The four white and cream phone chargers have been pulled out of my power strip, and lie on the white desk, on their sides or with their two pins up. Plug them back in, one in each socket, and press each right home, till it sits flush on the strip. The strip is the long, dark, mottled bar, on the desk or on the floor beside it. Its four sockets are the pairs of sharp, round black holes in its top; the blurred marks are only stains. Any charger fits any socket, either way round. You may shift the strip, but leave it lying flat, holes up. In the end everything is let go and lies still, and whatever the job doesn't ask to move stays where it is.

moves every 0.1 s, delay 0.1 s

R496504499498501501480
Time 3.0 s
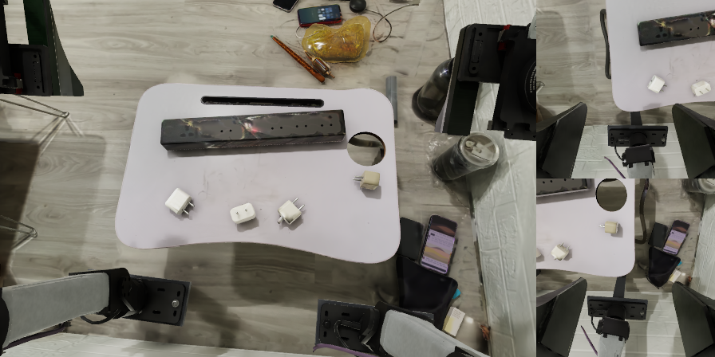C573 R559593292502589545600502493087 L425588308509586549599497486087

R492508499497503502480
R484518497493507504488
R475527495489510506500
R470531494488513506500
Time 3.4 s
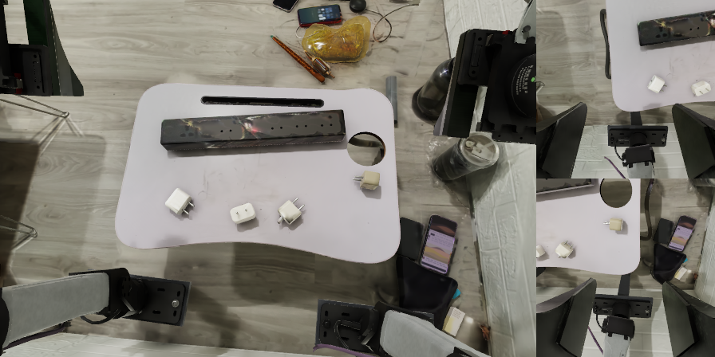C573 R556596291499591541600505492067 L425588308509586549599497486087

R471531494488516505500
R475528495489516504500
R476527495489517504500
R475529495488518504500
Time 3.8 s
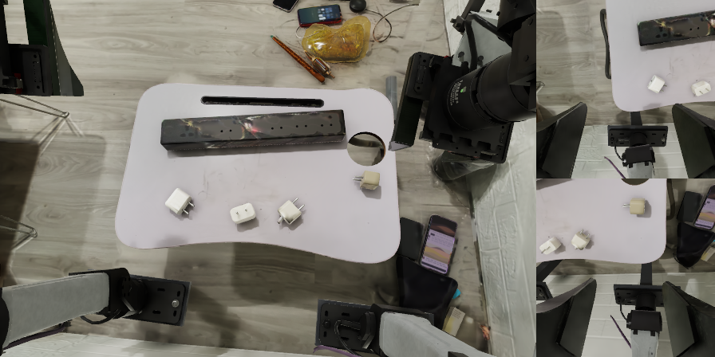C573 R545606289495596529598510481067 L425588308509586549599497486087

R476530494488517503500
R474532494487517503500
R473533494487517503500
R474531495487516503500
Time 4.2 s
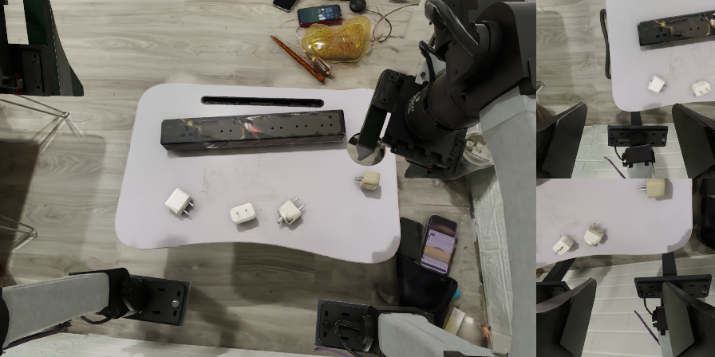C573 R536615287493598517594512467067 L425588308509586549599497486087

R473531494487516504500
R471532494486517505500
R471530492487516505500
R467530492486516506500
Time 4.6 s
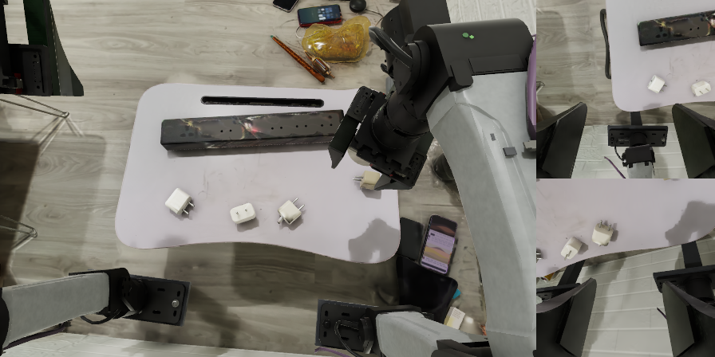C573 R528625285492599506588510453067 L425588308509586549599497486087

R465530491486516507500
R466529491486515507500
R467531490485515507500
R468530490486514506500
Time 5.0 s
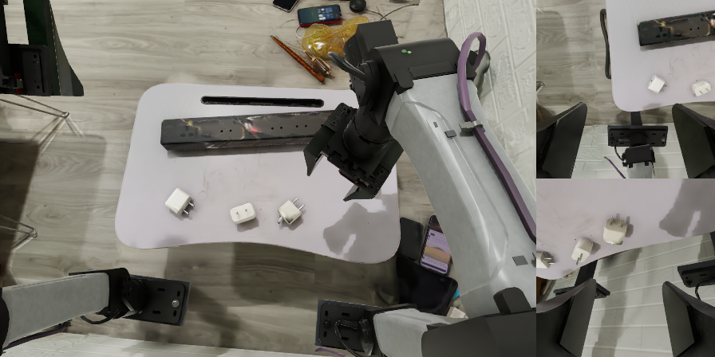C573 R519634283486599496581509442067 L425588308509586549599497486087

R471529490487513506500
R478520491490510505500
R483516492492508504500
R485515491493507503500
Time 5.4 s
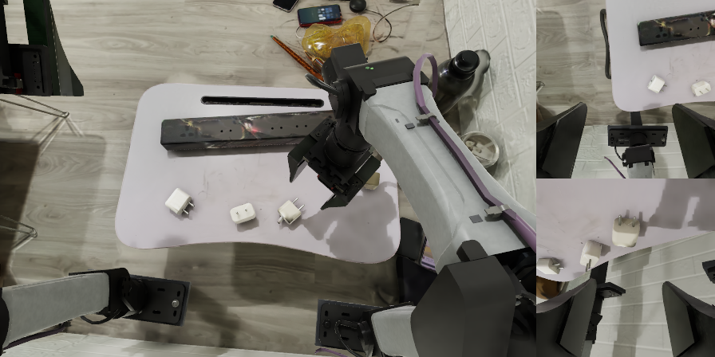C573 R512643282481598489574507433067 L425588308509586549599497486087

R486516489492505502500
R488516488492504502500
R490513490492504502500
R492510490493503502500
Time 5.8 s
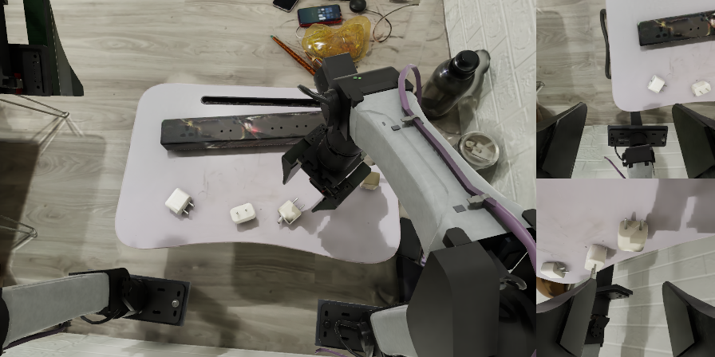C573 R509647282479597488571507430067 L425588308509586549599497486087

R493509489493502501500
R493510488493502501500
R494511487493501501500
R495510487494501500500
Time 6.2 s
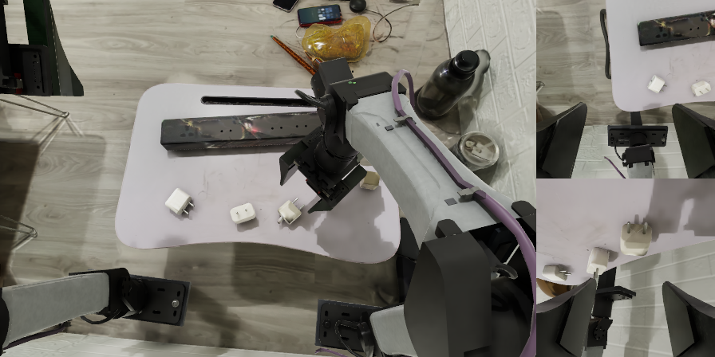C573 R507649282477597487570507429067 L425588308509586549599497486087

R496507488494501500500
R496505489494501500500
R497503489494501500500
R498503489494501500500
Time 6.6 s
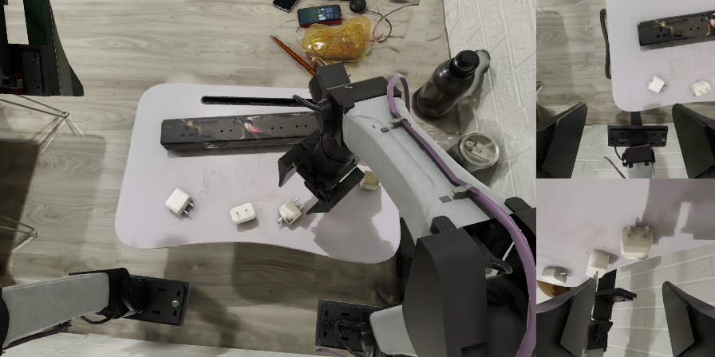C573 R507651281477596487570507428067 L425588308509586549599497486087

R498503488494501500500
R498503488494501500500
R498502489494500500500
R499501492495500500500
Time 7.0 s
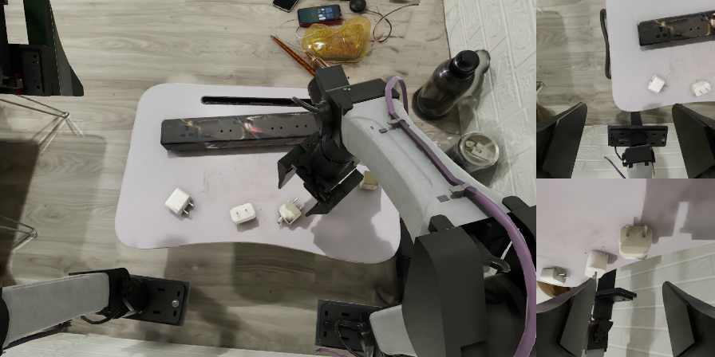C573 R506651280477596486569506428067 L425588308509586549599497486087

R500499493496500500500
R501498494
R501498494
R501498495
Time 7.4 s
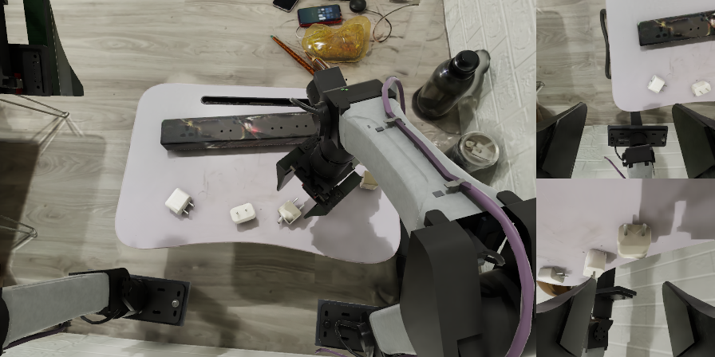C573 R506652279476596483569504428067 L425588308509586549599497486087

R501499497
hold
hold
hold
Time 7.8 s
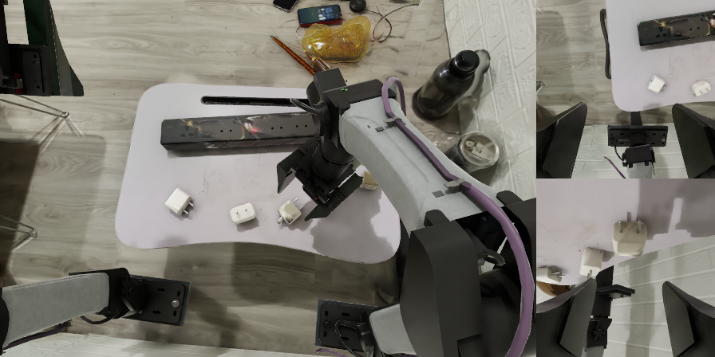C573 R506651278477595482569503428067 L425588308509586549599497486087

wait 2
R499505501
R498510501501500499500
R497518500
R496523502
R496526506504500500500
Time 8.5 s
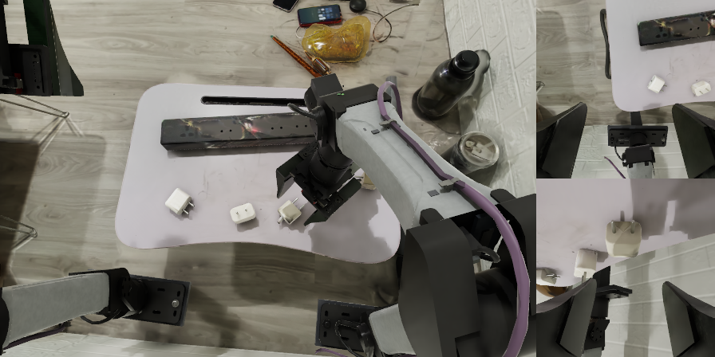C573 R506654276478595479569500428067 L425588308509586549599497486087

R495525509505500500500
R496518511506500500500
R496516512506501501500
R497515511506501501500
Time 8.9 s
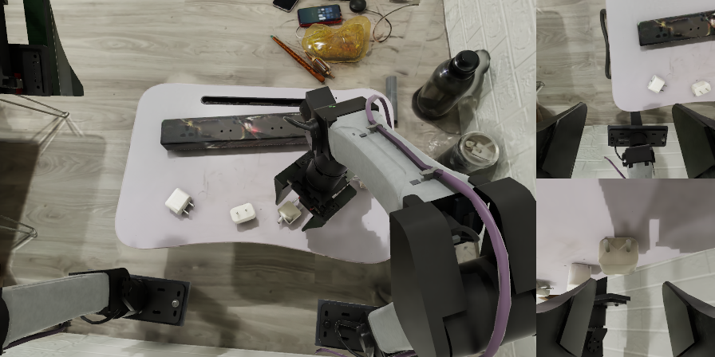C573 R505659275478595478570499428067 L425588308509586549599497486087

R497516509505501500500
R496515509505500500500
R496514510505500500500
R497514509505500501500
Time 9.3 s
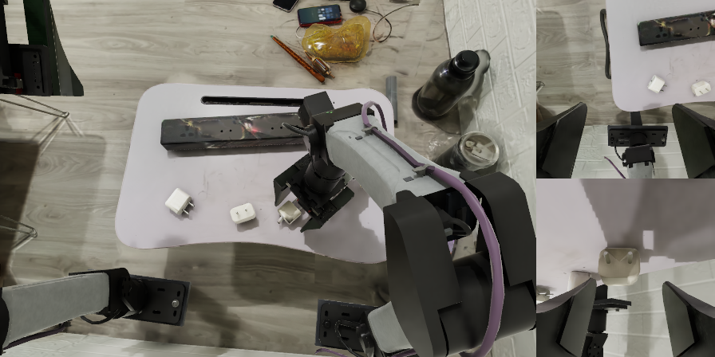C573 R504662274478595478570499428067 L425588308509586549599497486087

R498515509504501500500
R498513509504501500500
R497509510504500501500
R498506509505500501500
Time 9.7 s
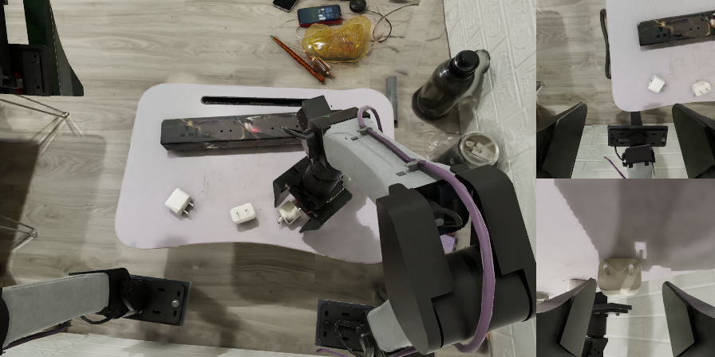C573 R504665274478595478569499428067 L425588308509586549599497486087

R498505509505500501500
R498505508504500501500
R498504508504500501500
R499504507504500500500
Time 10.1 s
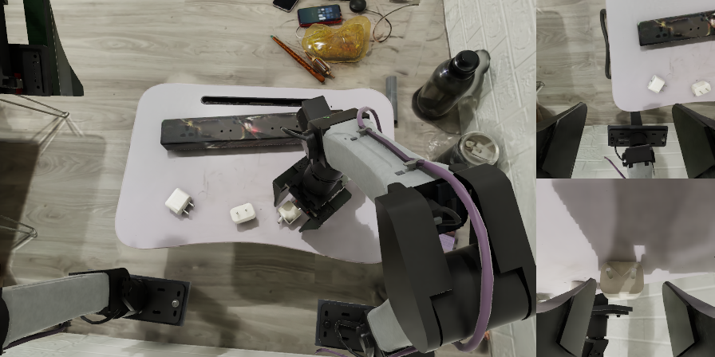C573 R504666275478595480569501428067 L425588308509586549599497486087

R499503505
R500502503
hold
hold
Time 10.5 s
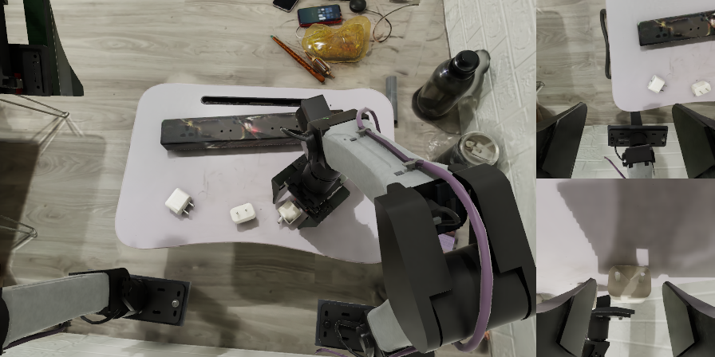C573 R503666277477596482569503428067 L425588308509586549599497486087

hold
hold
hold
R501500499499500500460 L503501501500501499470
R501500499499500500460 L506503501501501497470
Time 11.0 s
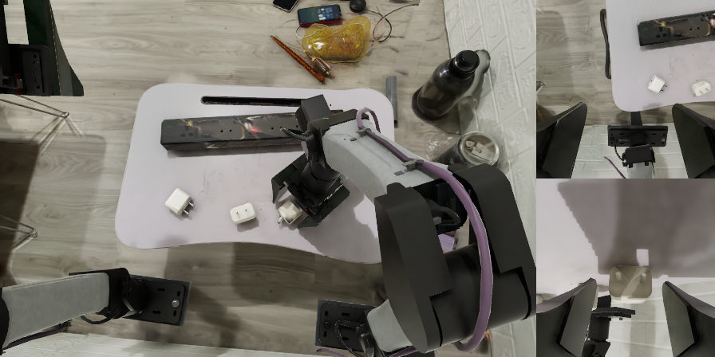C573 R503666277477596482569503428059 L425588308509586549599497486081

R501497499499500500460 L513506503502502494483
R501494500500500500464 L519507505503503492500
R499486502500501501464 L530505508507505487500
R498479505501502503464 L537503510510506484500
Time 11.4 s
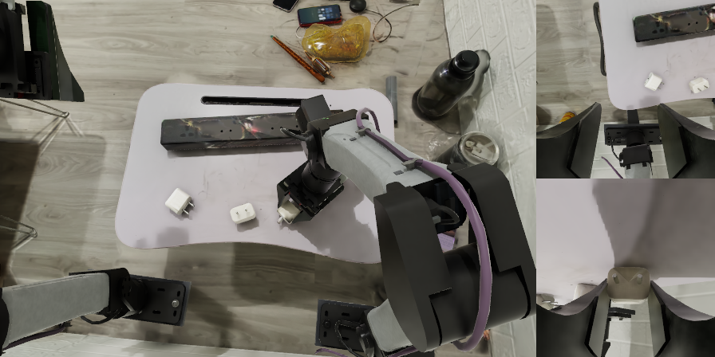C573 R503667277477596482569503428037 L428593308513588546599493485058

R495470512502504507490 L543503511511507481500
R492461519504507510490 L546503513512507479500
R487454527506510516490 L548503515512507478500
R485450532507513521490 L548502516512507477500
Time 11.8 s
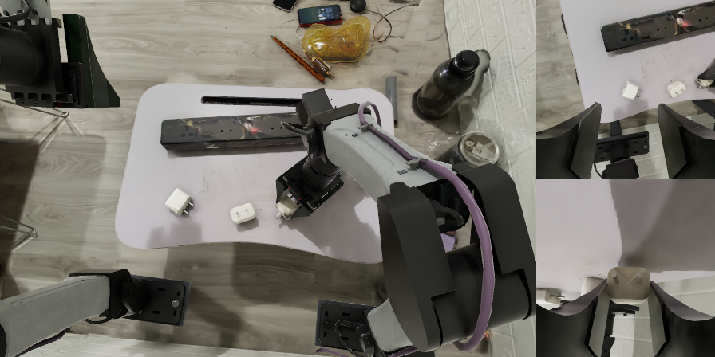C573 R502663280474595484567506426037 L438599309529584547595479479058

R483449535507514523490 L549500517513508477500
R481449537508514525490 L549499517513508476500
R483457529507510520490 L537492514512506482500
R483455532509510521490 L536490514512506481500
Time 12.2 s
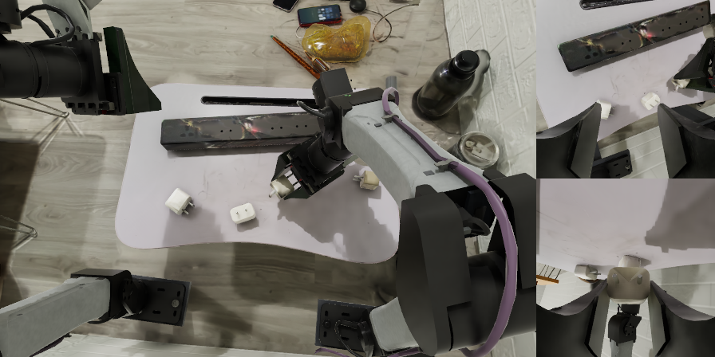C573 R499655288458590491555518418037 L451606311546575547589463472058

R481451538512511523490 L538490514512506480500
R485455535512509520490 L532491509510506484500
R485451539513510521490 L535492509510506483500
R484447542514511523490 L537491511511507481500
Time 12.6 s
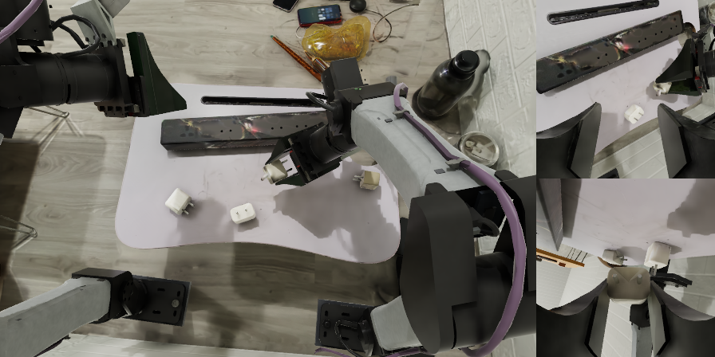C573 R495650294445584498544527414037 L459609313558566548582453467058

R486451537514509520490 L531491508510506484500
R486448540515510521490 L531489508510506484500
R486443543515511523490 L533488510511506484500
R488446538515509520490 L529488507510505486500
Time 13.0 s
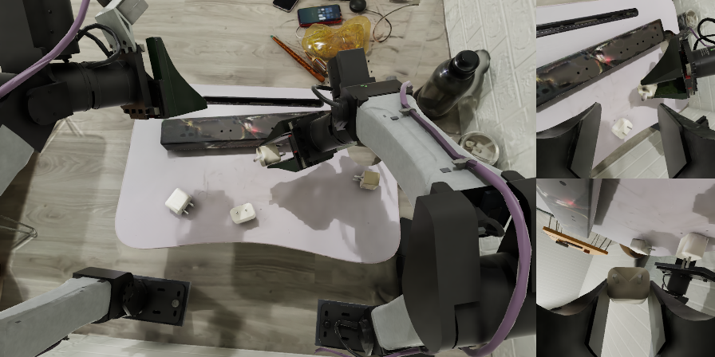C573 R491645302435576507530535411037 L467612314567557548574444463058

R489444538515509521490 L527487507509505488500
R490444536515508520490 L523486509509504489500
R491443536515507520490 L523488508508504490500
R494449529514505516490 L518491506506503492500
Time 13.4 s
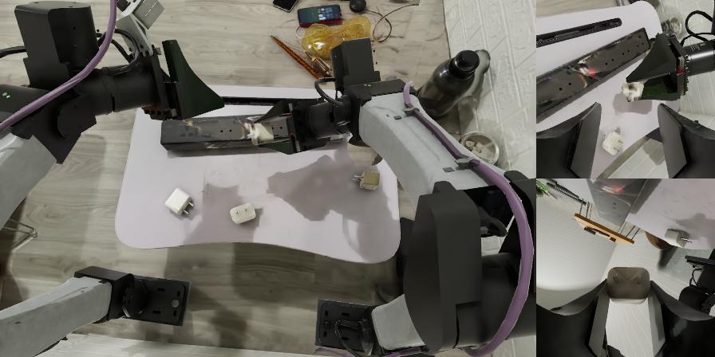C573 R488640309428567516518541411037 L473613315572550548569440459058

R495451525514504515490 L516491506505503493500
R496453523513504514490 L514493506504503494500
R496454521513503514490 L513495505503503495500
R497456518513502513490 L513497504502503496500
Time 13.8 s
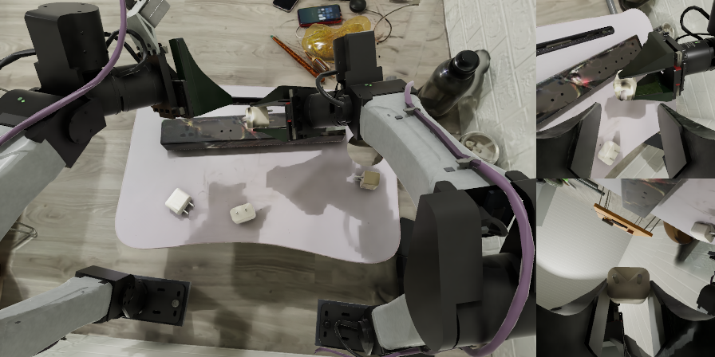C573 R486634316423559524507546411037 L476613317574545549566439456058

R498458516512502512490 L512497504503503496500
R499462513512501510490 L510496503503502496500
R500463511511501509490 L509496504502502496500
R500464510511500509490 L509496504502502497500
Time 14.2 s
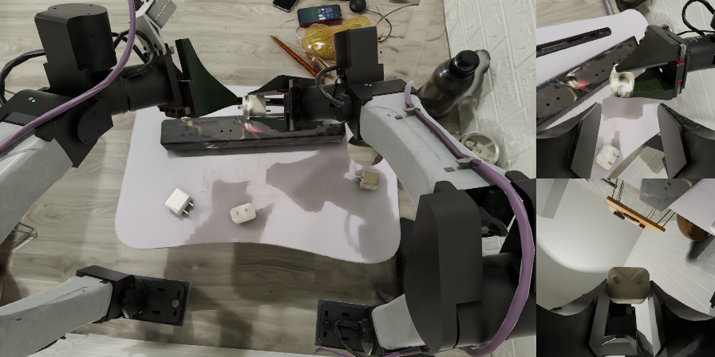C573 R485631319421554528502548412037 L478613317575544548565438456058

R500464510511500510490 L510496505502502497500
R500466508511500509490 L509495504503502497500
R501468506510499507490 L507494504503501497500
R502472504509499506490 L506494504503501497500
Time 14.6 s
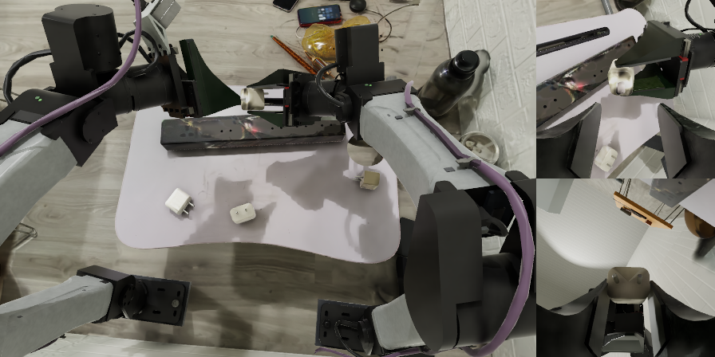C573 R484628321420551531498550413037 L479614317576544548564437456058

R502472503509499506490 L505495503503501498500
R502473503509499506490 L505495503502501498500
R502473503510498505490 L505495502502501498500
R502475501509498504490 L504496502
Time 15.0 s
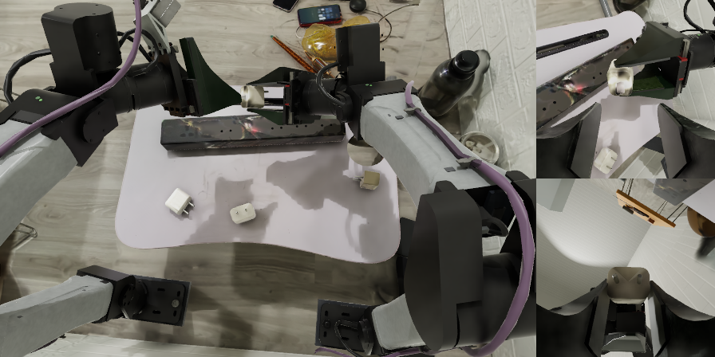C573 R484627322419549532497551414037 L480613318576543548564437455058

R501480500507498503490 L503497502
R499487500505499502490 L502498501
R499494501
hold
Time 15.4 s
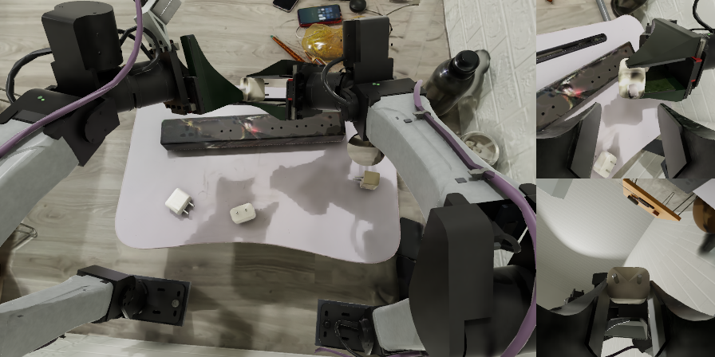C573 R485621322417544534496556417037 L480613319577542549563437454058

hold
hold
L501500500
L502501500501500499500
L503501501502499498500
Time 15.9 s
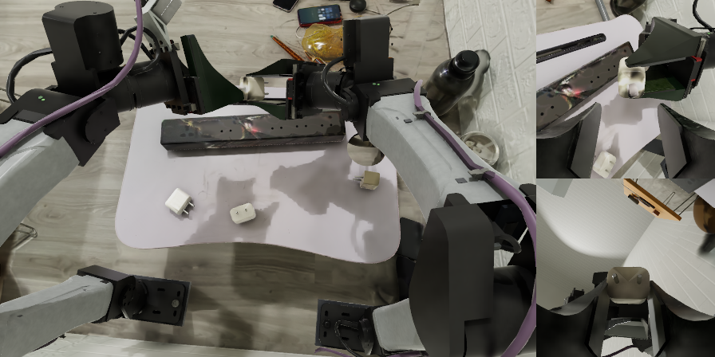C573 R485621322417544534496556418037 L481612318577541548563437454058

L503502501502499498500
L503501501502498498500
L503499503503498497500
L502499503503497497500
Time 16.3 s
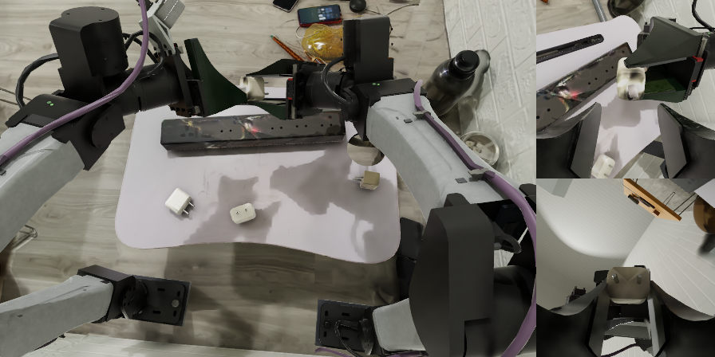C573 R485621322417544534496556418037 L482614318578539549561436454058

L502498504503497497500
L503498505503497498500
L504498506504497498500
L506500509503497499500
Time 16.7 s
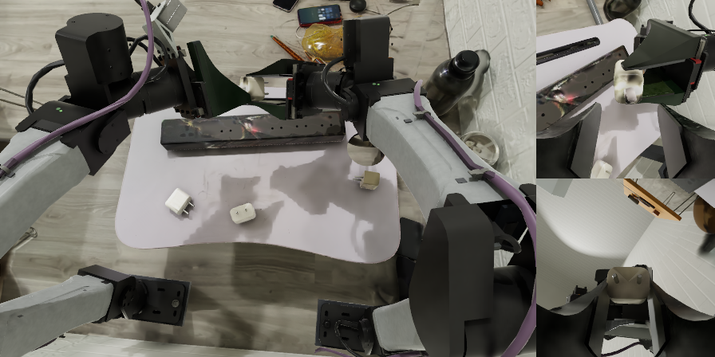C573 R485621322417544534496556418037 L483614318579536549559434453058

L507504511502496500500
L504504511501496501500
L503503512502495501500
L502501512502495501500
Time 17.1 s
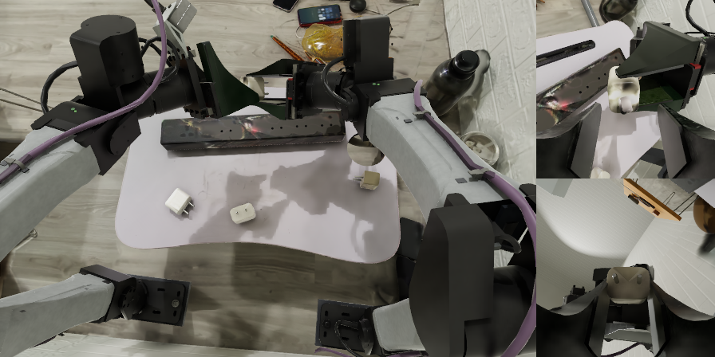C573 R485621322417544534496556418037 L487615319580535549558434453058

L503501513502496501500
L502501512502496501500
L502499512503496501500
L503498513503496501500
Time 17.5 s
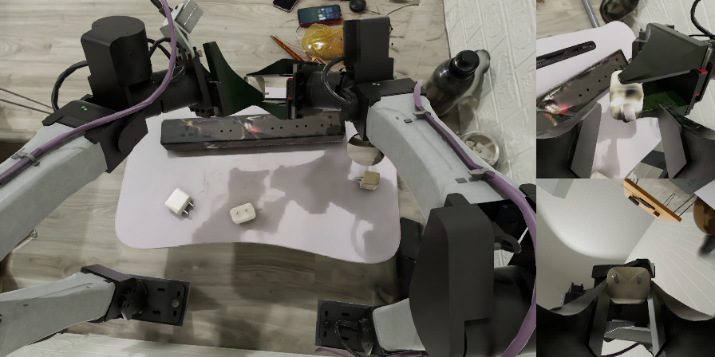C573 R485621323417544534496557418037 L488617320580535549558433453058

L503498513503496502500
L501498511502496502500
L500496509502496502500
L499495509502497501500
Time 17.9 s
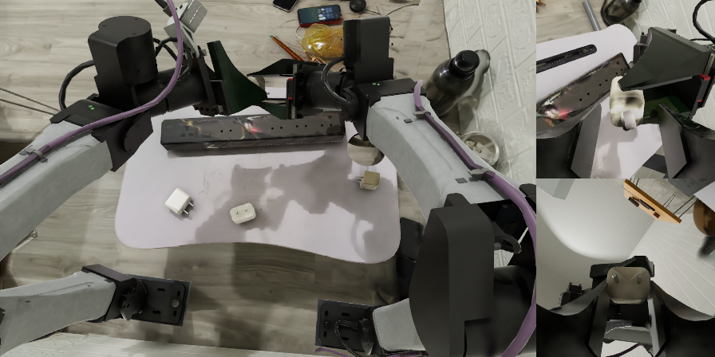C573 R485622323417544535496557418037 L489618321579535550558434453058

L499495508502497501500
L499495508502497501500
L498494507502497501500
L498495506502498501500
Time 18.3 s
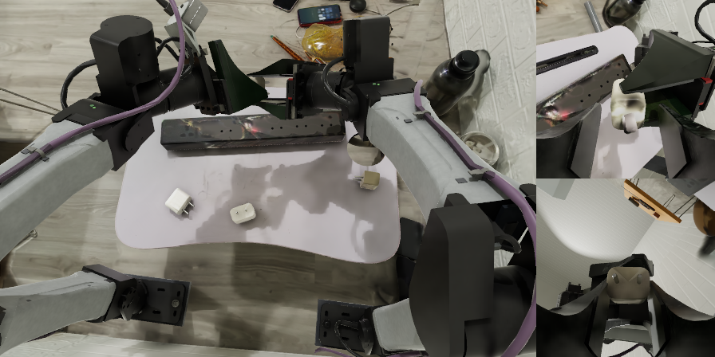C573 R485622323417544535496556418037 L490618322579535551559434453058

L498497504
hold
hold
hold
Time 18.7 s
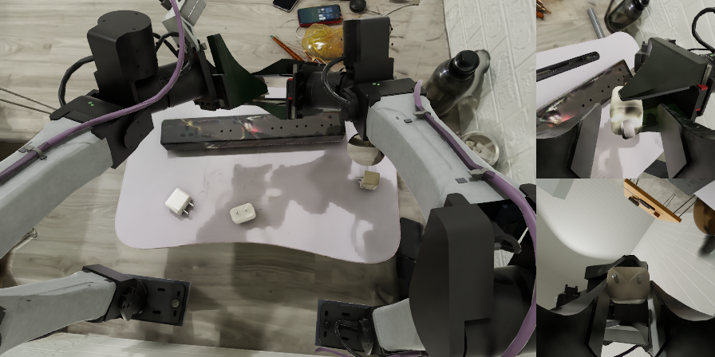C573 R485622322417544534496556417037 L489616324578534553560435453058

hold
hold
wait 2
L500501499499500500460
L500501499500500500460
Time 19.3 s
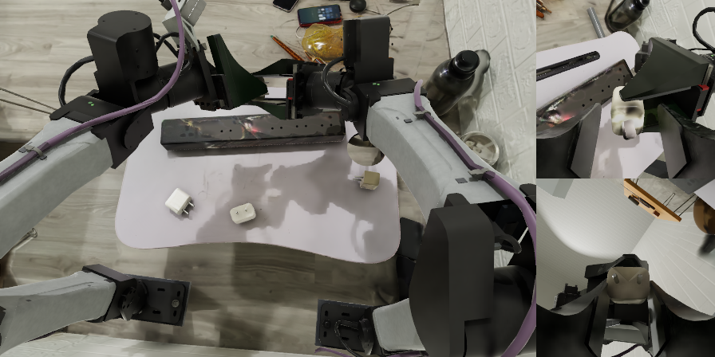C573 R485621322417544534496556417037 L489616324578535552560435453050

L500500499500500500460
L500500499500500500472
L500500499500500500472
L500500499500500500472
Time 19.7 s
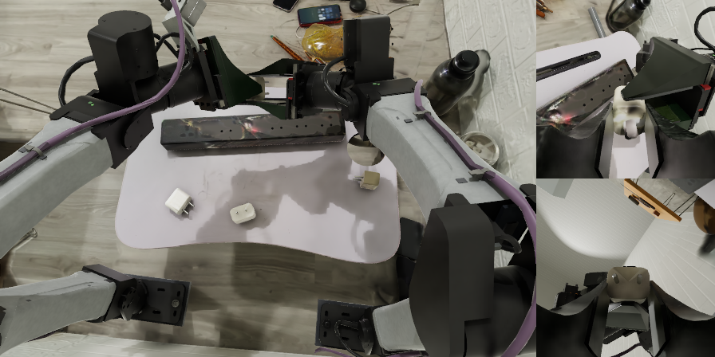C573 R485621322417544534496556417037 L489617324577535553561436454029

R500501500500500500522
R500501500500500500522
R500501500500500500520
hold
hold
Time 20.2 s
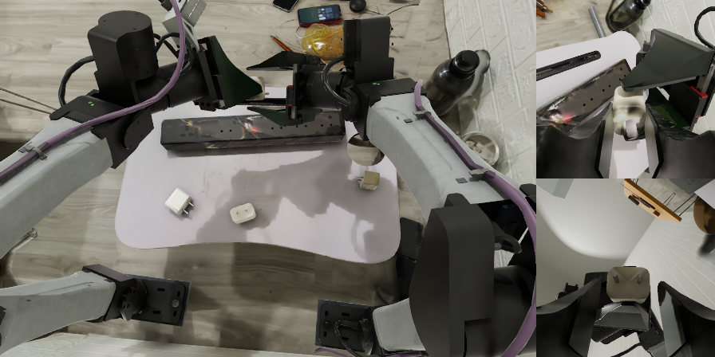C573 R485621322417544534496556417058 L489617324577535553561436454029

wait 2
R503499499 L497499498
R506498498 L495497496
R513494495 L488495491500501501490
R520491493500500499500 L484492486
R530488490502500495500 L478490482502505504490
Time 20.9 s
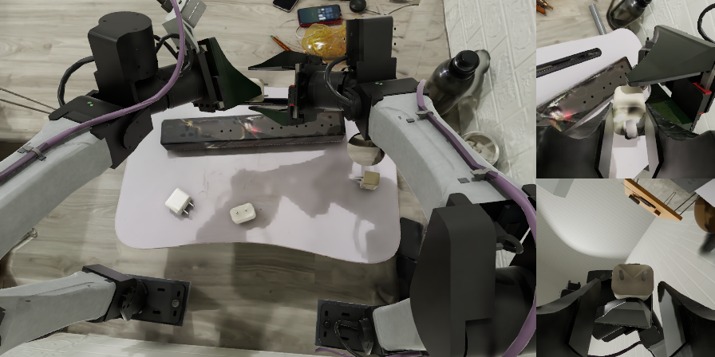C573 R487621322417543534495556417058 L488617323577537552562435455029

R534486487504499492500 L476492478502509507490
R539487484505498487500 L481499477502514512490
R542492482506497483500 L485500478502518515490
R530500483503497485500 L492497483503516511490
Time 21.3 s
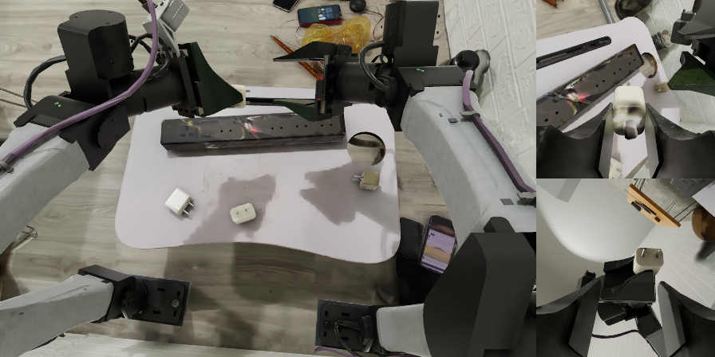C573 R498615322420546539498562421058 L481616319576542549564441451029

R531505481502497482500 L495499486503516511490
R535508481502498478500 L497506487501517513490
R533506484502498480500 L498506490501515511490
R539504483504499478500 L502508492501517513490
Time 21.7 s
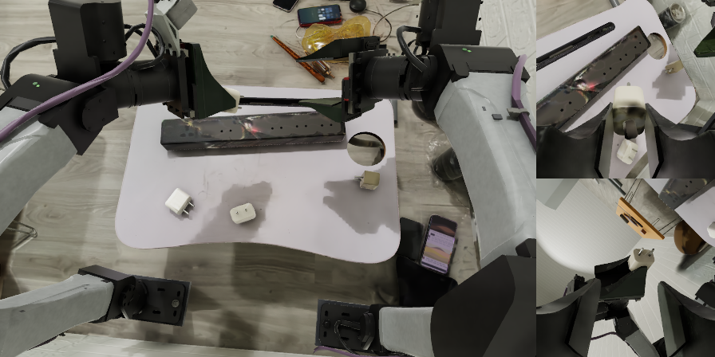C573 R508612320427555541508566425058 L479614317576550541564452440029

R541504481504498476500 L504511491500518514490
R535506482502498479500 L504509493499516512490
R538504482502498478500 L506511493500516513490
R540505481502497476500 L506513494500517515490
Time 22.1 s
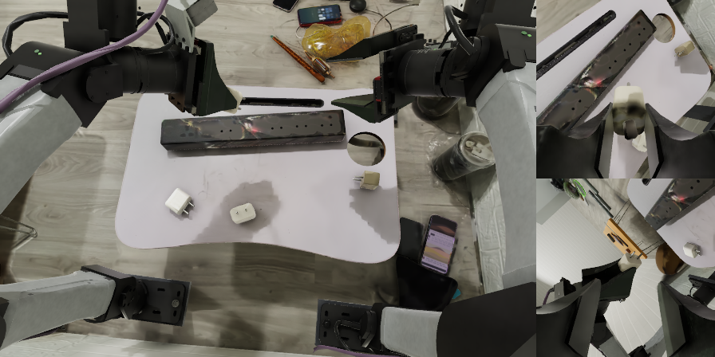C573 R519610318437563546520570431058 L480616317575558532560461430029

R536505483501498479500 L506512496500515514490
R539503482502498478500 L506514497500515515490
R542502480502497476500 L506516496500516516490
R537502482502498479500 L505514496499514514490
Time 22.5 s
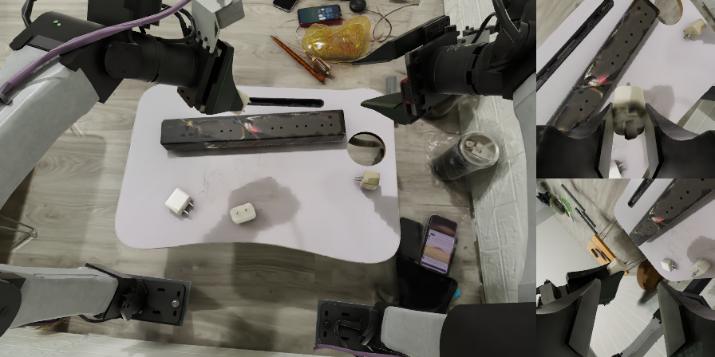C573 R531609316449570549532569435058 L483618317571567523553471421029

R540501482502497477500 L506516496499514515490
R542501481502497476500 L506517496499515517490
R538501483501497479500 L506515497499513515490
R540500482502498478500 L507517497499515516490
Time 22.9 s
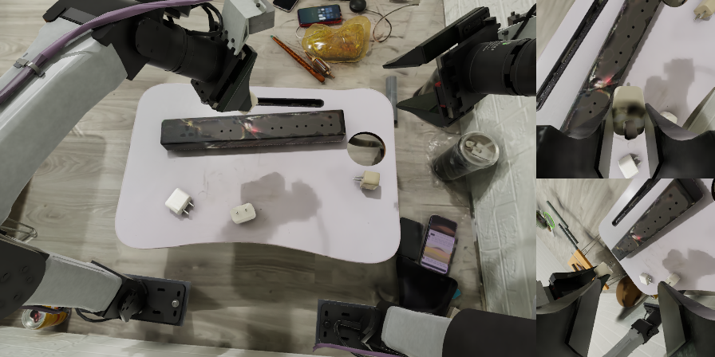C573 R543607314462575554545566440058 L487621318564575515545479413029

R542499481502497476500 L506519496499515517490
R537500483501498479500 L505516497499513515490
R539498484501498478500 L507519495498515517490
R539499484500498478500 L507520496498517519490
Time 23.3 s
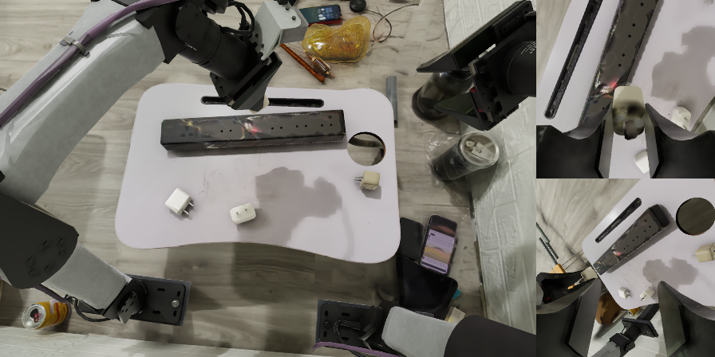C573 R554604312475577559557560444058 L491624319555583510535487407029

R535500484500498480500 L510521498499519521490
R529500485499498483500 L509524496499520523490
R518502487498499488500 L505525494498519523490
R512502490497499491500 L502525494498518523490
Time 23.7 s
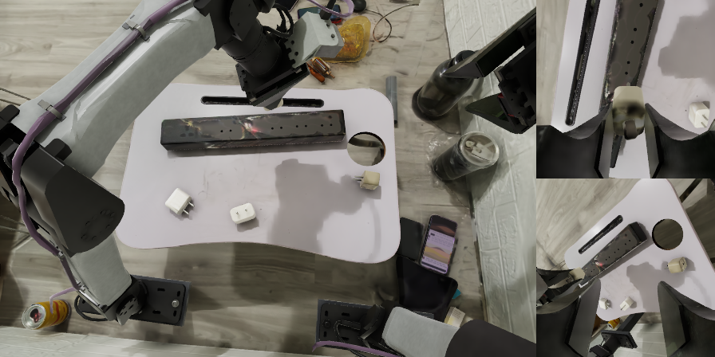C573 R563603310486578561566553447058 L498628321542590505519496402029

R509504491497500494500 L496527493498515520490
R508503491497500495500 L493528492497511516490
R507504491496501495500 L490524491496508513490
R507504491496501495500 L490522493496505510490
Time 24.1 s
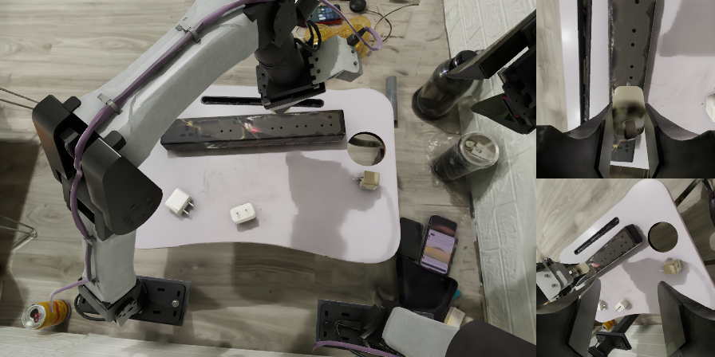C573 R564603310487578561568552449058 L501634321530595502506501400029

R505503492497501496500 L491522492496504508490
R503501494498501497500 L492522492495503507490
R502500496 L493524491495502506490
R501501498 L495522492495502505490
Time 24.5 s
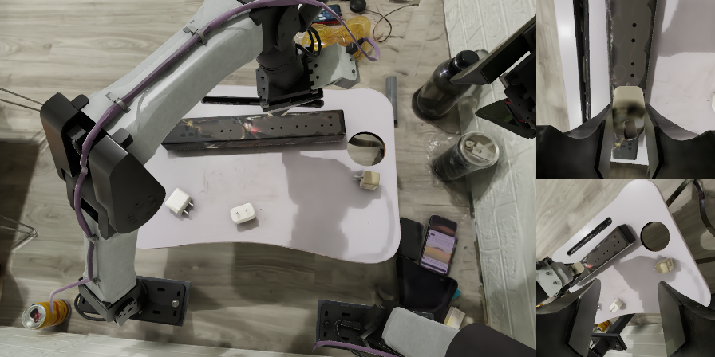C573 R565603308490580560570548447058 L499636321526596502504501400029

L495523492496502505490
L497522494497502504490
L497520495497502504490
L498515495498502503490
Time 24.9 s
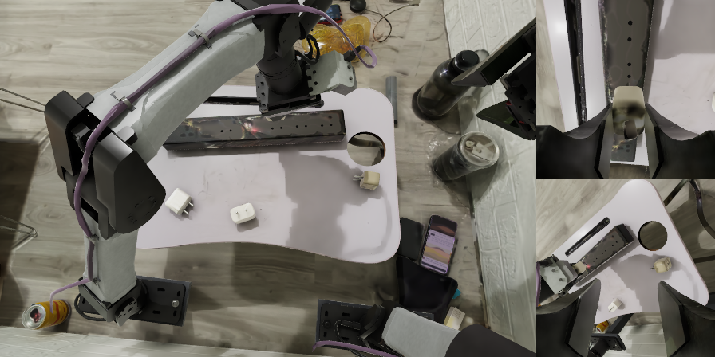C573 R566603308491580559570547447058 L498639320524597500504499400029

L498513496498502503490
L498513495497502503490
L497511494497502503490
L497511494497502503490
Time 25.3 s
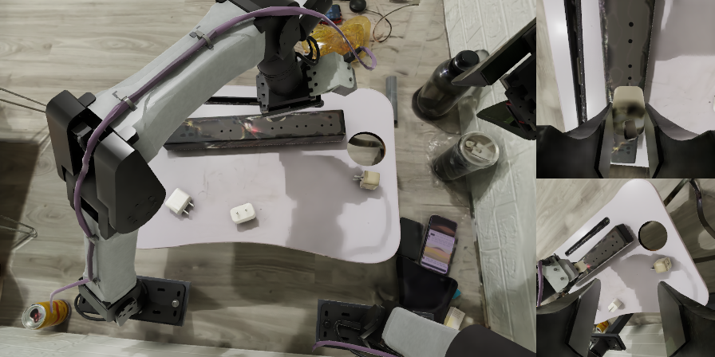C573 R566603308491580559570547447058 L499640321525597500503500400029

L497511494497501503490
L498509496498501503490
L499507498
L498505499
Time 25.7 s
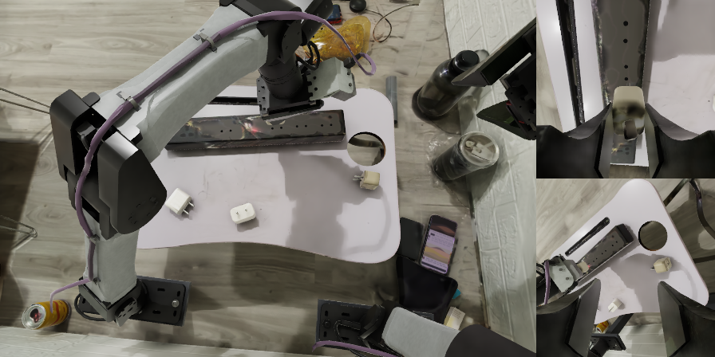C573 R566603308491580559570547447058 L498642320523597499502498400029

L498502499
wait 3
L500503501
L501506502
L501506501
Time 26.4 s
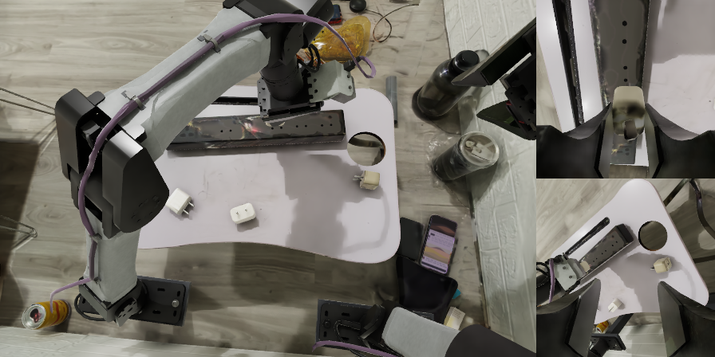C573 R566603308491580559570547447058 L498643319522598498502498400029

L501508502
L502509503
L503508504
L503508504
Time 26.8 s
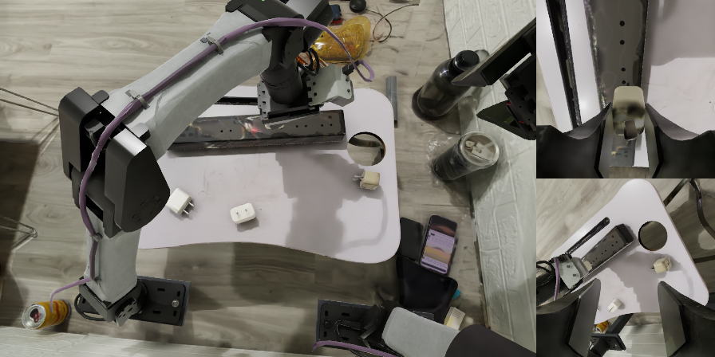C573 R566603308491580559570547447058 L498645319521598497502497400029

L503509504
L503507504
L503505504
L503502504
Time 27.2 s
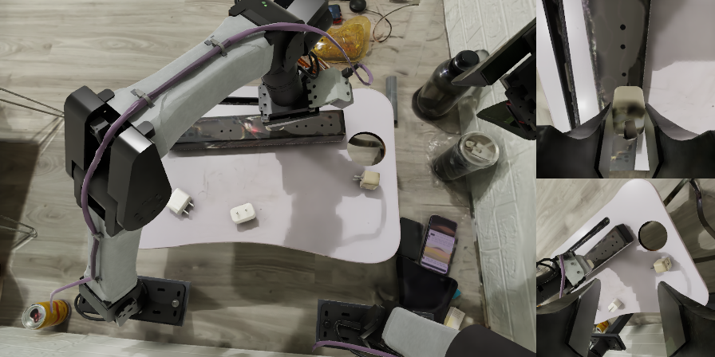C573 R566603308491580559570547447058 L498648319521598497502496400029

L502501503
L502501503
L502501502
hold
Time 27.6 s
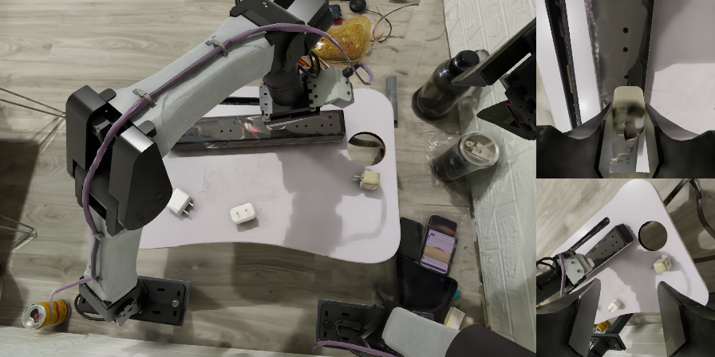C573 R566603308491580559570547447058 L499648320521598498502497400029

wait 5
L500501500
hold
hold
L500502500
L500502500
L500503500
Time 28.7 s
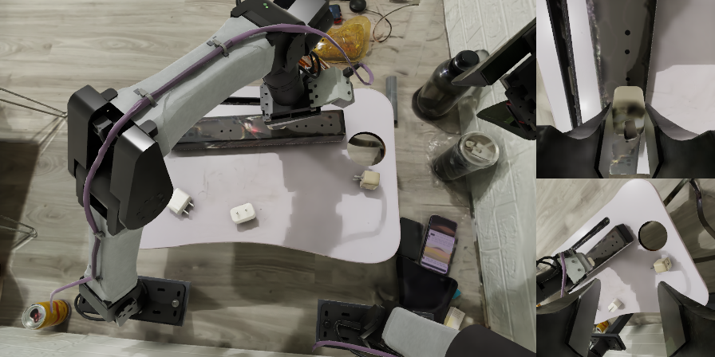C573 R566603308491580559570547447058 L499648320522598498502497400029

hold
L500502500
hold
L500501500
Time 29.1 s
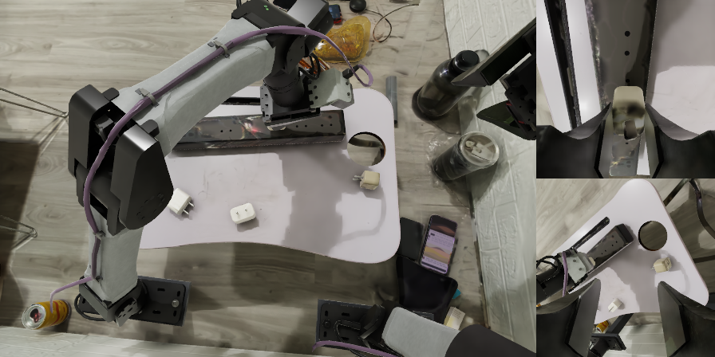C573 R566603307491580559570547447058 L499649320521598498502497400029

L500501501
hold
L500503500
L500505500
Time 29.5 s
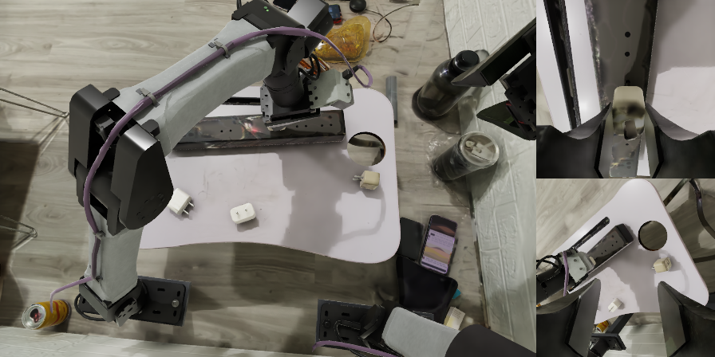C573 R566603307491580559570547447058 L499650320522598498502497400029

L500506500
L500507500
L500507500
L500507500
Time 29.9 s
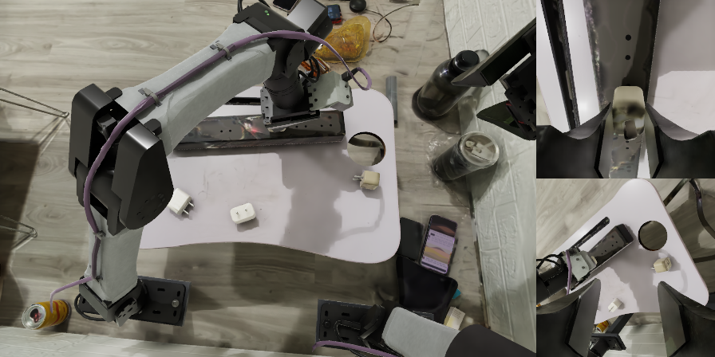C573 R566603307491580559570547446058 L499652320522598498502498400029

L499519499498501502490
L497530497496501503490
L495538494494501504490
L494547492493502506490
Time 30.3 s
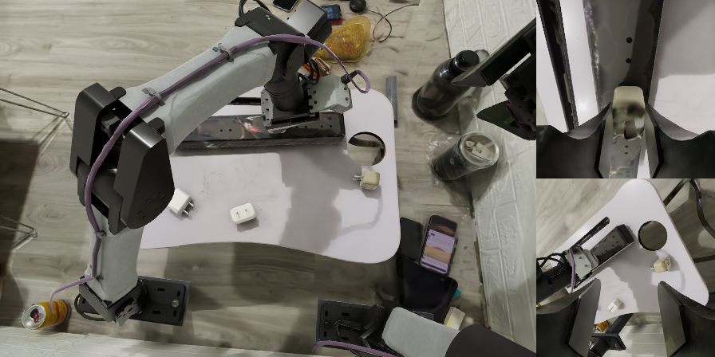C573 R566603307491580559570547446058 L499653320522598498502497400029

L492556490491502507490
L500500500500500500490
hold
hold
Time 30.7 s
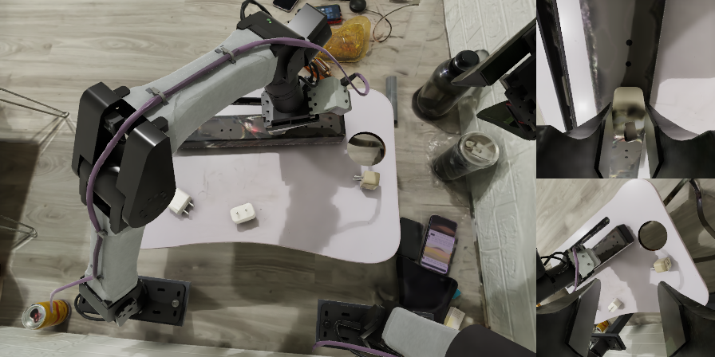C573 R566603307491580559570547446058 L499655320521598498502497400029

hold
L499502500500500500518
L500502499500500500518
L499502499500500500516
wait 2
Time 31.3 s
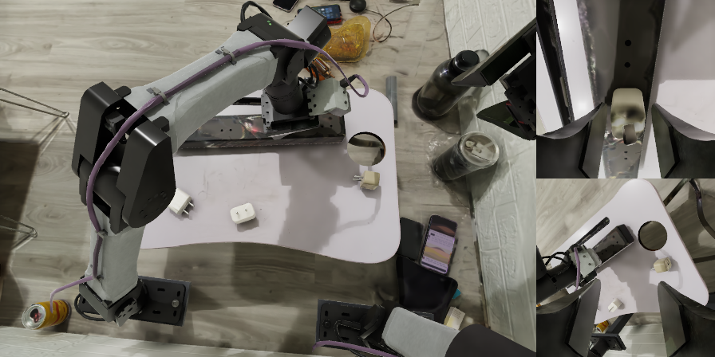C573 R566603308491580559570547446058 L499656320521598497502497400046

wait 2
L500495500
L500490501
L500481501
L501471502
L499461499501496500530
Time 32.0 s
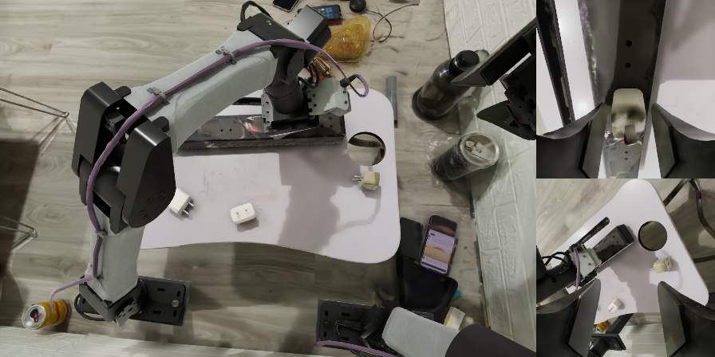C573 R566603308491580559570547447058 L499655321522598498502498400046

L495456495501493500530
L490457488501486501517
L488454485503481500500
L489453483506477498500
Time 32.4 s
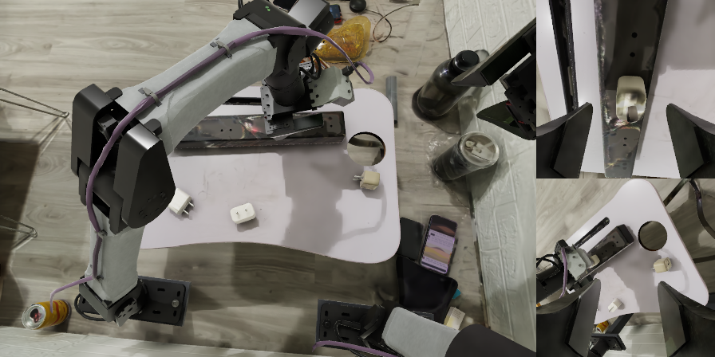C573 R566603308491580559570547447058 L499649321521598500508498400075

L489456479506474497500
L491467477506473497500
L494477479506471497500
L496483481507470497500
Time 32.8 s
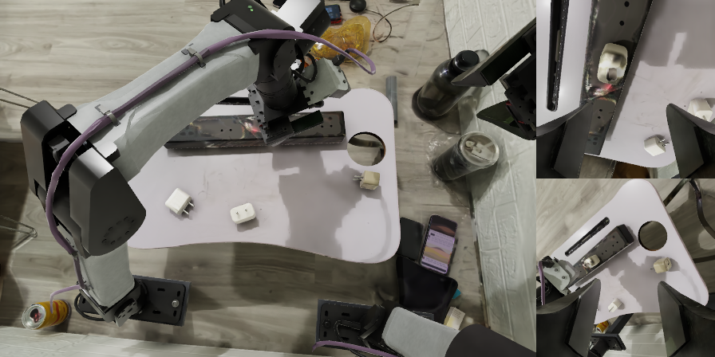C573 R566603308491580559570547446058 L495641314519598507530501405075

L498485483508470496500
L499485483509469495500
L499485483509469494500
L499486482509469493500
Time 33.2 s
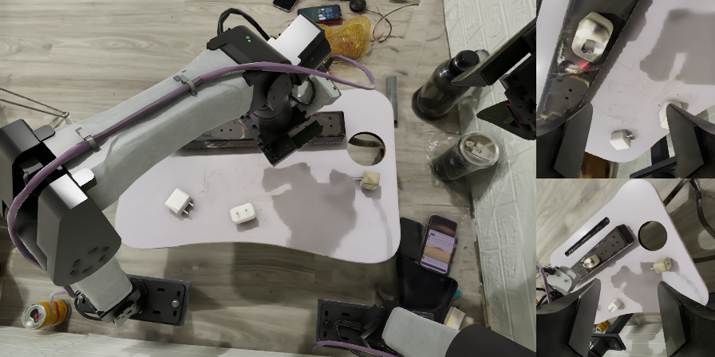C573 R566603308491580559570547446058 L493642306514598513554504416075

L499487482510469493500
L498488482510469493500
L498488482510469493500
L497488483510469493500
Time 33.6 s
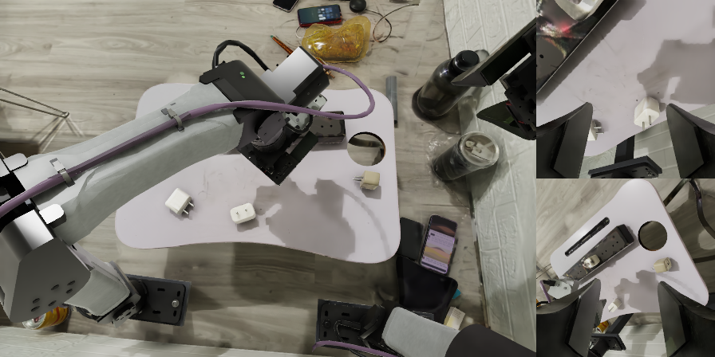C573 R566603308491580559570547446058 L491644297510597521574507433075

L496488483510468493500
L496488483511468493500
L495488482511468493500
L494487482511469492500
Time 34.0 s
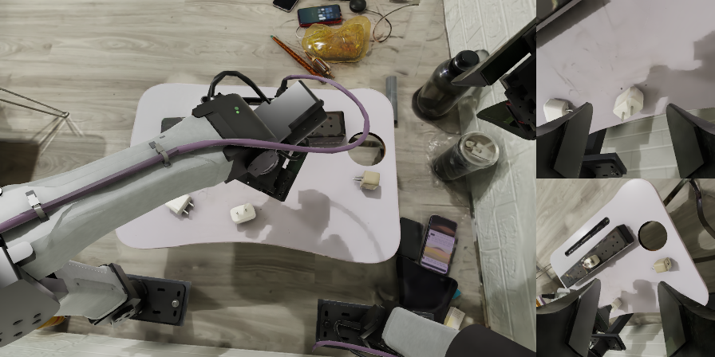C573 R566603308491580559570547446058 L489645289504596528589509456075

L493487482511468492500
L492488482510468492500
L491489481510468493500
L489491479509468494500
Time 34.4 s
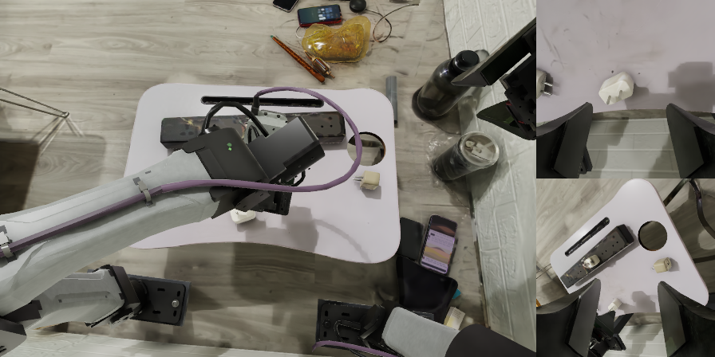C573 R566603308491580559570547446058 L487645282501594535598506482075

L486492477508468495500
L483496479507470497500
L482499483507473498500
L484499490506479499500
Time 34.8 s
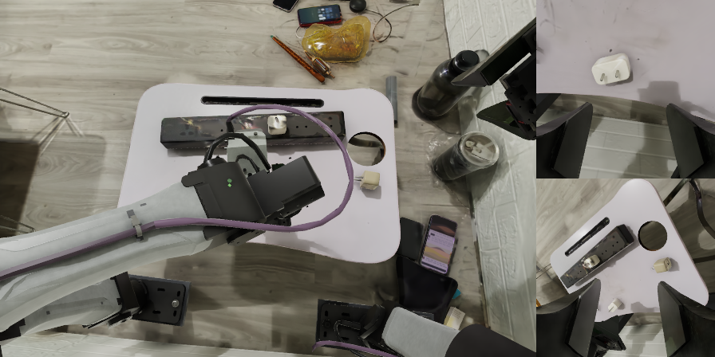C573 R566603308491580559570547446058 L486646275495592540600502508075

L485499495506484499500
L487498499505487499500
L488498500505490500500
L491498500505492500500
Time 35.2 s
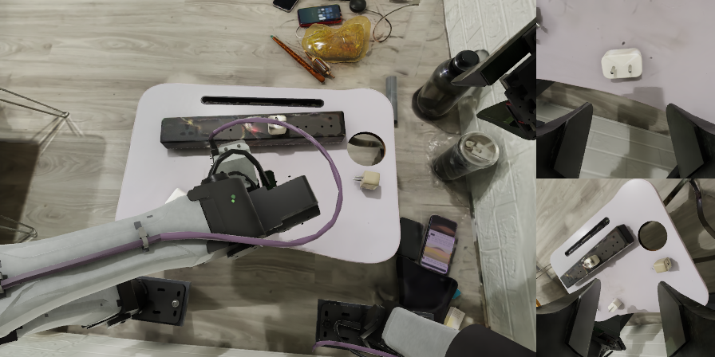C573 R566603308491580559570547446058 L483649273489591540597501523075

L492498502505494500500
L493500503504496500500
L494500505504497499500
L496498506504498499500
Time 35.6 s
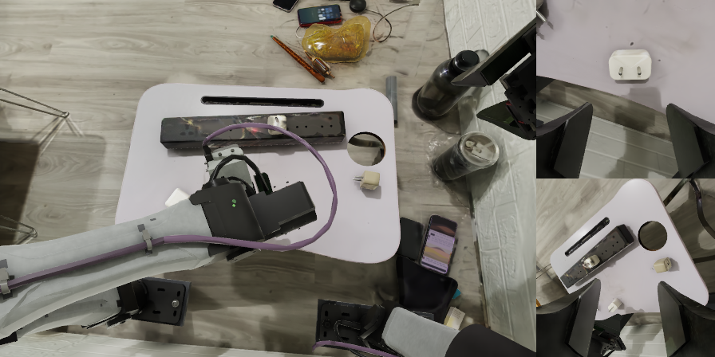C573 R566603308491580559570547446058 L481651272487590541596502527075

L498495506504498498500
L499493506504498498500
L499493505504498499500
L498493505504499499500
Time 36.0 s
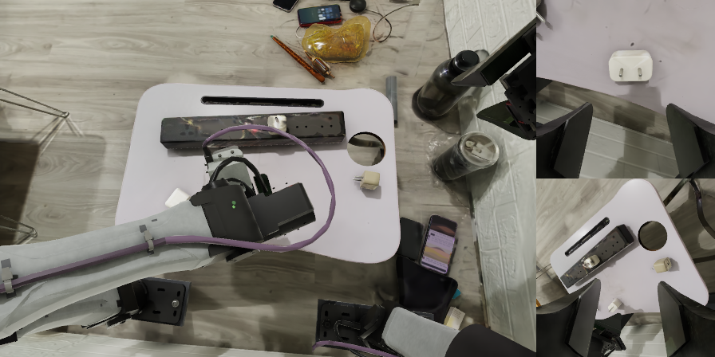C573 R566603308491580559570547446058 L481652272487590541596502527075

L498493505504498499500
L498493504503499499500
L498494503
L499495502
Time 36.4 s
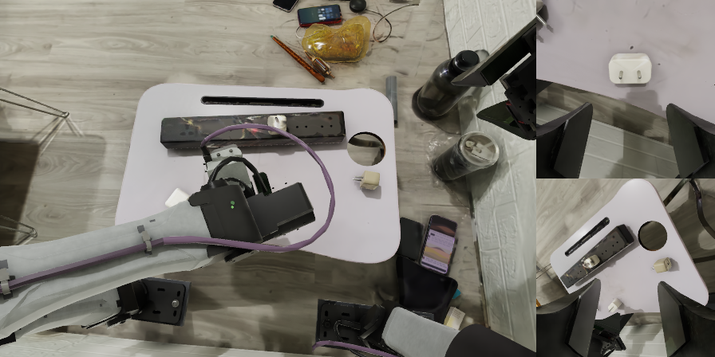C573 R566603308491580559570547446058 L481651273487590543596501527075

L498498501
hold
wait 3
L497505503500499501500
L496510506500498501500
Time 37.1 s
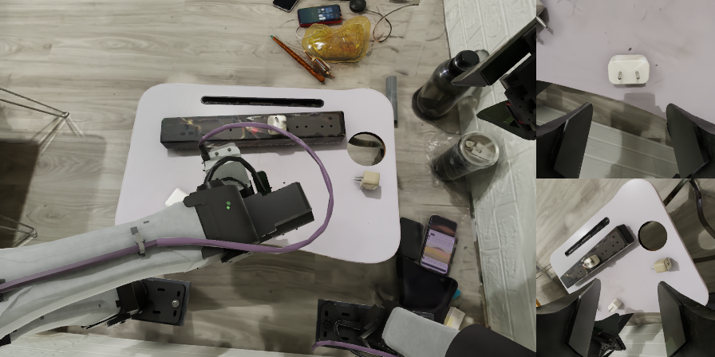C573 R566603308491580559570547446058 L481650274488589544596499528075

L496516508
L499520510501499501500
L502523511
L503524510
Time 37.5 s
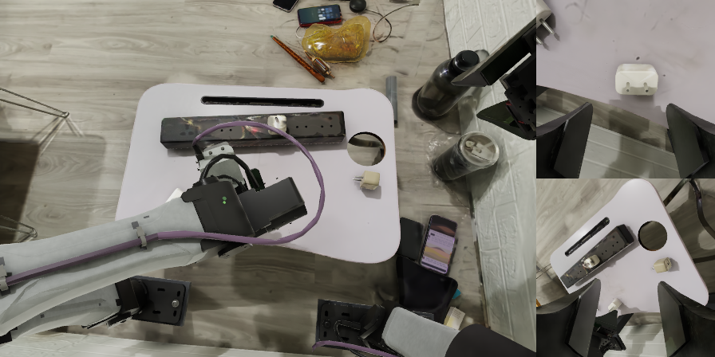C573 R566603308491580559570547446058 L479653276486589543595500531075

L503520508
L504518507
L505516507
L503517506
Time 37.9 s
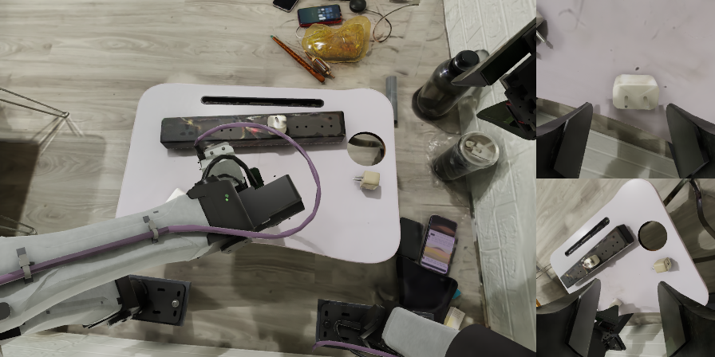C573 R566603308491580559570547446058 L478658277486589544595500532075

L502516505
L502516505
L502516505
L502517505499501502500
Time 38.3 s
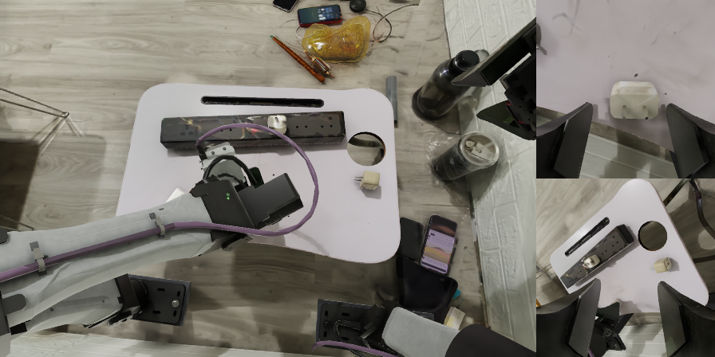C573 R566603308491580559570547446058 L478660279486589544595499532075

L502514504
L502512503
L502509502
L502508501
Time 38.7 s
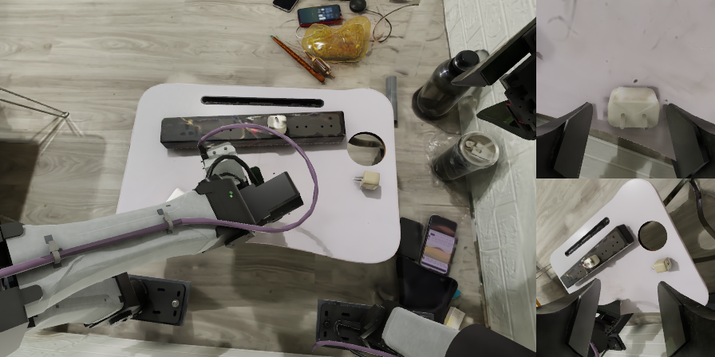C573 R566603308491580559570547446058 L478662279485589544595500532075

L501508501
L501508501
L501507501
L500504500
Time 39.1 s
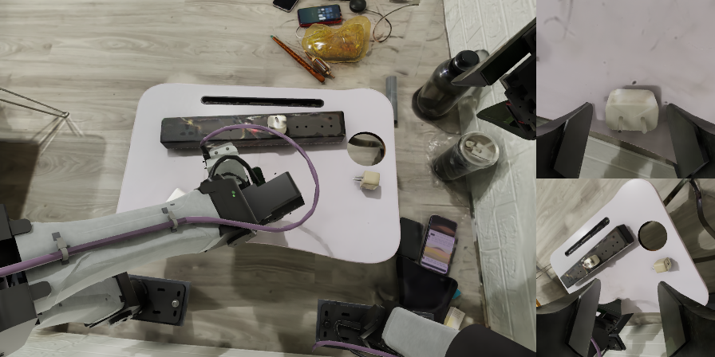C573 R566603308491580559570547446058 L479664280485589544595501532075

hold
hold
hold
hold
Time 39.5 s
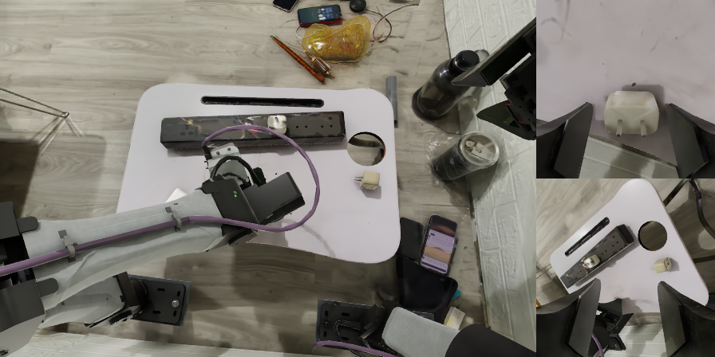C573 R566603308491580559570547446058 L479664280485589544595501531075

R496502501501498501500 L500500500500500500460
R492503502502497502500 L500500500500500500460
R483507504506493505500 L500497500500500500460
R474506507510490507500 L500494500500500500460
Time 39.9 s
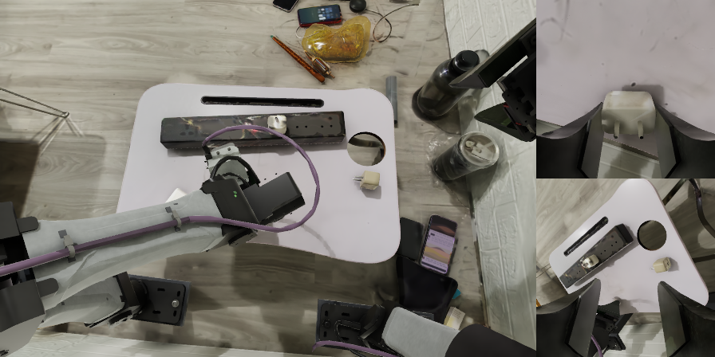C573 R565606308490581558570547446058 L479664280485589544595501531047

R463505509515486509500 L500488502499500499460
R455497512521482509500 L500482503498500497460
R449493514525480510500 L500475508495500493490
R448492516527479511500 L503468510493500489490
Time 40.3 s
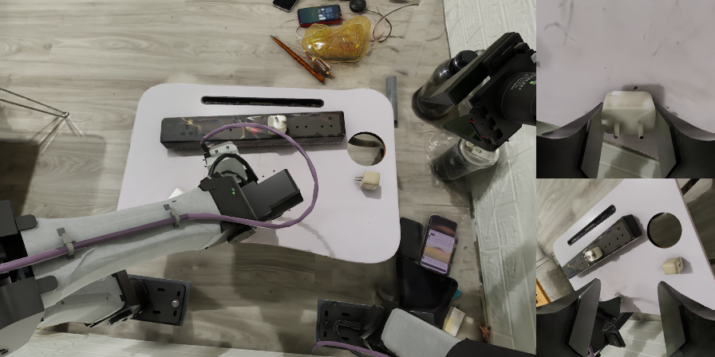C573 R557615309477576561569556455058 L477664281484589543595502531047

R449493516527479511500 L506465515490501483490
R448492517527478512500 L509467516487502479490
R448490516527478512500 L510470515486504476490
R449489515528479513500 L513471515485505474490
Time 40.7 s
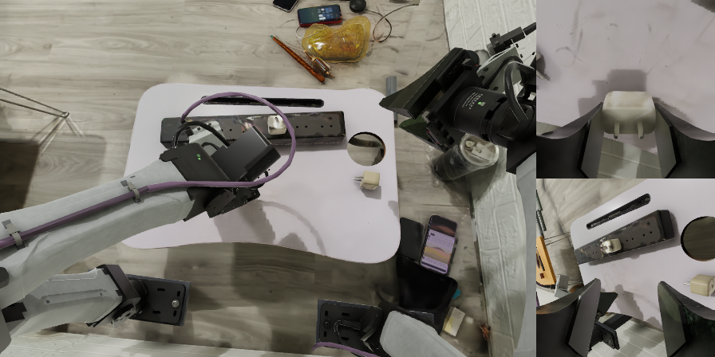C573 R543621312458562567568570478058 L475658288493594535593493537047

R450488512527479513500 L517469515486507472490
R451487511527479513500 L520466517488507470490
R452485510527479512500 L520468516488507470490
R453488508526479512500 L519471514486507470490
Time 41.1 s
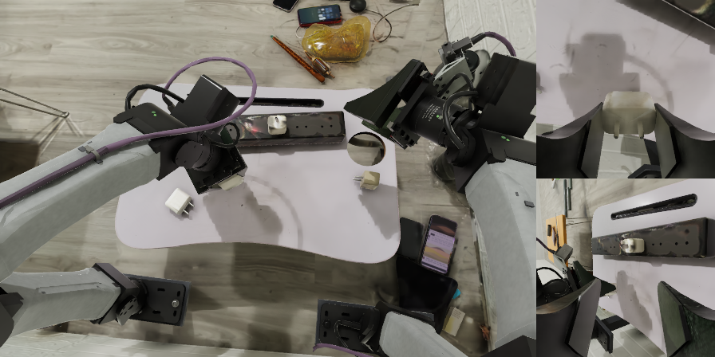C573 R529625316441543568562579503058 L474652296513596523589478540047

R456492506523479512500 L517474513485507470490
R458494504521479511500 L516473512485507470490
R460492502521480510500 L516471512486506469490
R461491500521481510500 L516469513487506469490
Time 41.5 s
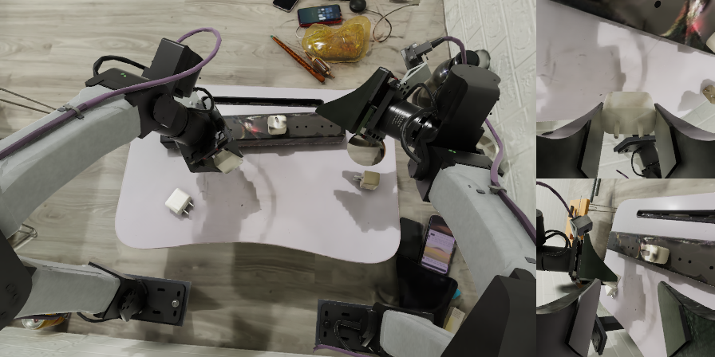C573 R517628318427526563551582525058 L474648304535593511582464544047

R462491499520481510500 L516468513487505468490
R464491498519482509500 L516467513486505468490
R465491496519482508500 L517465514486504467490
R466491494518483508500 L518463514486504467490
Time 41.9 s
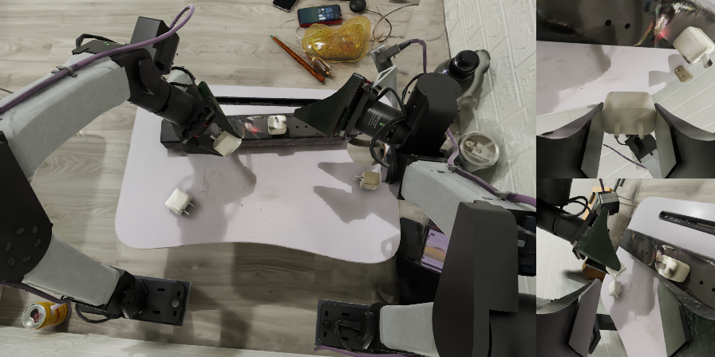C573 R507631320417511554539581543058 L475645311556583500572451549047

R467492494516484507500 L519461513487503468490
R469493494514487506500 L519461511488502470490
R474490495513489505500 L517462508489502473490
R478488498511492504500 L516464506490501476490
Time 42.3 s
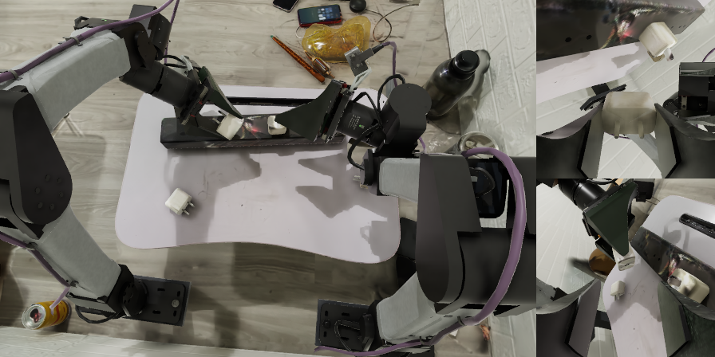C573 R497632319411501545528579555058 L477640318572569492561442553047

R481488500509493503500 L514467505491501479490
R483488502508494502500 L513469503491500482490
R484490503507495501500 L512471503492500483490
R487492502505496501500 L510473503492499485490
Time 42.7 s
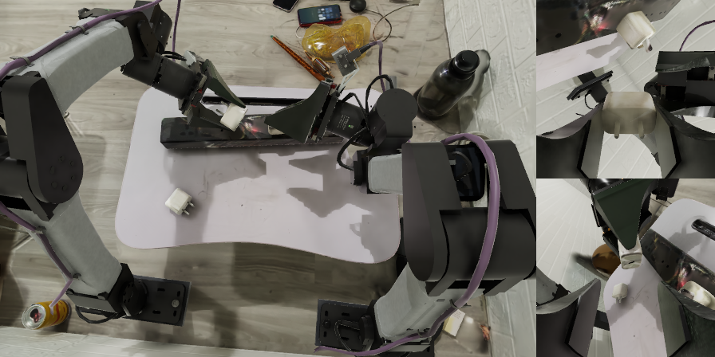C573 R493631319409496540523576561058 L480636321580559488555438556047

R487493502504497501500 L510474503493499486490
R486494504503497501500 L509474504493499486490
R487494505503498501500 L509474504494499486490
R490494506503499500500 L508476502494499488490
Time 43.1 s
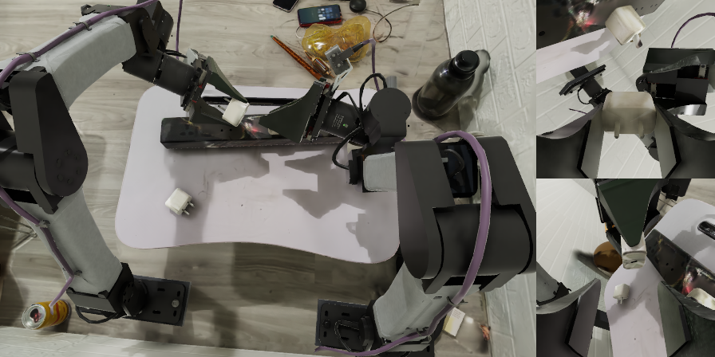C573 R490631319408495538522575562058 L481635322583554486551437558047

R493494505 L507478500494499489490
R494494506 L507479500495499490490
R494494506 L506480500495499491490
R494494506 L506480501496499491490
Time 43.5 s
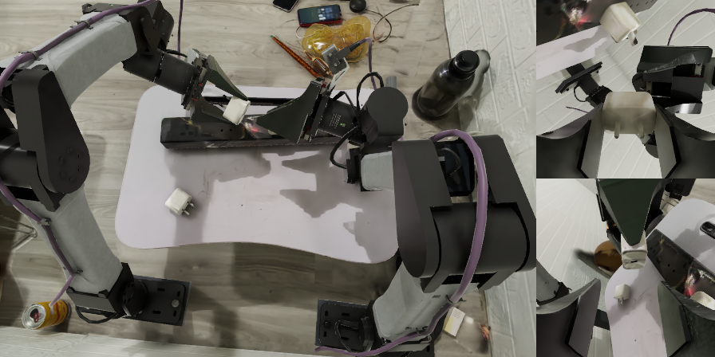C573 R489631319407495537521575563058 L481633322584552485550436559047

R495496504 L505483500496499492490
R498499503 L504487499497500493490
L503492499497500495490
L502495500499500497490
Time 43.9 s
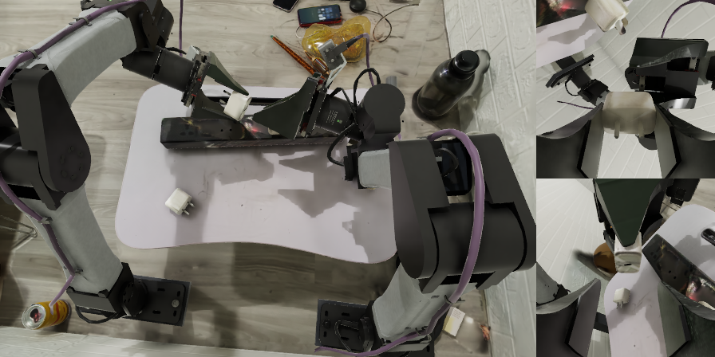C573 R488629320407494537521574564058 L482630322587547484546435561047

L501498500
hold
hold
hold
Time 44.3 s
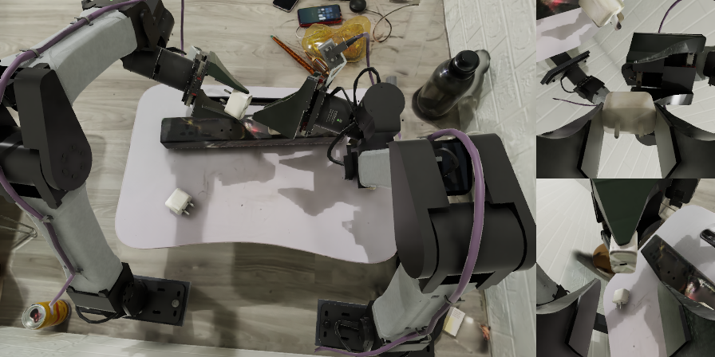C573 R488629320407494537521574564058 L483629322588545484544435562047

hold
R496499500500500501500
R492497500
R488496501500501502500
R486495502500501503500
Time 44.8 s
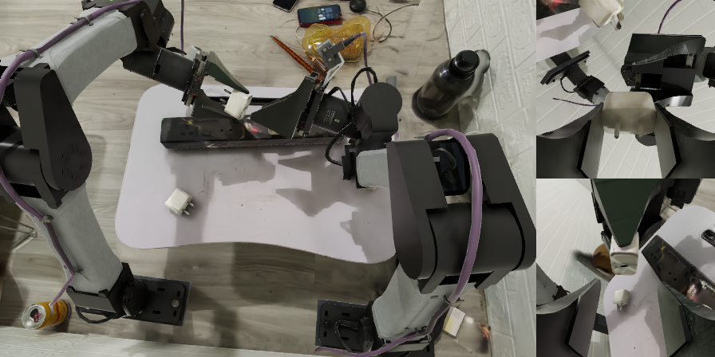C573 R486629320407494537521574564058 L483629322588545484544435562047

R486496504500502503500
R487496506
R492496506
R494496506
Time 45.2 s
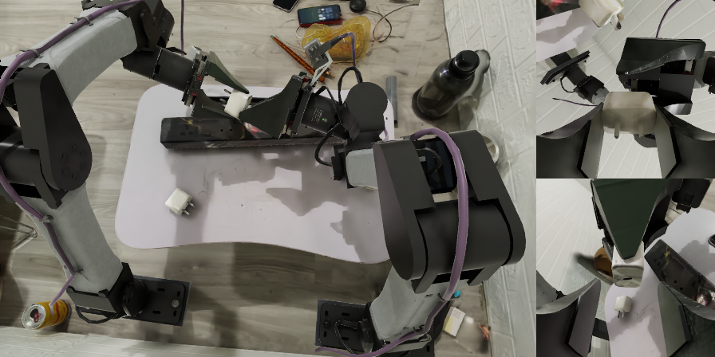C573 R482629321408493537520574564058 L483629322588545484544435562047

R494498505
R492499504
R493499503
R494500504
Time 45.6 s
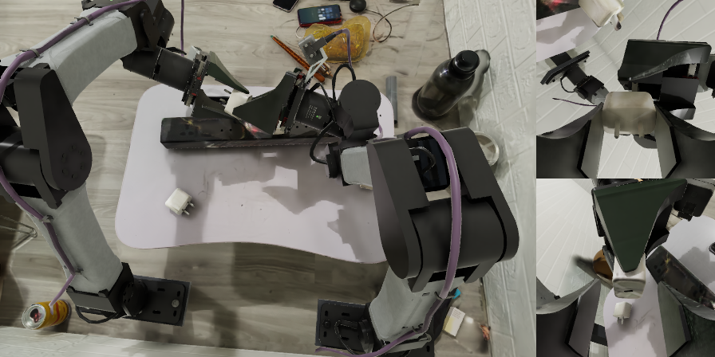C573 R479628322408492538520573565058 L483629322588545484544435562047

R494501504
R494502504
R496502502
R498502502
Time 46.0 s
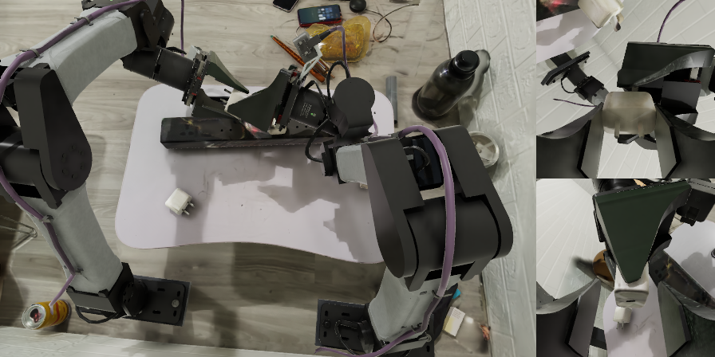C573 R477627323408491538520573566058 L483629323588545484544435562047

R500502501
R500502501
R500502501
R500502500
hold
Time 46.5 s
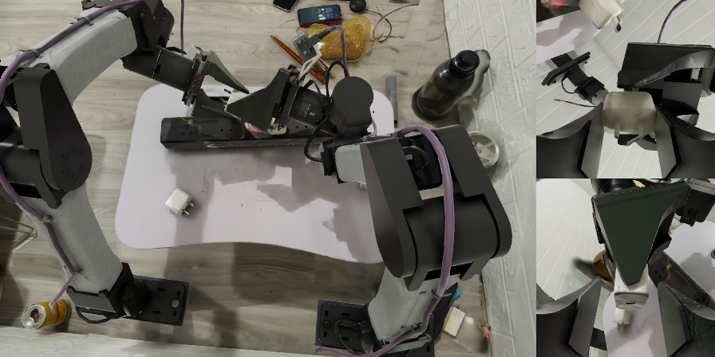C573 R477627324408491538521573565058 L483629323588545484544435561047

hold
hold
hold
hold
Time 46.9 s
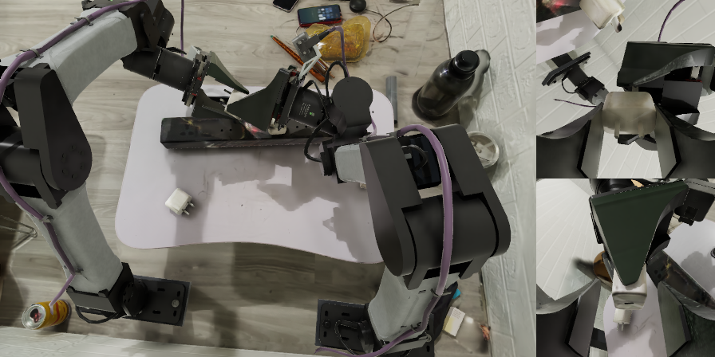C573 R477628324408492539520574564058 L483629322588545484545435562047

hold
R500500500500499500460
R500500500500500500460
R500500500500500500460
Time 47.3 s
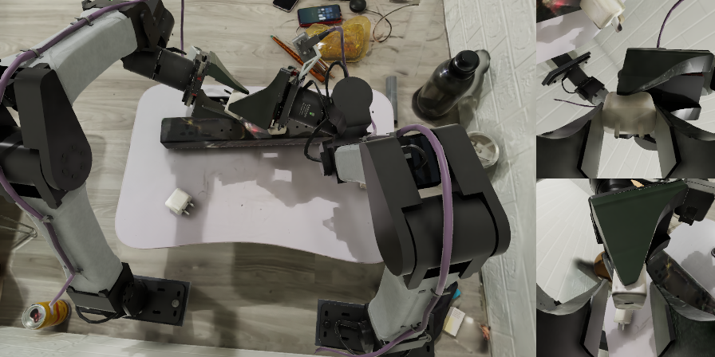C573 R477628324408492539520574564035 L483629322588545484545435562047

R500499499501499500473
R500499499501499500473
R500499499501499500473
L500499500500500500522
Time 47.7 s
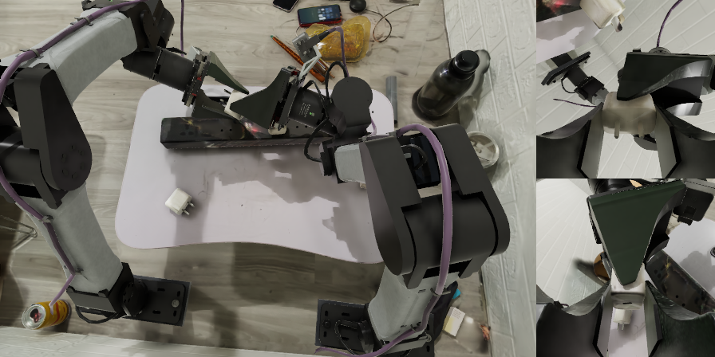C573 R477628324408492539520574564029 L483629322588545484545435562047

L500499500500500500522
L500499500500500500519
hold
hold
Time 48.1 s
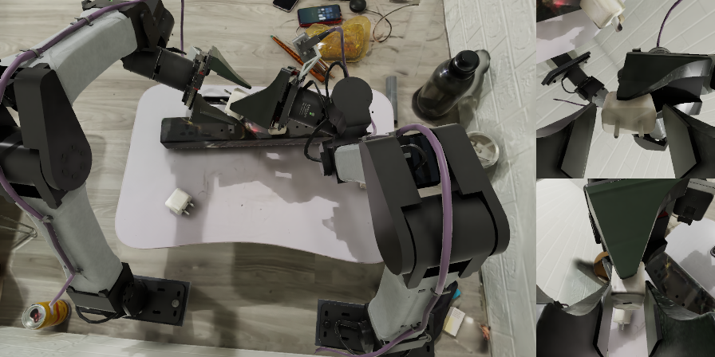C573 R477628324408492539520574564029 L483629322588545484545435562068

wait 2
R503499499 L498498500
R506500497 L497497501
R514500496500501500490 L493495501
R521500493499501500490 L489493502
R529500493495504499490 L483490504
R532499492492506498490 L480488505
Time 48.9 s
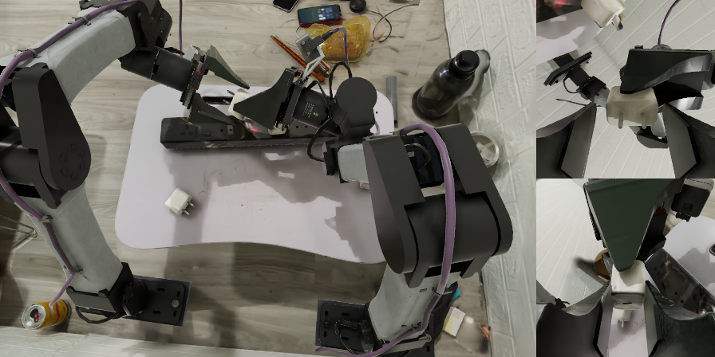C573 R480629324408492539521575563029 L481628323588545484545434560068

R530493494488508497490 L481490503
R527489497484510497490 L483494500495500501500
R525493498480512496490 L487499498494501501500
R524502499476514495490 L490501499493501501500
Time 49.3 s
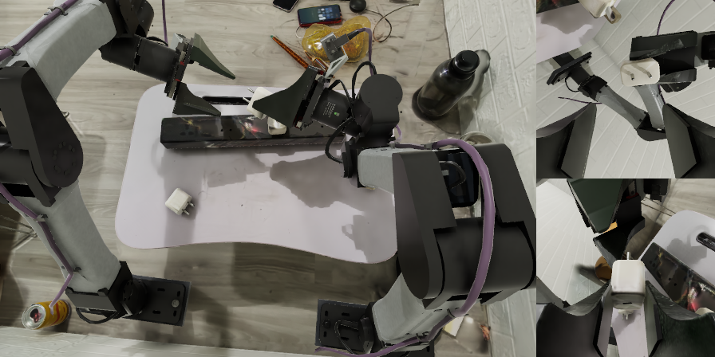C573 R488626324411498546526580554029 L476624324588545487544431558068

R524509500473516495490 L493504499493500501500
R524513501472518494490 L495507500492500500500
R523513502472518493490 L497509500492500501500
R522511502473518493490 L497509500492500501500
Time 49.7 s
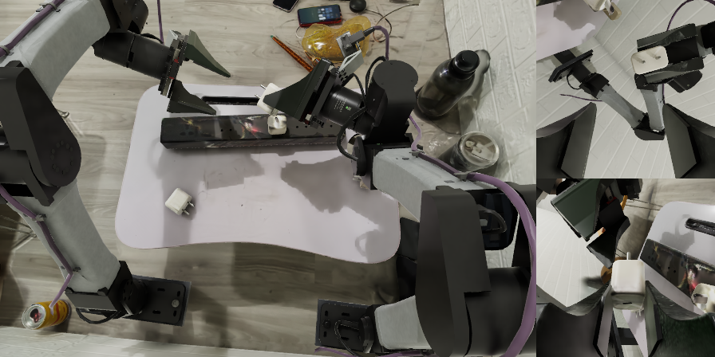C573 R494627324417512555533589531029 L475622324588545486544431557068

R521507503474518493490 L497509501493499501500
R521504503475518493490 L497509502493499500500
R521503502475518493490 L497508501494499500500
R520503500474518493490 L498505501495499500500
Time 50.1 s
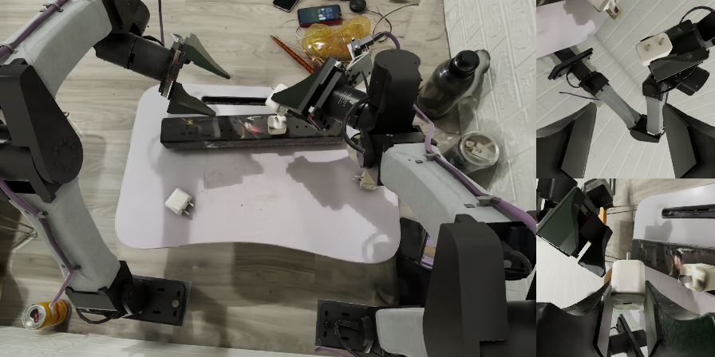C573 R498630325427530561540592503029 L474624324588545485545433559068

R519502498474519493490
R518501495474519493490 L500498500
R518500493474518493490
R517499492474518493490
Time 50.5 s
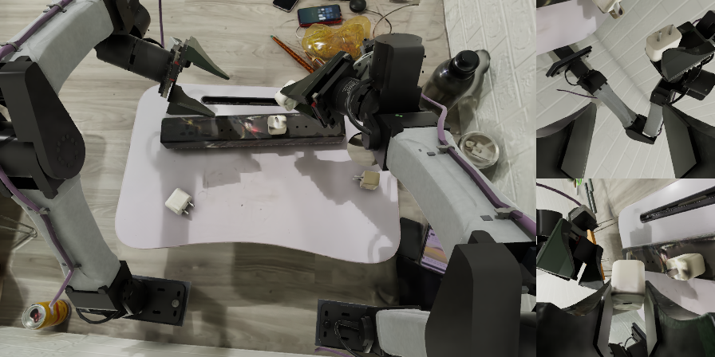C573 R503631327439549562543586475029 L474624324588545484544435562068

R515499490474517493490
R514501488474517493490
R513504486473517493490
R512508485472517493490
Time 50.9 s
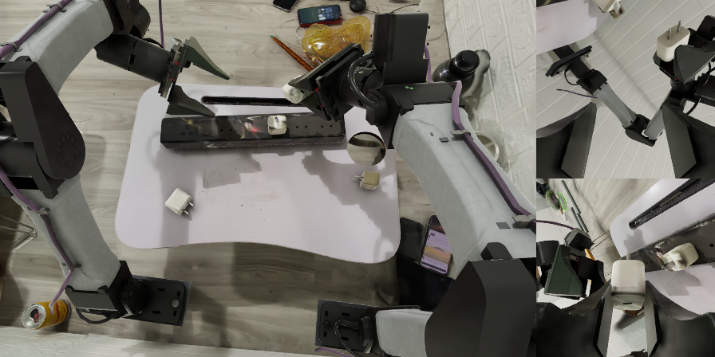C573 R506629328451564559541577452029 L474624324588545484544435562068

R512512485470518493490
R512516484469518492490
R513516482469518492490
R513515481469517492490
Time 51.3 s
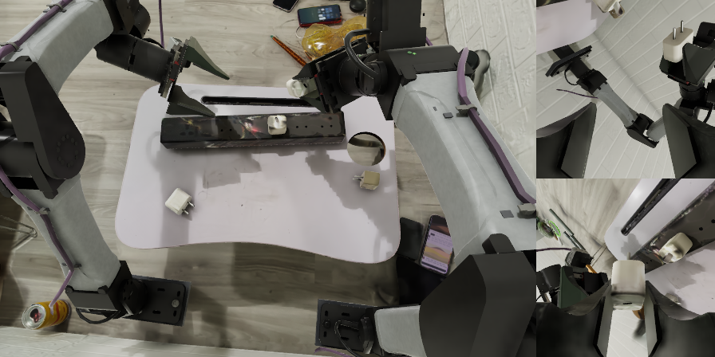C573 R508628328462577551535563430029 L474624324588545484544435562068

R512515480469517492490
R512516479469517492490
R511518477468517491490
R510519476468517491490
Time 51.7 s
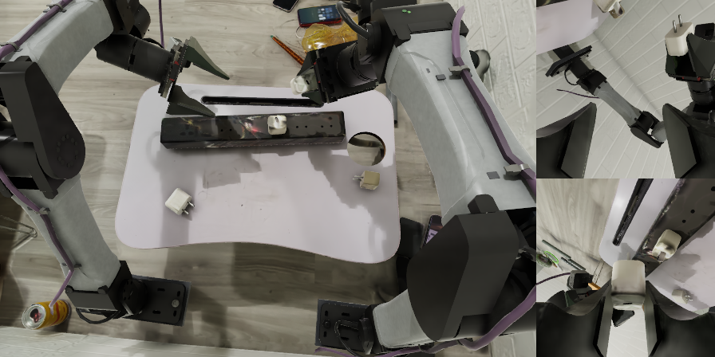C573 R510630328472589537525544414029 L474624324588545484544435562068

R509520476468516491490
R509522474468516492490
R509525473471513493490
R508527472475511493490
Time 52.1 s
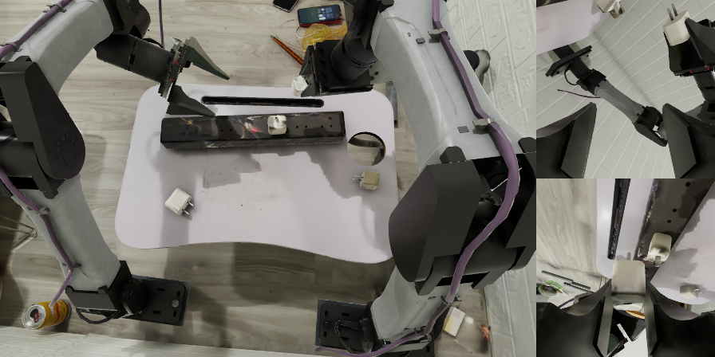C573 R511634329479596520512523403029 L474624324588545484544435562068

R507522473480508494490
R506517476485505494490
R506514479488503495490
R506514480490501495490
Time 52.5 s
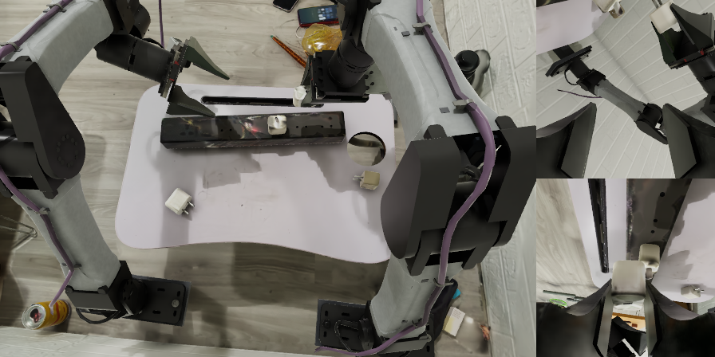C573 R511640327482598509505511401028 L474624324588545484544435562068

R506516480490501496490
R505517479490501496490
R505519480490500496490
R505520481491500496490
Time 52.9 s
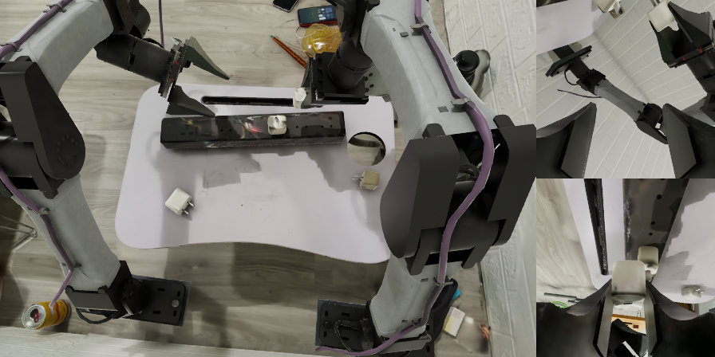C573 R511641326482598508504509400028 L474624324588545484544435562068

R505519483492500496490
R505516483492500496490
R505513484492500496490
R505512484492500496490
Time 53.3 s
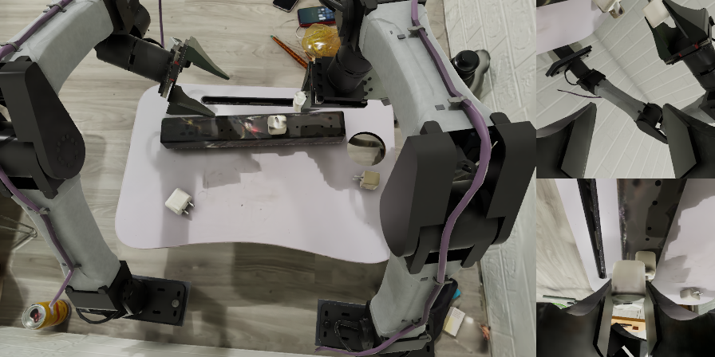C573 R511643326483598507504508400028 L474624324588545484544435562068

R505512484492500496490
R505510484493500496490
R504509484493500497490
R503506486494500498490
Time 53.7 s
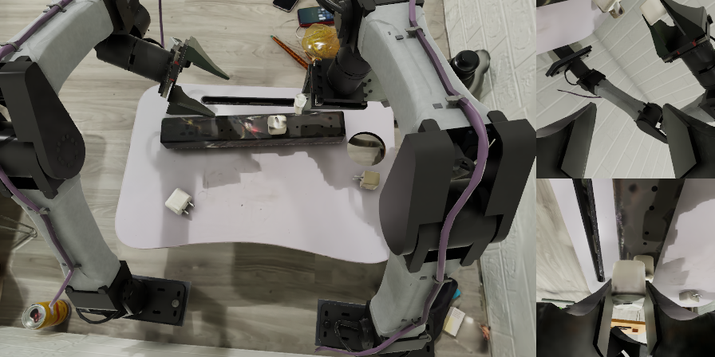C573 R512645325484599505504506400028 L474624324588545484544435562068

R502503489495500499490
R502501492496500499490
R501501494
R500500496
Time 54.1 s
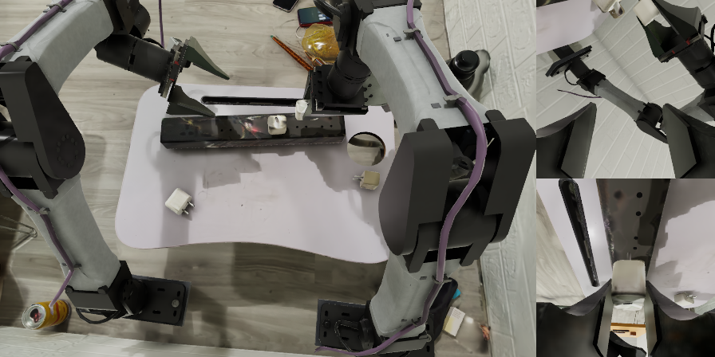C573 R513646322486599501504502400028 L474624324588545484544435562068

hold
hold
hold
hold
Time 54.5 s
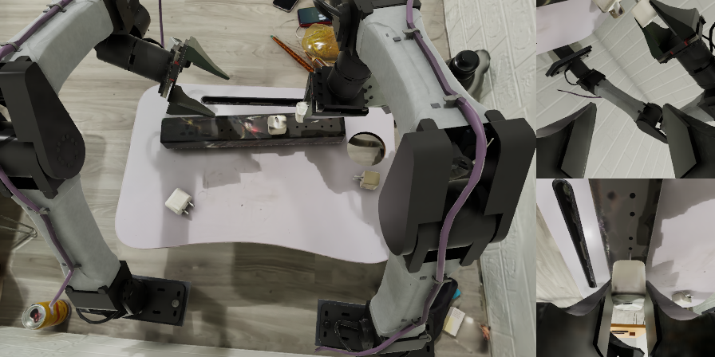C573 R513646321486599500504500400028 L474624324588545484544435562068

hold
R498503501
R497506500
R496509500
R496510501
R497507505
R497507508503500500490
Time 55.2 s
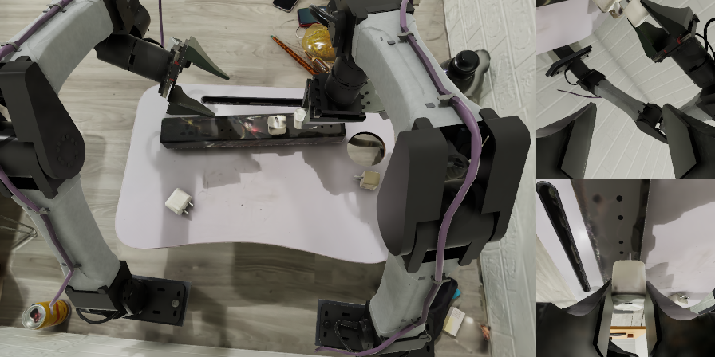C573 R512648319486599496504497400028 L474624324588545484544435562068

R496507509504500500490
R496507509504500501490
R497504509505500501490
R499502510505500501490
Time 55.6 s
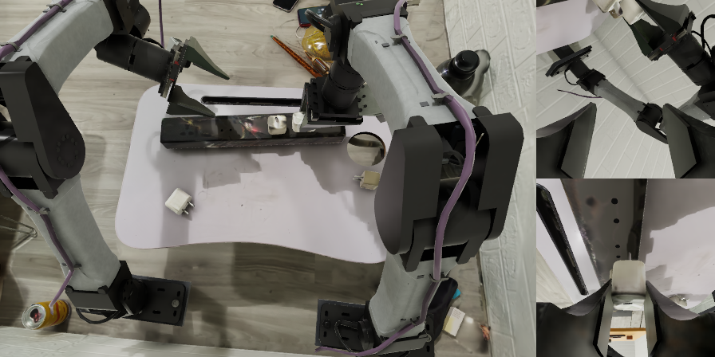C573 R511650318487599495504496400028 L474624324588545484544435562068

R499501510505500501490
R499500510505500501490
R499500510505500501490
R499499509504500501490
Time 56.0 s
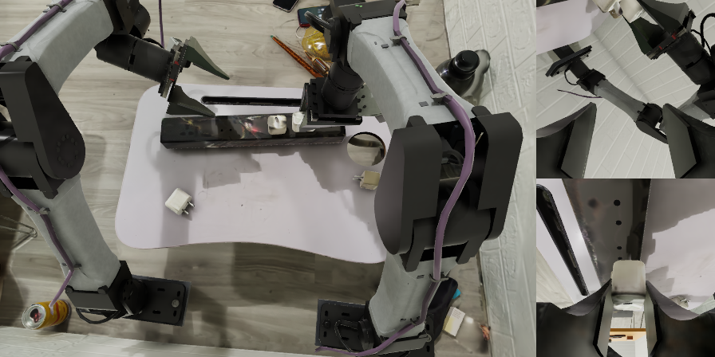C573 R511651319486599496504497400028 L474624324588545484544435562068

R499499506
R500499504
R500499502
hold
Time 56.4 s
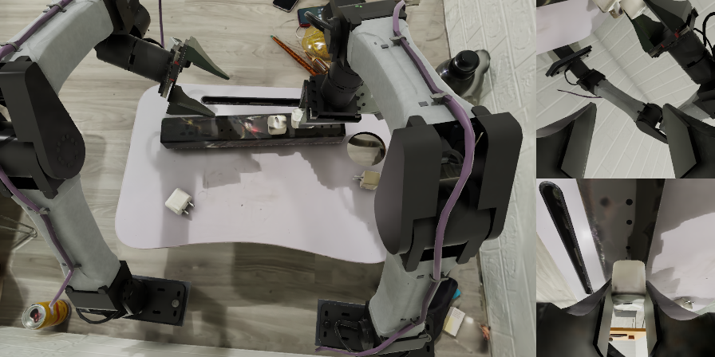C573 R511651321486599499504500400028 L474624324588545484544435562068

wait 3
R500500500
R500501500
hold
R500502500
R500502500
R500503500
R500503500
R500504499
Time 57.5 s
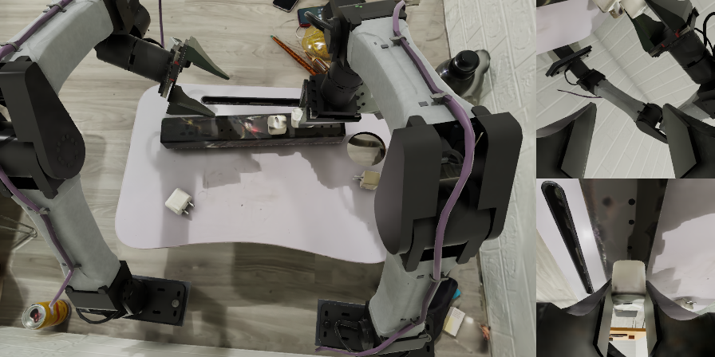C573 R511651321486599500504500400028 L474624324588545484544435562068

R500504499
R500505499
R500505499
R500506499
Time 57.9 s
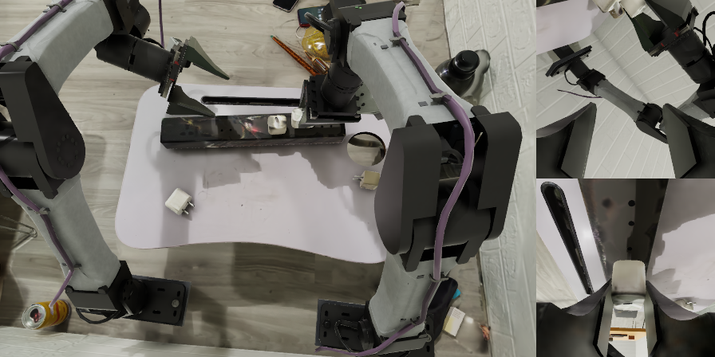C573 R511651321486599500504501400028 L474624324588545484544435562068

R500507499
R500508500
R500509500
R500510500
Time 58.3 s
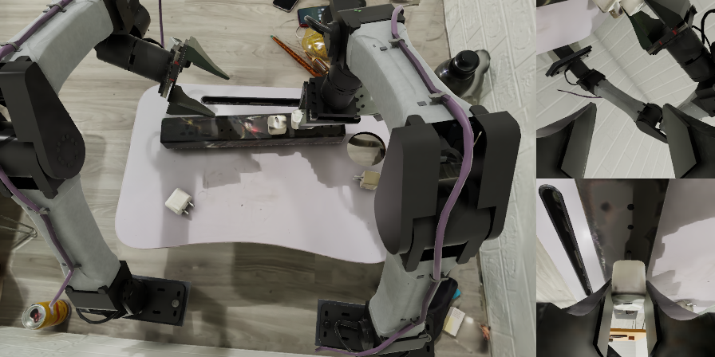C573 R511652321486599500504501400028 L474624324588545484544435562068

R500512500
R504523498498500497490
R508534497496501494490
R512539495495501492490
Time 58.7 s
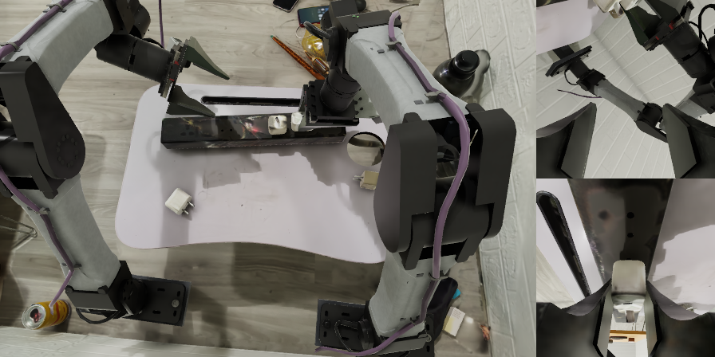C573 R511655321486599500504500400028 L474624324588545484544435562068

R516544493493502489490
R521553489491502486490
R525561487489502484490
R524554487490502484490
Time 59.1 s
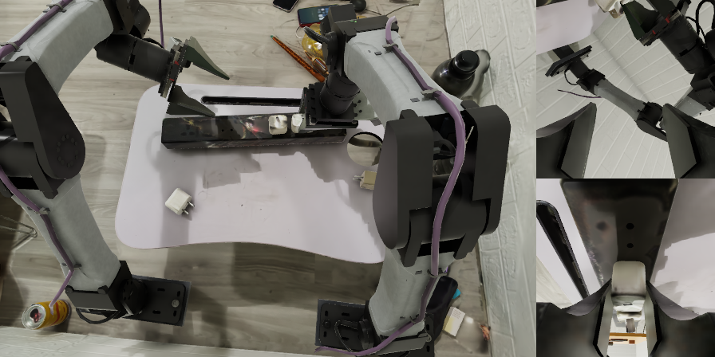C573 R511657321486599500504500400028 L474624324588545484544435562068

R523554487490502484490
R515534492493501490490
R507515496497500495490
R504509497498500498490
R500501499500500500490
hold
R501502499
R501502499
R501502499
R501502499
hold
R501502499
hold
R501502499
R501502499
R501502499
R501502499
R501502499
R501502499500500499518 L500502497502502501506
R501502499500500499518 L499504493503504502506
R501496499500500500516 L497509485506508503500
R500490500 L496513477509513505500
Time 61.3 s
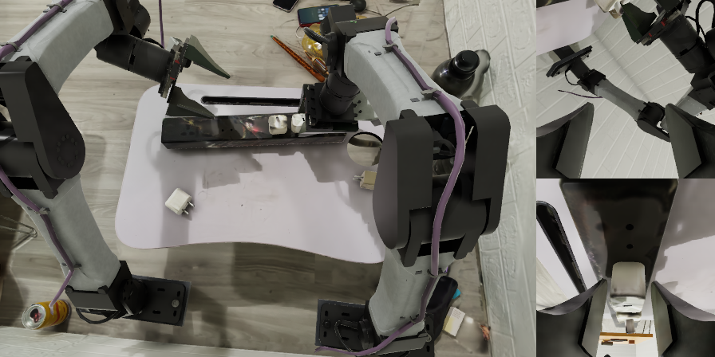C573 R511658321486599499504500400045 L474625324588545484545434561073

R500477500 L493516468513518507500
R500465501 L491516462515522508500
R500461500 L488514458516525509500
R500464497 L488509456517527509500
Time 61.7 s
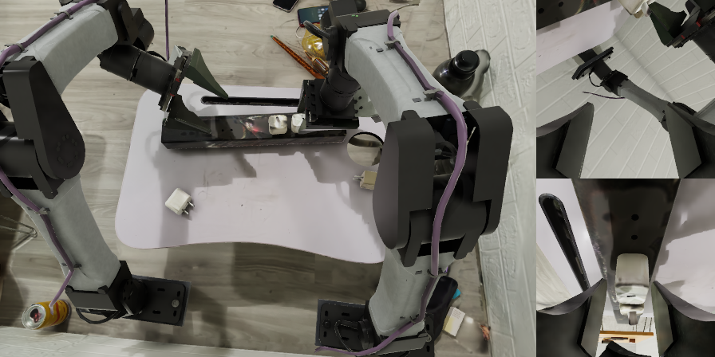C573 R511654322486599501504501400045 L471631318584549478553430548073

R501474492 L488505456518529509500
R501479492 L487503456517529509500
R501482494 L486503458515530510500
R501482496 L484503459514530510500
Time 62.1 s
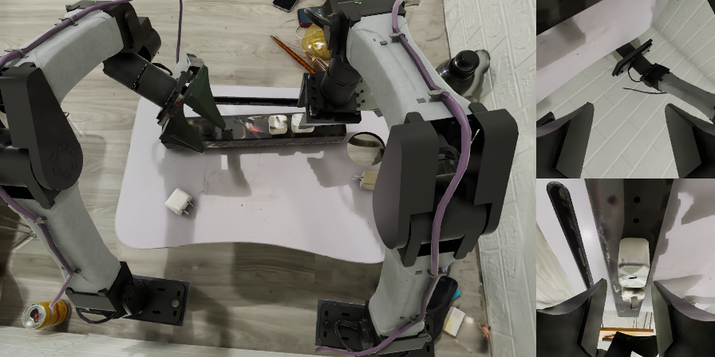C573 R511651322486599499504500400045 L469635308575558469565427522073

R501482497 L483503461513530510500
R500483497 L482502462513530509500
R500485498 L481501465513530509500
R500487498 L480500466512530509500
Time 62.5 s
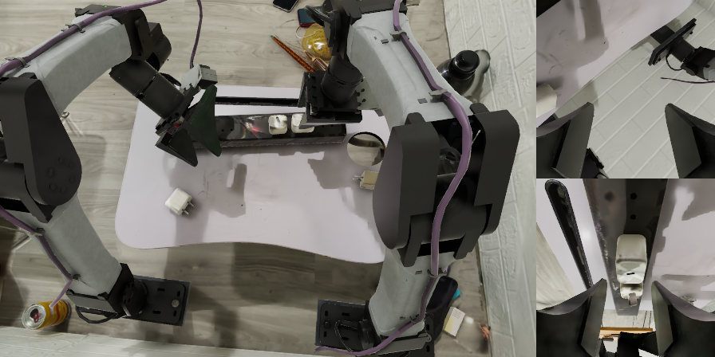C573 R511649321486599498504499400045 L466638299563567460571430494073

R500489499 L480499469512530510500
R500493500 L480499471512531510500
R500497500 L480499473512531510500
L479499475512531510500
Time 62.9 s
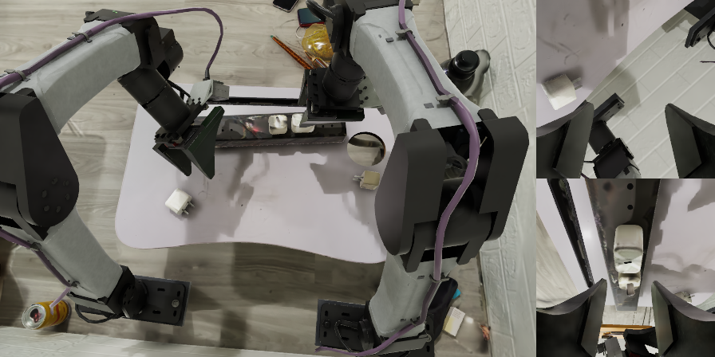C573 R511646321486599499504500400045 L463640291548575455570436468073

R500502501 L478499478512530510500
R500502501 L479499481513530510500
L479499485513531509500
L480500488514531509500
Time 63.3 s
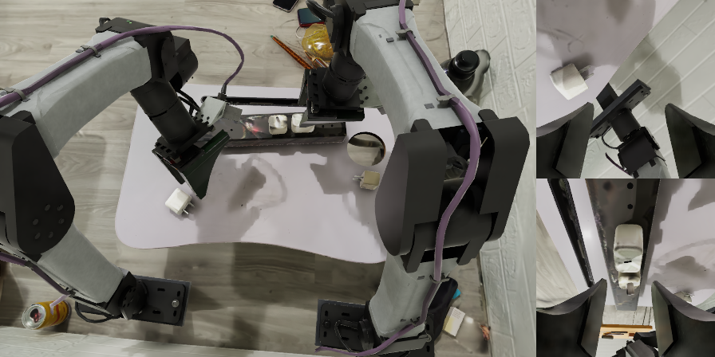C573 R511646321486599499504500400045 L460641285532582452562444445073

L481500491514531509500
L481500493514531509500
L482499495515531509500
L482499497515530509500
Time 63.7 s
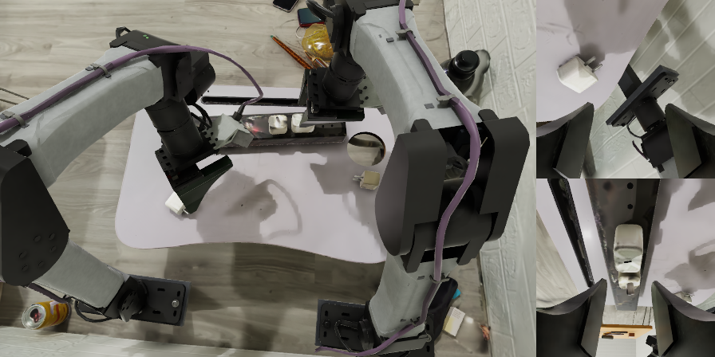C573 R511646321486599499504500400045 L457642280515588455546453425073

L483498499515530509500
L484498501515530508500
L485498502515530508500
L485497503515530508500
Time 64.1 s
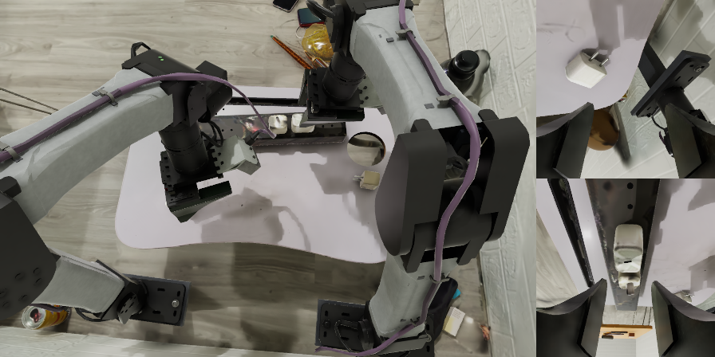C573 R511646321486599499504500400045 L454643277500593463526464411073

L486496505516530508500
L487496507516530508500
L488495508516530509500
L489495509516530509500
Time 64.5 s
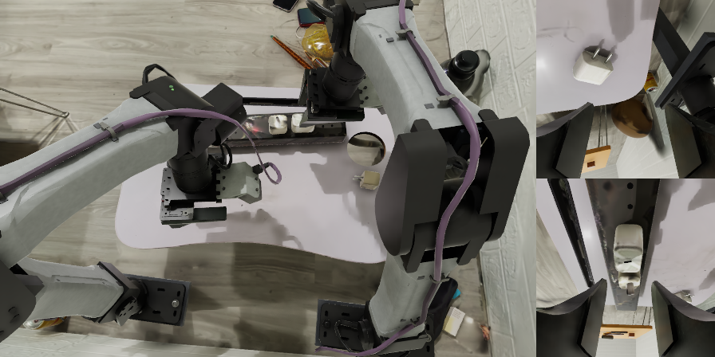C573 R511646321486599499504500400045 L452644275489596474503474404073

L490494510516530509500
L490494511517530508500
L491493512517530508500
L493493513518530508500
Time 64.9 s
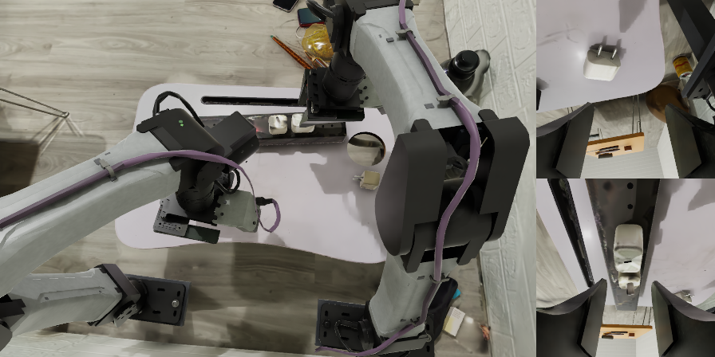C573 R511646321486599499504500400045 L451645274479597488477483404073

L494495515517528508500
L494498516517526507500
L494501517515521506500
L495502518513516505500
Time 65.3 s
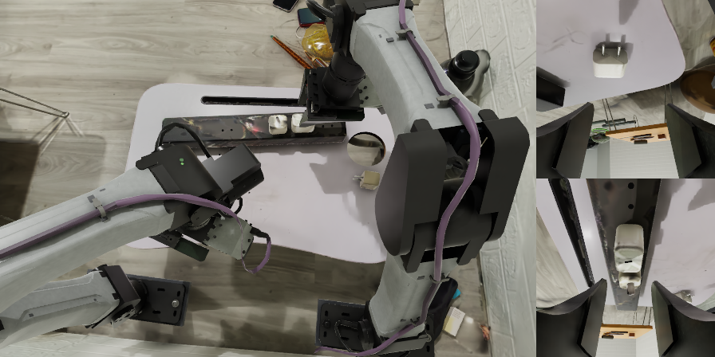C573 R511646321486599500504500400045 L449646274474597503455491411073

L497501518512512504500
L498499516511510504500
L497499514510508503500
L497499513509507503500
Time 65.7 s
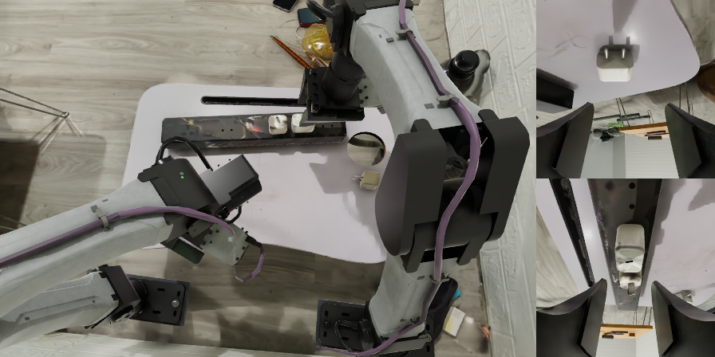C573 R511646321486599500504501400045 L448649276473596509448493415073

L497500513508506503500
L497497512508505503500
L497495512508505503500
L497494511508504503500
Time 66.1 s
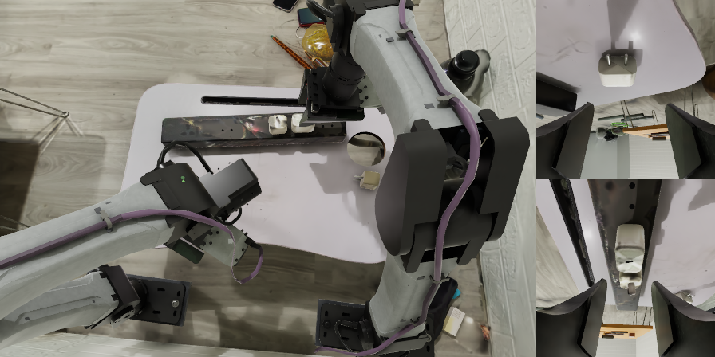C573 R511646321486599500504501400045 L448651276474596511446494416073

L497493510507504503500
L497493510507504503500
L496493509507504504500
L496493509507503503500
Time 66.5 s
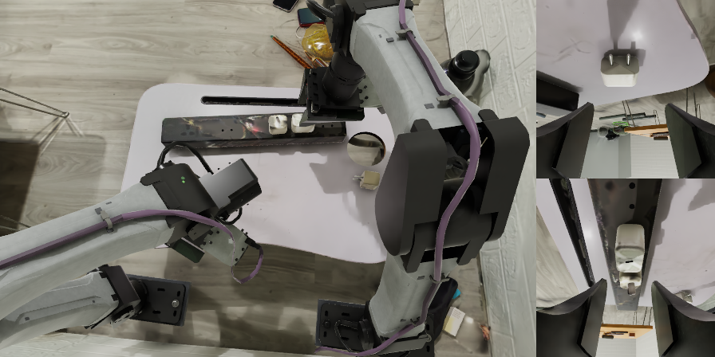C573 R511646321486599500504501400045 L448651277473596512445495417073

L497494507505502502500
L499496504503502501500
L500498502
hold
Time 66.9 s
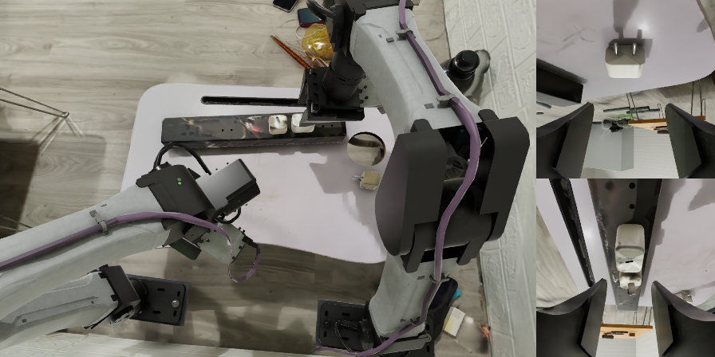C573 R511646321486599500504501400045 L447650279472594517443498418073

hold
hold
hold
L500505501501499500500
L500509502
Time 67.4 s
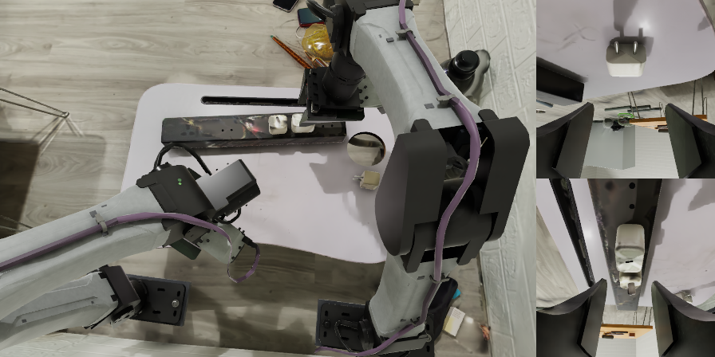C573 R511646321486599500504501400045 L447650279472594518443498418073

L499515503
L499518504502499501500
L498521505
L497522506
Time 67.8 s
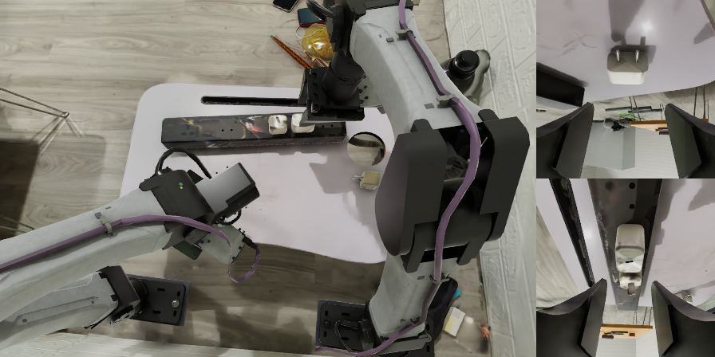C573 R511646321486599500504501400045 L446653280472594520443500418073

L497521506
L497520506
L497515505
L496514505
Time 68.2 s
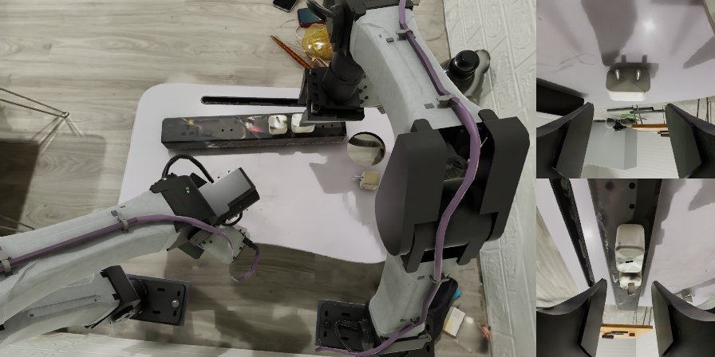C573 R511646321486599500504501400045 L446659281472594521442501419073

L496513504
L495514504499498502500
L495512503498498502500
L495512503499498502500
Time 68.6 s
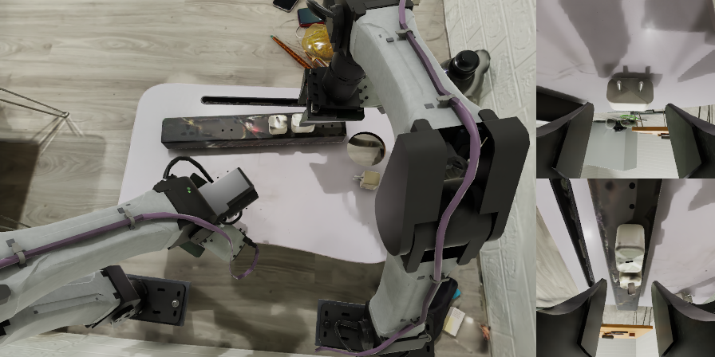C573 R511646321486599500504501400045 L446662282472594521442501419073

L494512502499498502500
L494512501498498502500
L494510501498498502500
L495507501
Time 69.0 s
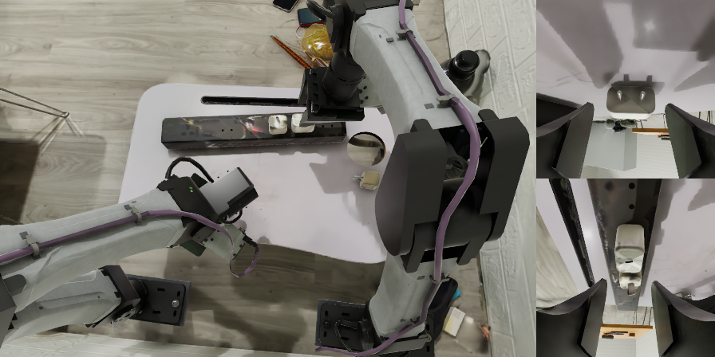C573 R511646321486599500504500400045 L445664282472594521442501418073

L496506500
L495505500498498502500
L495505499498498502500
L495505499498498502500
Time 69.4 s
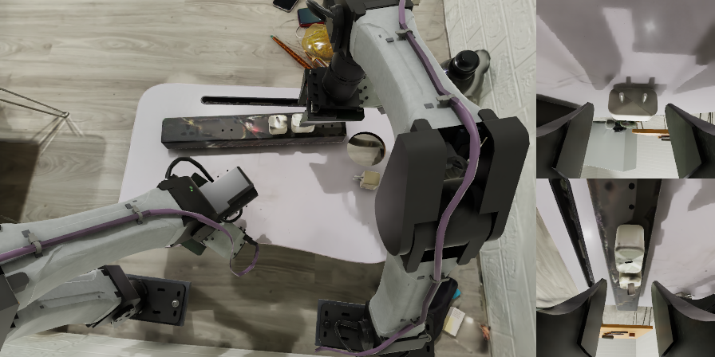C573 R511646321486599500504500400045 L445664282472594521442501418073

L496504499
L498503499
L499501500
hold
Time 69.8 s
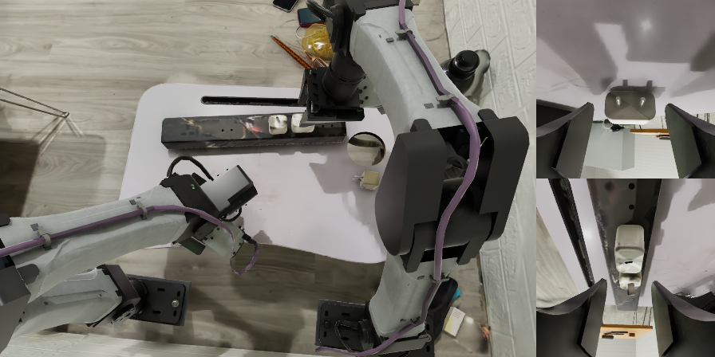C573 R511646321486599500504500400045 L444665282471594520443500418073

hold
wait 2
R500500500500500500512 L500500499500500500460
R500500500500500500512 L500500499500500500460
R500500500500500500508 L500500499500500500460
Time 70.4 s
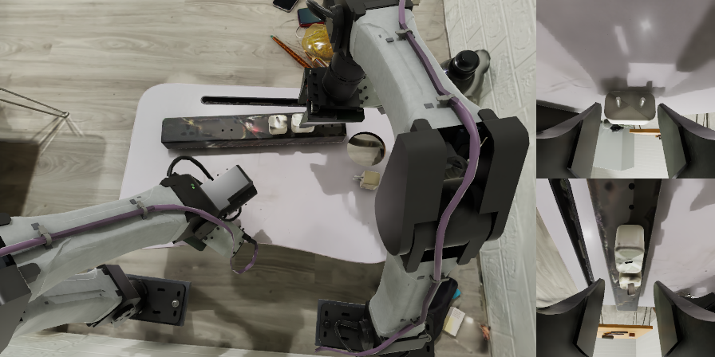C573 R511646321486599500504500400053 L444665282471594520444499417051

L500500499500500500460
L500500499500500500460
L500500499500500500460
hold
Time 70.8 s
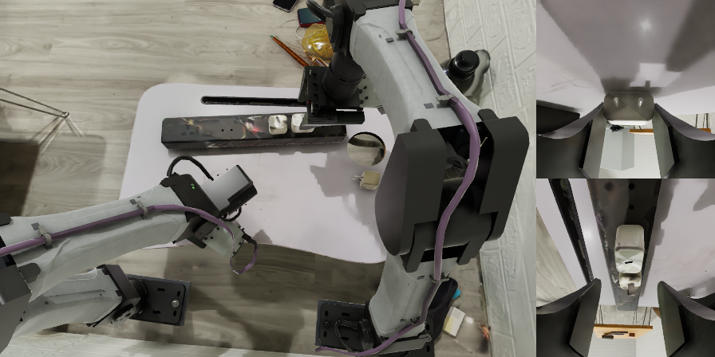C573 R511646321486599500504500400057 L444665282470594519444499417045

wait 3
L500497500
L500495500
L500487501500499500490
L501480502499497500490
L503472505498493498490
L505465509498488496490
R499498499502499500500 L504465510496482494490
R499496497503499499500 L502468506494478493490
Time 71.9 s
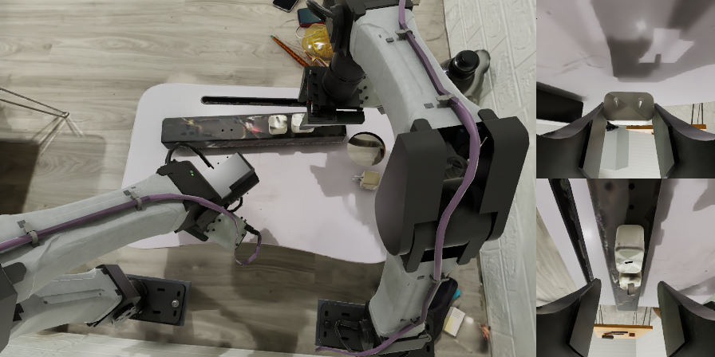C573 R511646321486599500504500400057 L446659285471594517449500414045

R497491495506498499500 L500474501491475493490
R495482495511497498500 L499480497489474493490
R492471492517495497500 L499486493487474493490
R489461492522493496500 L500488491487474493490
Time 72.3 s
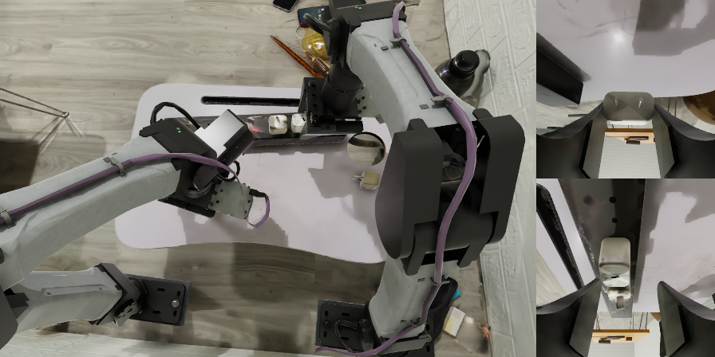C573 R511650317488599497506498400057 L447652290475597508470500404045

R487458492526493496500 L501490490487474492490
R486461493527493496500 L503491490488473492490
R485467493526493495500 L503492490488473491490
R483470495527493495500 L504492490488473491490
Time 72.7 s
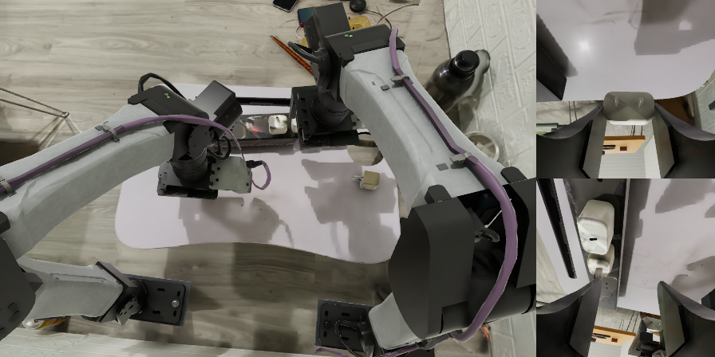C573 R506643310492599513515514402057 L447650290482598495495494400045

R482473496527493495500 L505493490488472491490
R481473496528494496500 L506493490487472491490
R480474497529495497500 L507494490487472491490
R479474498529496497500 L507494491487472490490
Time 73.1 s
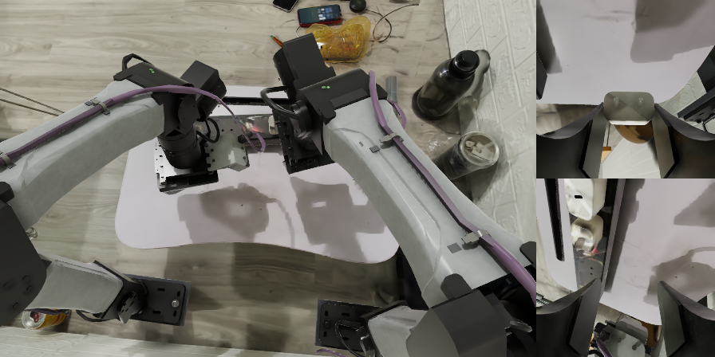C573 R501642303495596529527529408057 L447650290492598483520485403045

R479475500529496498500 L507493491488472490490
R478475501530496499500 L508493492488472490490
R478477501530496500500 L509492493488472490490
R477476501530496501500 L510493493488472490490
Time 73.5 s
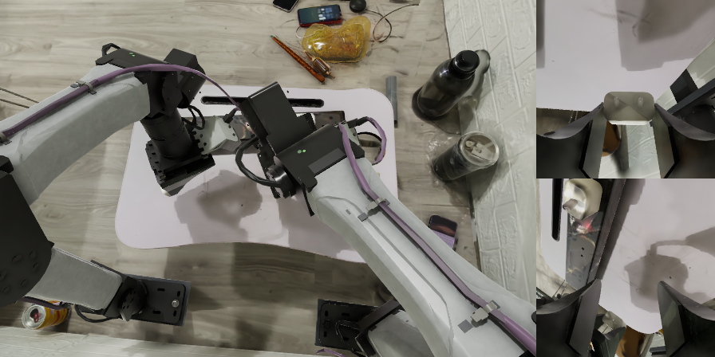C573 R494642297497589545538543418057 L447650289505597475544476413045

R476476502530497502500 L510492494488472490490
R475476503531497503500 L510491494488472490490
R475476502531497503500 L511491495488472490490
R475475502531497504500 L511490496488472490490
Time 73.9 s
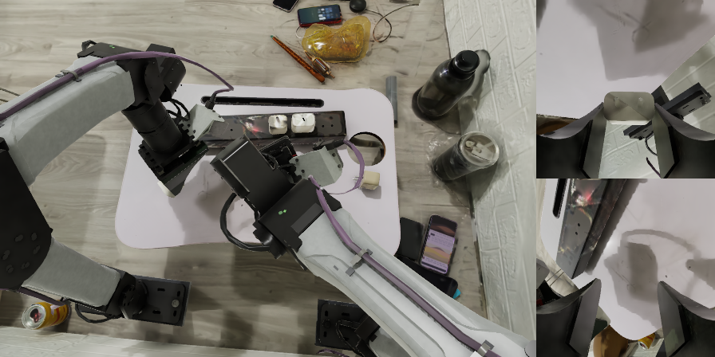C573 R488645291496579561549554432057 L447651289518594471562466430045

R474473502531497505500 L512490496488472489490
R474472501531497506500 L513489496488472489490
R474472500530496507500 L514489496488471489490
R474471499530495507500 L515490494487471489490
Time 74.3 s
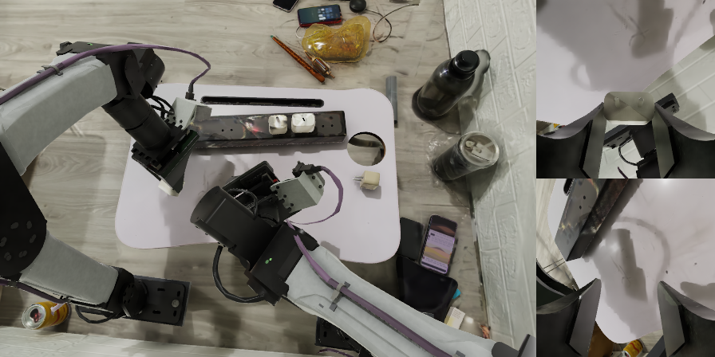C573 R481648286492566575558564449057 L448650290532590471576458450045

R474471497529495506500 L517491492487471488490
R473472495529496506500 L518491491487471488490
R474474493528496506500 L522490492489471487490
R477478492526497505500 L524487494491471487490
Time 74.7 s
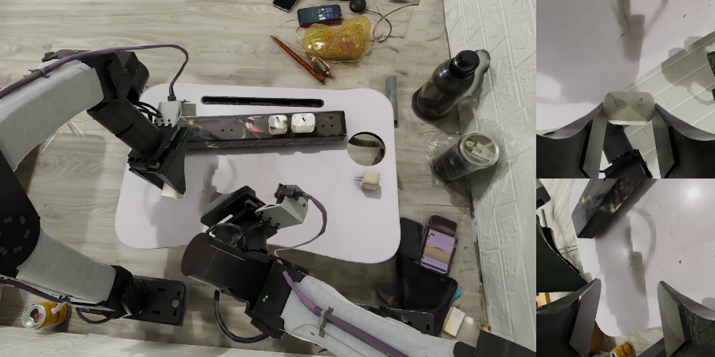C573 R474648281484549586563572471057 L450649287544585470583449478045

R479476492525498506500 L525485495493473488490
R479474491523498507500 L525482497495475488490
R480474490522498507500 L522483500497480489490
R482474490520499508500 L519485502498484490490
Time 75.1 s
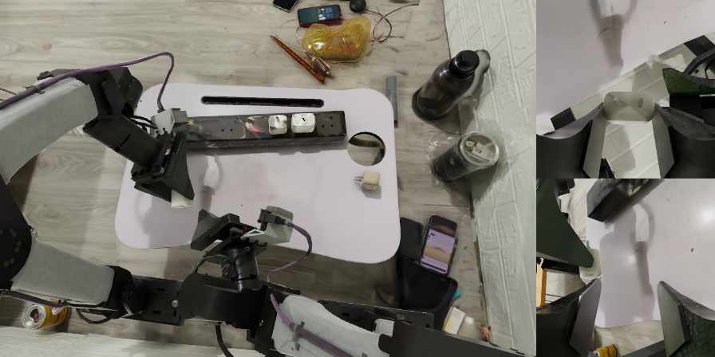C573 R468650276477534591568572490057 L454649284555579474582443502045

R486473495515501508500 L514486505500489491490
R488473497513501509500 L511487505501492492490
R488474498513501509500 L509487505502494493490
R488481500511501507500 L508488505502495494490
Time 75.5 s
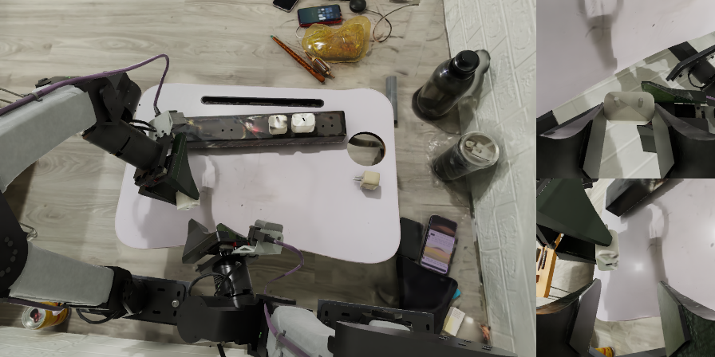C573 R464649273473522594568573503057 L456648283559577477580441510045

R488482503510501506500 L507488505502496494490
R491478504508502508500 L507488504502496494490
R492478506506502509500 L506490504502497495490
R493479508505502509500 L504493503501498496490
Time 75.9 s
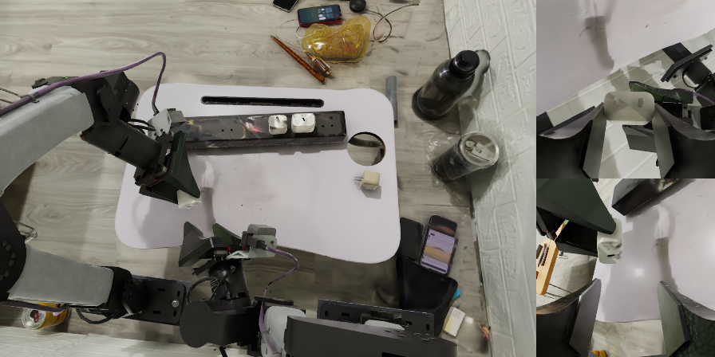C573 R462649273472516594570571509057 L457646284562576479578439512045

R493482510504502508500 L503496501
R493483510503501507500
R493483511503501507500
R491482508502500507500
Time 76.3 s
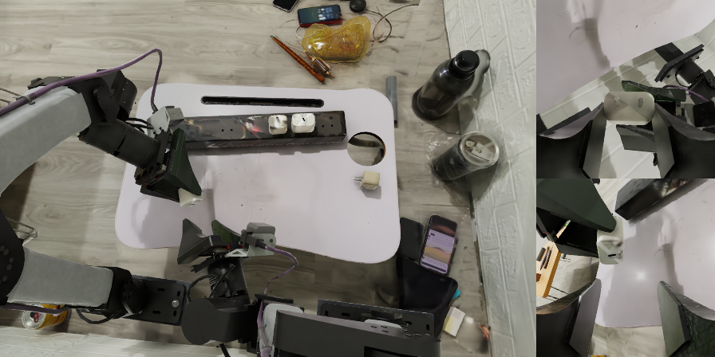C573 R462649275472514595569571510057 L458645284565574481576437513045

R490484504502499507500
R490483502502499508500
R490483502502499508500
R490484502501499507500
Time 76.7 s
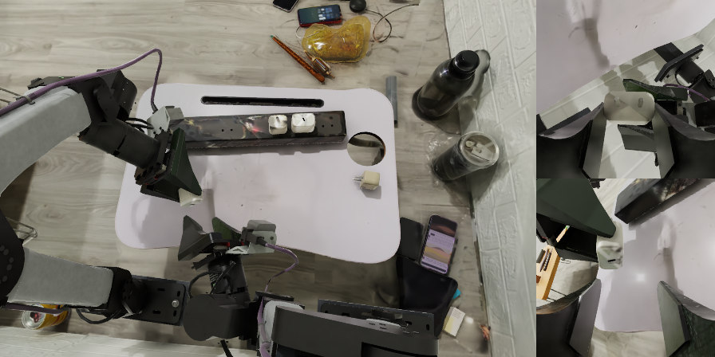C573 R462649276473513595569571510057 L458645284565574481576436513045

R491484502501500507500
R491485502501500507500
R493487502501500506500
R496490502501500504500
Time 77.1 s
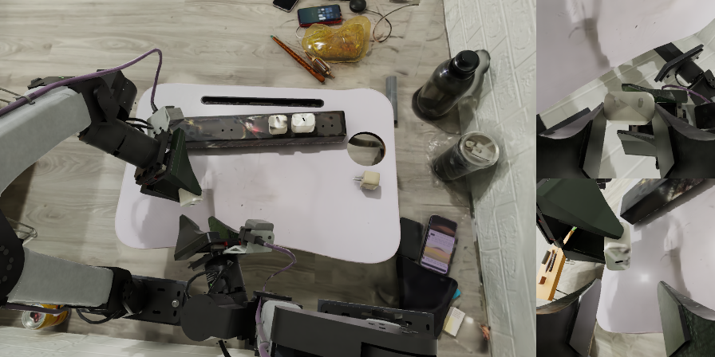C573 R460647276472512595567573511057 L458645284565574481576436513045

R498493501
R499495500
R499496500
R499496500
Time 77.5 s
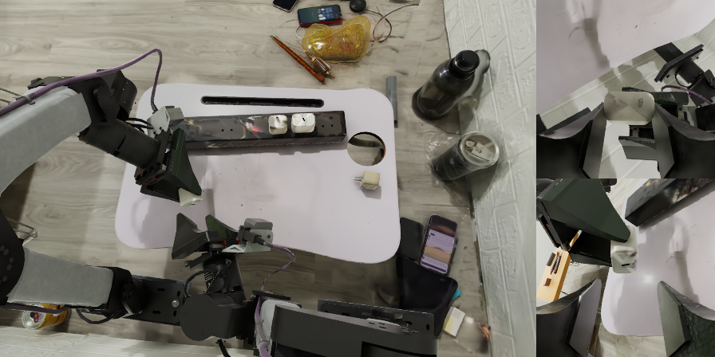C573 R460646277472511595566575511057 L458645284565574481576436513045

R499497500
R500498500
hold
hold
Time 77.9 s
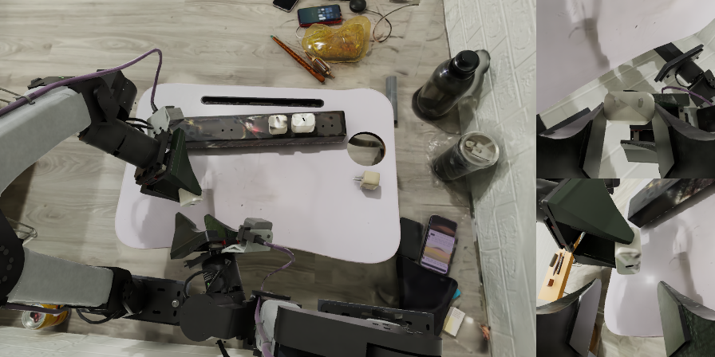C573 R459645277472510595565575511057 L458645284565574481576436513045

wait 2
R499500503
R498499506
R497499511
R495499513
R494500513
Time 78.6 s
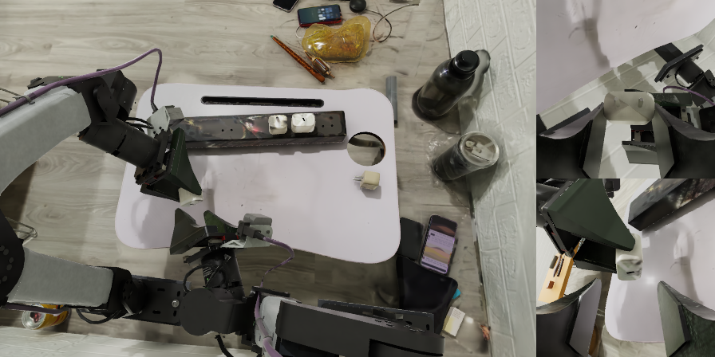C573 R459644279472510596565576511057 L458645285565574481576436513045

R493503512
R494505508
R495507507
R495510507499498497500
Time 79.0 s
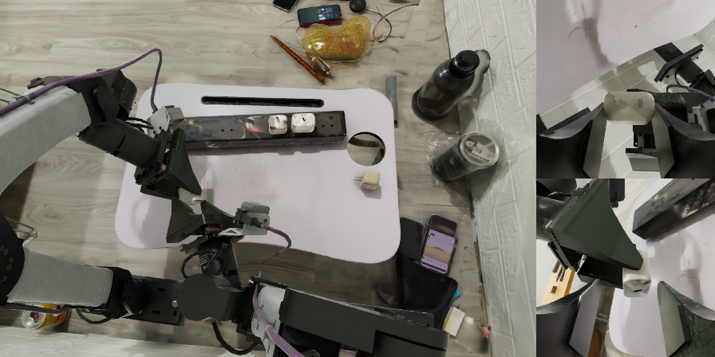C573 R458642283473509596563577511057 L458645284565574481576436513045

R496511508499499497500
R496512506499499497500
R496513505499499496500
R496513506499499497500
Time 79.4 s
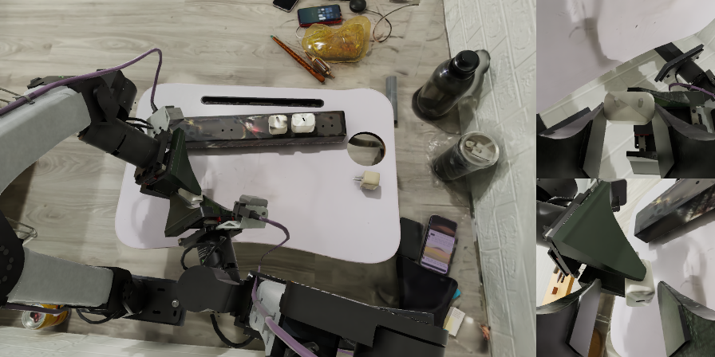C573 R457642285472509596563577511057 L458645284565574481576437513045

R496513507499499497500
R497513504499499497500
R498512501499499497500
R498511500
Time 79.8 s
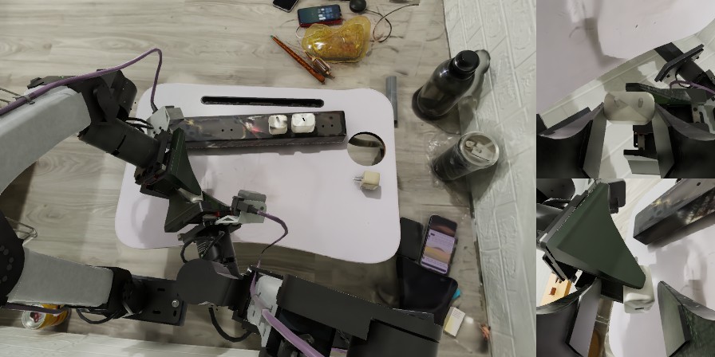C573 R457642287472510595564576511057 L458645284565574481576437513045

R498511500
R498511500
R499509500
R500505500
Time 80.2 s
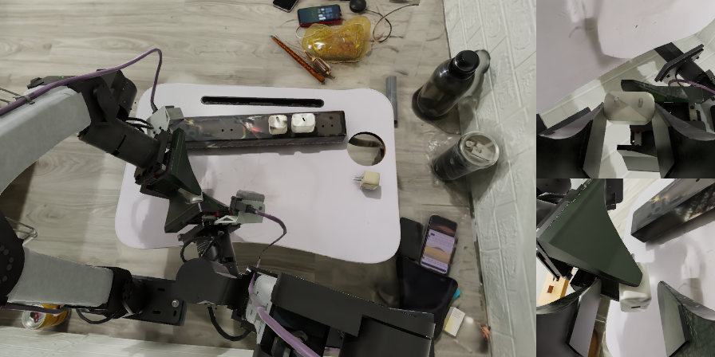C573 R456644287471511595565575511057 L458645284564574481576437513045

hold
hold
hold
R500501500500500500460
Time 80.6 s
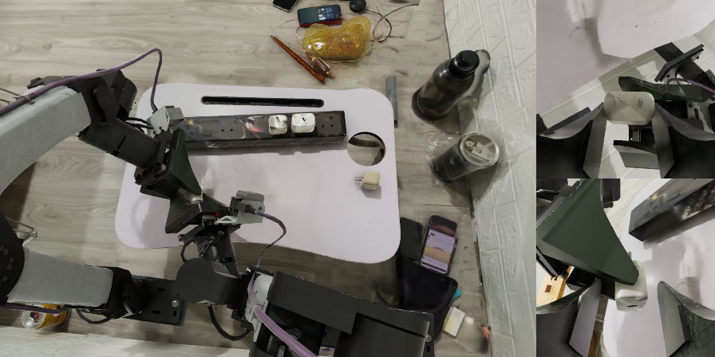C573 R456645287471511595565575511057 L458645284564574481576437513045

R500500500500500500460
R500500500500500500460
R500499500500500501474
R500499500500500501474
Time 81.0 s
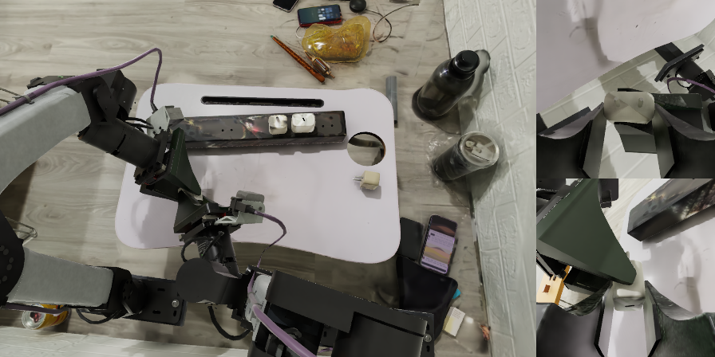C573 R456645287472511595566575511027 L458645284564574480576437513045

R500499500500500500474
L500501500500500500522
L500501500500500500522
L500501500500500500519
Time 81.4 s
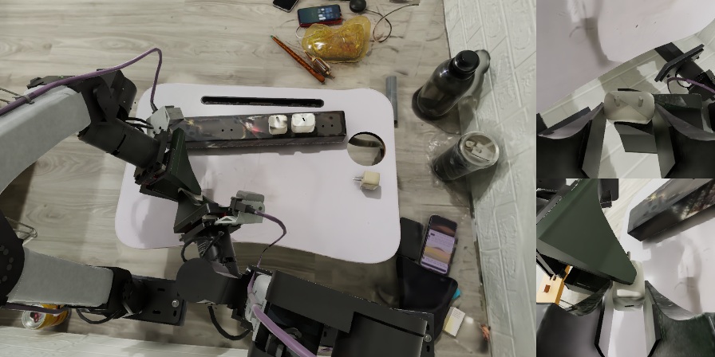C573 R456645287472511595566575511027 L458645284564574480576437513055

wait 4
R501499497 L498499501
R502499494 L496497502
R505497487 L492491503
R509496483499501501490 L488486504
R515494481497503501490 L484484504
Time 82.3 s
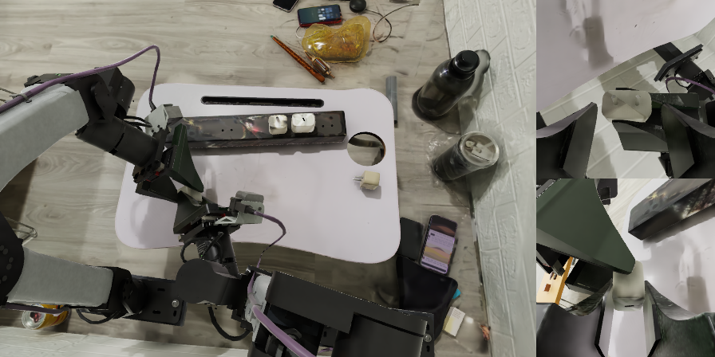C573 R456645286470511595565575512027 L457643285565574481576437513066

R524495484495505501490 L483483501
R531497494491508500490 L486486498
R536502502488509499490 L489490496
R538507509485509498490 L493494495498502500500
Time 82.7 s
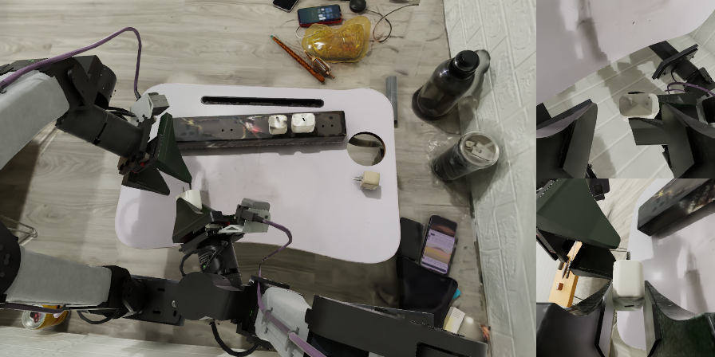C573 R458639282471513595560579508027 L453639288565574483576436513066

R540513514482510497490 L495497496
R538517516479509496490 L496499497
R533515516476508497490 L496499498
R531510516474507499490 L496500499
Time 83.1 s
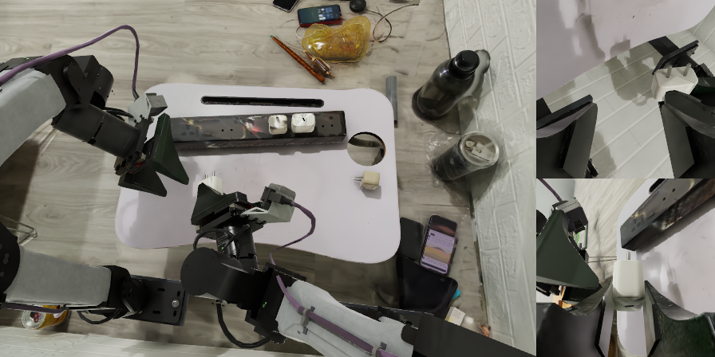C573 R469638288480526595558581490027 L453638287565574482576436513066

R531509515473507500490 L496500499
R533510513471507500490 L497500499
R533511511470507500490
R534509508469507501490
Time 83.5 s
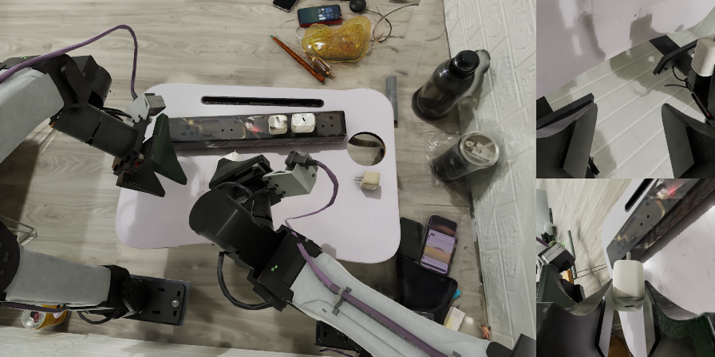C573 R478636298488546588552578466027 L452637287565574481576436512066

R534506506469507502490
R534504504469507502490
R534504502469507503490
R534509501467506503490
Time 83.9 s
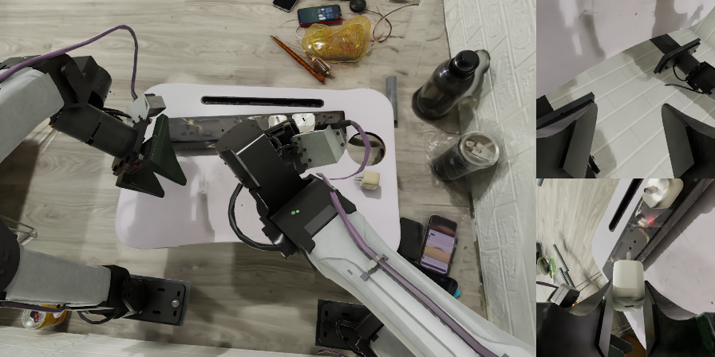C573 R489632306494565576542570443027 L452638286565574481576437512066

R535514499466506503490
R535514497465506503490
R535512496466506504490
R534511496466505505490
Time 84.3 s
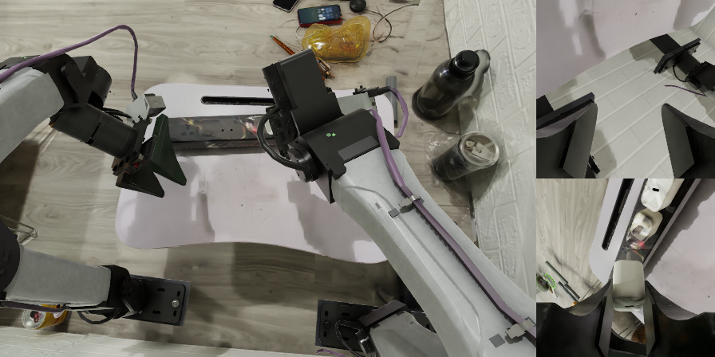C573 R501630313496582558530556423027 L452638286565574481576437512066

R534512495466505506490
R533515494466505506490
R531516493466504507490
R528520493466504507490
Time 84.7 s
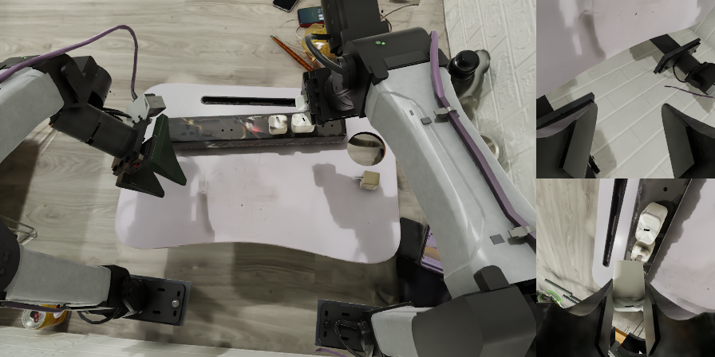C573 R514630320494592538517538409027 L452638286565574481576437512066

R525522492467504508490
R514520484473502506490
R508521480476501505490
R504520479479500505490
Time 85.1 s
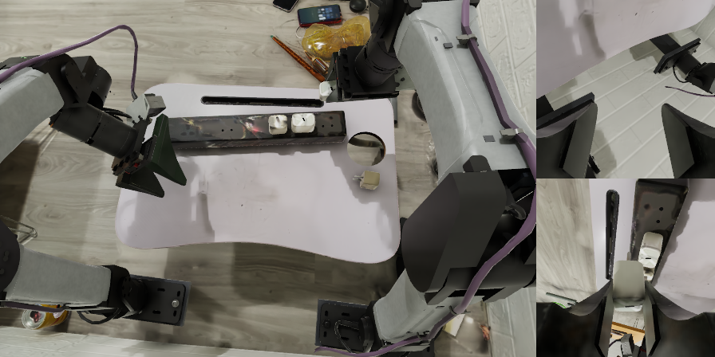C573 R523635326490598519509520402027 L452638286565574481576437512066

R504521484481500505490
R503519483484500503490
R502518481486500502490
R499515481488500502490
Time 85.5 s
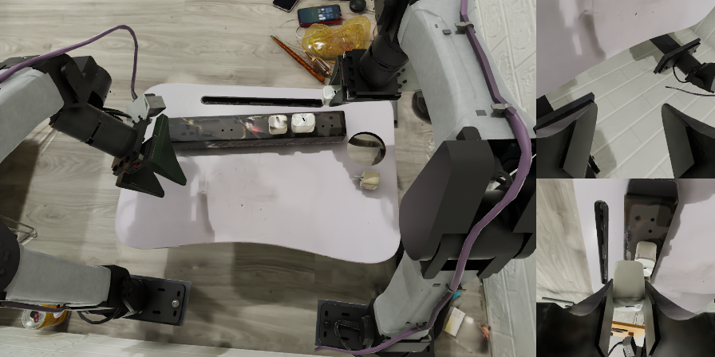C573 R525639326487599511507512401027 L452638286565574481576437512066

R498516482488500502490
R499519482488500502490
R500521482488500502490
R500521482489500502490
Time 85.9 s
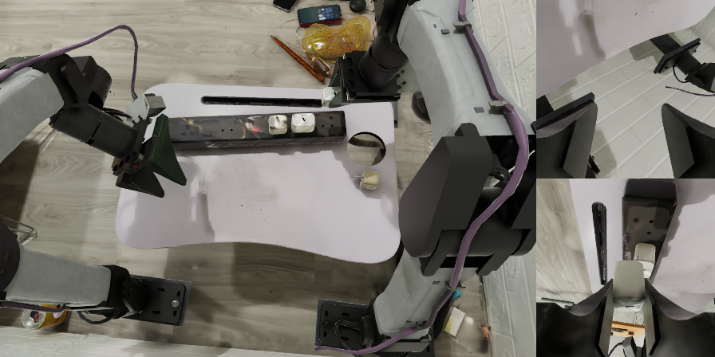C573 R525640326486599509507510401027 L452638286565574481576437512066

R499523482489499501490
R498522483490499501490
R498519484491499501490
R498517484491499501490
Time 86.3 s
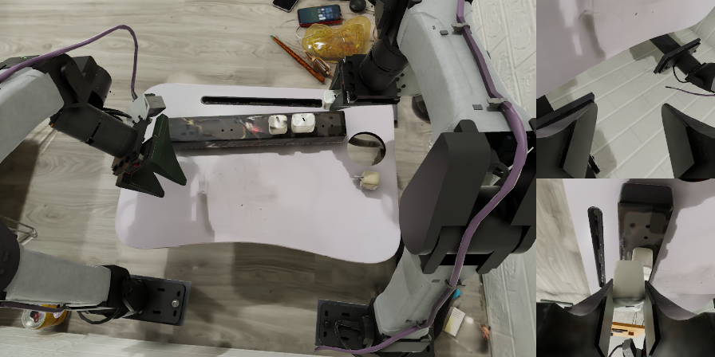C573 R525642325486599508507509401027 L452638286565574481576437512066

R498516484491499501490
R498515484491499501490
R498515484491499501490
R498513486492500501490
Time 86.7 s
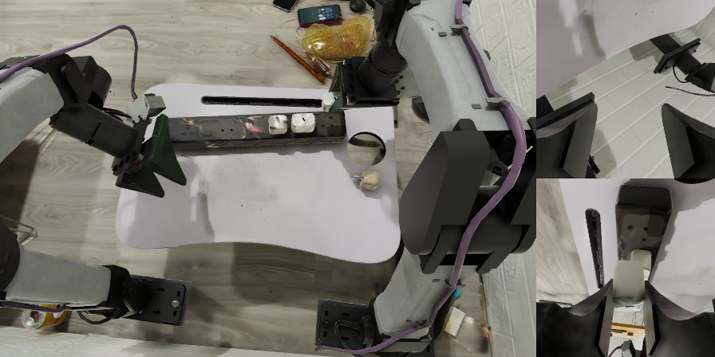C573 R525643324486599507507508401027 L452638286565574481576437512066

R498509488493500501490
R499503491495500501490
R499500493496500500490
R500499494
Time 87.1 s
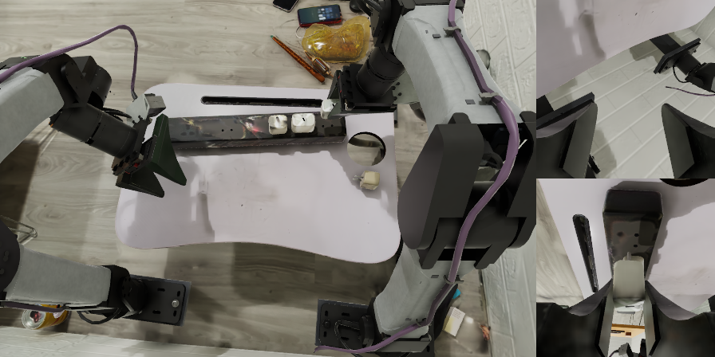C573 R524646322485599502507503400027 L452638286565574481576437512066

R500499496
R500499499
hold
R500498502
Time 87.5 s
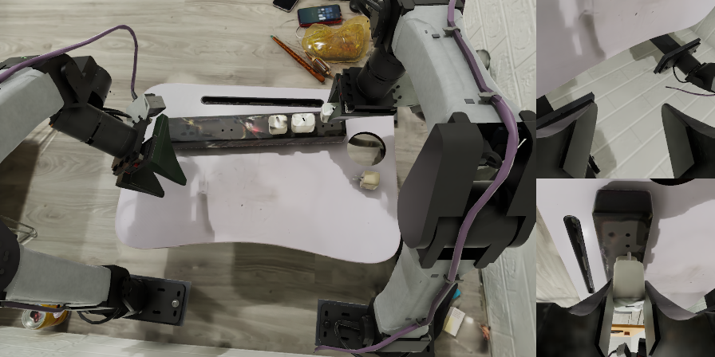C573 R524646321485599499507500400027 L452638286565574481576437512066

R500497503
R500497503
R500498503
R500498502
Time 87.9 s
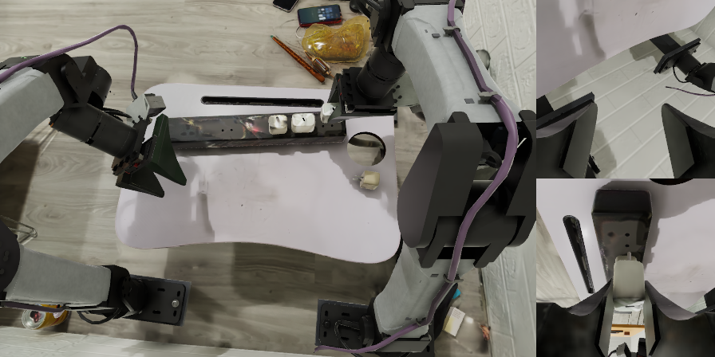C573 R524646321485599499507500400027 L452638286565574481576437512066

R501499502
R501499502
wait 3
R500504501
R500507501
R499509501
R499512501
R499515501
R500518501
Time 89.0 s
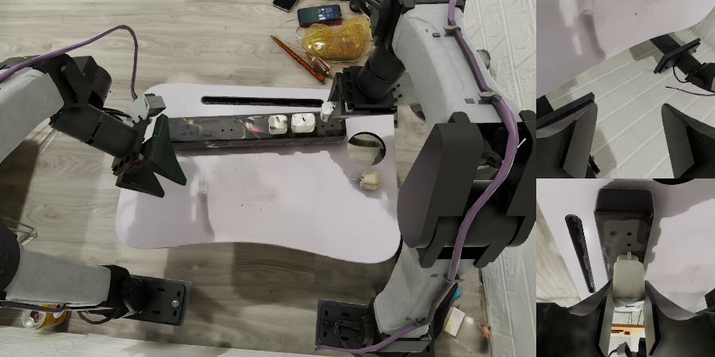C573 R524646321485599499507500400027 L452638286565574481576437512066

R500516501
R500513502
R500509502
R500509502
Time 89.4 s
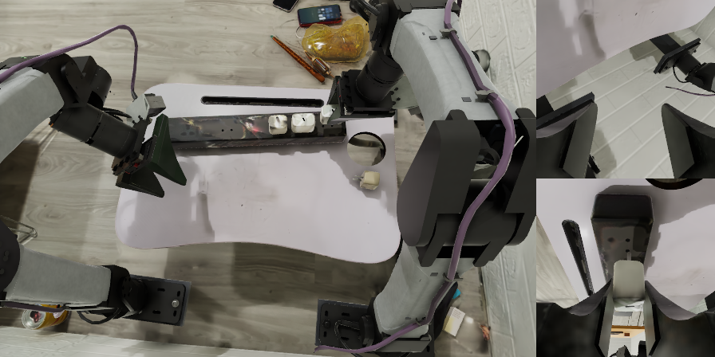C573 R524648321485599499507500400027 L452638286565574481576437512066

R500509501
R500507501
R499504502
R499502502
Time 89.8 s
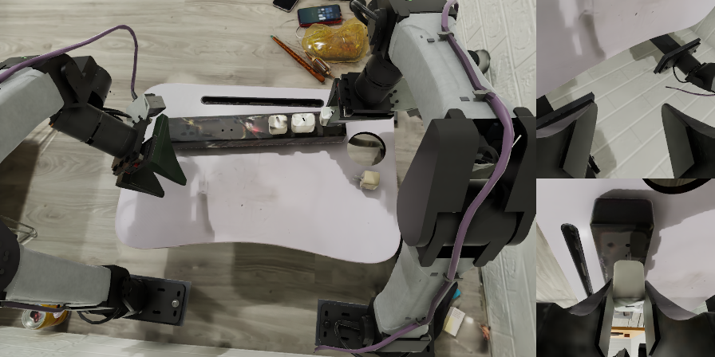C573 R524650321485599499507500400027 L452638286565574481576437512066

hold
hold
hold
hold
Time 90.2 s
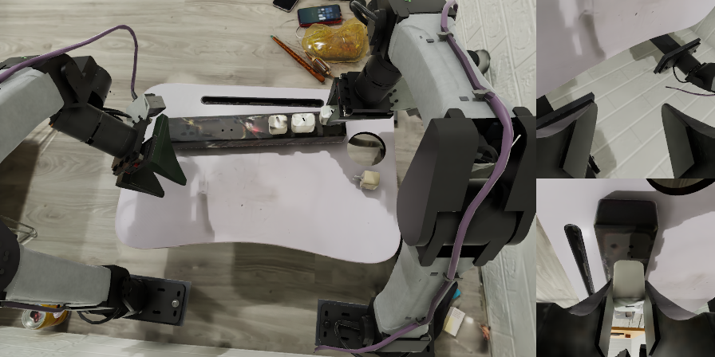C573 R524650322485599500507501400027 L452638286565574481576437512066

hold
R499501498
R499501498
hold
R499500500
hold
R499501500
hold
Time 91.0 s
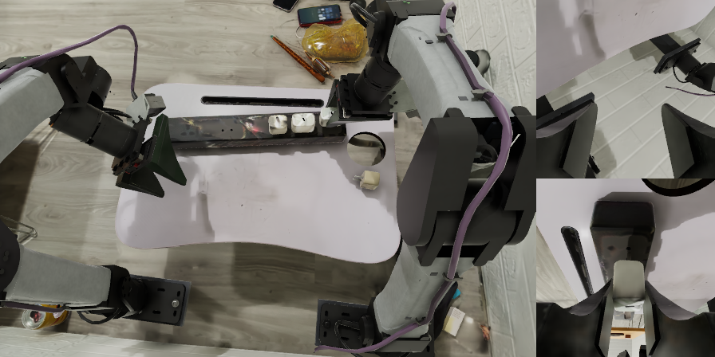C573 R524651321485599499507500400027 L452638286565574481576437512066

R499501501
R500501501
hold
R500502500
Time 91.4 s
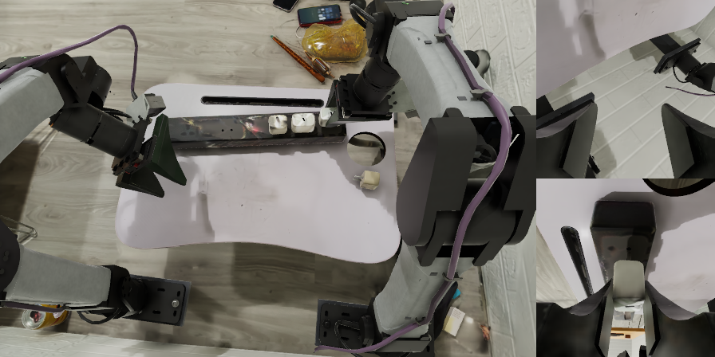C573 R524651321485599499507501400027 L452638286565574481576437512066

R500502500
R500503500
R500504500
R500505500
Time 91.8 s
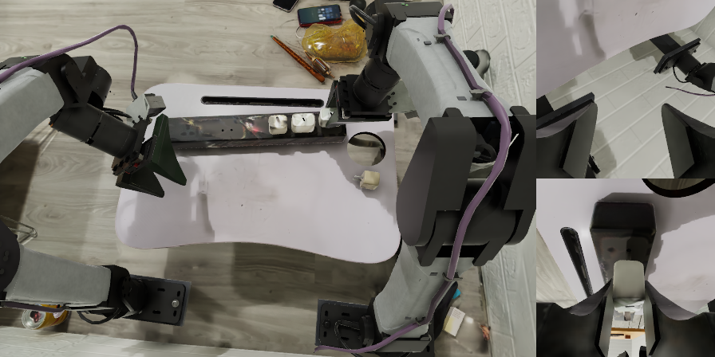C573 R524652321485599500507501400027 L452638286565574481576437512066

R499506501
R499507501
R500508501
R500509501
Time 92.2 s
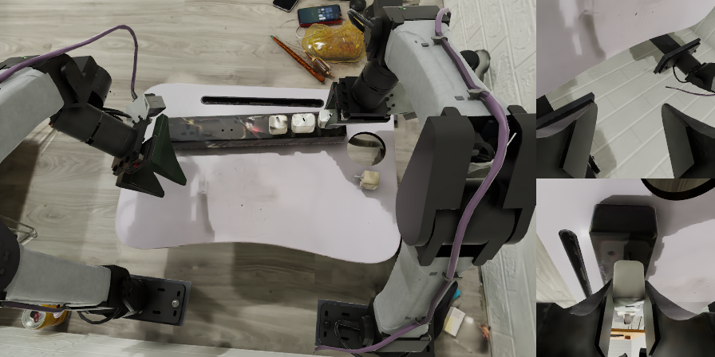C573 R524654321485599500507501400027 L452638286565574481576437512066

R504520499499500497490
R508531497497501495490
R511536495495501493490
R515543492493502490490
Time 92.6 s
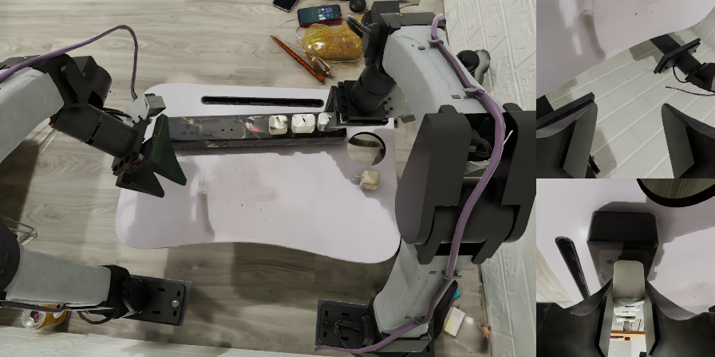C573 R524656321485599499507500400027 L452638286565574481576437512066

R519551489491502487490
R523555487489502485490
R523554487489502485490
R522553488490502485490
R515534493494501490490
R506515498498501496490
R503508500499500498490
R500501500500500500490
hold
R501502501
R501502501
R501502501
R501502501
hold
R501502501
R501502500
R501502501
R501502500
R501502501
R501502501
R501502501
R501502501500500499518 L504500501501502500492
R501502501501500499518 L507500502503503500492
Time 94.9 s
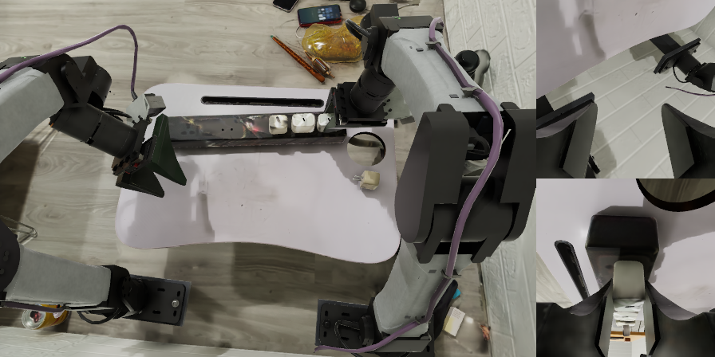C573 R524657321485599500507501400027 L452638286565574481576437512064

R501498501500500499516 L515501503507507499494
R501493500 L522501505510511498500
R501482500 L532501507515515497500
R502472499500499500500 L537500509518516496500
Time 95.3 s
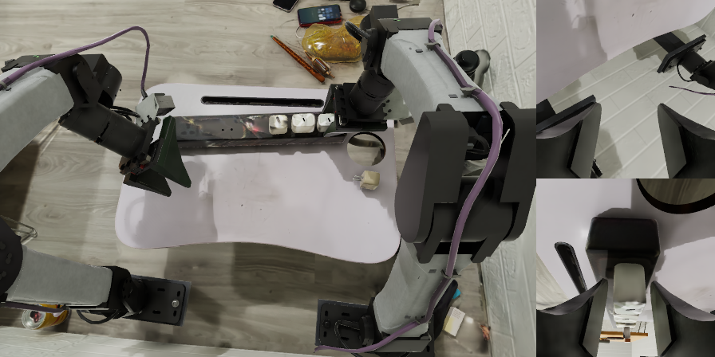C573 R524658321485599500507501400044 L455638286563575478577436505058

R508460495501497498500 L540499512521517494500
R514452489502494497500 L540497514522517493500
R514457487502494497500 L529495513518511494500
R521451484504491496500 L528493514518510493500
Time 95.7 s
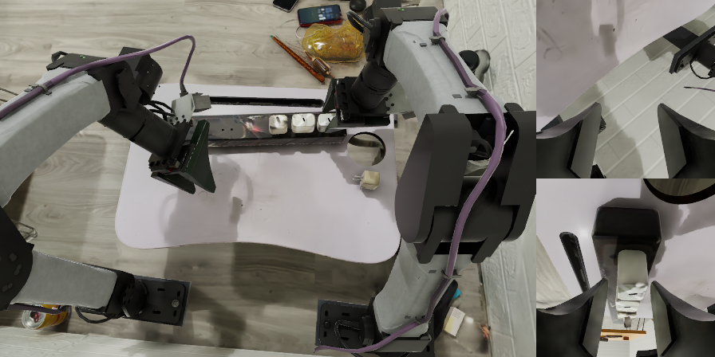C573 R524654321485599500509501400044 L466640286561576476574435482058

R530447482507489494500 L528493514518511493500
R534446481508488493500 L530492513519512493500
R536446478509486492500 L532492512519513493500
R537449475508484492500 L532492513519513492500
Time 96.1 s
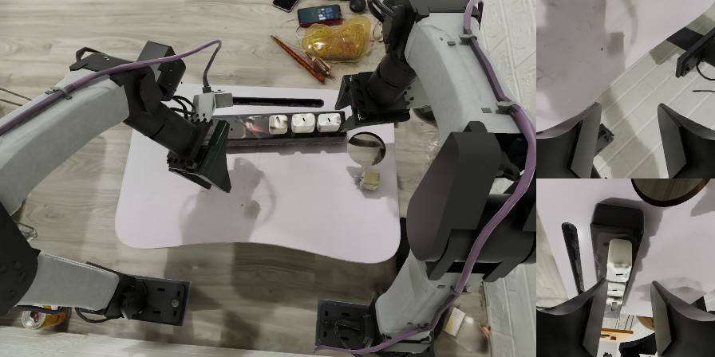C573 R531645318489599503517505402044 L473641287560576477569436468058

R538452472507483491500 L532492514520513492500
R540454470507483491500 L533492514520514492500
R539454468507482490500 L533493514520514492500
R539454467507482490500 L533494514520514493500
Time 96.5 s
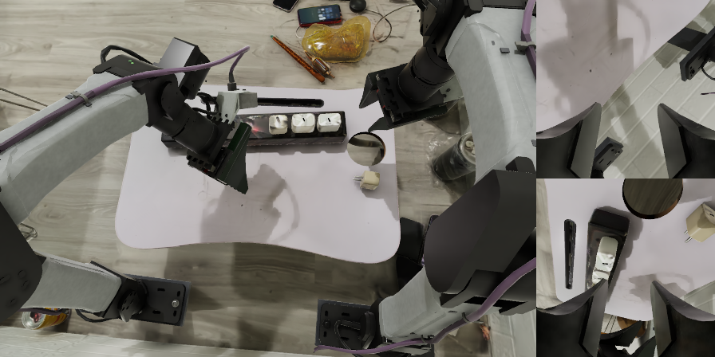C573 R541635314494599510530511405044 L481641287561576478561437452058

R538456466507482490500 L533496514520514493500
R538457466507482490500 L533498515520515494500
R537458467507482490500 L533499516520514494500
R536457466507481489500 L533501516520514494500
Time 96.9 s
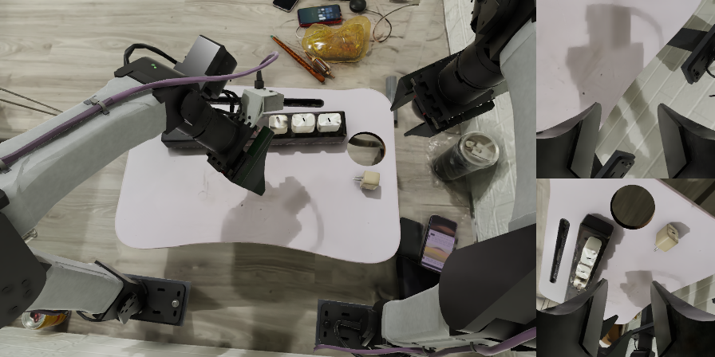C573 R553626308499599517544515412044 L490640287562576479551441437058

R535456467507481489500 L533501516520514494500
R535455468508481489500 L534501516520514494500
R535453469509481488500 L535500517521514494500
R534453469509481488500 L536499516521514494500
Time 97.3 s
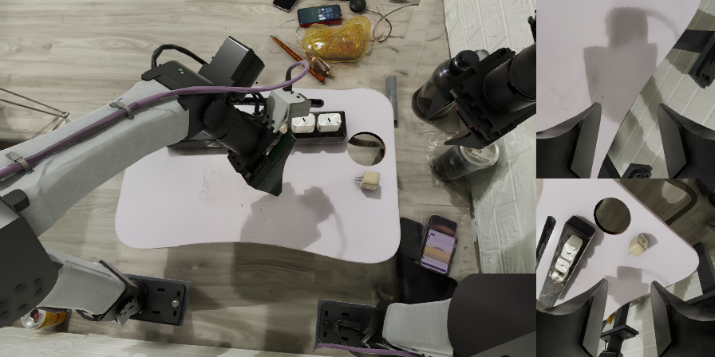C573 R564619301504597522558516420044 L497641287562576480540448425058

R531453469510481489500 L536499516521514494500
R529453469510481489500 L540499516522516493500
R528453468510480489500 L545499517524517492500
R515461476508484492500 L536498516520513493500
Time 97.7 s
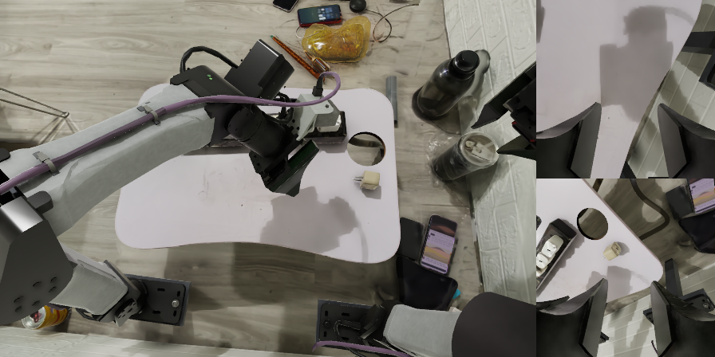C573 R576610294510595529570514430044 L506642288562576481526457414058

R508467481507486494500 L538498516521514492500
R503471484507488495500 L541497516523515492500
R500474487507491496500 L549498517526518491500
R499475489506494497500 L553497515527520490500
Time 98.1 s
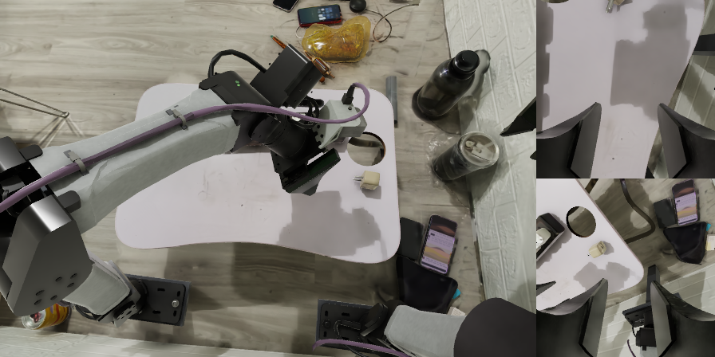C573 R582606290511594532577513438044 L515643288562576482512468406058

R496476491506495497500 L551499516525519490500
R495476492506496497500 L546500517523516491500
R495479492506497498500 L540500516520512492500
R495479492506498498500 L534500513517509492500
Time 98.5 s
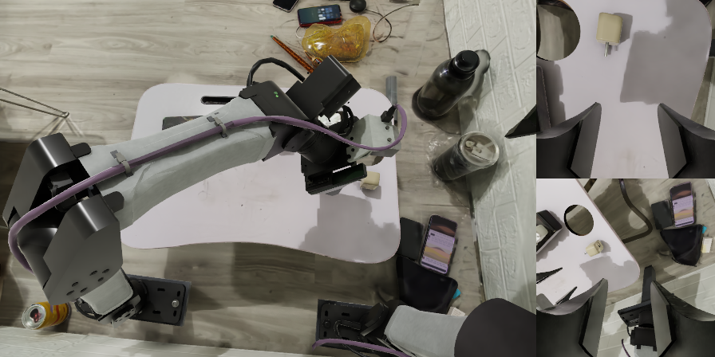C573 R582605290511594533579512440044 L526646289563576483493483402058

R496481493506498498500 L530500512515507493500
R497487495504499498500 L528499512513506493500
R499495498 L527499511512505493500
L525497511511504493500
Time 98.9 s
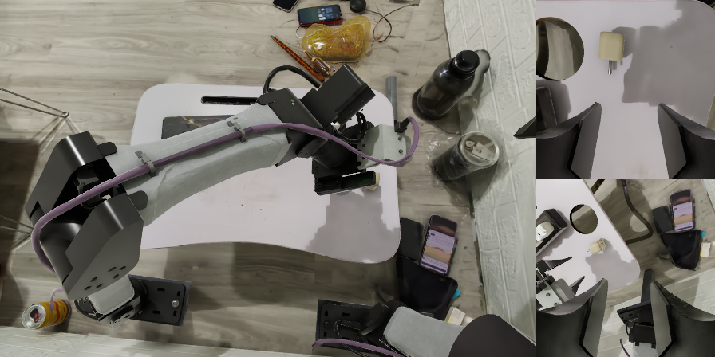C573 R581599288512592538580514442044 L530648289562576484487490401058

R501503501 L523498510510503493500
R502503502 L523498509509503493500
R502503502 L522500509509503494500
R501503502 L521499508508502494500
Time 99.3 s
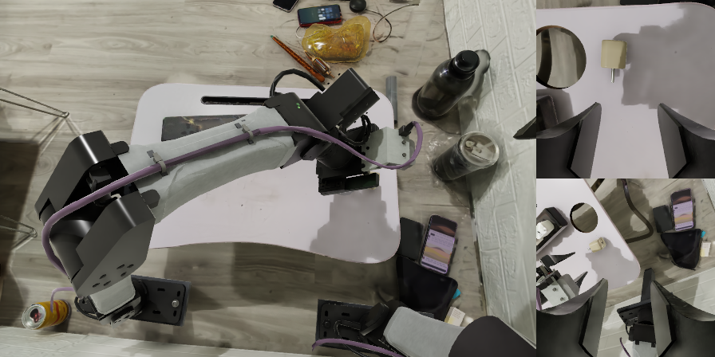C573 R581599287512592538581514442044 L532650290563576484485492401058

R501503502 L520496508508502494500
R501503501 L519493509508502494500
R501503501 L518492509508502494500
R501502501 L517492508508501494500
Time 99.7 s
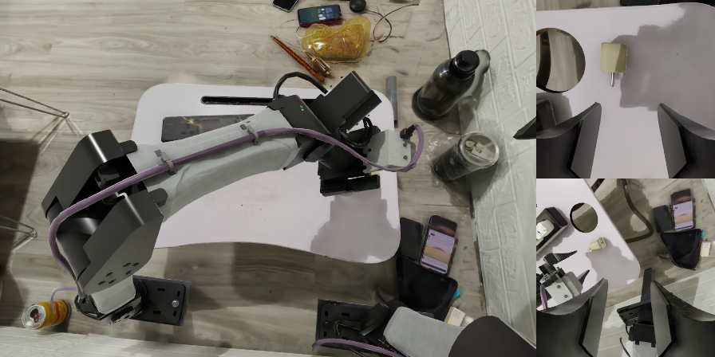C573 R581599287512592538581514442044 L533651290563576484484492402058

R501502501 L516493508508501494500
R501502501 L515494507507501495500
R501502501 L510496506505501496500
R501502501 L506497505503500497500
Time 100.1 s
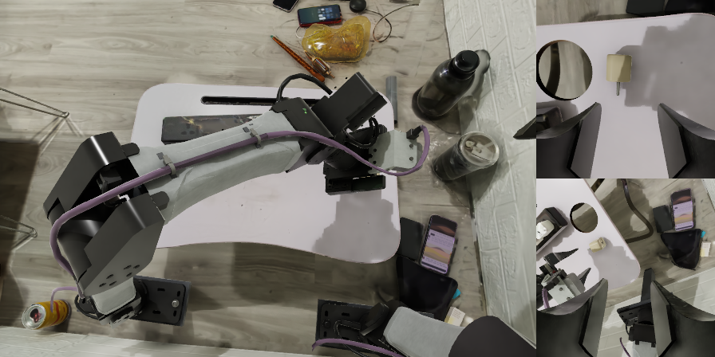C573 R581599287512592538581514442044 L536650290565575487483498401058

R501502501 L503498503
R501502501
hold
hold
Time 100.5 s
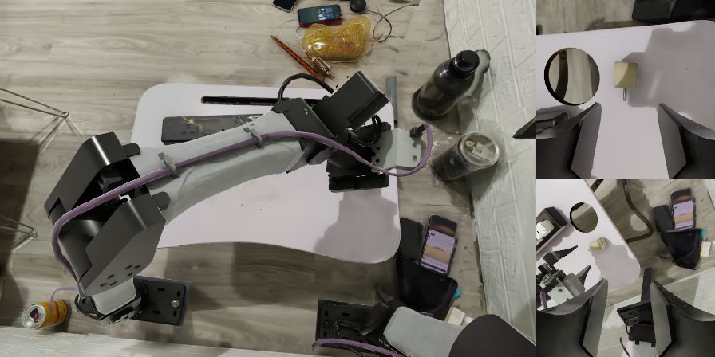C573 R581599287512592538581514442044 L538650292567573489483501401058

L498501499
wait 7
L502505500499502501500
L506509502500503501500
L510514502500504501500
L513516502500505500500
L514515501500504499500
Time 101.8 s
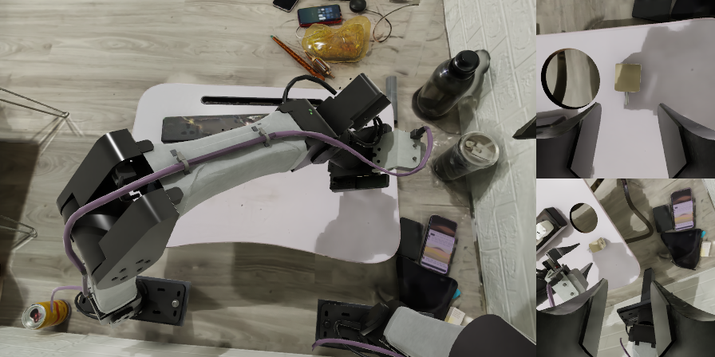C573 R581599288512592538581514442044 L539653292565575488482500402058

L516512499500503498500
L515505498501503497500
L516503498501503497500
L515502499501502497500
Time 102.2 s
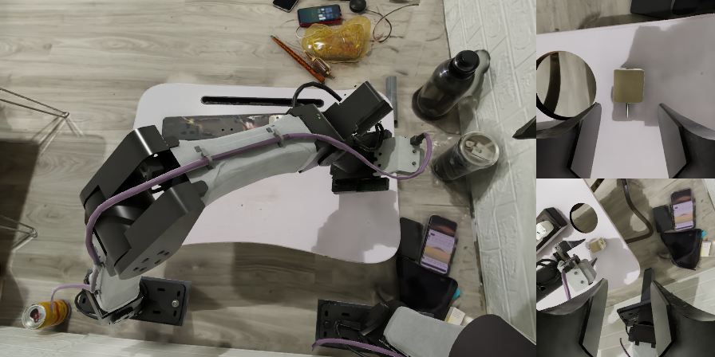C573 R581599288512592538581514442044 L540659292564576486481499402058

L515504500501502497500
L512505499
L512504499
L512503499
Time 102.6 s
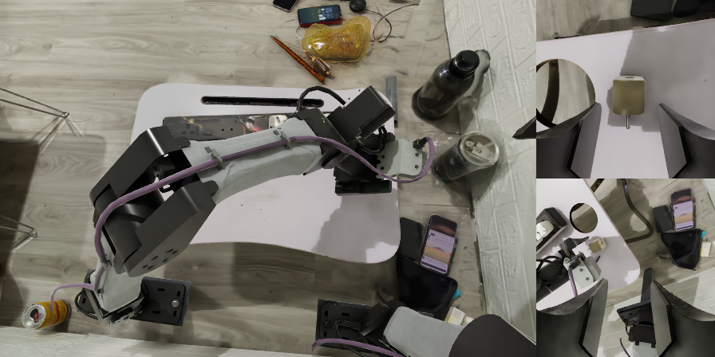C573 R581599288512592538581514442044 L542661292564575486480499402058

L513504499
L512503499
L510500500
L509497500
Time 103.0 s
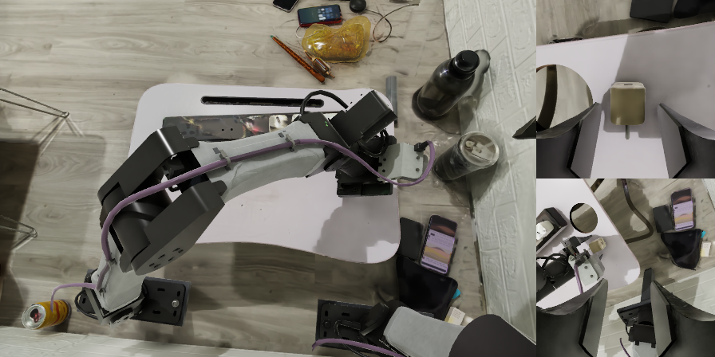C573 R581599288512592538581514442044 L543663292564575486479500402058

L508496501
L508496501
L508496500
L507497500
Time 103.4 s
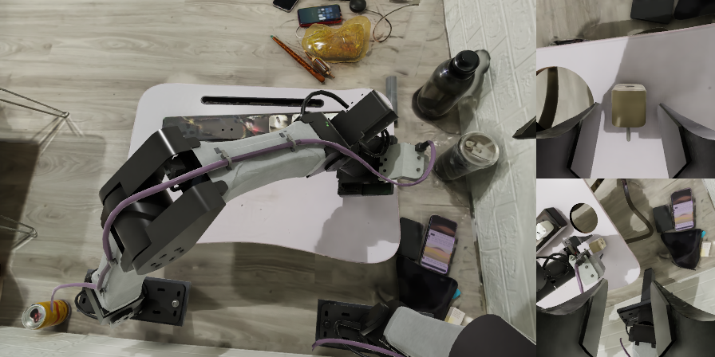C573 R581599288512592538581514442044 L544663292565575486479500402058

L504500499
L501501499
hold
hold
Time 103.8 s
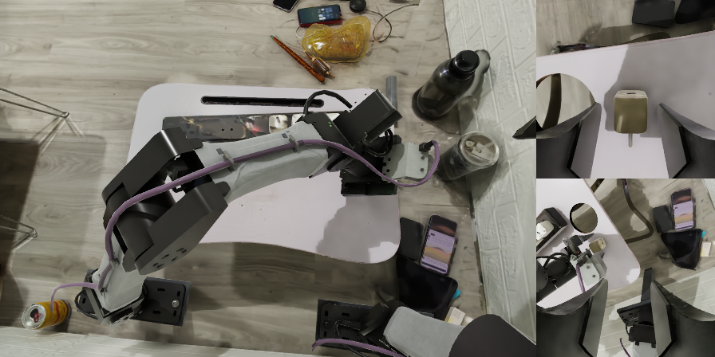C573 R581599288512592538581514442044 L545663292566574486478501402058

hold
R500500500500500500528 L500500499499500500460
R500500500500500501528 L500500499499500500460
R500500500500500500517 L500500499499500500460
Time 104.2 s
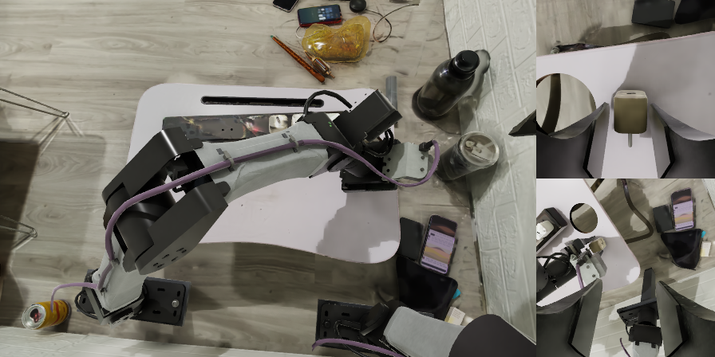C573 R581599288512592538581514442063 L545663292566574486478501402034

L500500500500500500473
L500500500500500500473
L500500500500500500473
L500497500
L500493500
R498502502500498502500 L498487501500500498490
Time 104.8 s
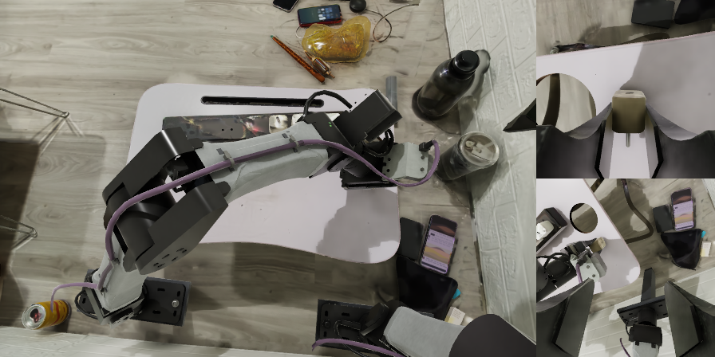C573 R581599288512592538581514442072 L546663292566574486479501402028

R495505503501497503500 L496481502499500497490
R489511507502494507500 L491475504498498492490
R483515511504491510500 L488468506498498487490
R475519517506487513500 L482463512497496481490
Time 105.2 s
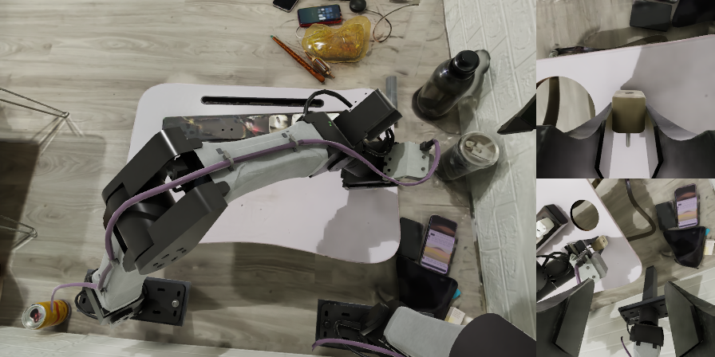C573 R579602288508593537581516443072 L545662291567573484478499402028

R470521521509484515500 L482456519498495475490
R467522523510482516500 L486451521499494470490
R463521525512481517500 L489451520500495468490
R462520527513480517500 L494450518501496467490
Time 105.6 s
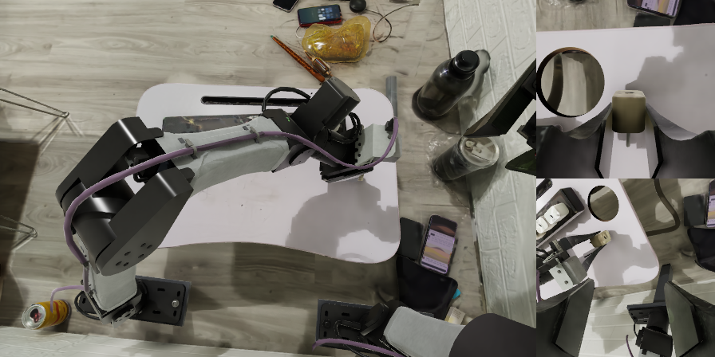C573 R572612292489591540582531452072 L538658296579560486486495401028

R462521527513480518500 L496448518501497467490
R462521527513480519500 L501447520502498467490
R461522527513479519500 L503445522503498467490
R460521526513480519500 L506449522503499470490
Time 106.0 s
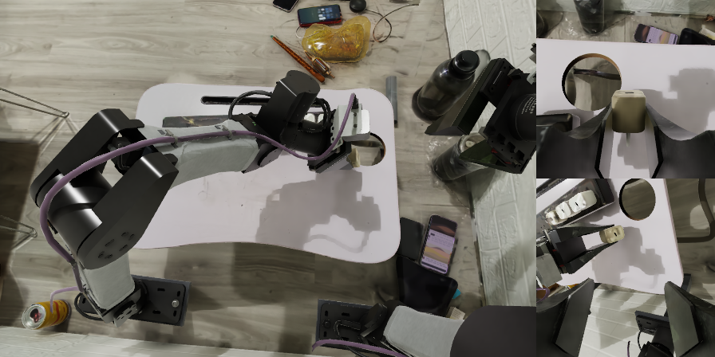C573 R562621298467584543581548467072 L536652302592537489491493401028

R462519524513481518500 L505461518503499475490
R471510518512486514500 L502477511501500483490
R475507516511488511500 L500488507500500489490
R476505514510490510500 L498491506501499492490
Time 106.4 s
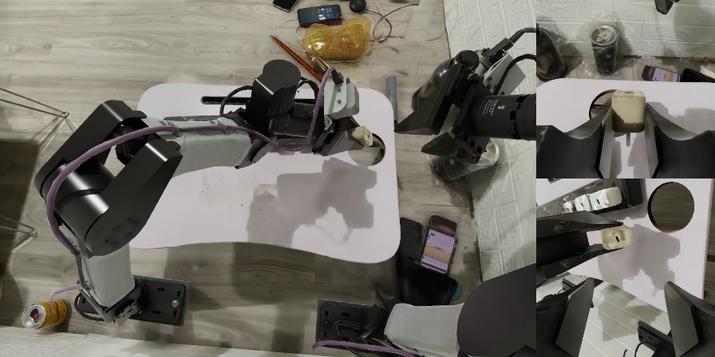C573 R553629304450575543576562482072 L538642307598516490491495401028

R476507513508491509500 L497492507501499494490
R479506510506492508500 L496493507502499495490
R482504508505494507500 L496495507502498496490
R484502507505495506500 L496495506502498497490
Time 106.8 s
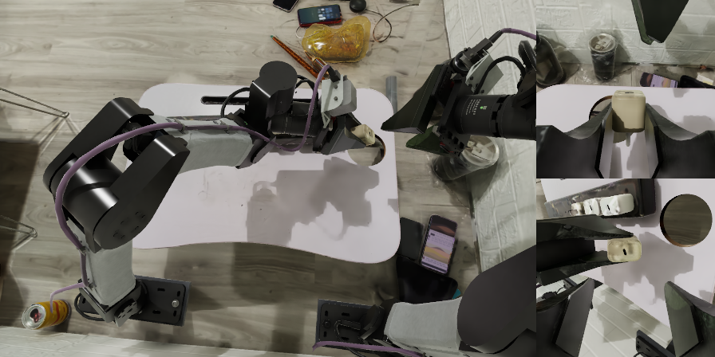C573 R549632307444570544574566489072 L539641308599511489490495401028

R484502506503495505500 L496495505502498497490
R484502505503496505500 L496495505502498498490
R485502505502496505500 L495496505502498498490
R485502504501497505500 L495498504
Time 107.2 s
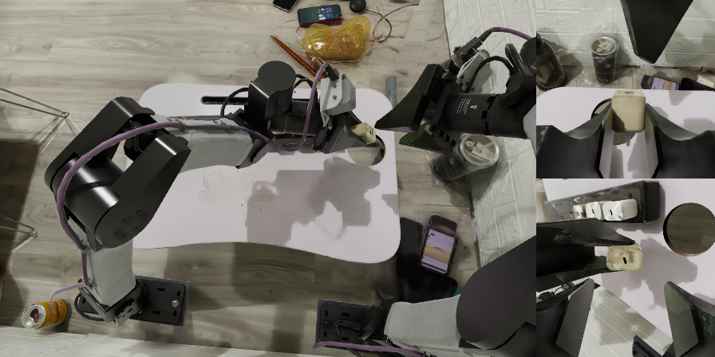C573 R546635309442568544574567493072 L539640308599509490490495401028

R485501504501497505500 L496499502
R487500503501498505500 L497501500
R489499501501498505500 L499501498
R490498501501498505500
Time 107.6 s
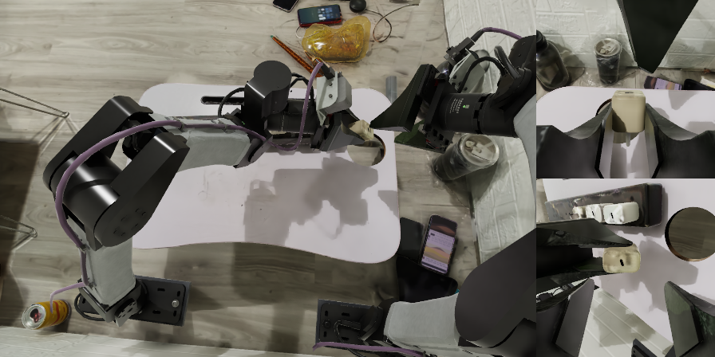C573 R545636311441568544574567494072 L538640309599509491491496400028

R490497500500498505500
R490497499500498505500
R490497499500498505500 L500498500
R491497499500498504500 L500498500
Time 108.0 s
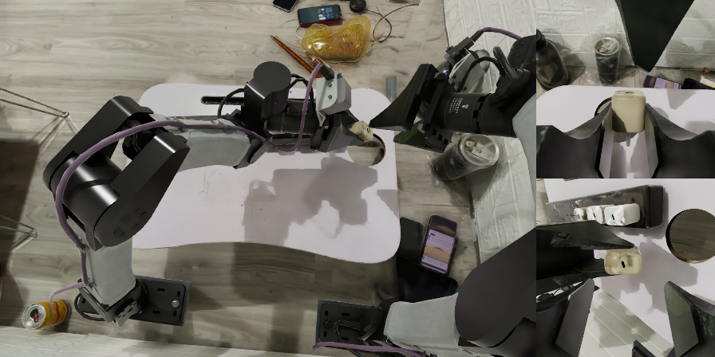C573 R544636311440567544573568495072 L538640309599509491491496400028

R494498499500499503500 L500498501
R497499499 L500497501
L500497501
L501497501
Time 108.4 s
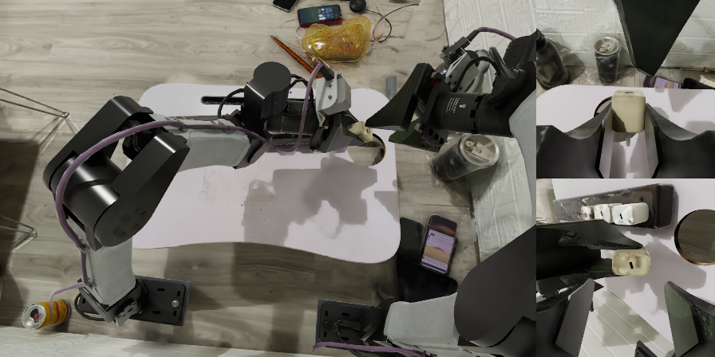C573 R542635311438565544571571496072 L538640309599509491491496400028

L500497501
L500497501
R498504500499500501500 L501498501
R496506500499500502500 L500498501
R494509502498500503500 L500498501
R493510504499501503500 L500498501
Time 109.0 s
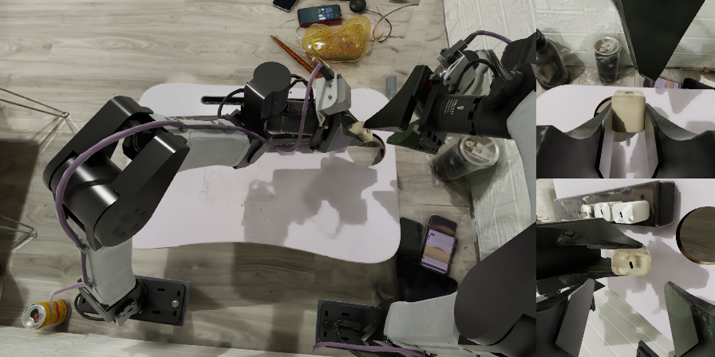C573 R542636310437565543569572494072 L538640309599509491491496400028

R492509507 L500498501
R492508508 L500498500
R493506510 L500498500
R494506511 L500498500
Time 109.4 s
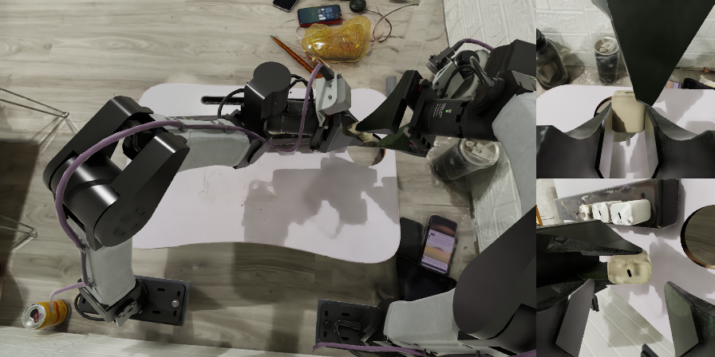C573 R538640311435564542567573492072 L538640309599509491491496400028

R497505509 L500498500
R497505508 L501498500
R497505508 L500498500
R497505507 L500498500
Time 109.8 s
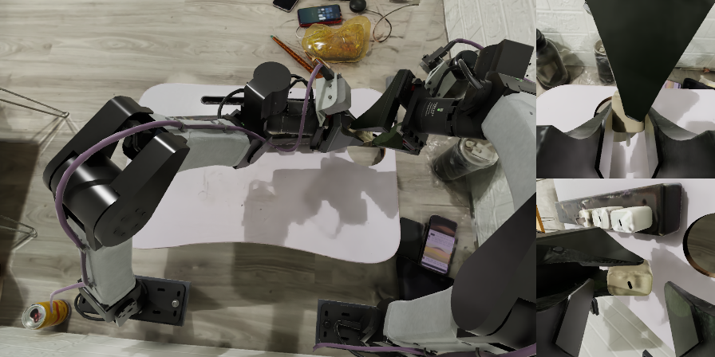C573 R537641312435563542567574493072 L538640309599509491491496400028

R497505508 L500498500
R497506508
R498505507
R500503505
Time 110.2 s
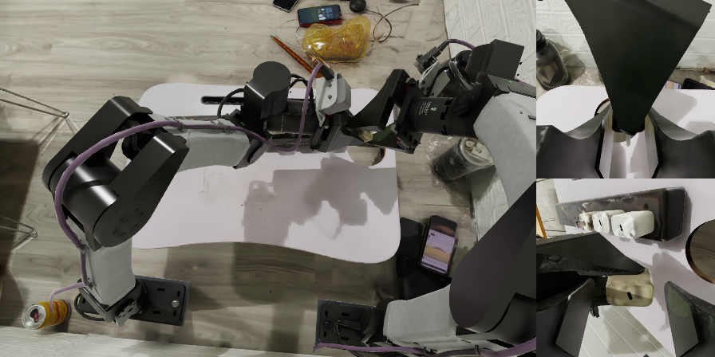C573 R535643314435563542567574493072 L538640309599509491491496400028

R502502504
R502501504
R502501504
R502501503
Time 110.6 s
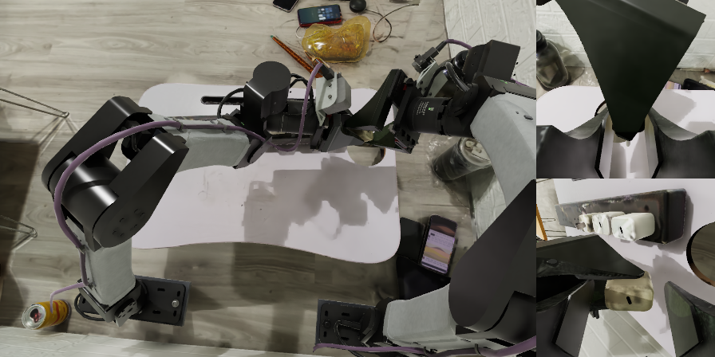C573 R534643314435563542567574493072 L538640309599509491491496400028

R502501503
R502501502
R502501501
R502501501
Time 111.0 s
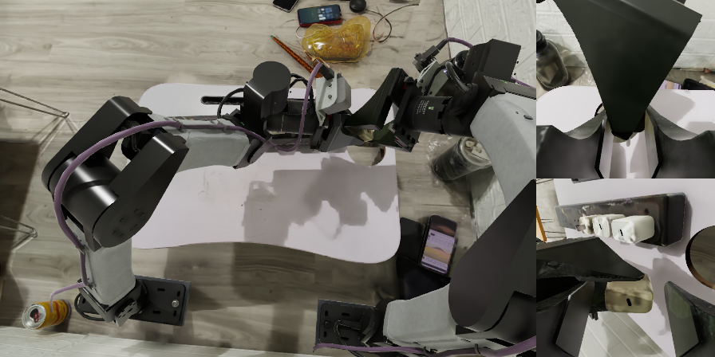C573 R535643315435562543567574494072 L538640309599509491491496400028

R501501500
R501501500
hold
hold
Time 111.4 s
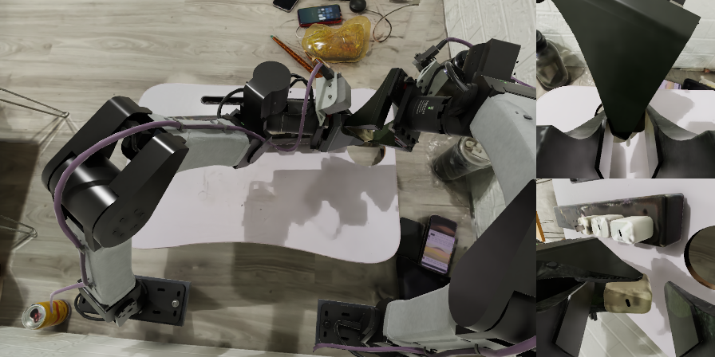C573 R535643315435563543567574494072 L538640309599509491491496400028

hold
hold
R500500500500500500460
R500500500500500501460
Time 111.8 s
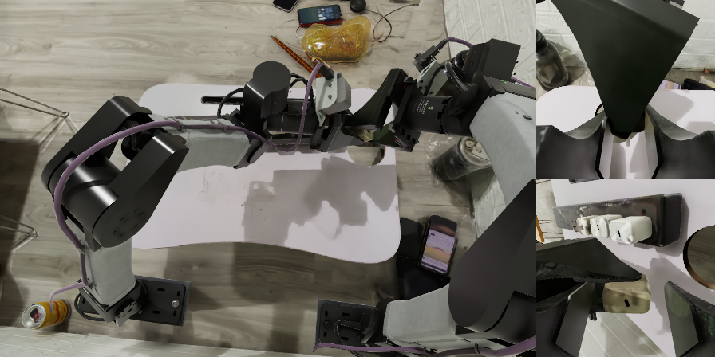C573 R535643315436563543568573493064 L538640309599509491491496400028

R500500500500500501460
R501500500500500500460
R501500500500500500460
R501500500500500500460
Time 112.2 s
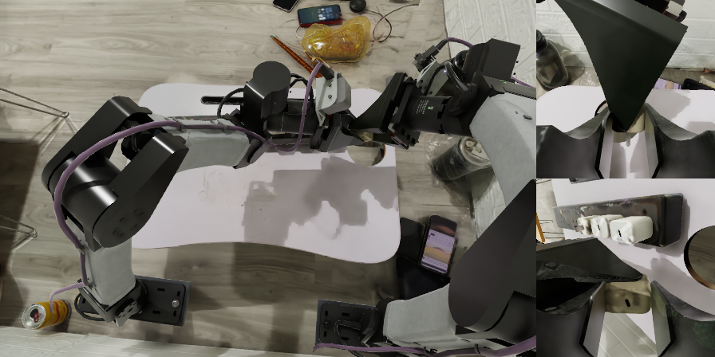C573 R535643315436563543568573494043 L538640309599509491491496400028

L500500500500500500522
L500500500500500500522
L500500500500500500519
hold
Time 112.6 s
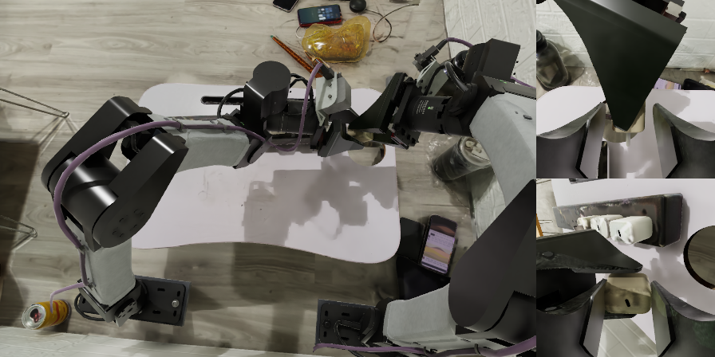C573 R535643315436563543568573493043 L538640309599509491491496400049

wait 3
L497501500
L494500501
L486499502
L478498502
R501498499 L467495504498498502500
R503496498 L462492505497497503500
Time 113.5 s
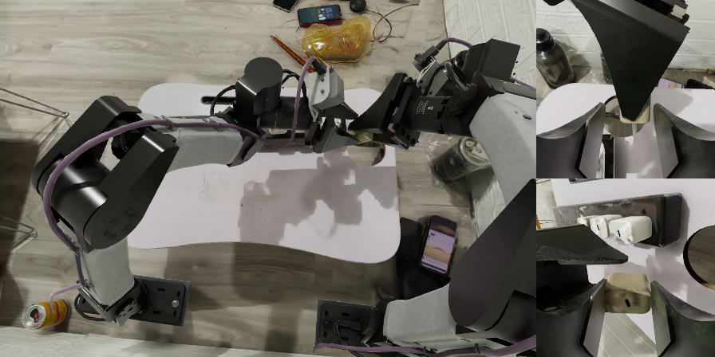C573 R535643315436563543568573493043 L534638311600508494495497400049

R503496498 L472495501497498503500
R505492496 L471496504496496504500
R508488494 L469500504494494506500
R509486493 L466502506492492507500
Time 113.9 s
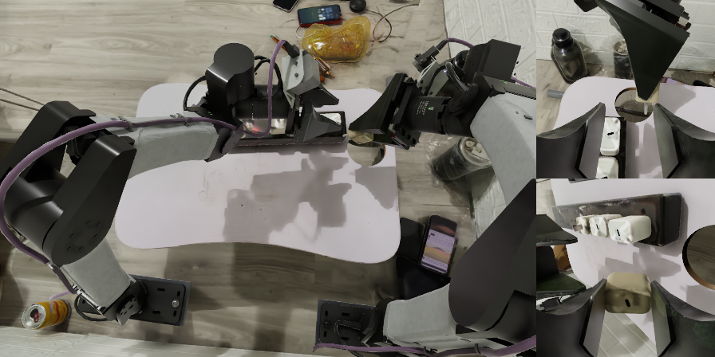C573 R535644314436564543568573493043 L525631316600508501501497400049

R502481493501499498490 L462500511492490507500
R495477492501498496490 L461502513491488508500
R491474491502497494490 L459506514489487509500
R493473494503498494490 L471512508490490508500
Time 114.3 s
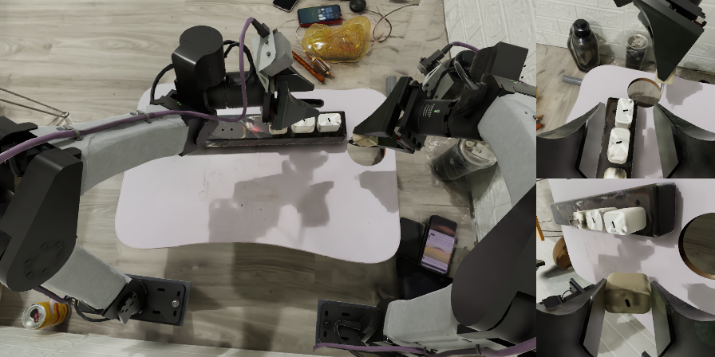C573 R537643312436565541568573491043 L514625321599512512512494401049

R483471496504497491490 L470514508490490508500
R474472497503497489490 L467514510489489508500
R465472496502497486490 L459510514489487508500
R476475497502499489490 L469509510492490506500
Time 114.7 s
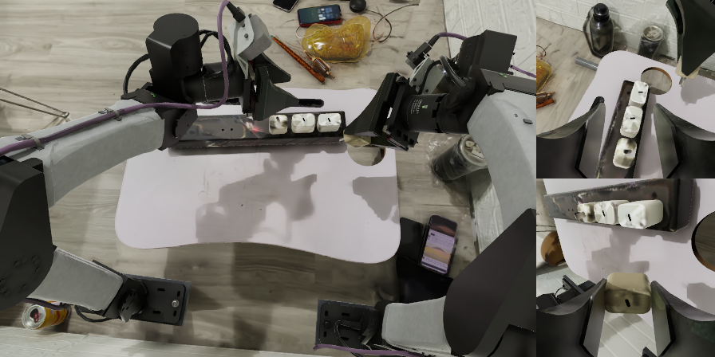C573 R531639311439570538574567495043 L504624326596518523525489404049

R477476500502502489490 L471507510492490505500
R473478502502503487490 L470506511492490505500
R465477504503502485490 L462503516491487506500
R471475504504501488490 L469501514494489505500
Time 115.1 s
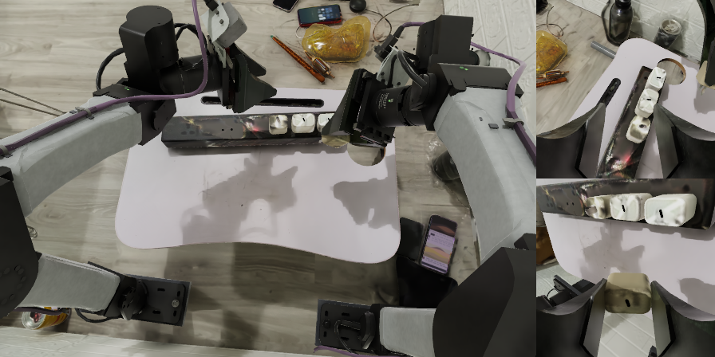C573 R520637310446577534581558498043 L494624330591524533537484409049

R475476508505503487490 L471497514495490505500
R474478510505504486490 L470497514494490505500
R467480511505504484490 L463495518494487505500
R473484509504503488490 L470496514495490504500
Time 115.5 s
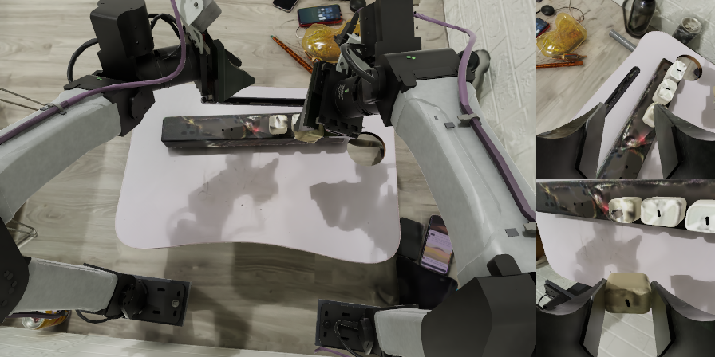C573 R509633312455582534588547502043 L484622336585529543549481415049

R477492512503505487490 L471496513495490504500
R477499513501506485490 L469496513494490504500
R470499517502505484490 L463494517494487505500
R474496513503504487490 L470495513495490504500
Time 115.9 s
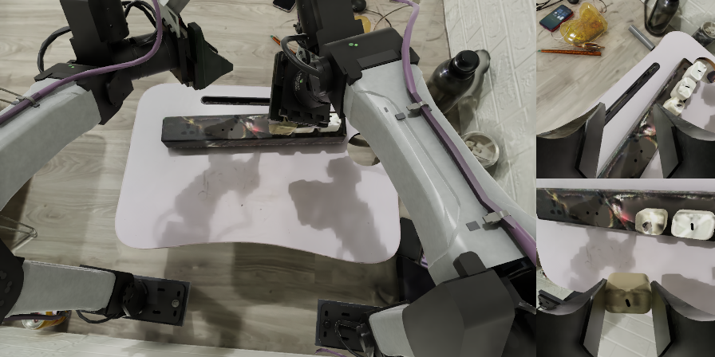C573 R498631315464587535593536505043 L474620341579534552560480423049

R477497514504505487490 L470495512494490505500
R478499516504506485490 L468495512494489505500
R470500520505505483490 L462492515493487505500
R477500513504504487490 L470497511494490504500
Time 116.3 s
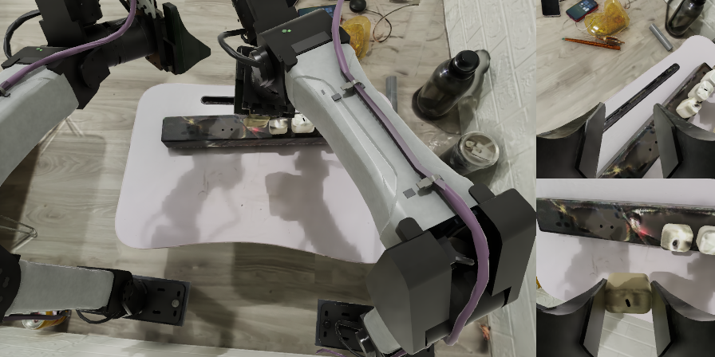C573 R487632319474590536597525506043 L464616347570538560570480431049

R483503510504504487490 L470499511493490504500
R486503511504505486490 L467502512492489504500
R481504516505504486490 L461500515491487505500
R485504510504503489490 L470505513492490504500
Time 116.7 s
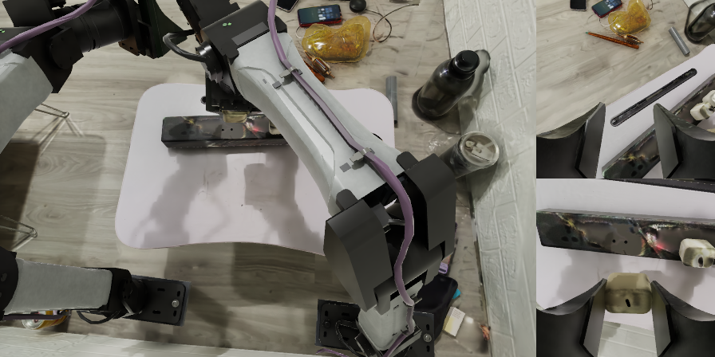C573 R477635323484591538599514507043 L454611351561542568579481441049

R492507504503503490490 L474512511490491503500
R498506505503504491490 L477520509489492503500
R497505508504504492490 L476519510489492503500
R495505507504503493490 L477517510491492502500
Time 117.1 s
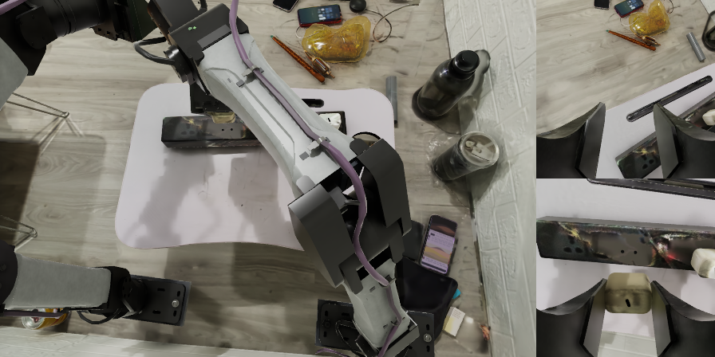C573 R473639325491592538599507507043 L445608354552545572585482450049

R497506504504503494490 L482516509492494502500
R499505504504503495490 L486517507492495501500
R501504505504503496490 L489517507492496501500
R502506504503502496490 L490517507493497500500
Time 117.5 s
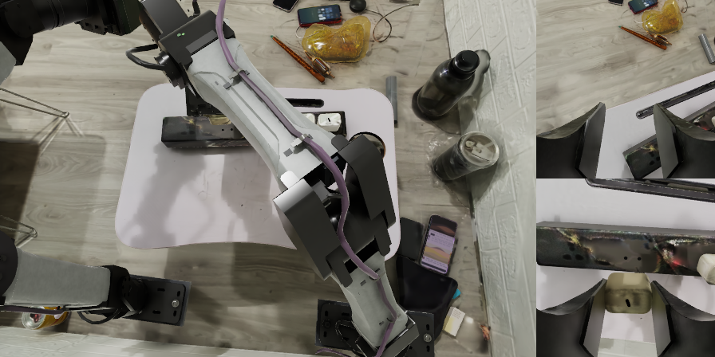C573 R471642325494592538600504507043 L440607356546548574588483456049

R502507504503502497490 L492517507493498500500
R502509504503502497490 L493518506494498500500
R501511504504502497490 L496518505494499500500
R500508506504502498490 L497517504494499500500
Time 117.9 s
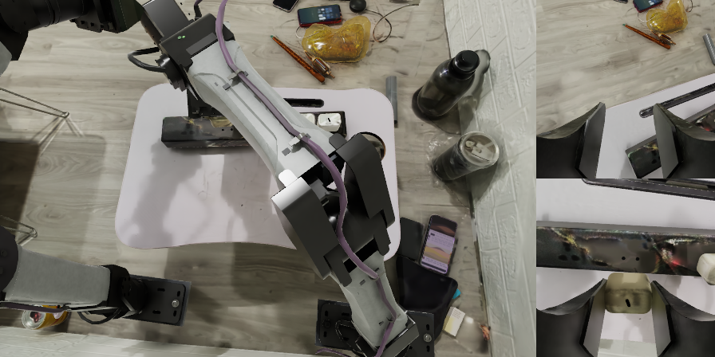C573 R471644324495593537600503507043 L438607357544549575589483458049

R499505507505502498490 L498517504494500499500
R499501507505502498490 L498516505495500499500
R499501507505502498490 L498514504496500499500
R500501506505502498490 L499509501497500499500
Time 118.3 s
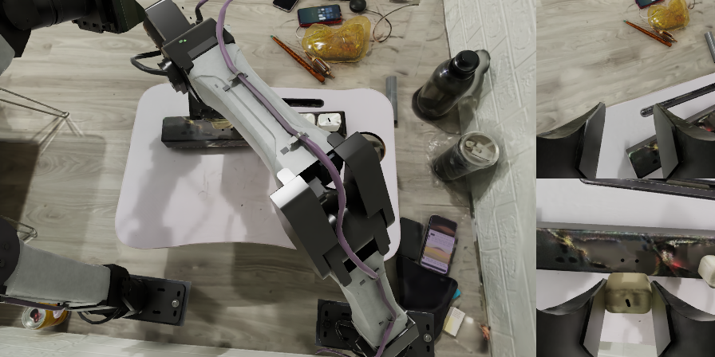C573 R472645325495593537600502507043 L438610358544552573589482459049

R500501506504502498490 L500502500
R500501505504502498490
R500500504503501499490
R500500502
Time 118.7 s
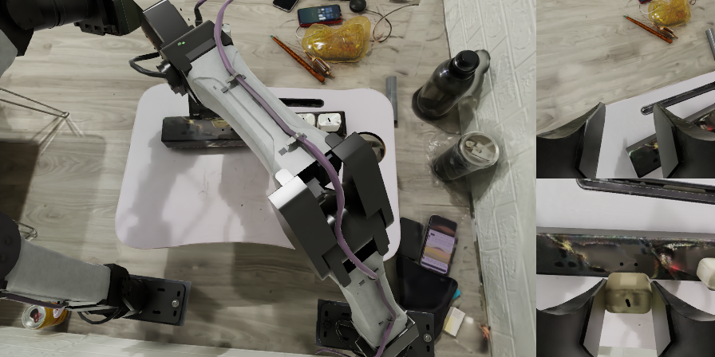C573 R472645326497592540600501506043 L438611358544553572589481460049

hold
hold
hold
hold
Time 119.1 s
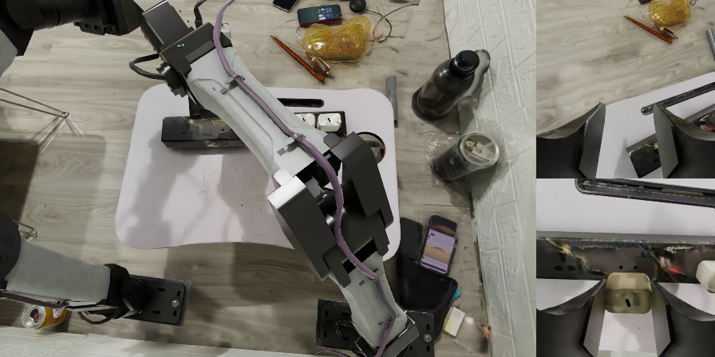C573 R472646326498591541600500505043 L437611358544553573590481460049

R499502499
R499505500
R499507500
R499507500
R499508500
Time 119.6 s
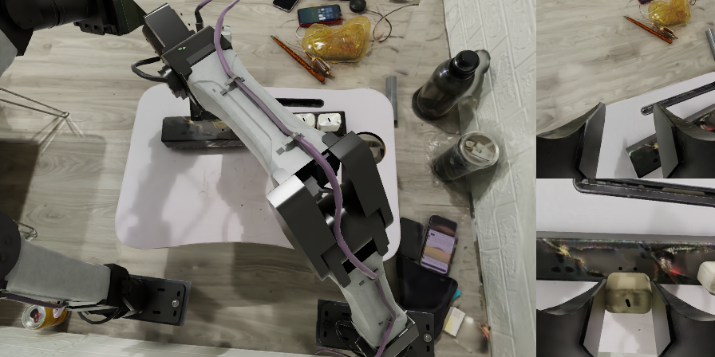C573 R472647326498591541600500505043 L437611358544553572589481459049

R499507501
R498504501
R498501502
hold
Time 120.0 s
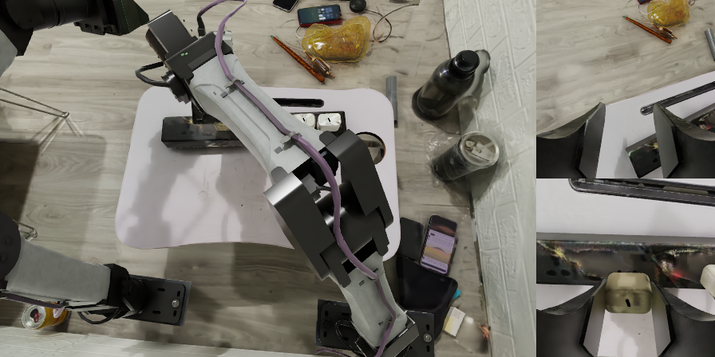C573 R472649326498591541600500505043 L438611358544553572589481459049

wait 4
R499501499
hold
hold
R499502499
R499503499
R499503499
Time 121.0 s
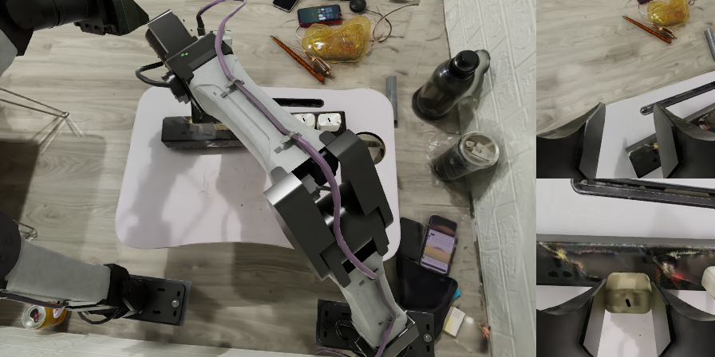C573 R472650326498591541600500505043 L438611358544553572589481459049

R500503499
R500502500
R500502500
R499502500
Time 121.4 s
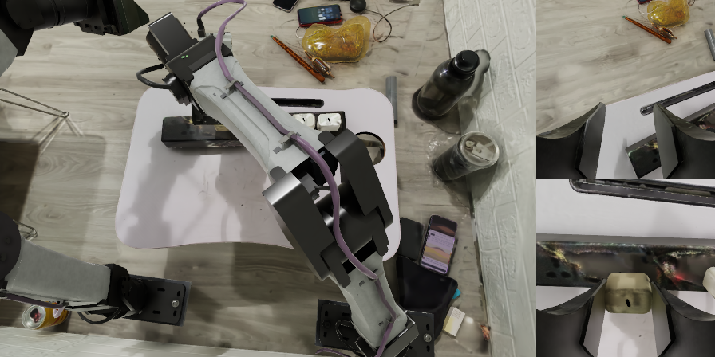C573 R472650326498591541600500506043 L438611358544553572589481459049

R500503500
R500504500
R499505500
R499506501
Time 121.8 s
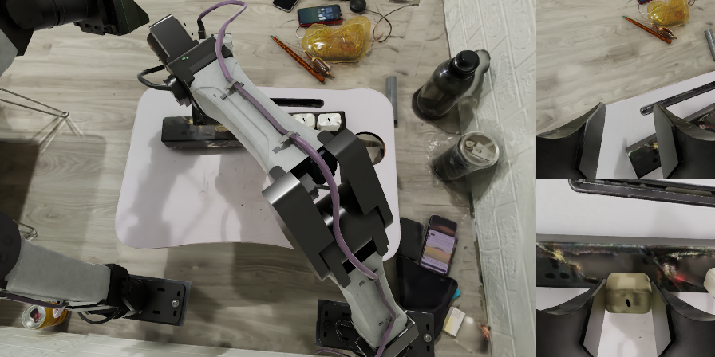C573 R472651326498591541600500506043 L438611358544553572589481459049

R499507500
R500509500
R499509500
R501521497497500499490
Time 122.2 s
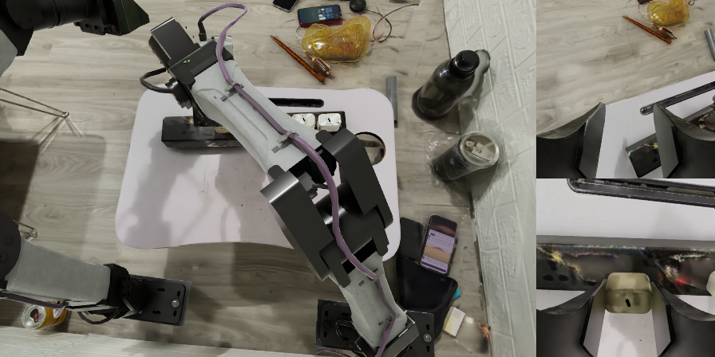C573 R472653326498591541600500506043 L438611358544553572589481459049

R502532494495500498490
R503539491493500497490
R505545487490500496490
R507554483488500494490
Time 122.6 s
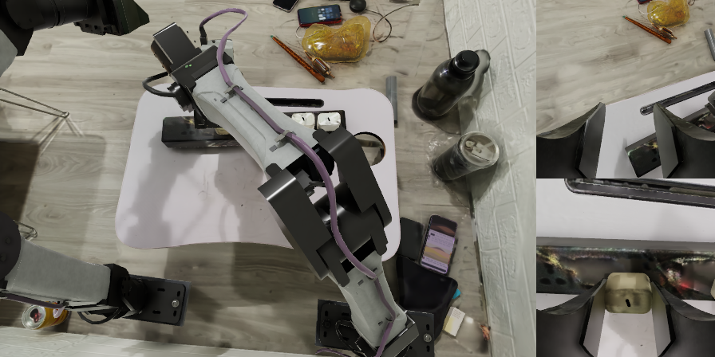C573 R471655326497591542600500505043 L438611358544553572589481459049

R510562479485500493490
R510556479486500494490
R500500500500500500490
R500500500
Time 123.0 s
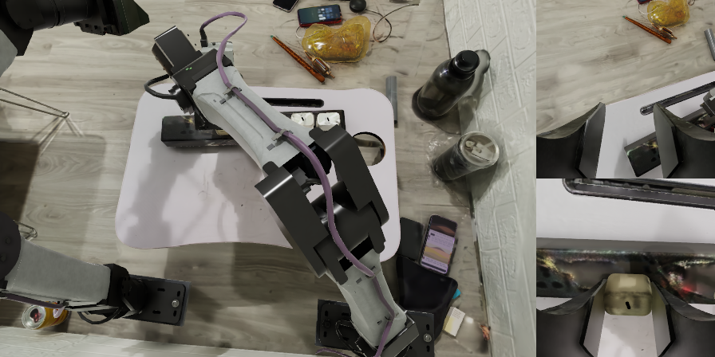C573 R471657326498591542600500505043 L438611358544553572589481459049

hold
hold
R500502499499500500518
R500502499499500500518
R500502499500500500516
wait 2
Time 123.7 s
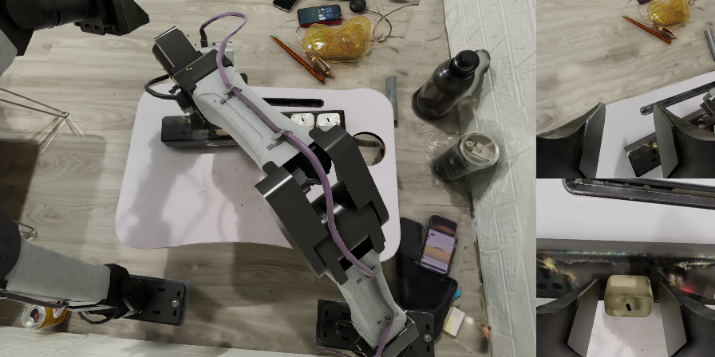C573 R471657326497591542600500505059 L438611358544553572589481459049

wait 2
R500496499
R500492500
R500481500
R500471500
R499456501
R500447499
R503447496
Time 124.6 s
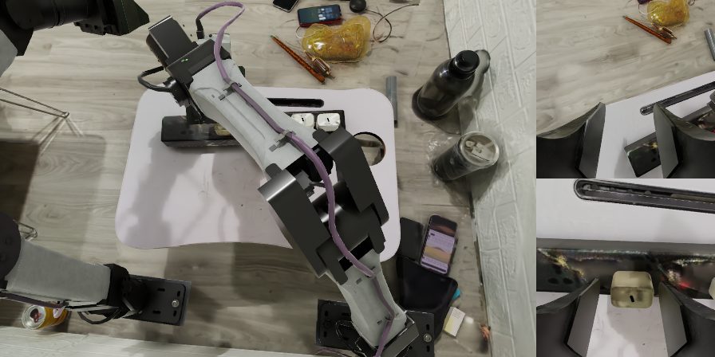C573 R470650328496590543600502505059 L438611358544553572589481459049

R506452492497500498500
R509462489495500497500
R509470488495500496500
R510483488494500495500
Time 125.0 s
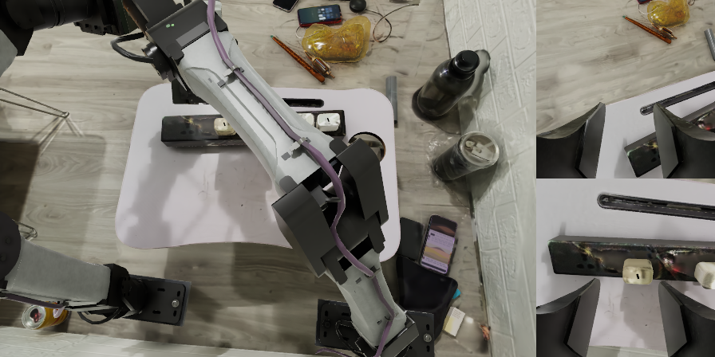C573 R468635330494588546600504505059 L438611358544553572589481459049

R509491489494500495500
R508496490495500496500
R507496492496500497500
R506496493497500498500
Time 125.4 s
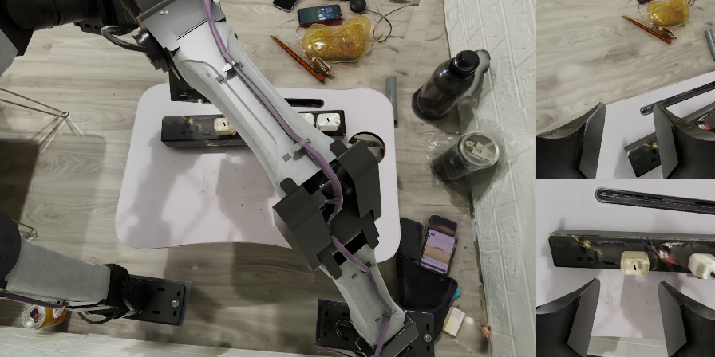C573 R469632328496590544600502505059 L438611358544553572589481459049

R505495495498500498500
R504495495
R504495495
R503496497
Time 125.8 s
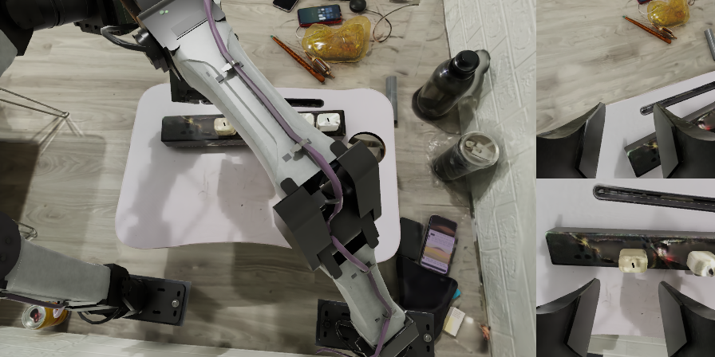C573 R470632327497590543600501505059 L438611358544553572589481459049

R502496498
R501498499
hold
R500502500
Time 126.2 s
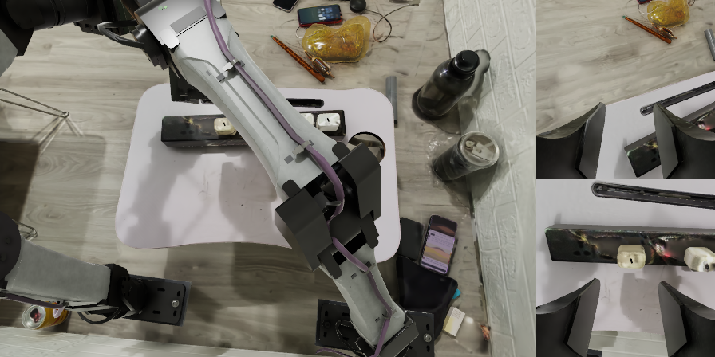C573 R471630327497591542600501505059 L438611358544553572589481459049

hold
hold
hold
hold
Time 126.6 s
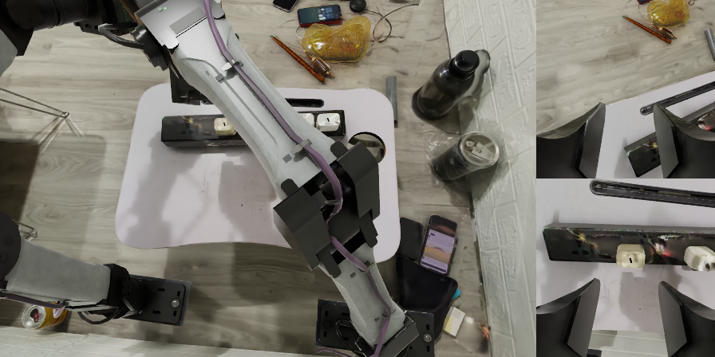C573 R471631326498591541600500505059 L438611358544553572589481459049

hold
hold
hold
hold
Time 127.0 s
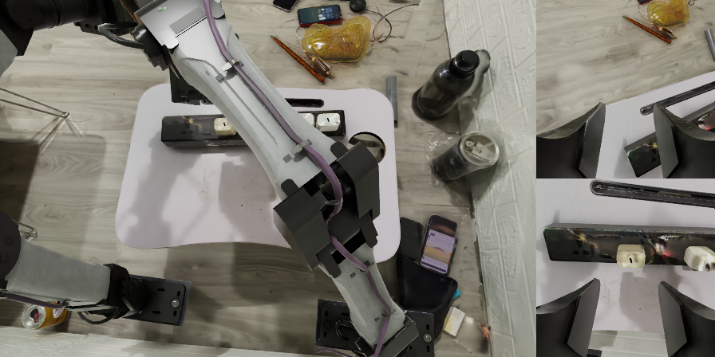C573 R471631326498591541600500505059 L438611358544553572589481459049

hold
hold
hold
hold
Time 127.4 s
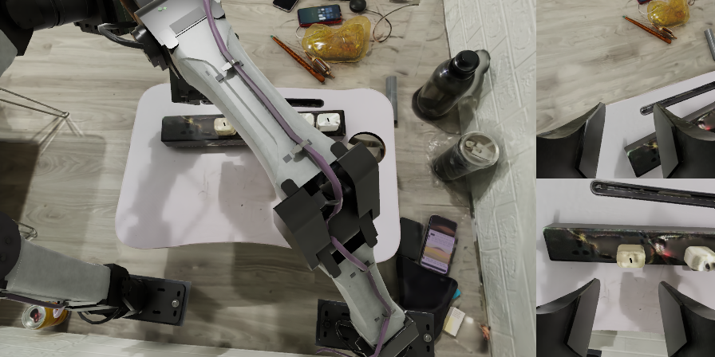C573 R471631326498591541600500505059 L438611358544553572589481459049

hold
hold
hold
hold
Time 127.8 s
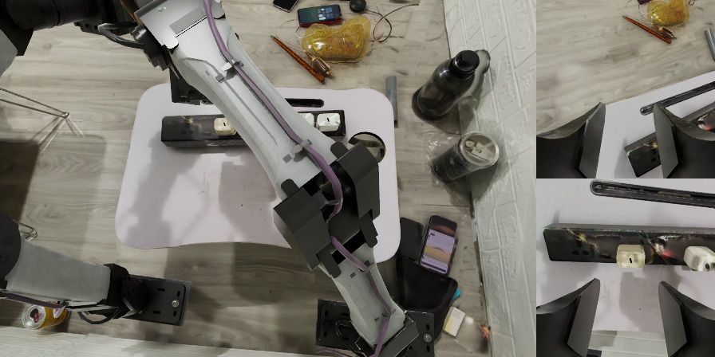C573 R471631327498591542600500505059 L438611358544553572589481459049

done
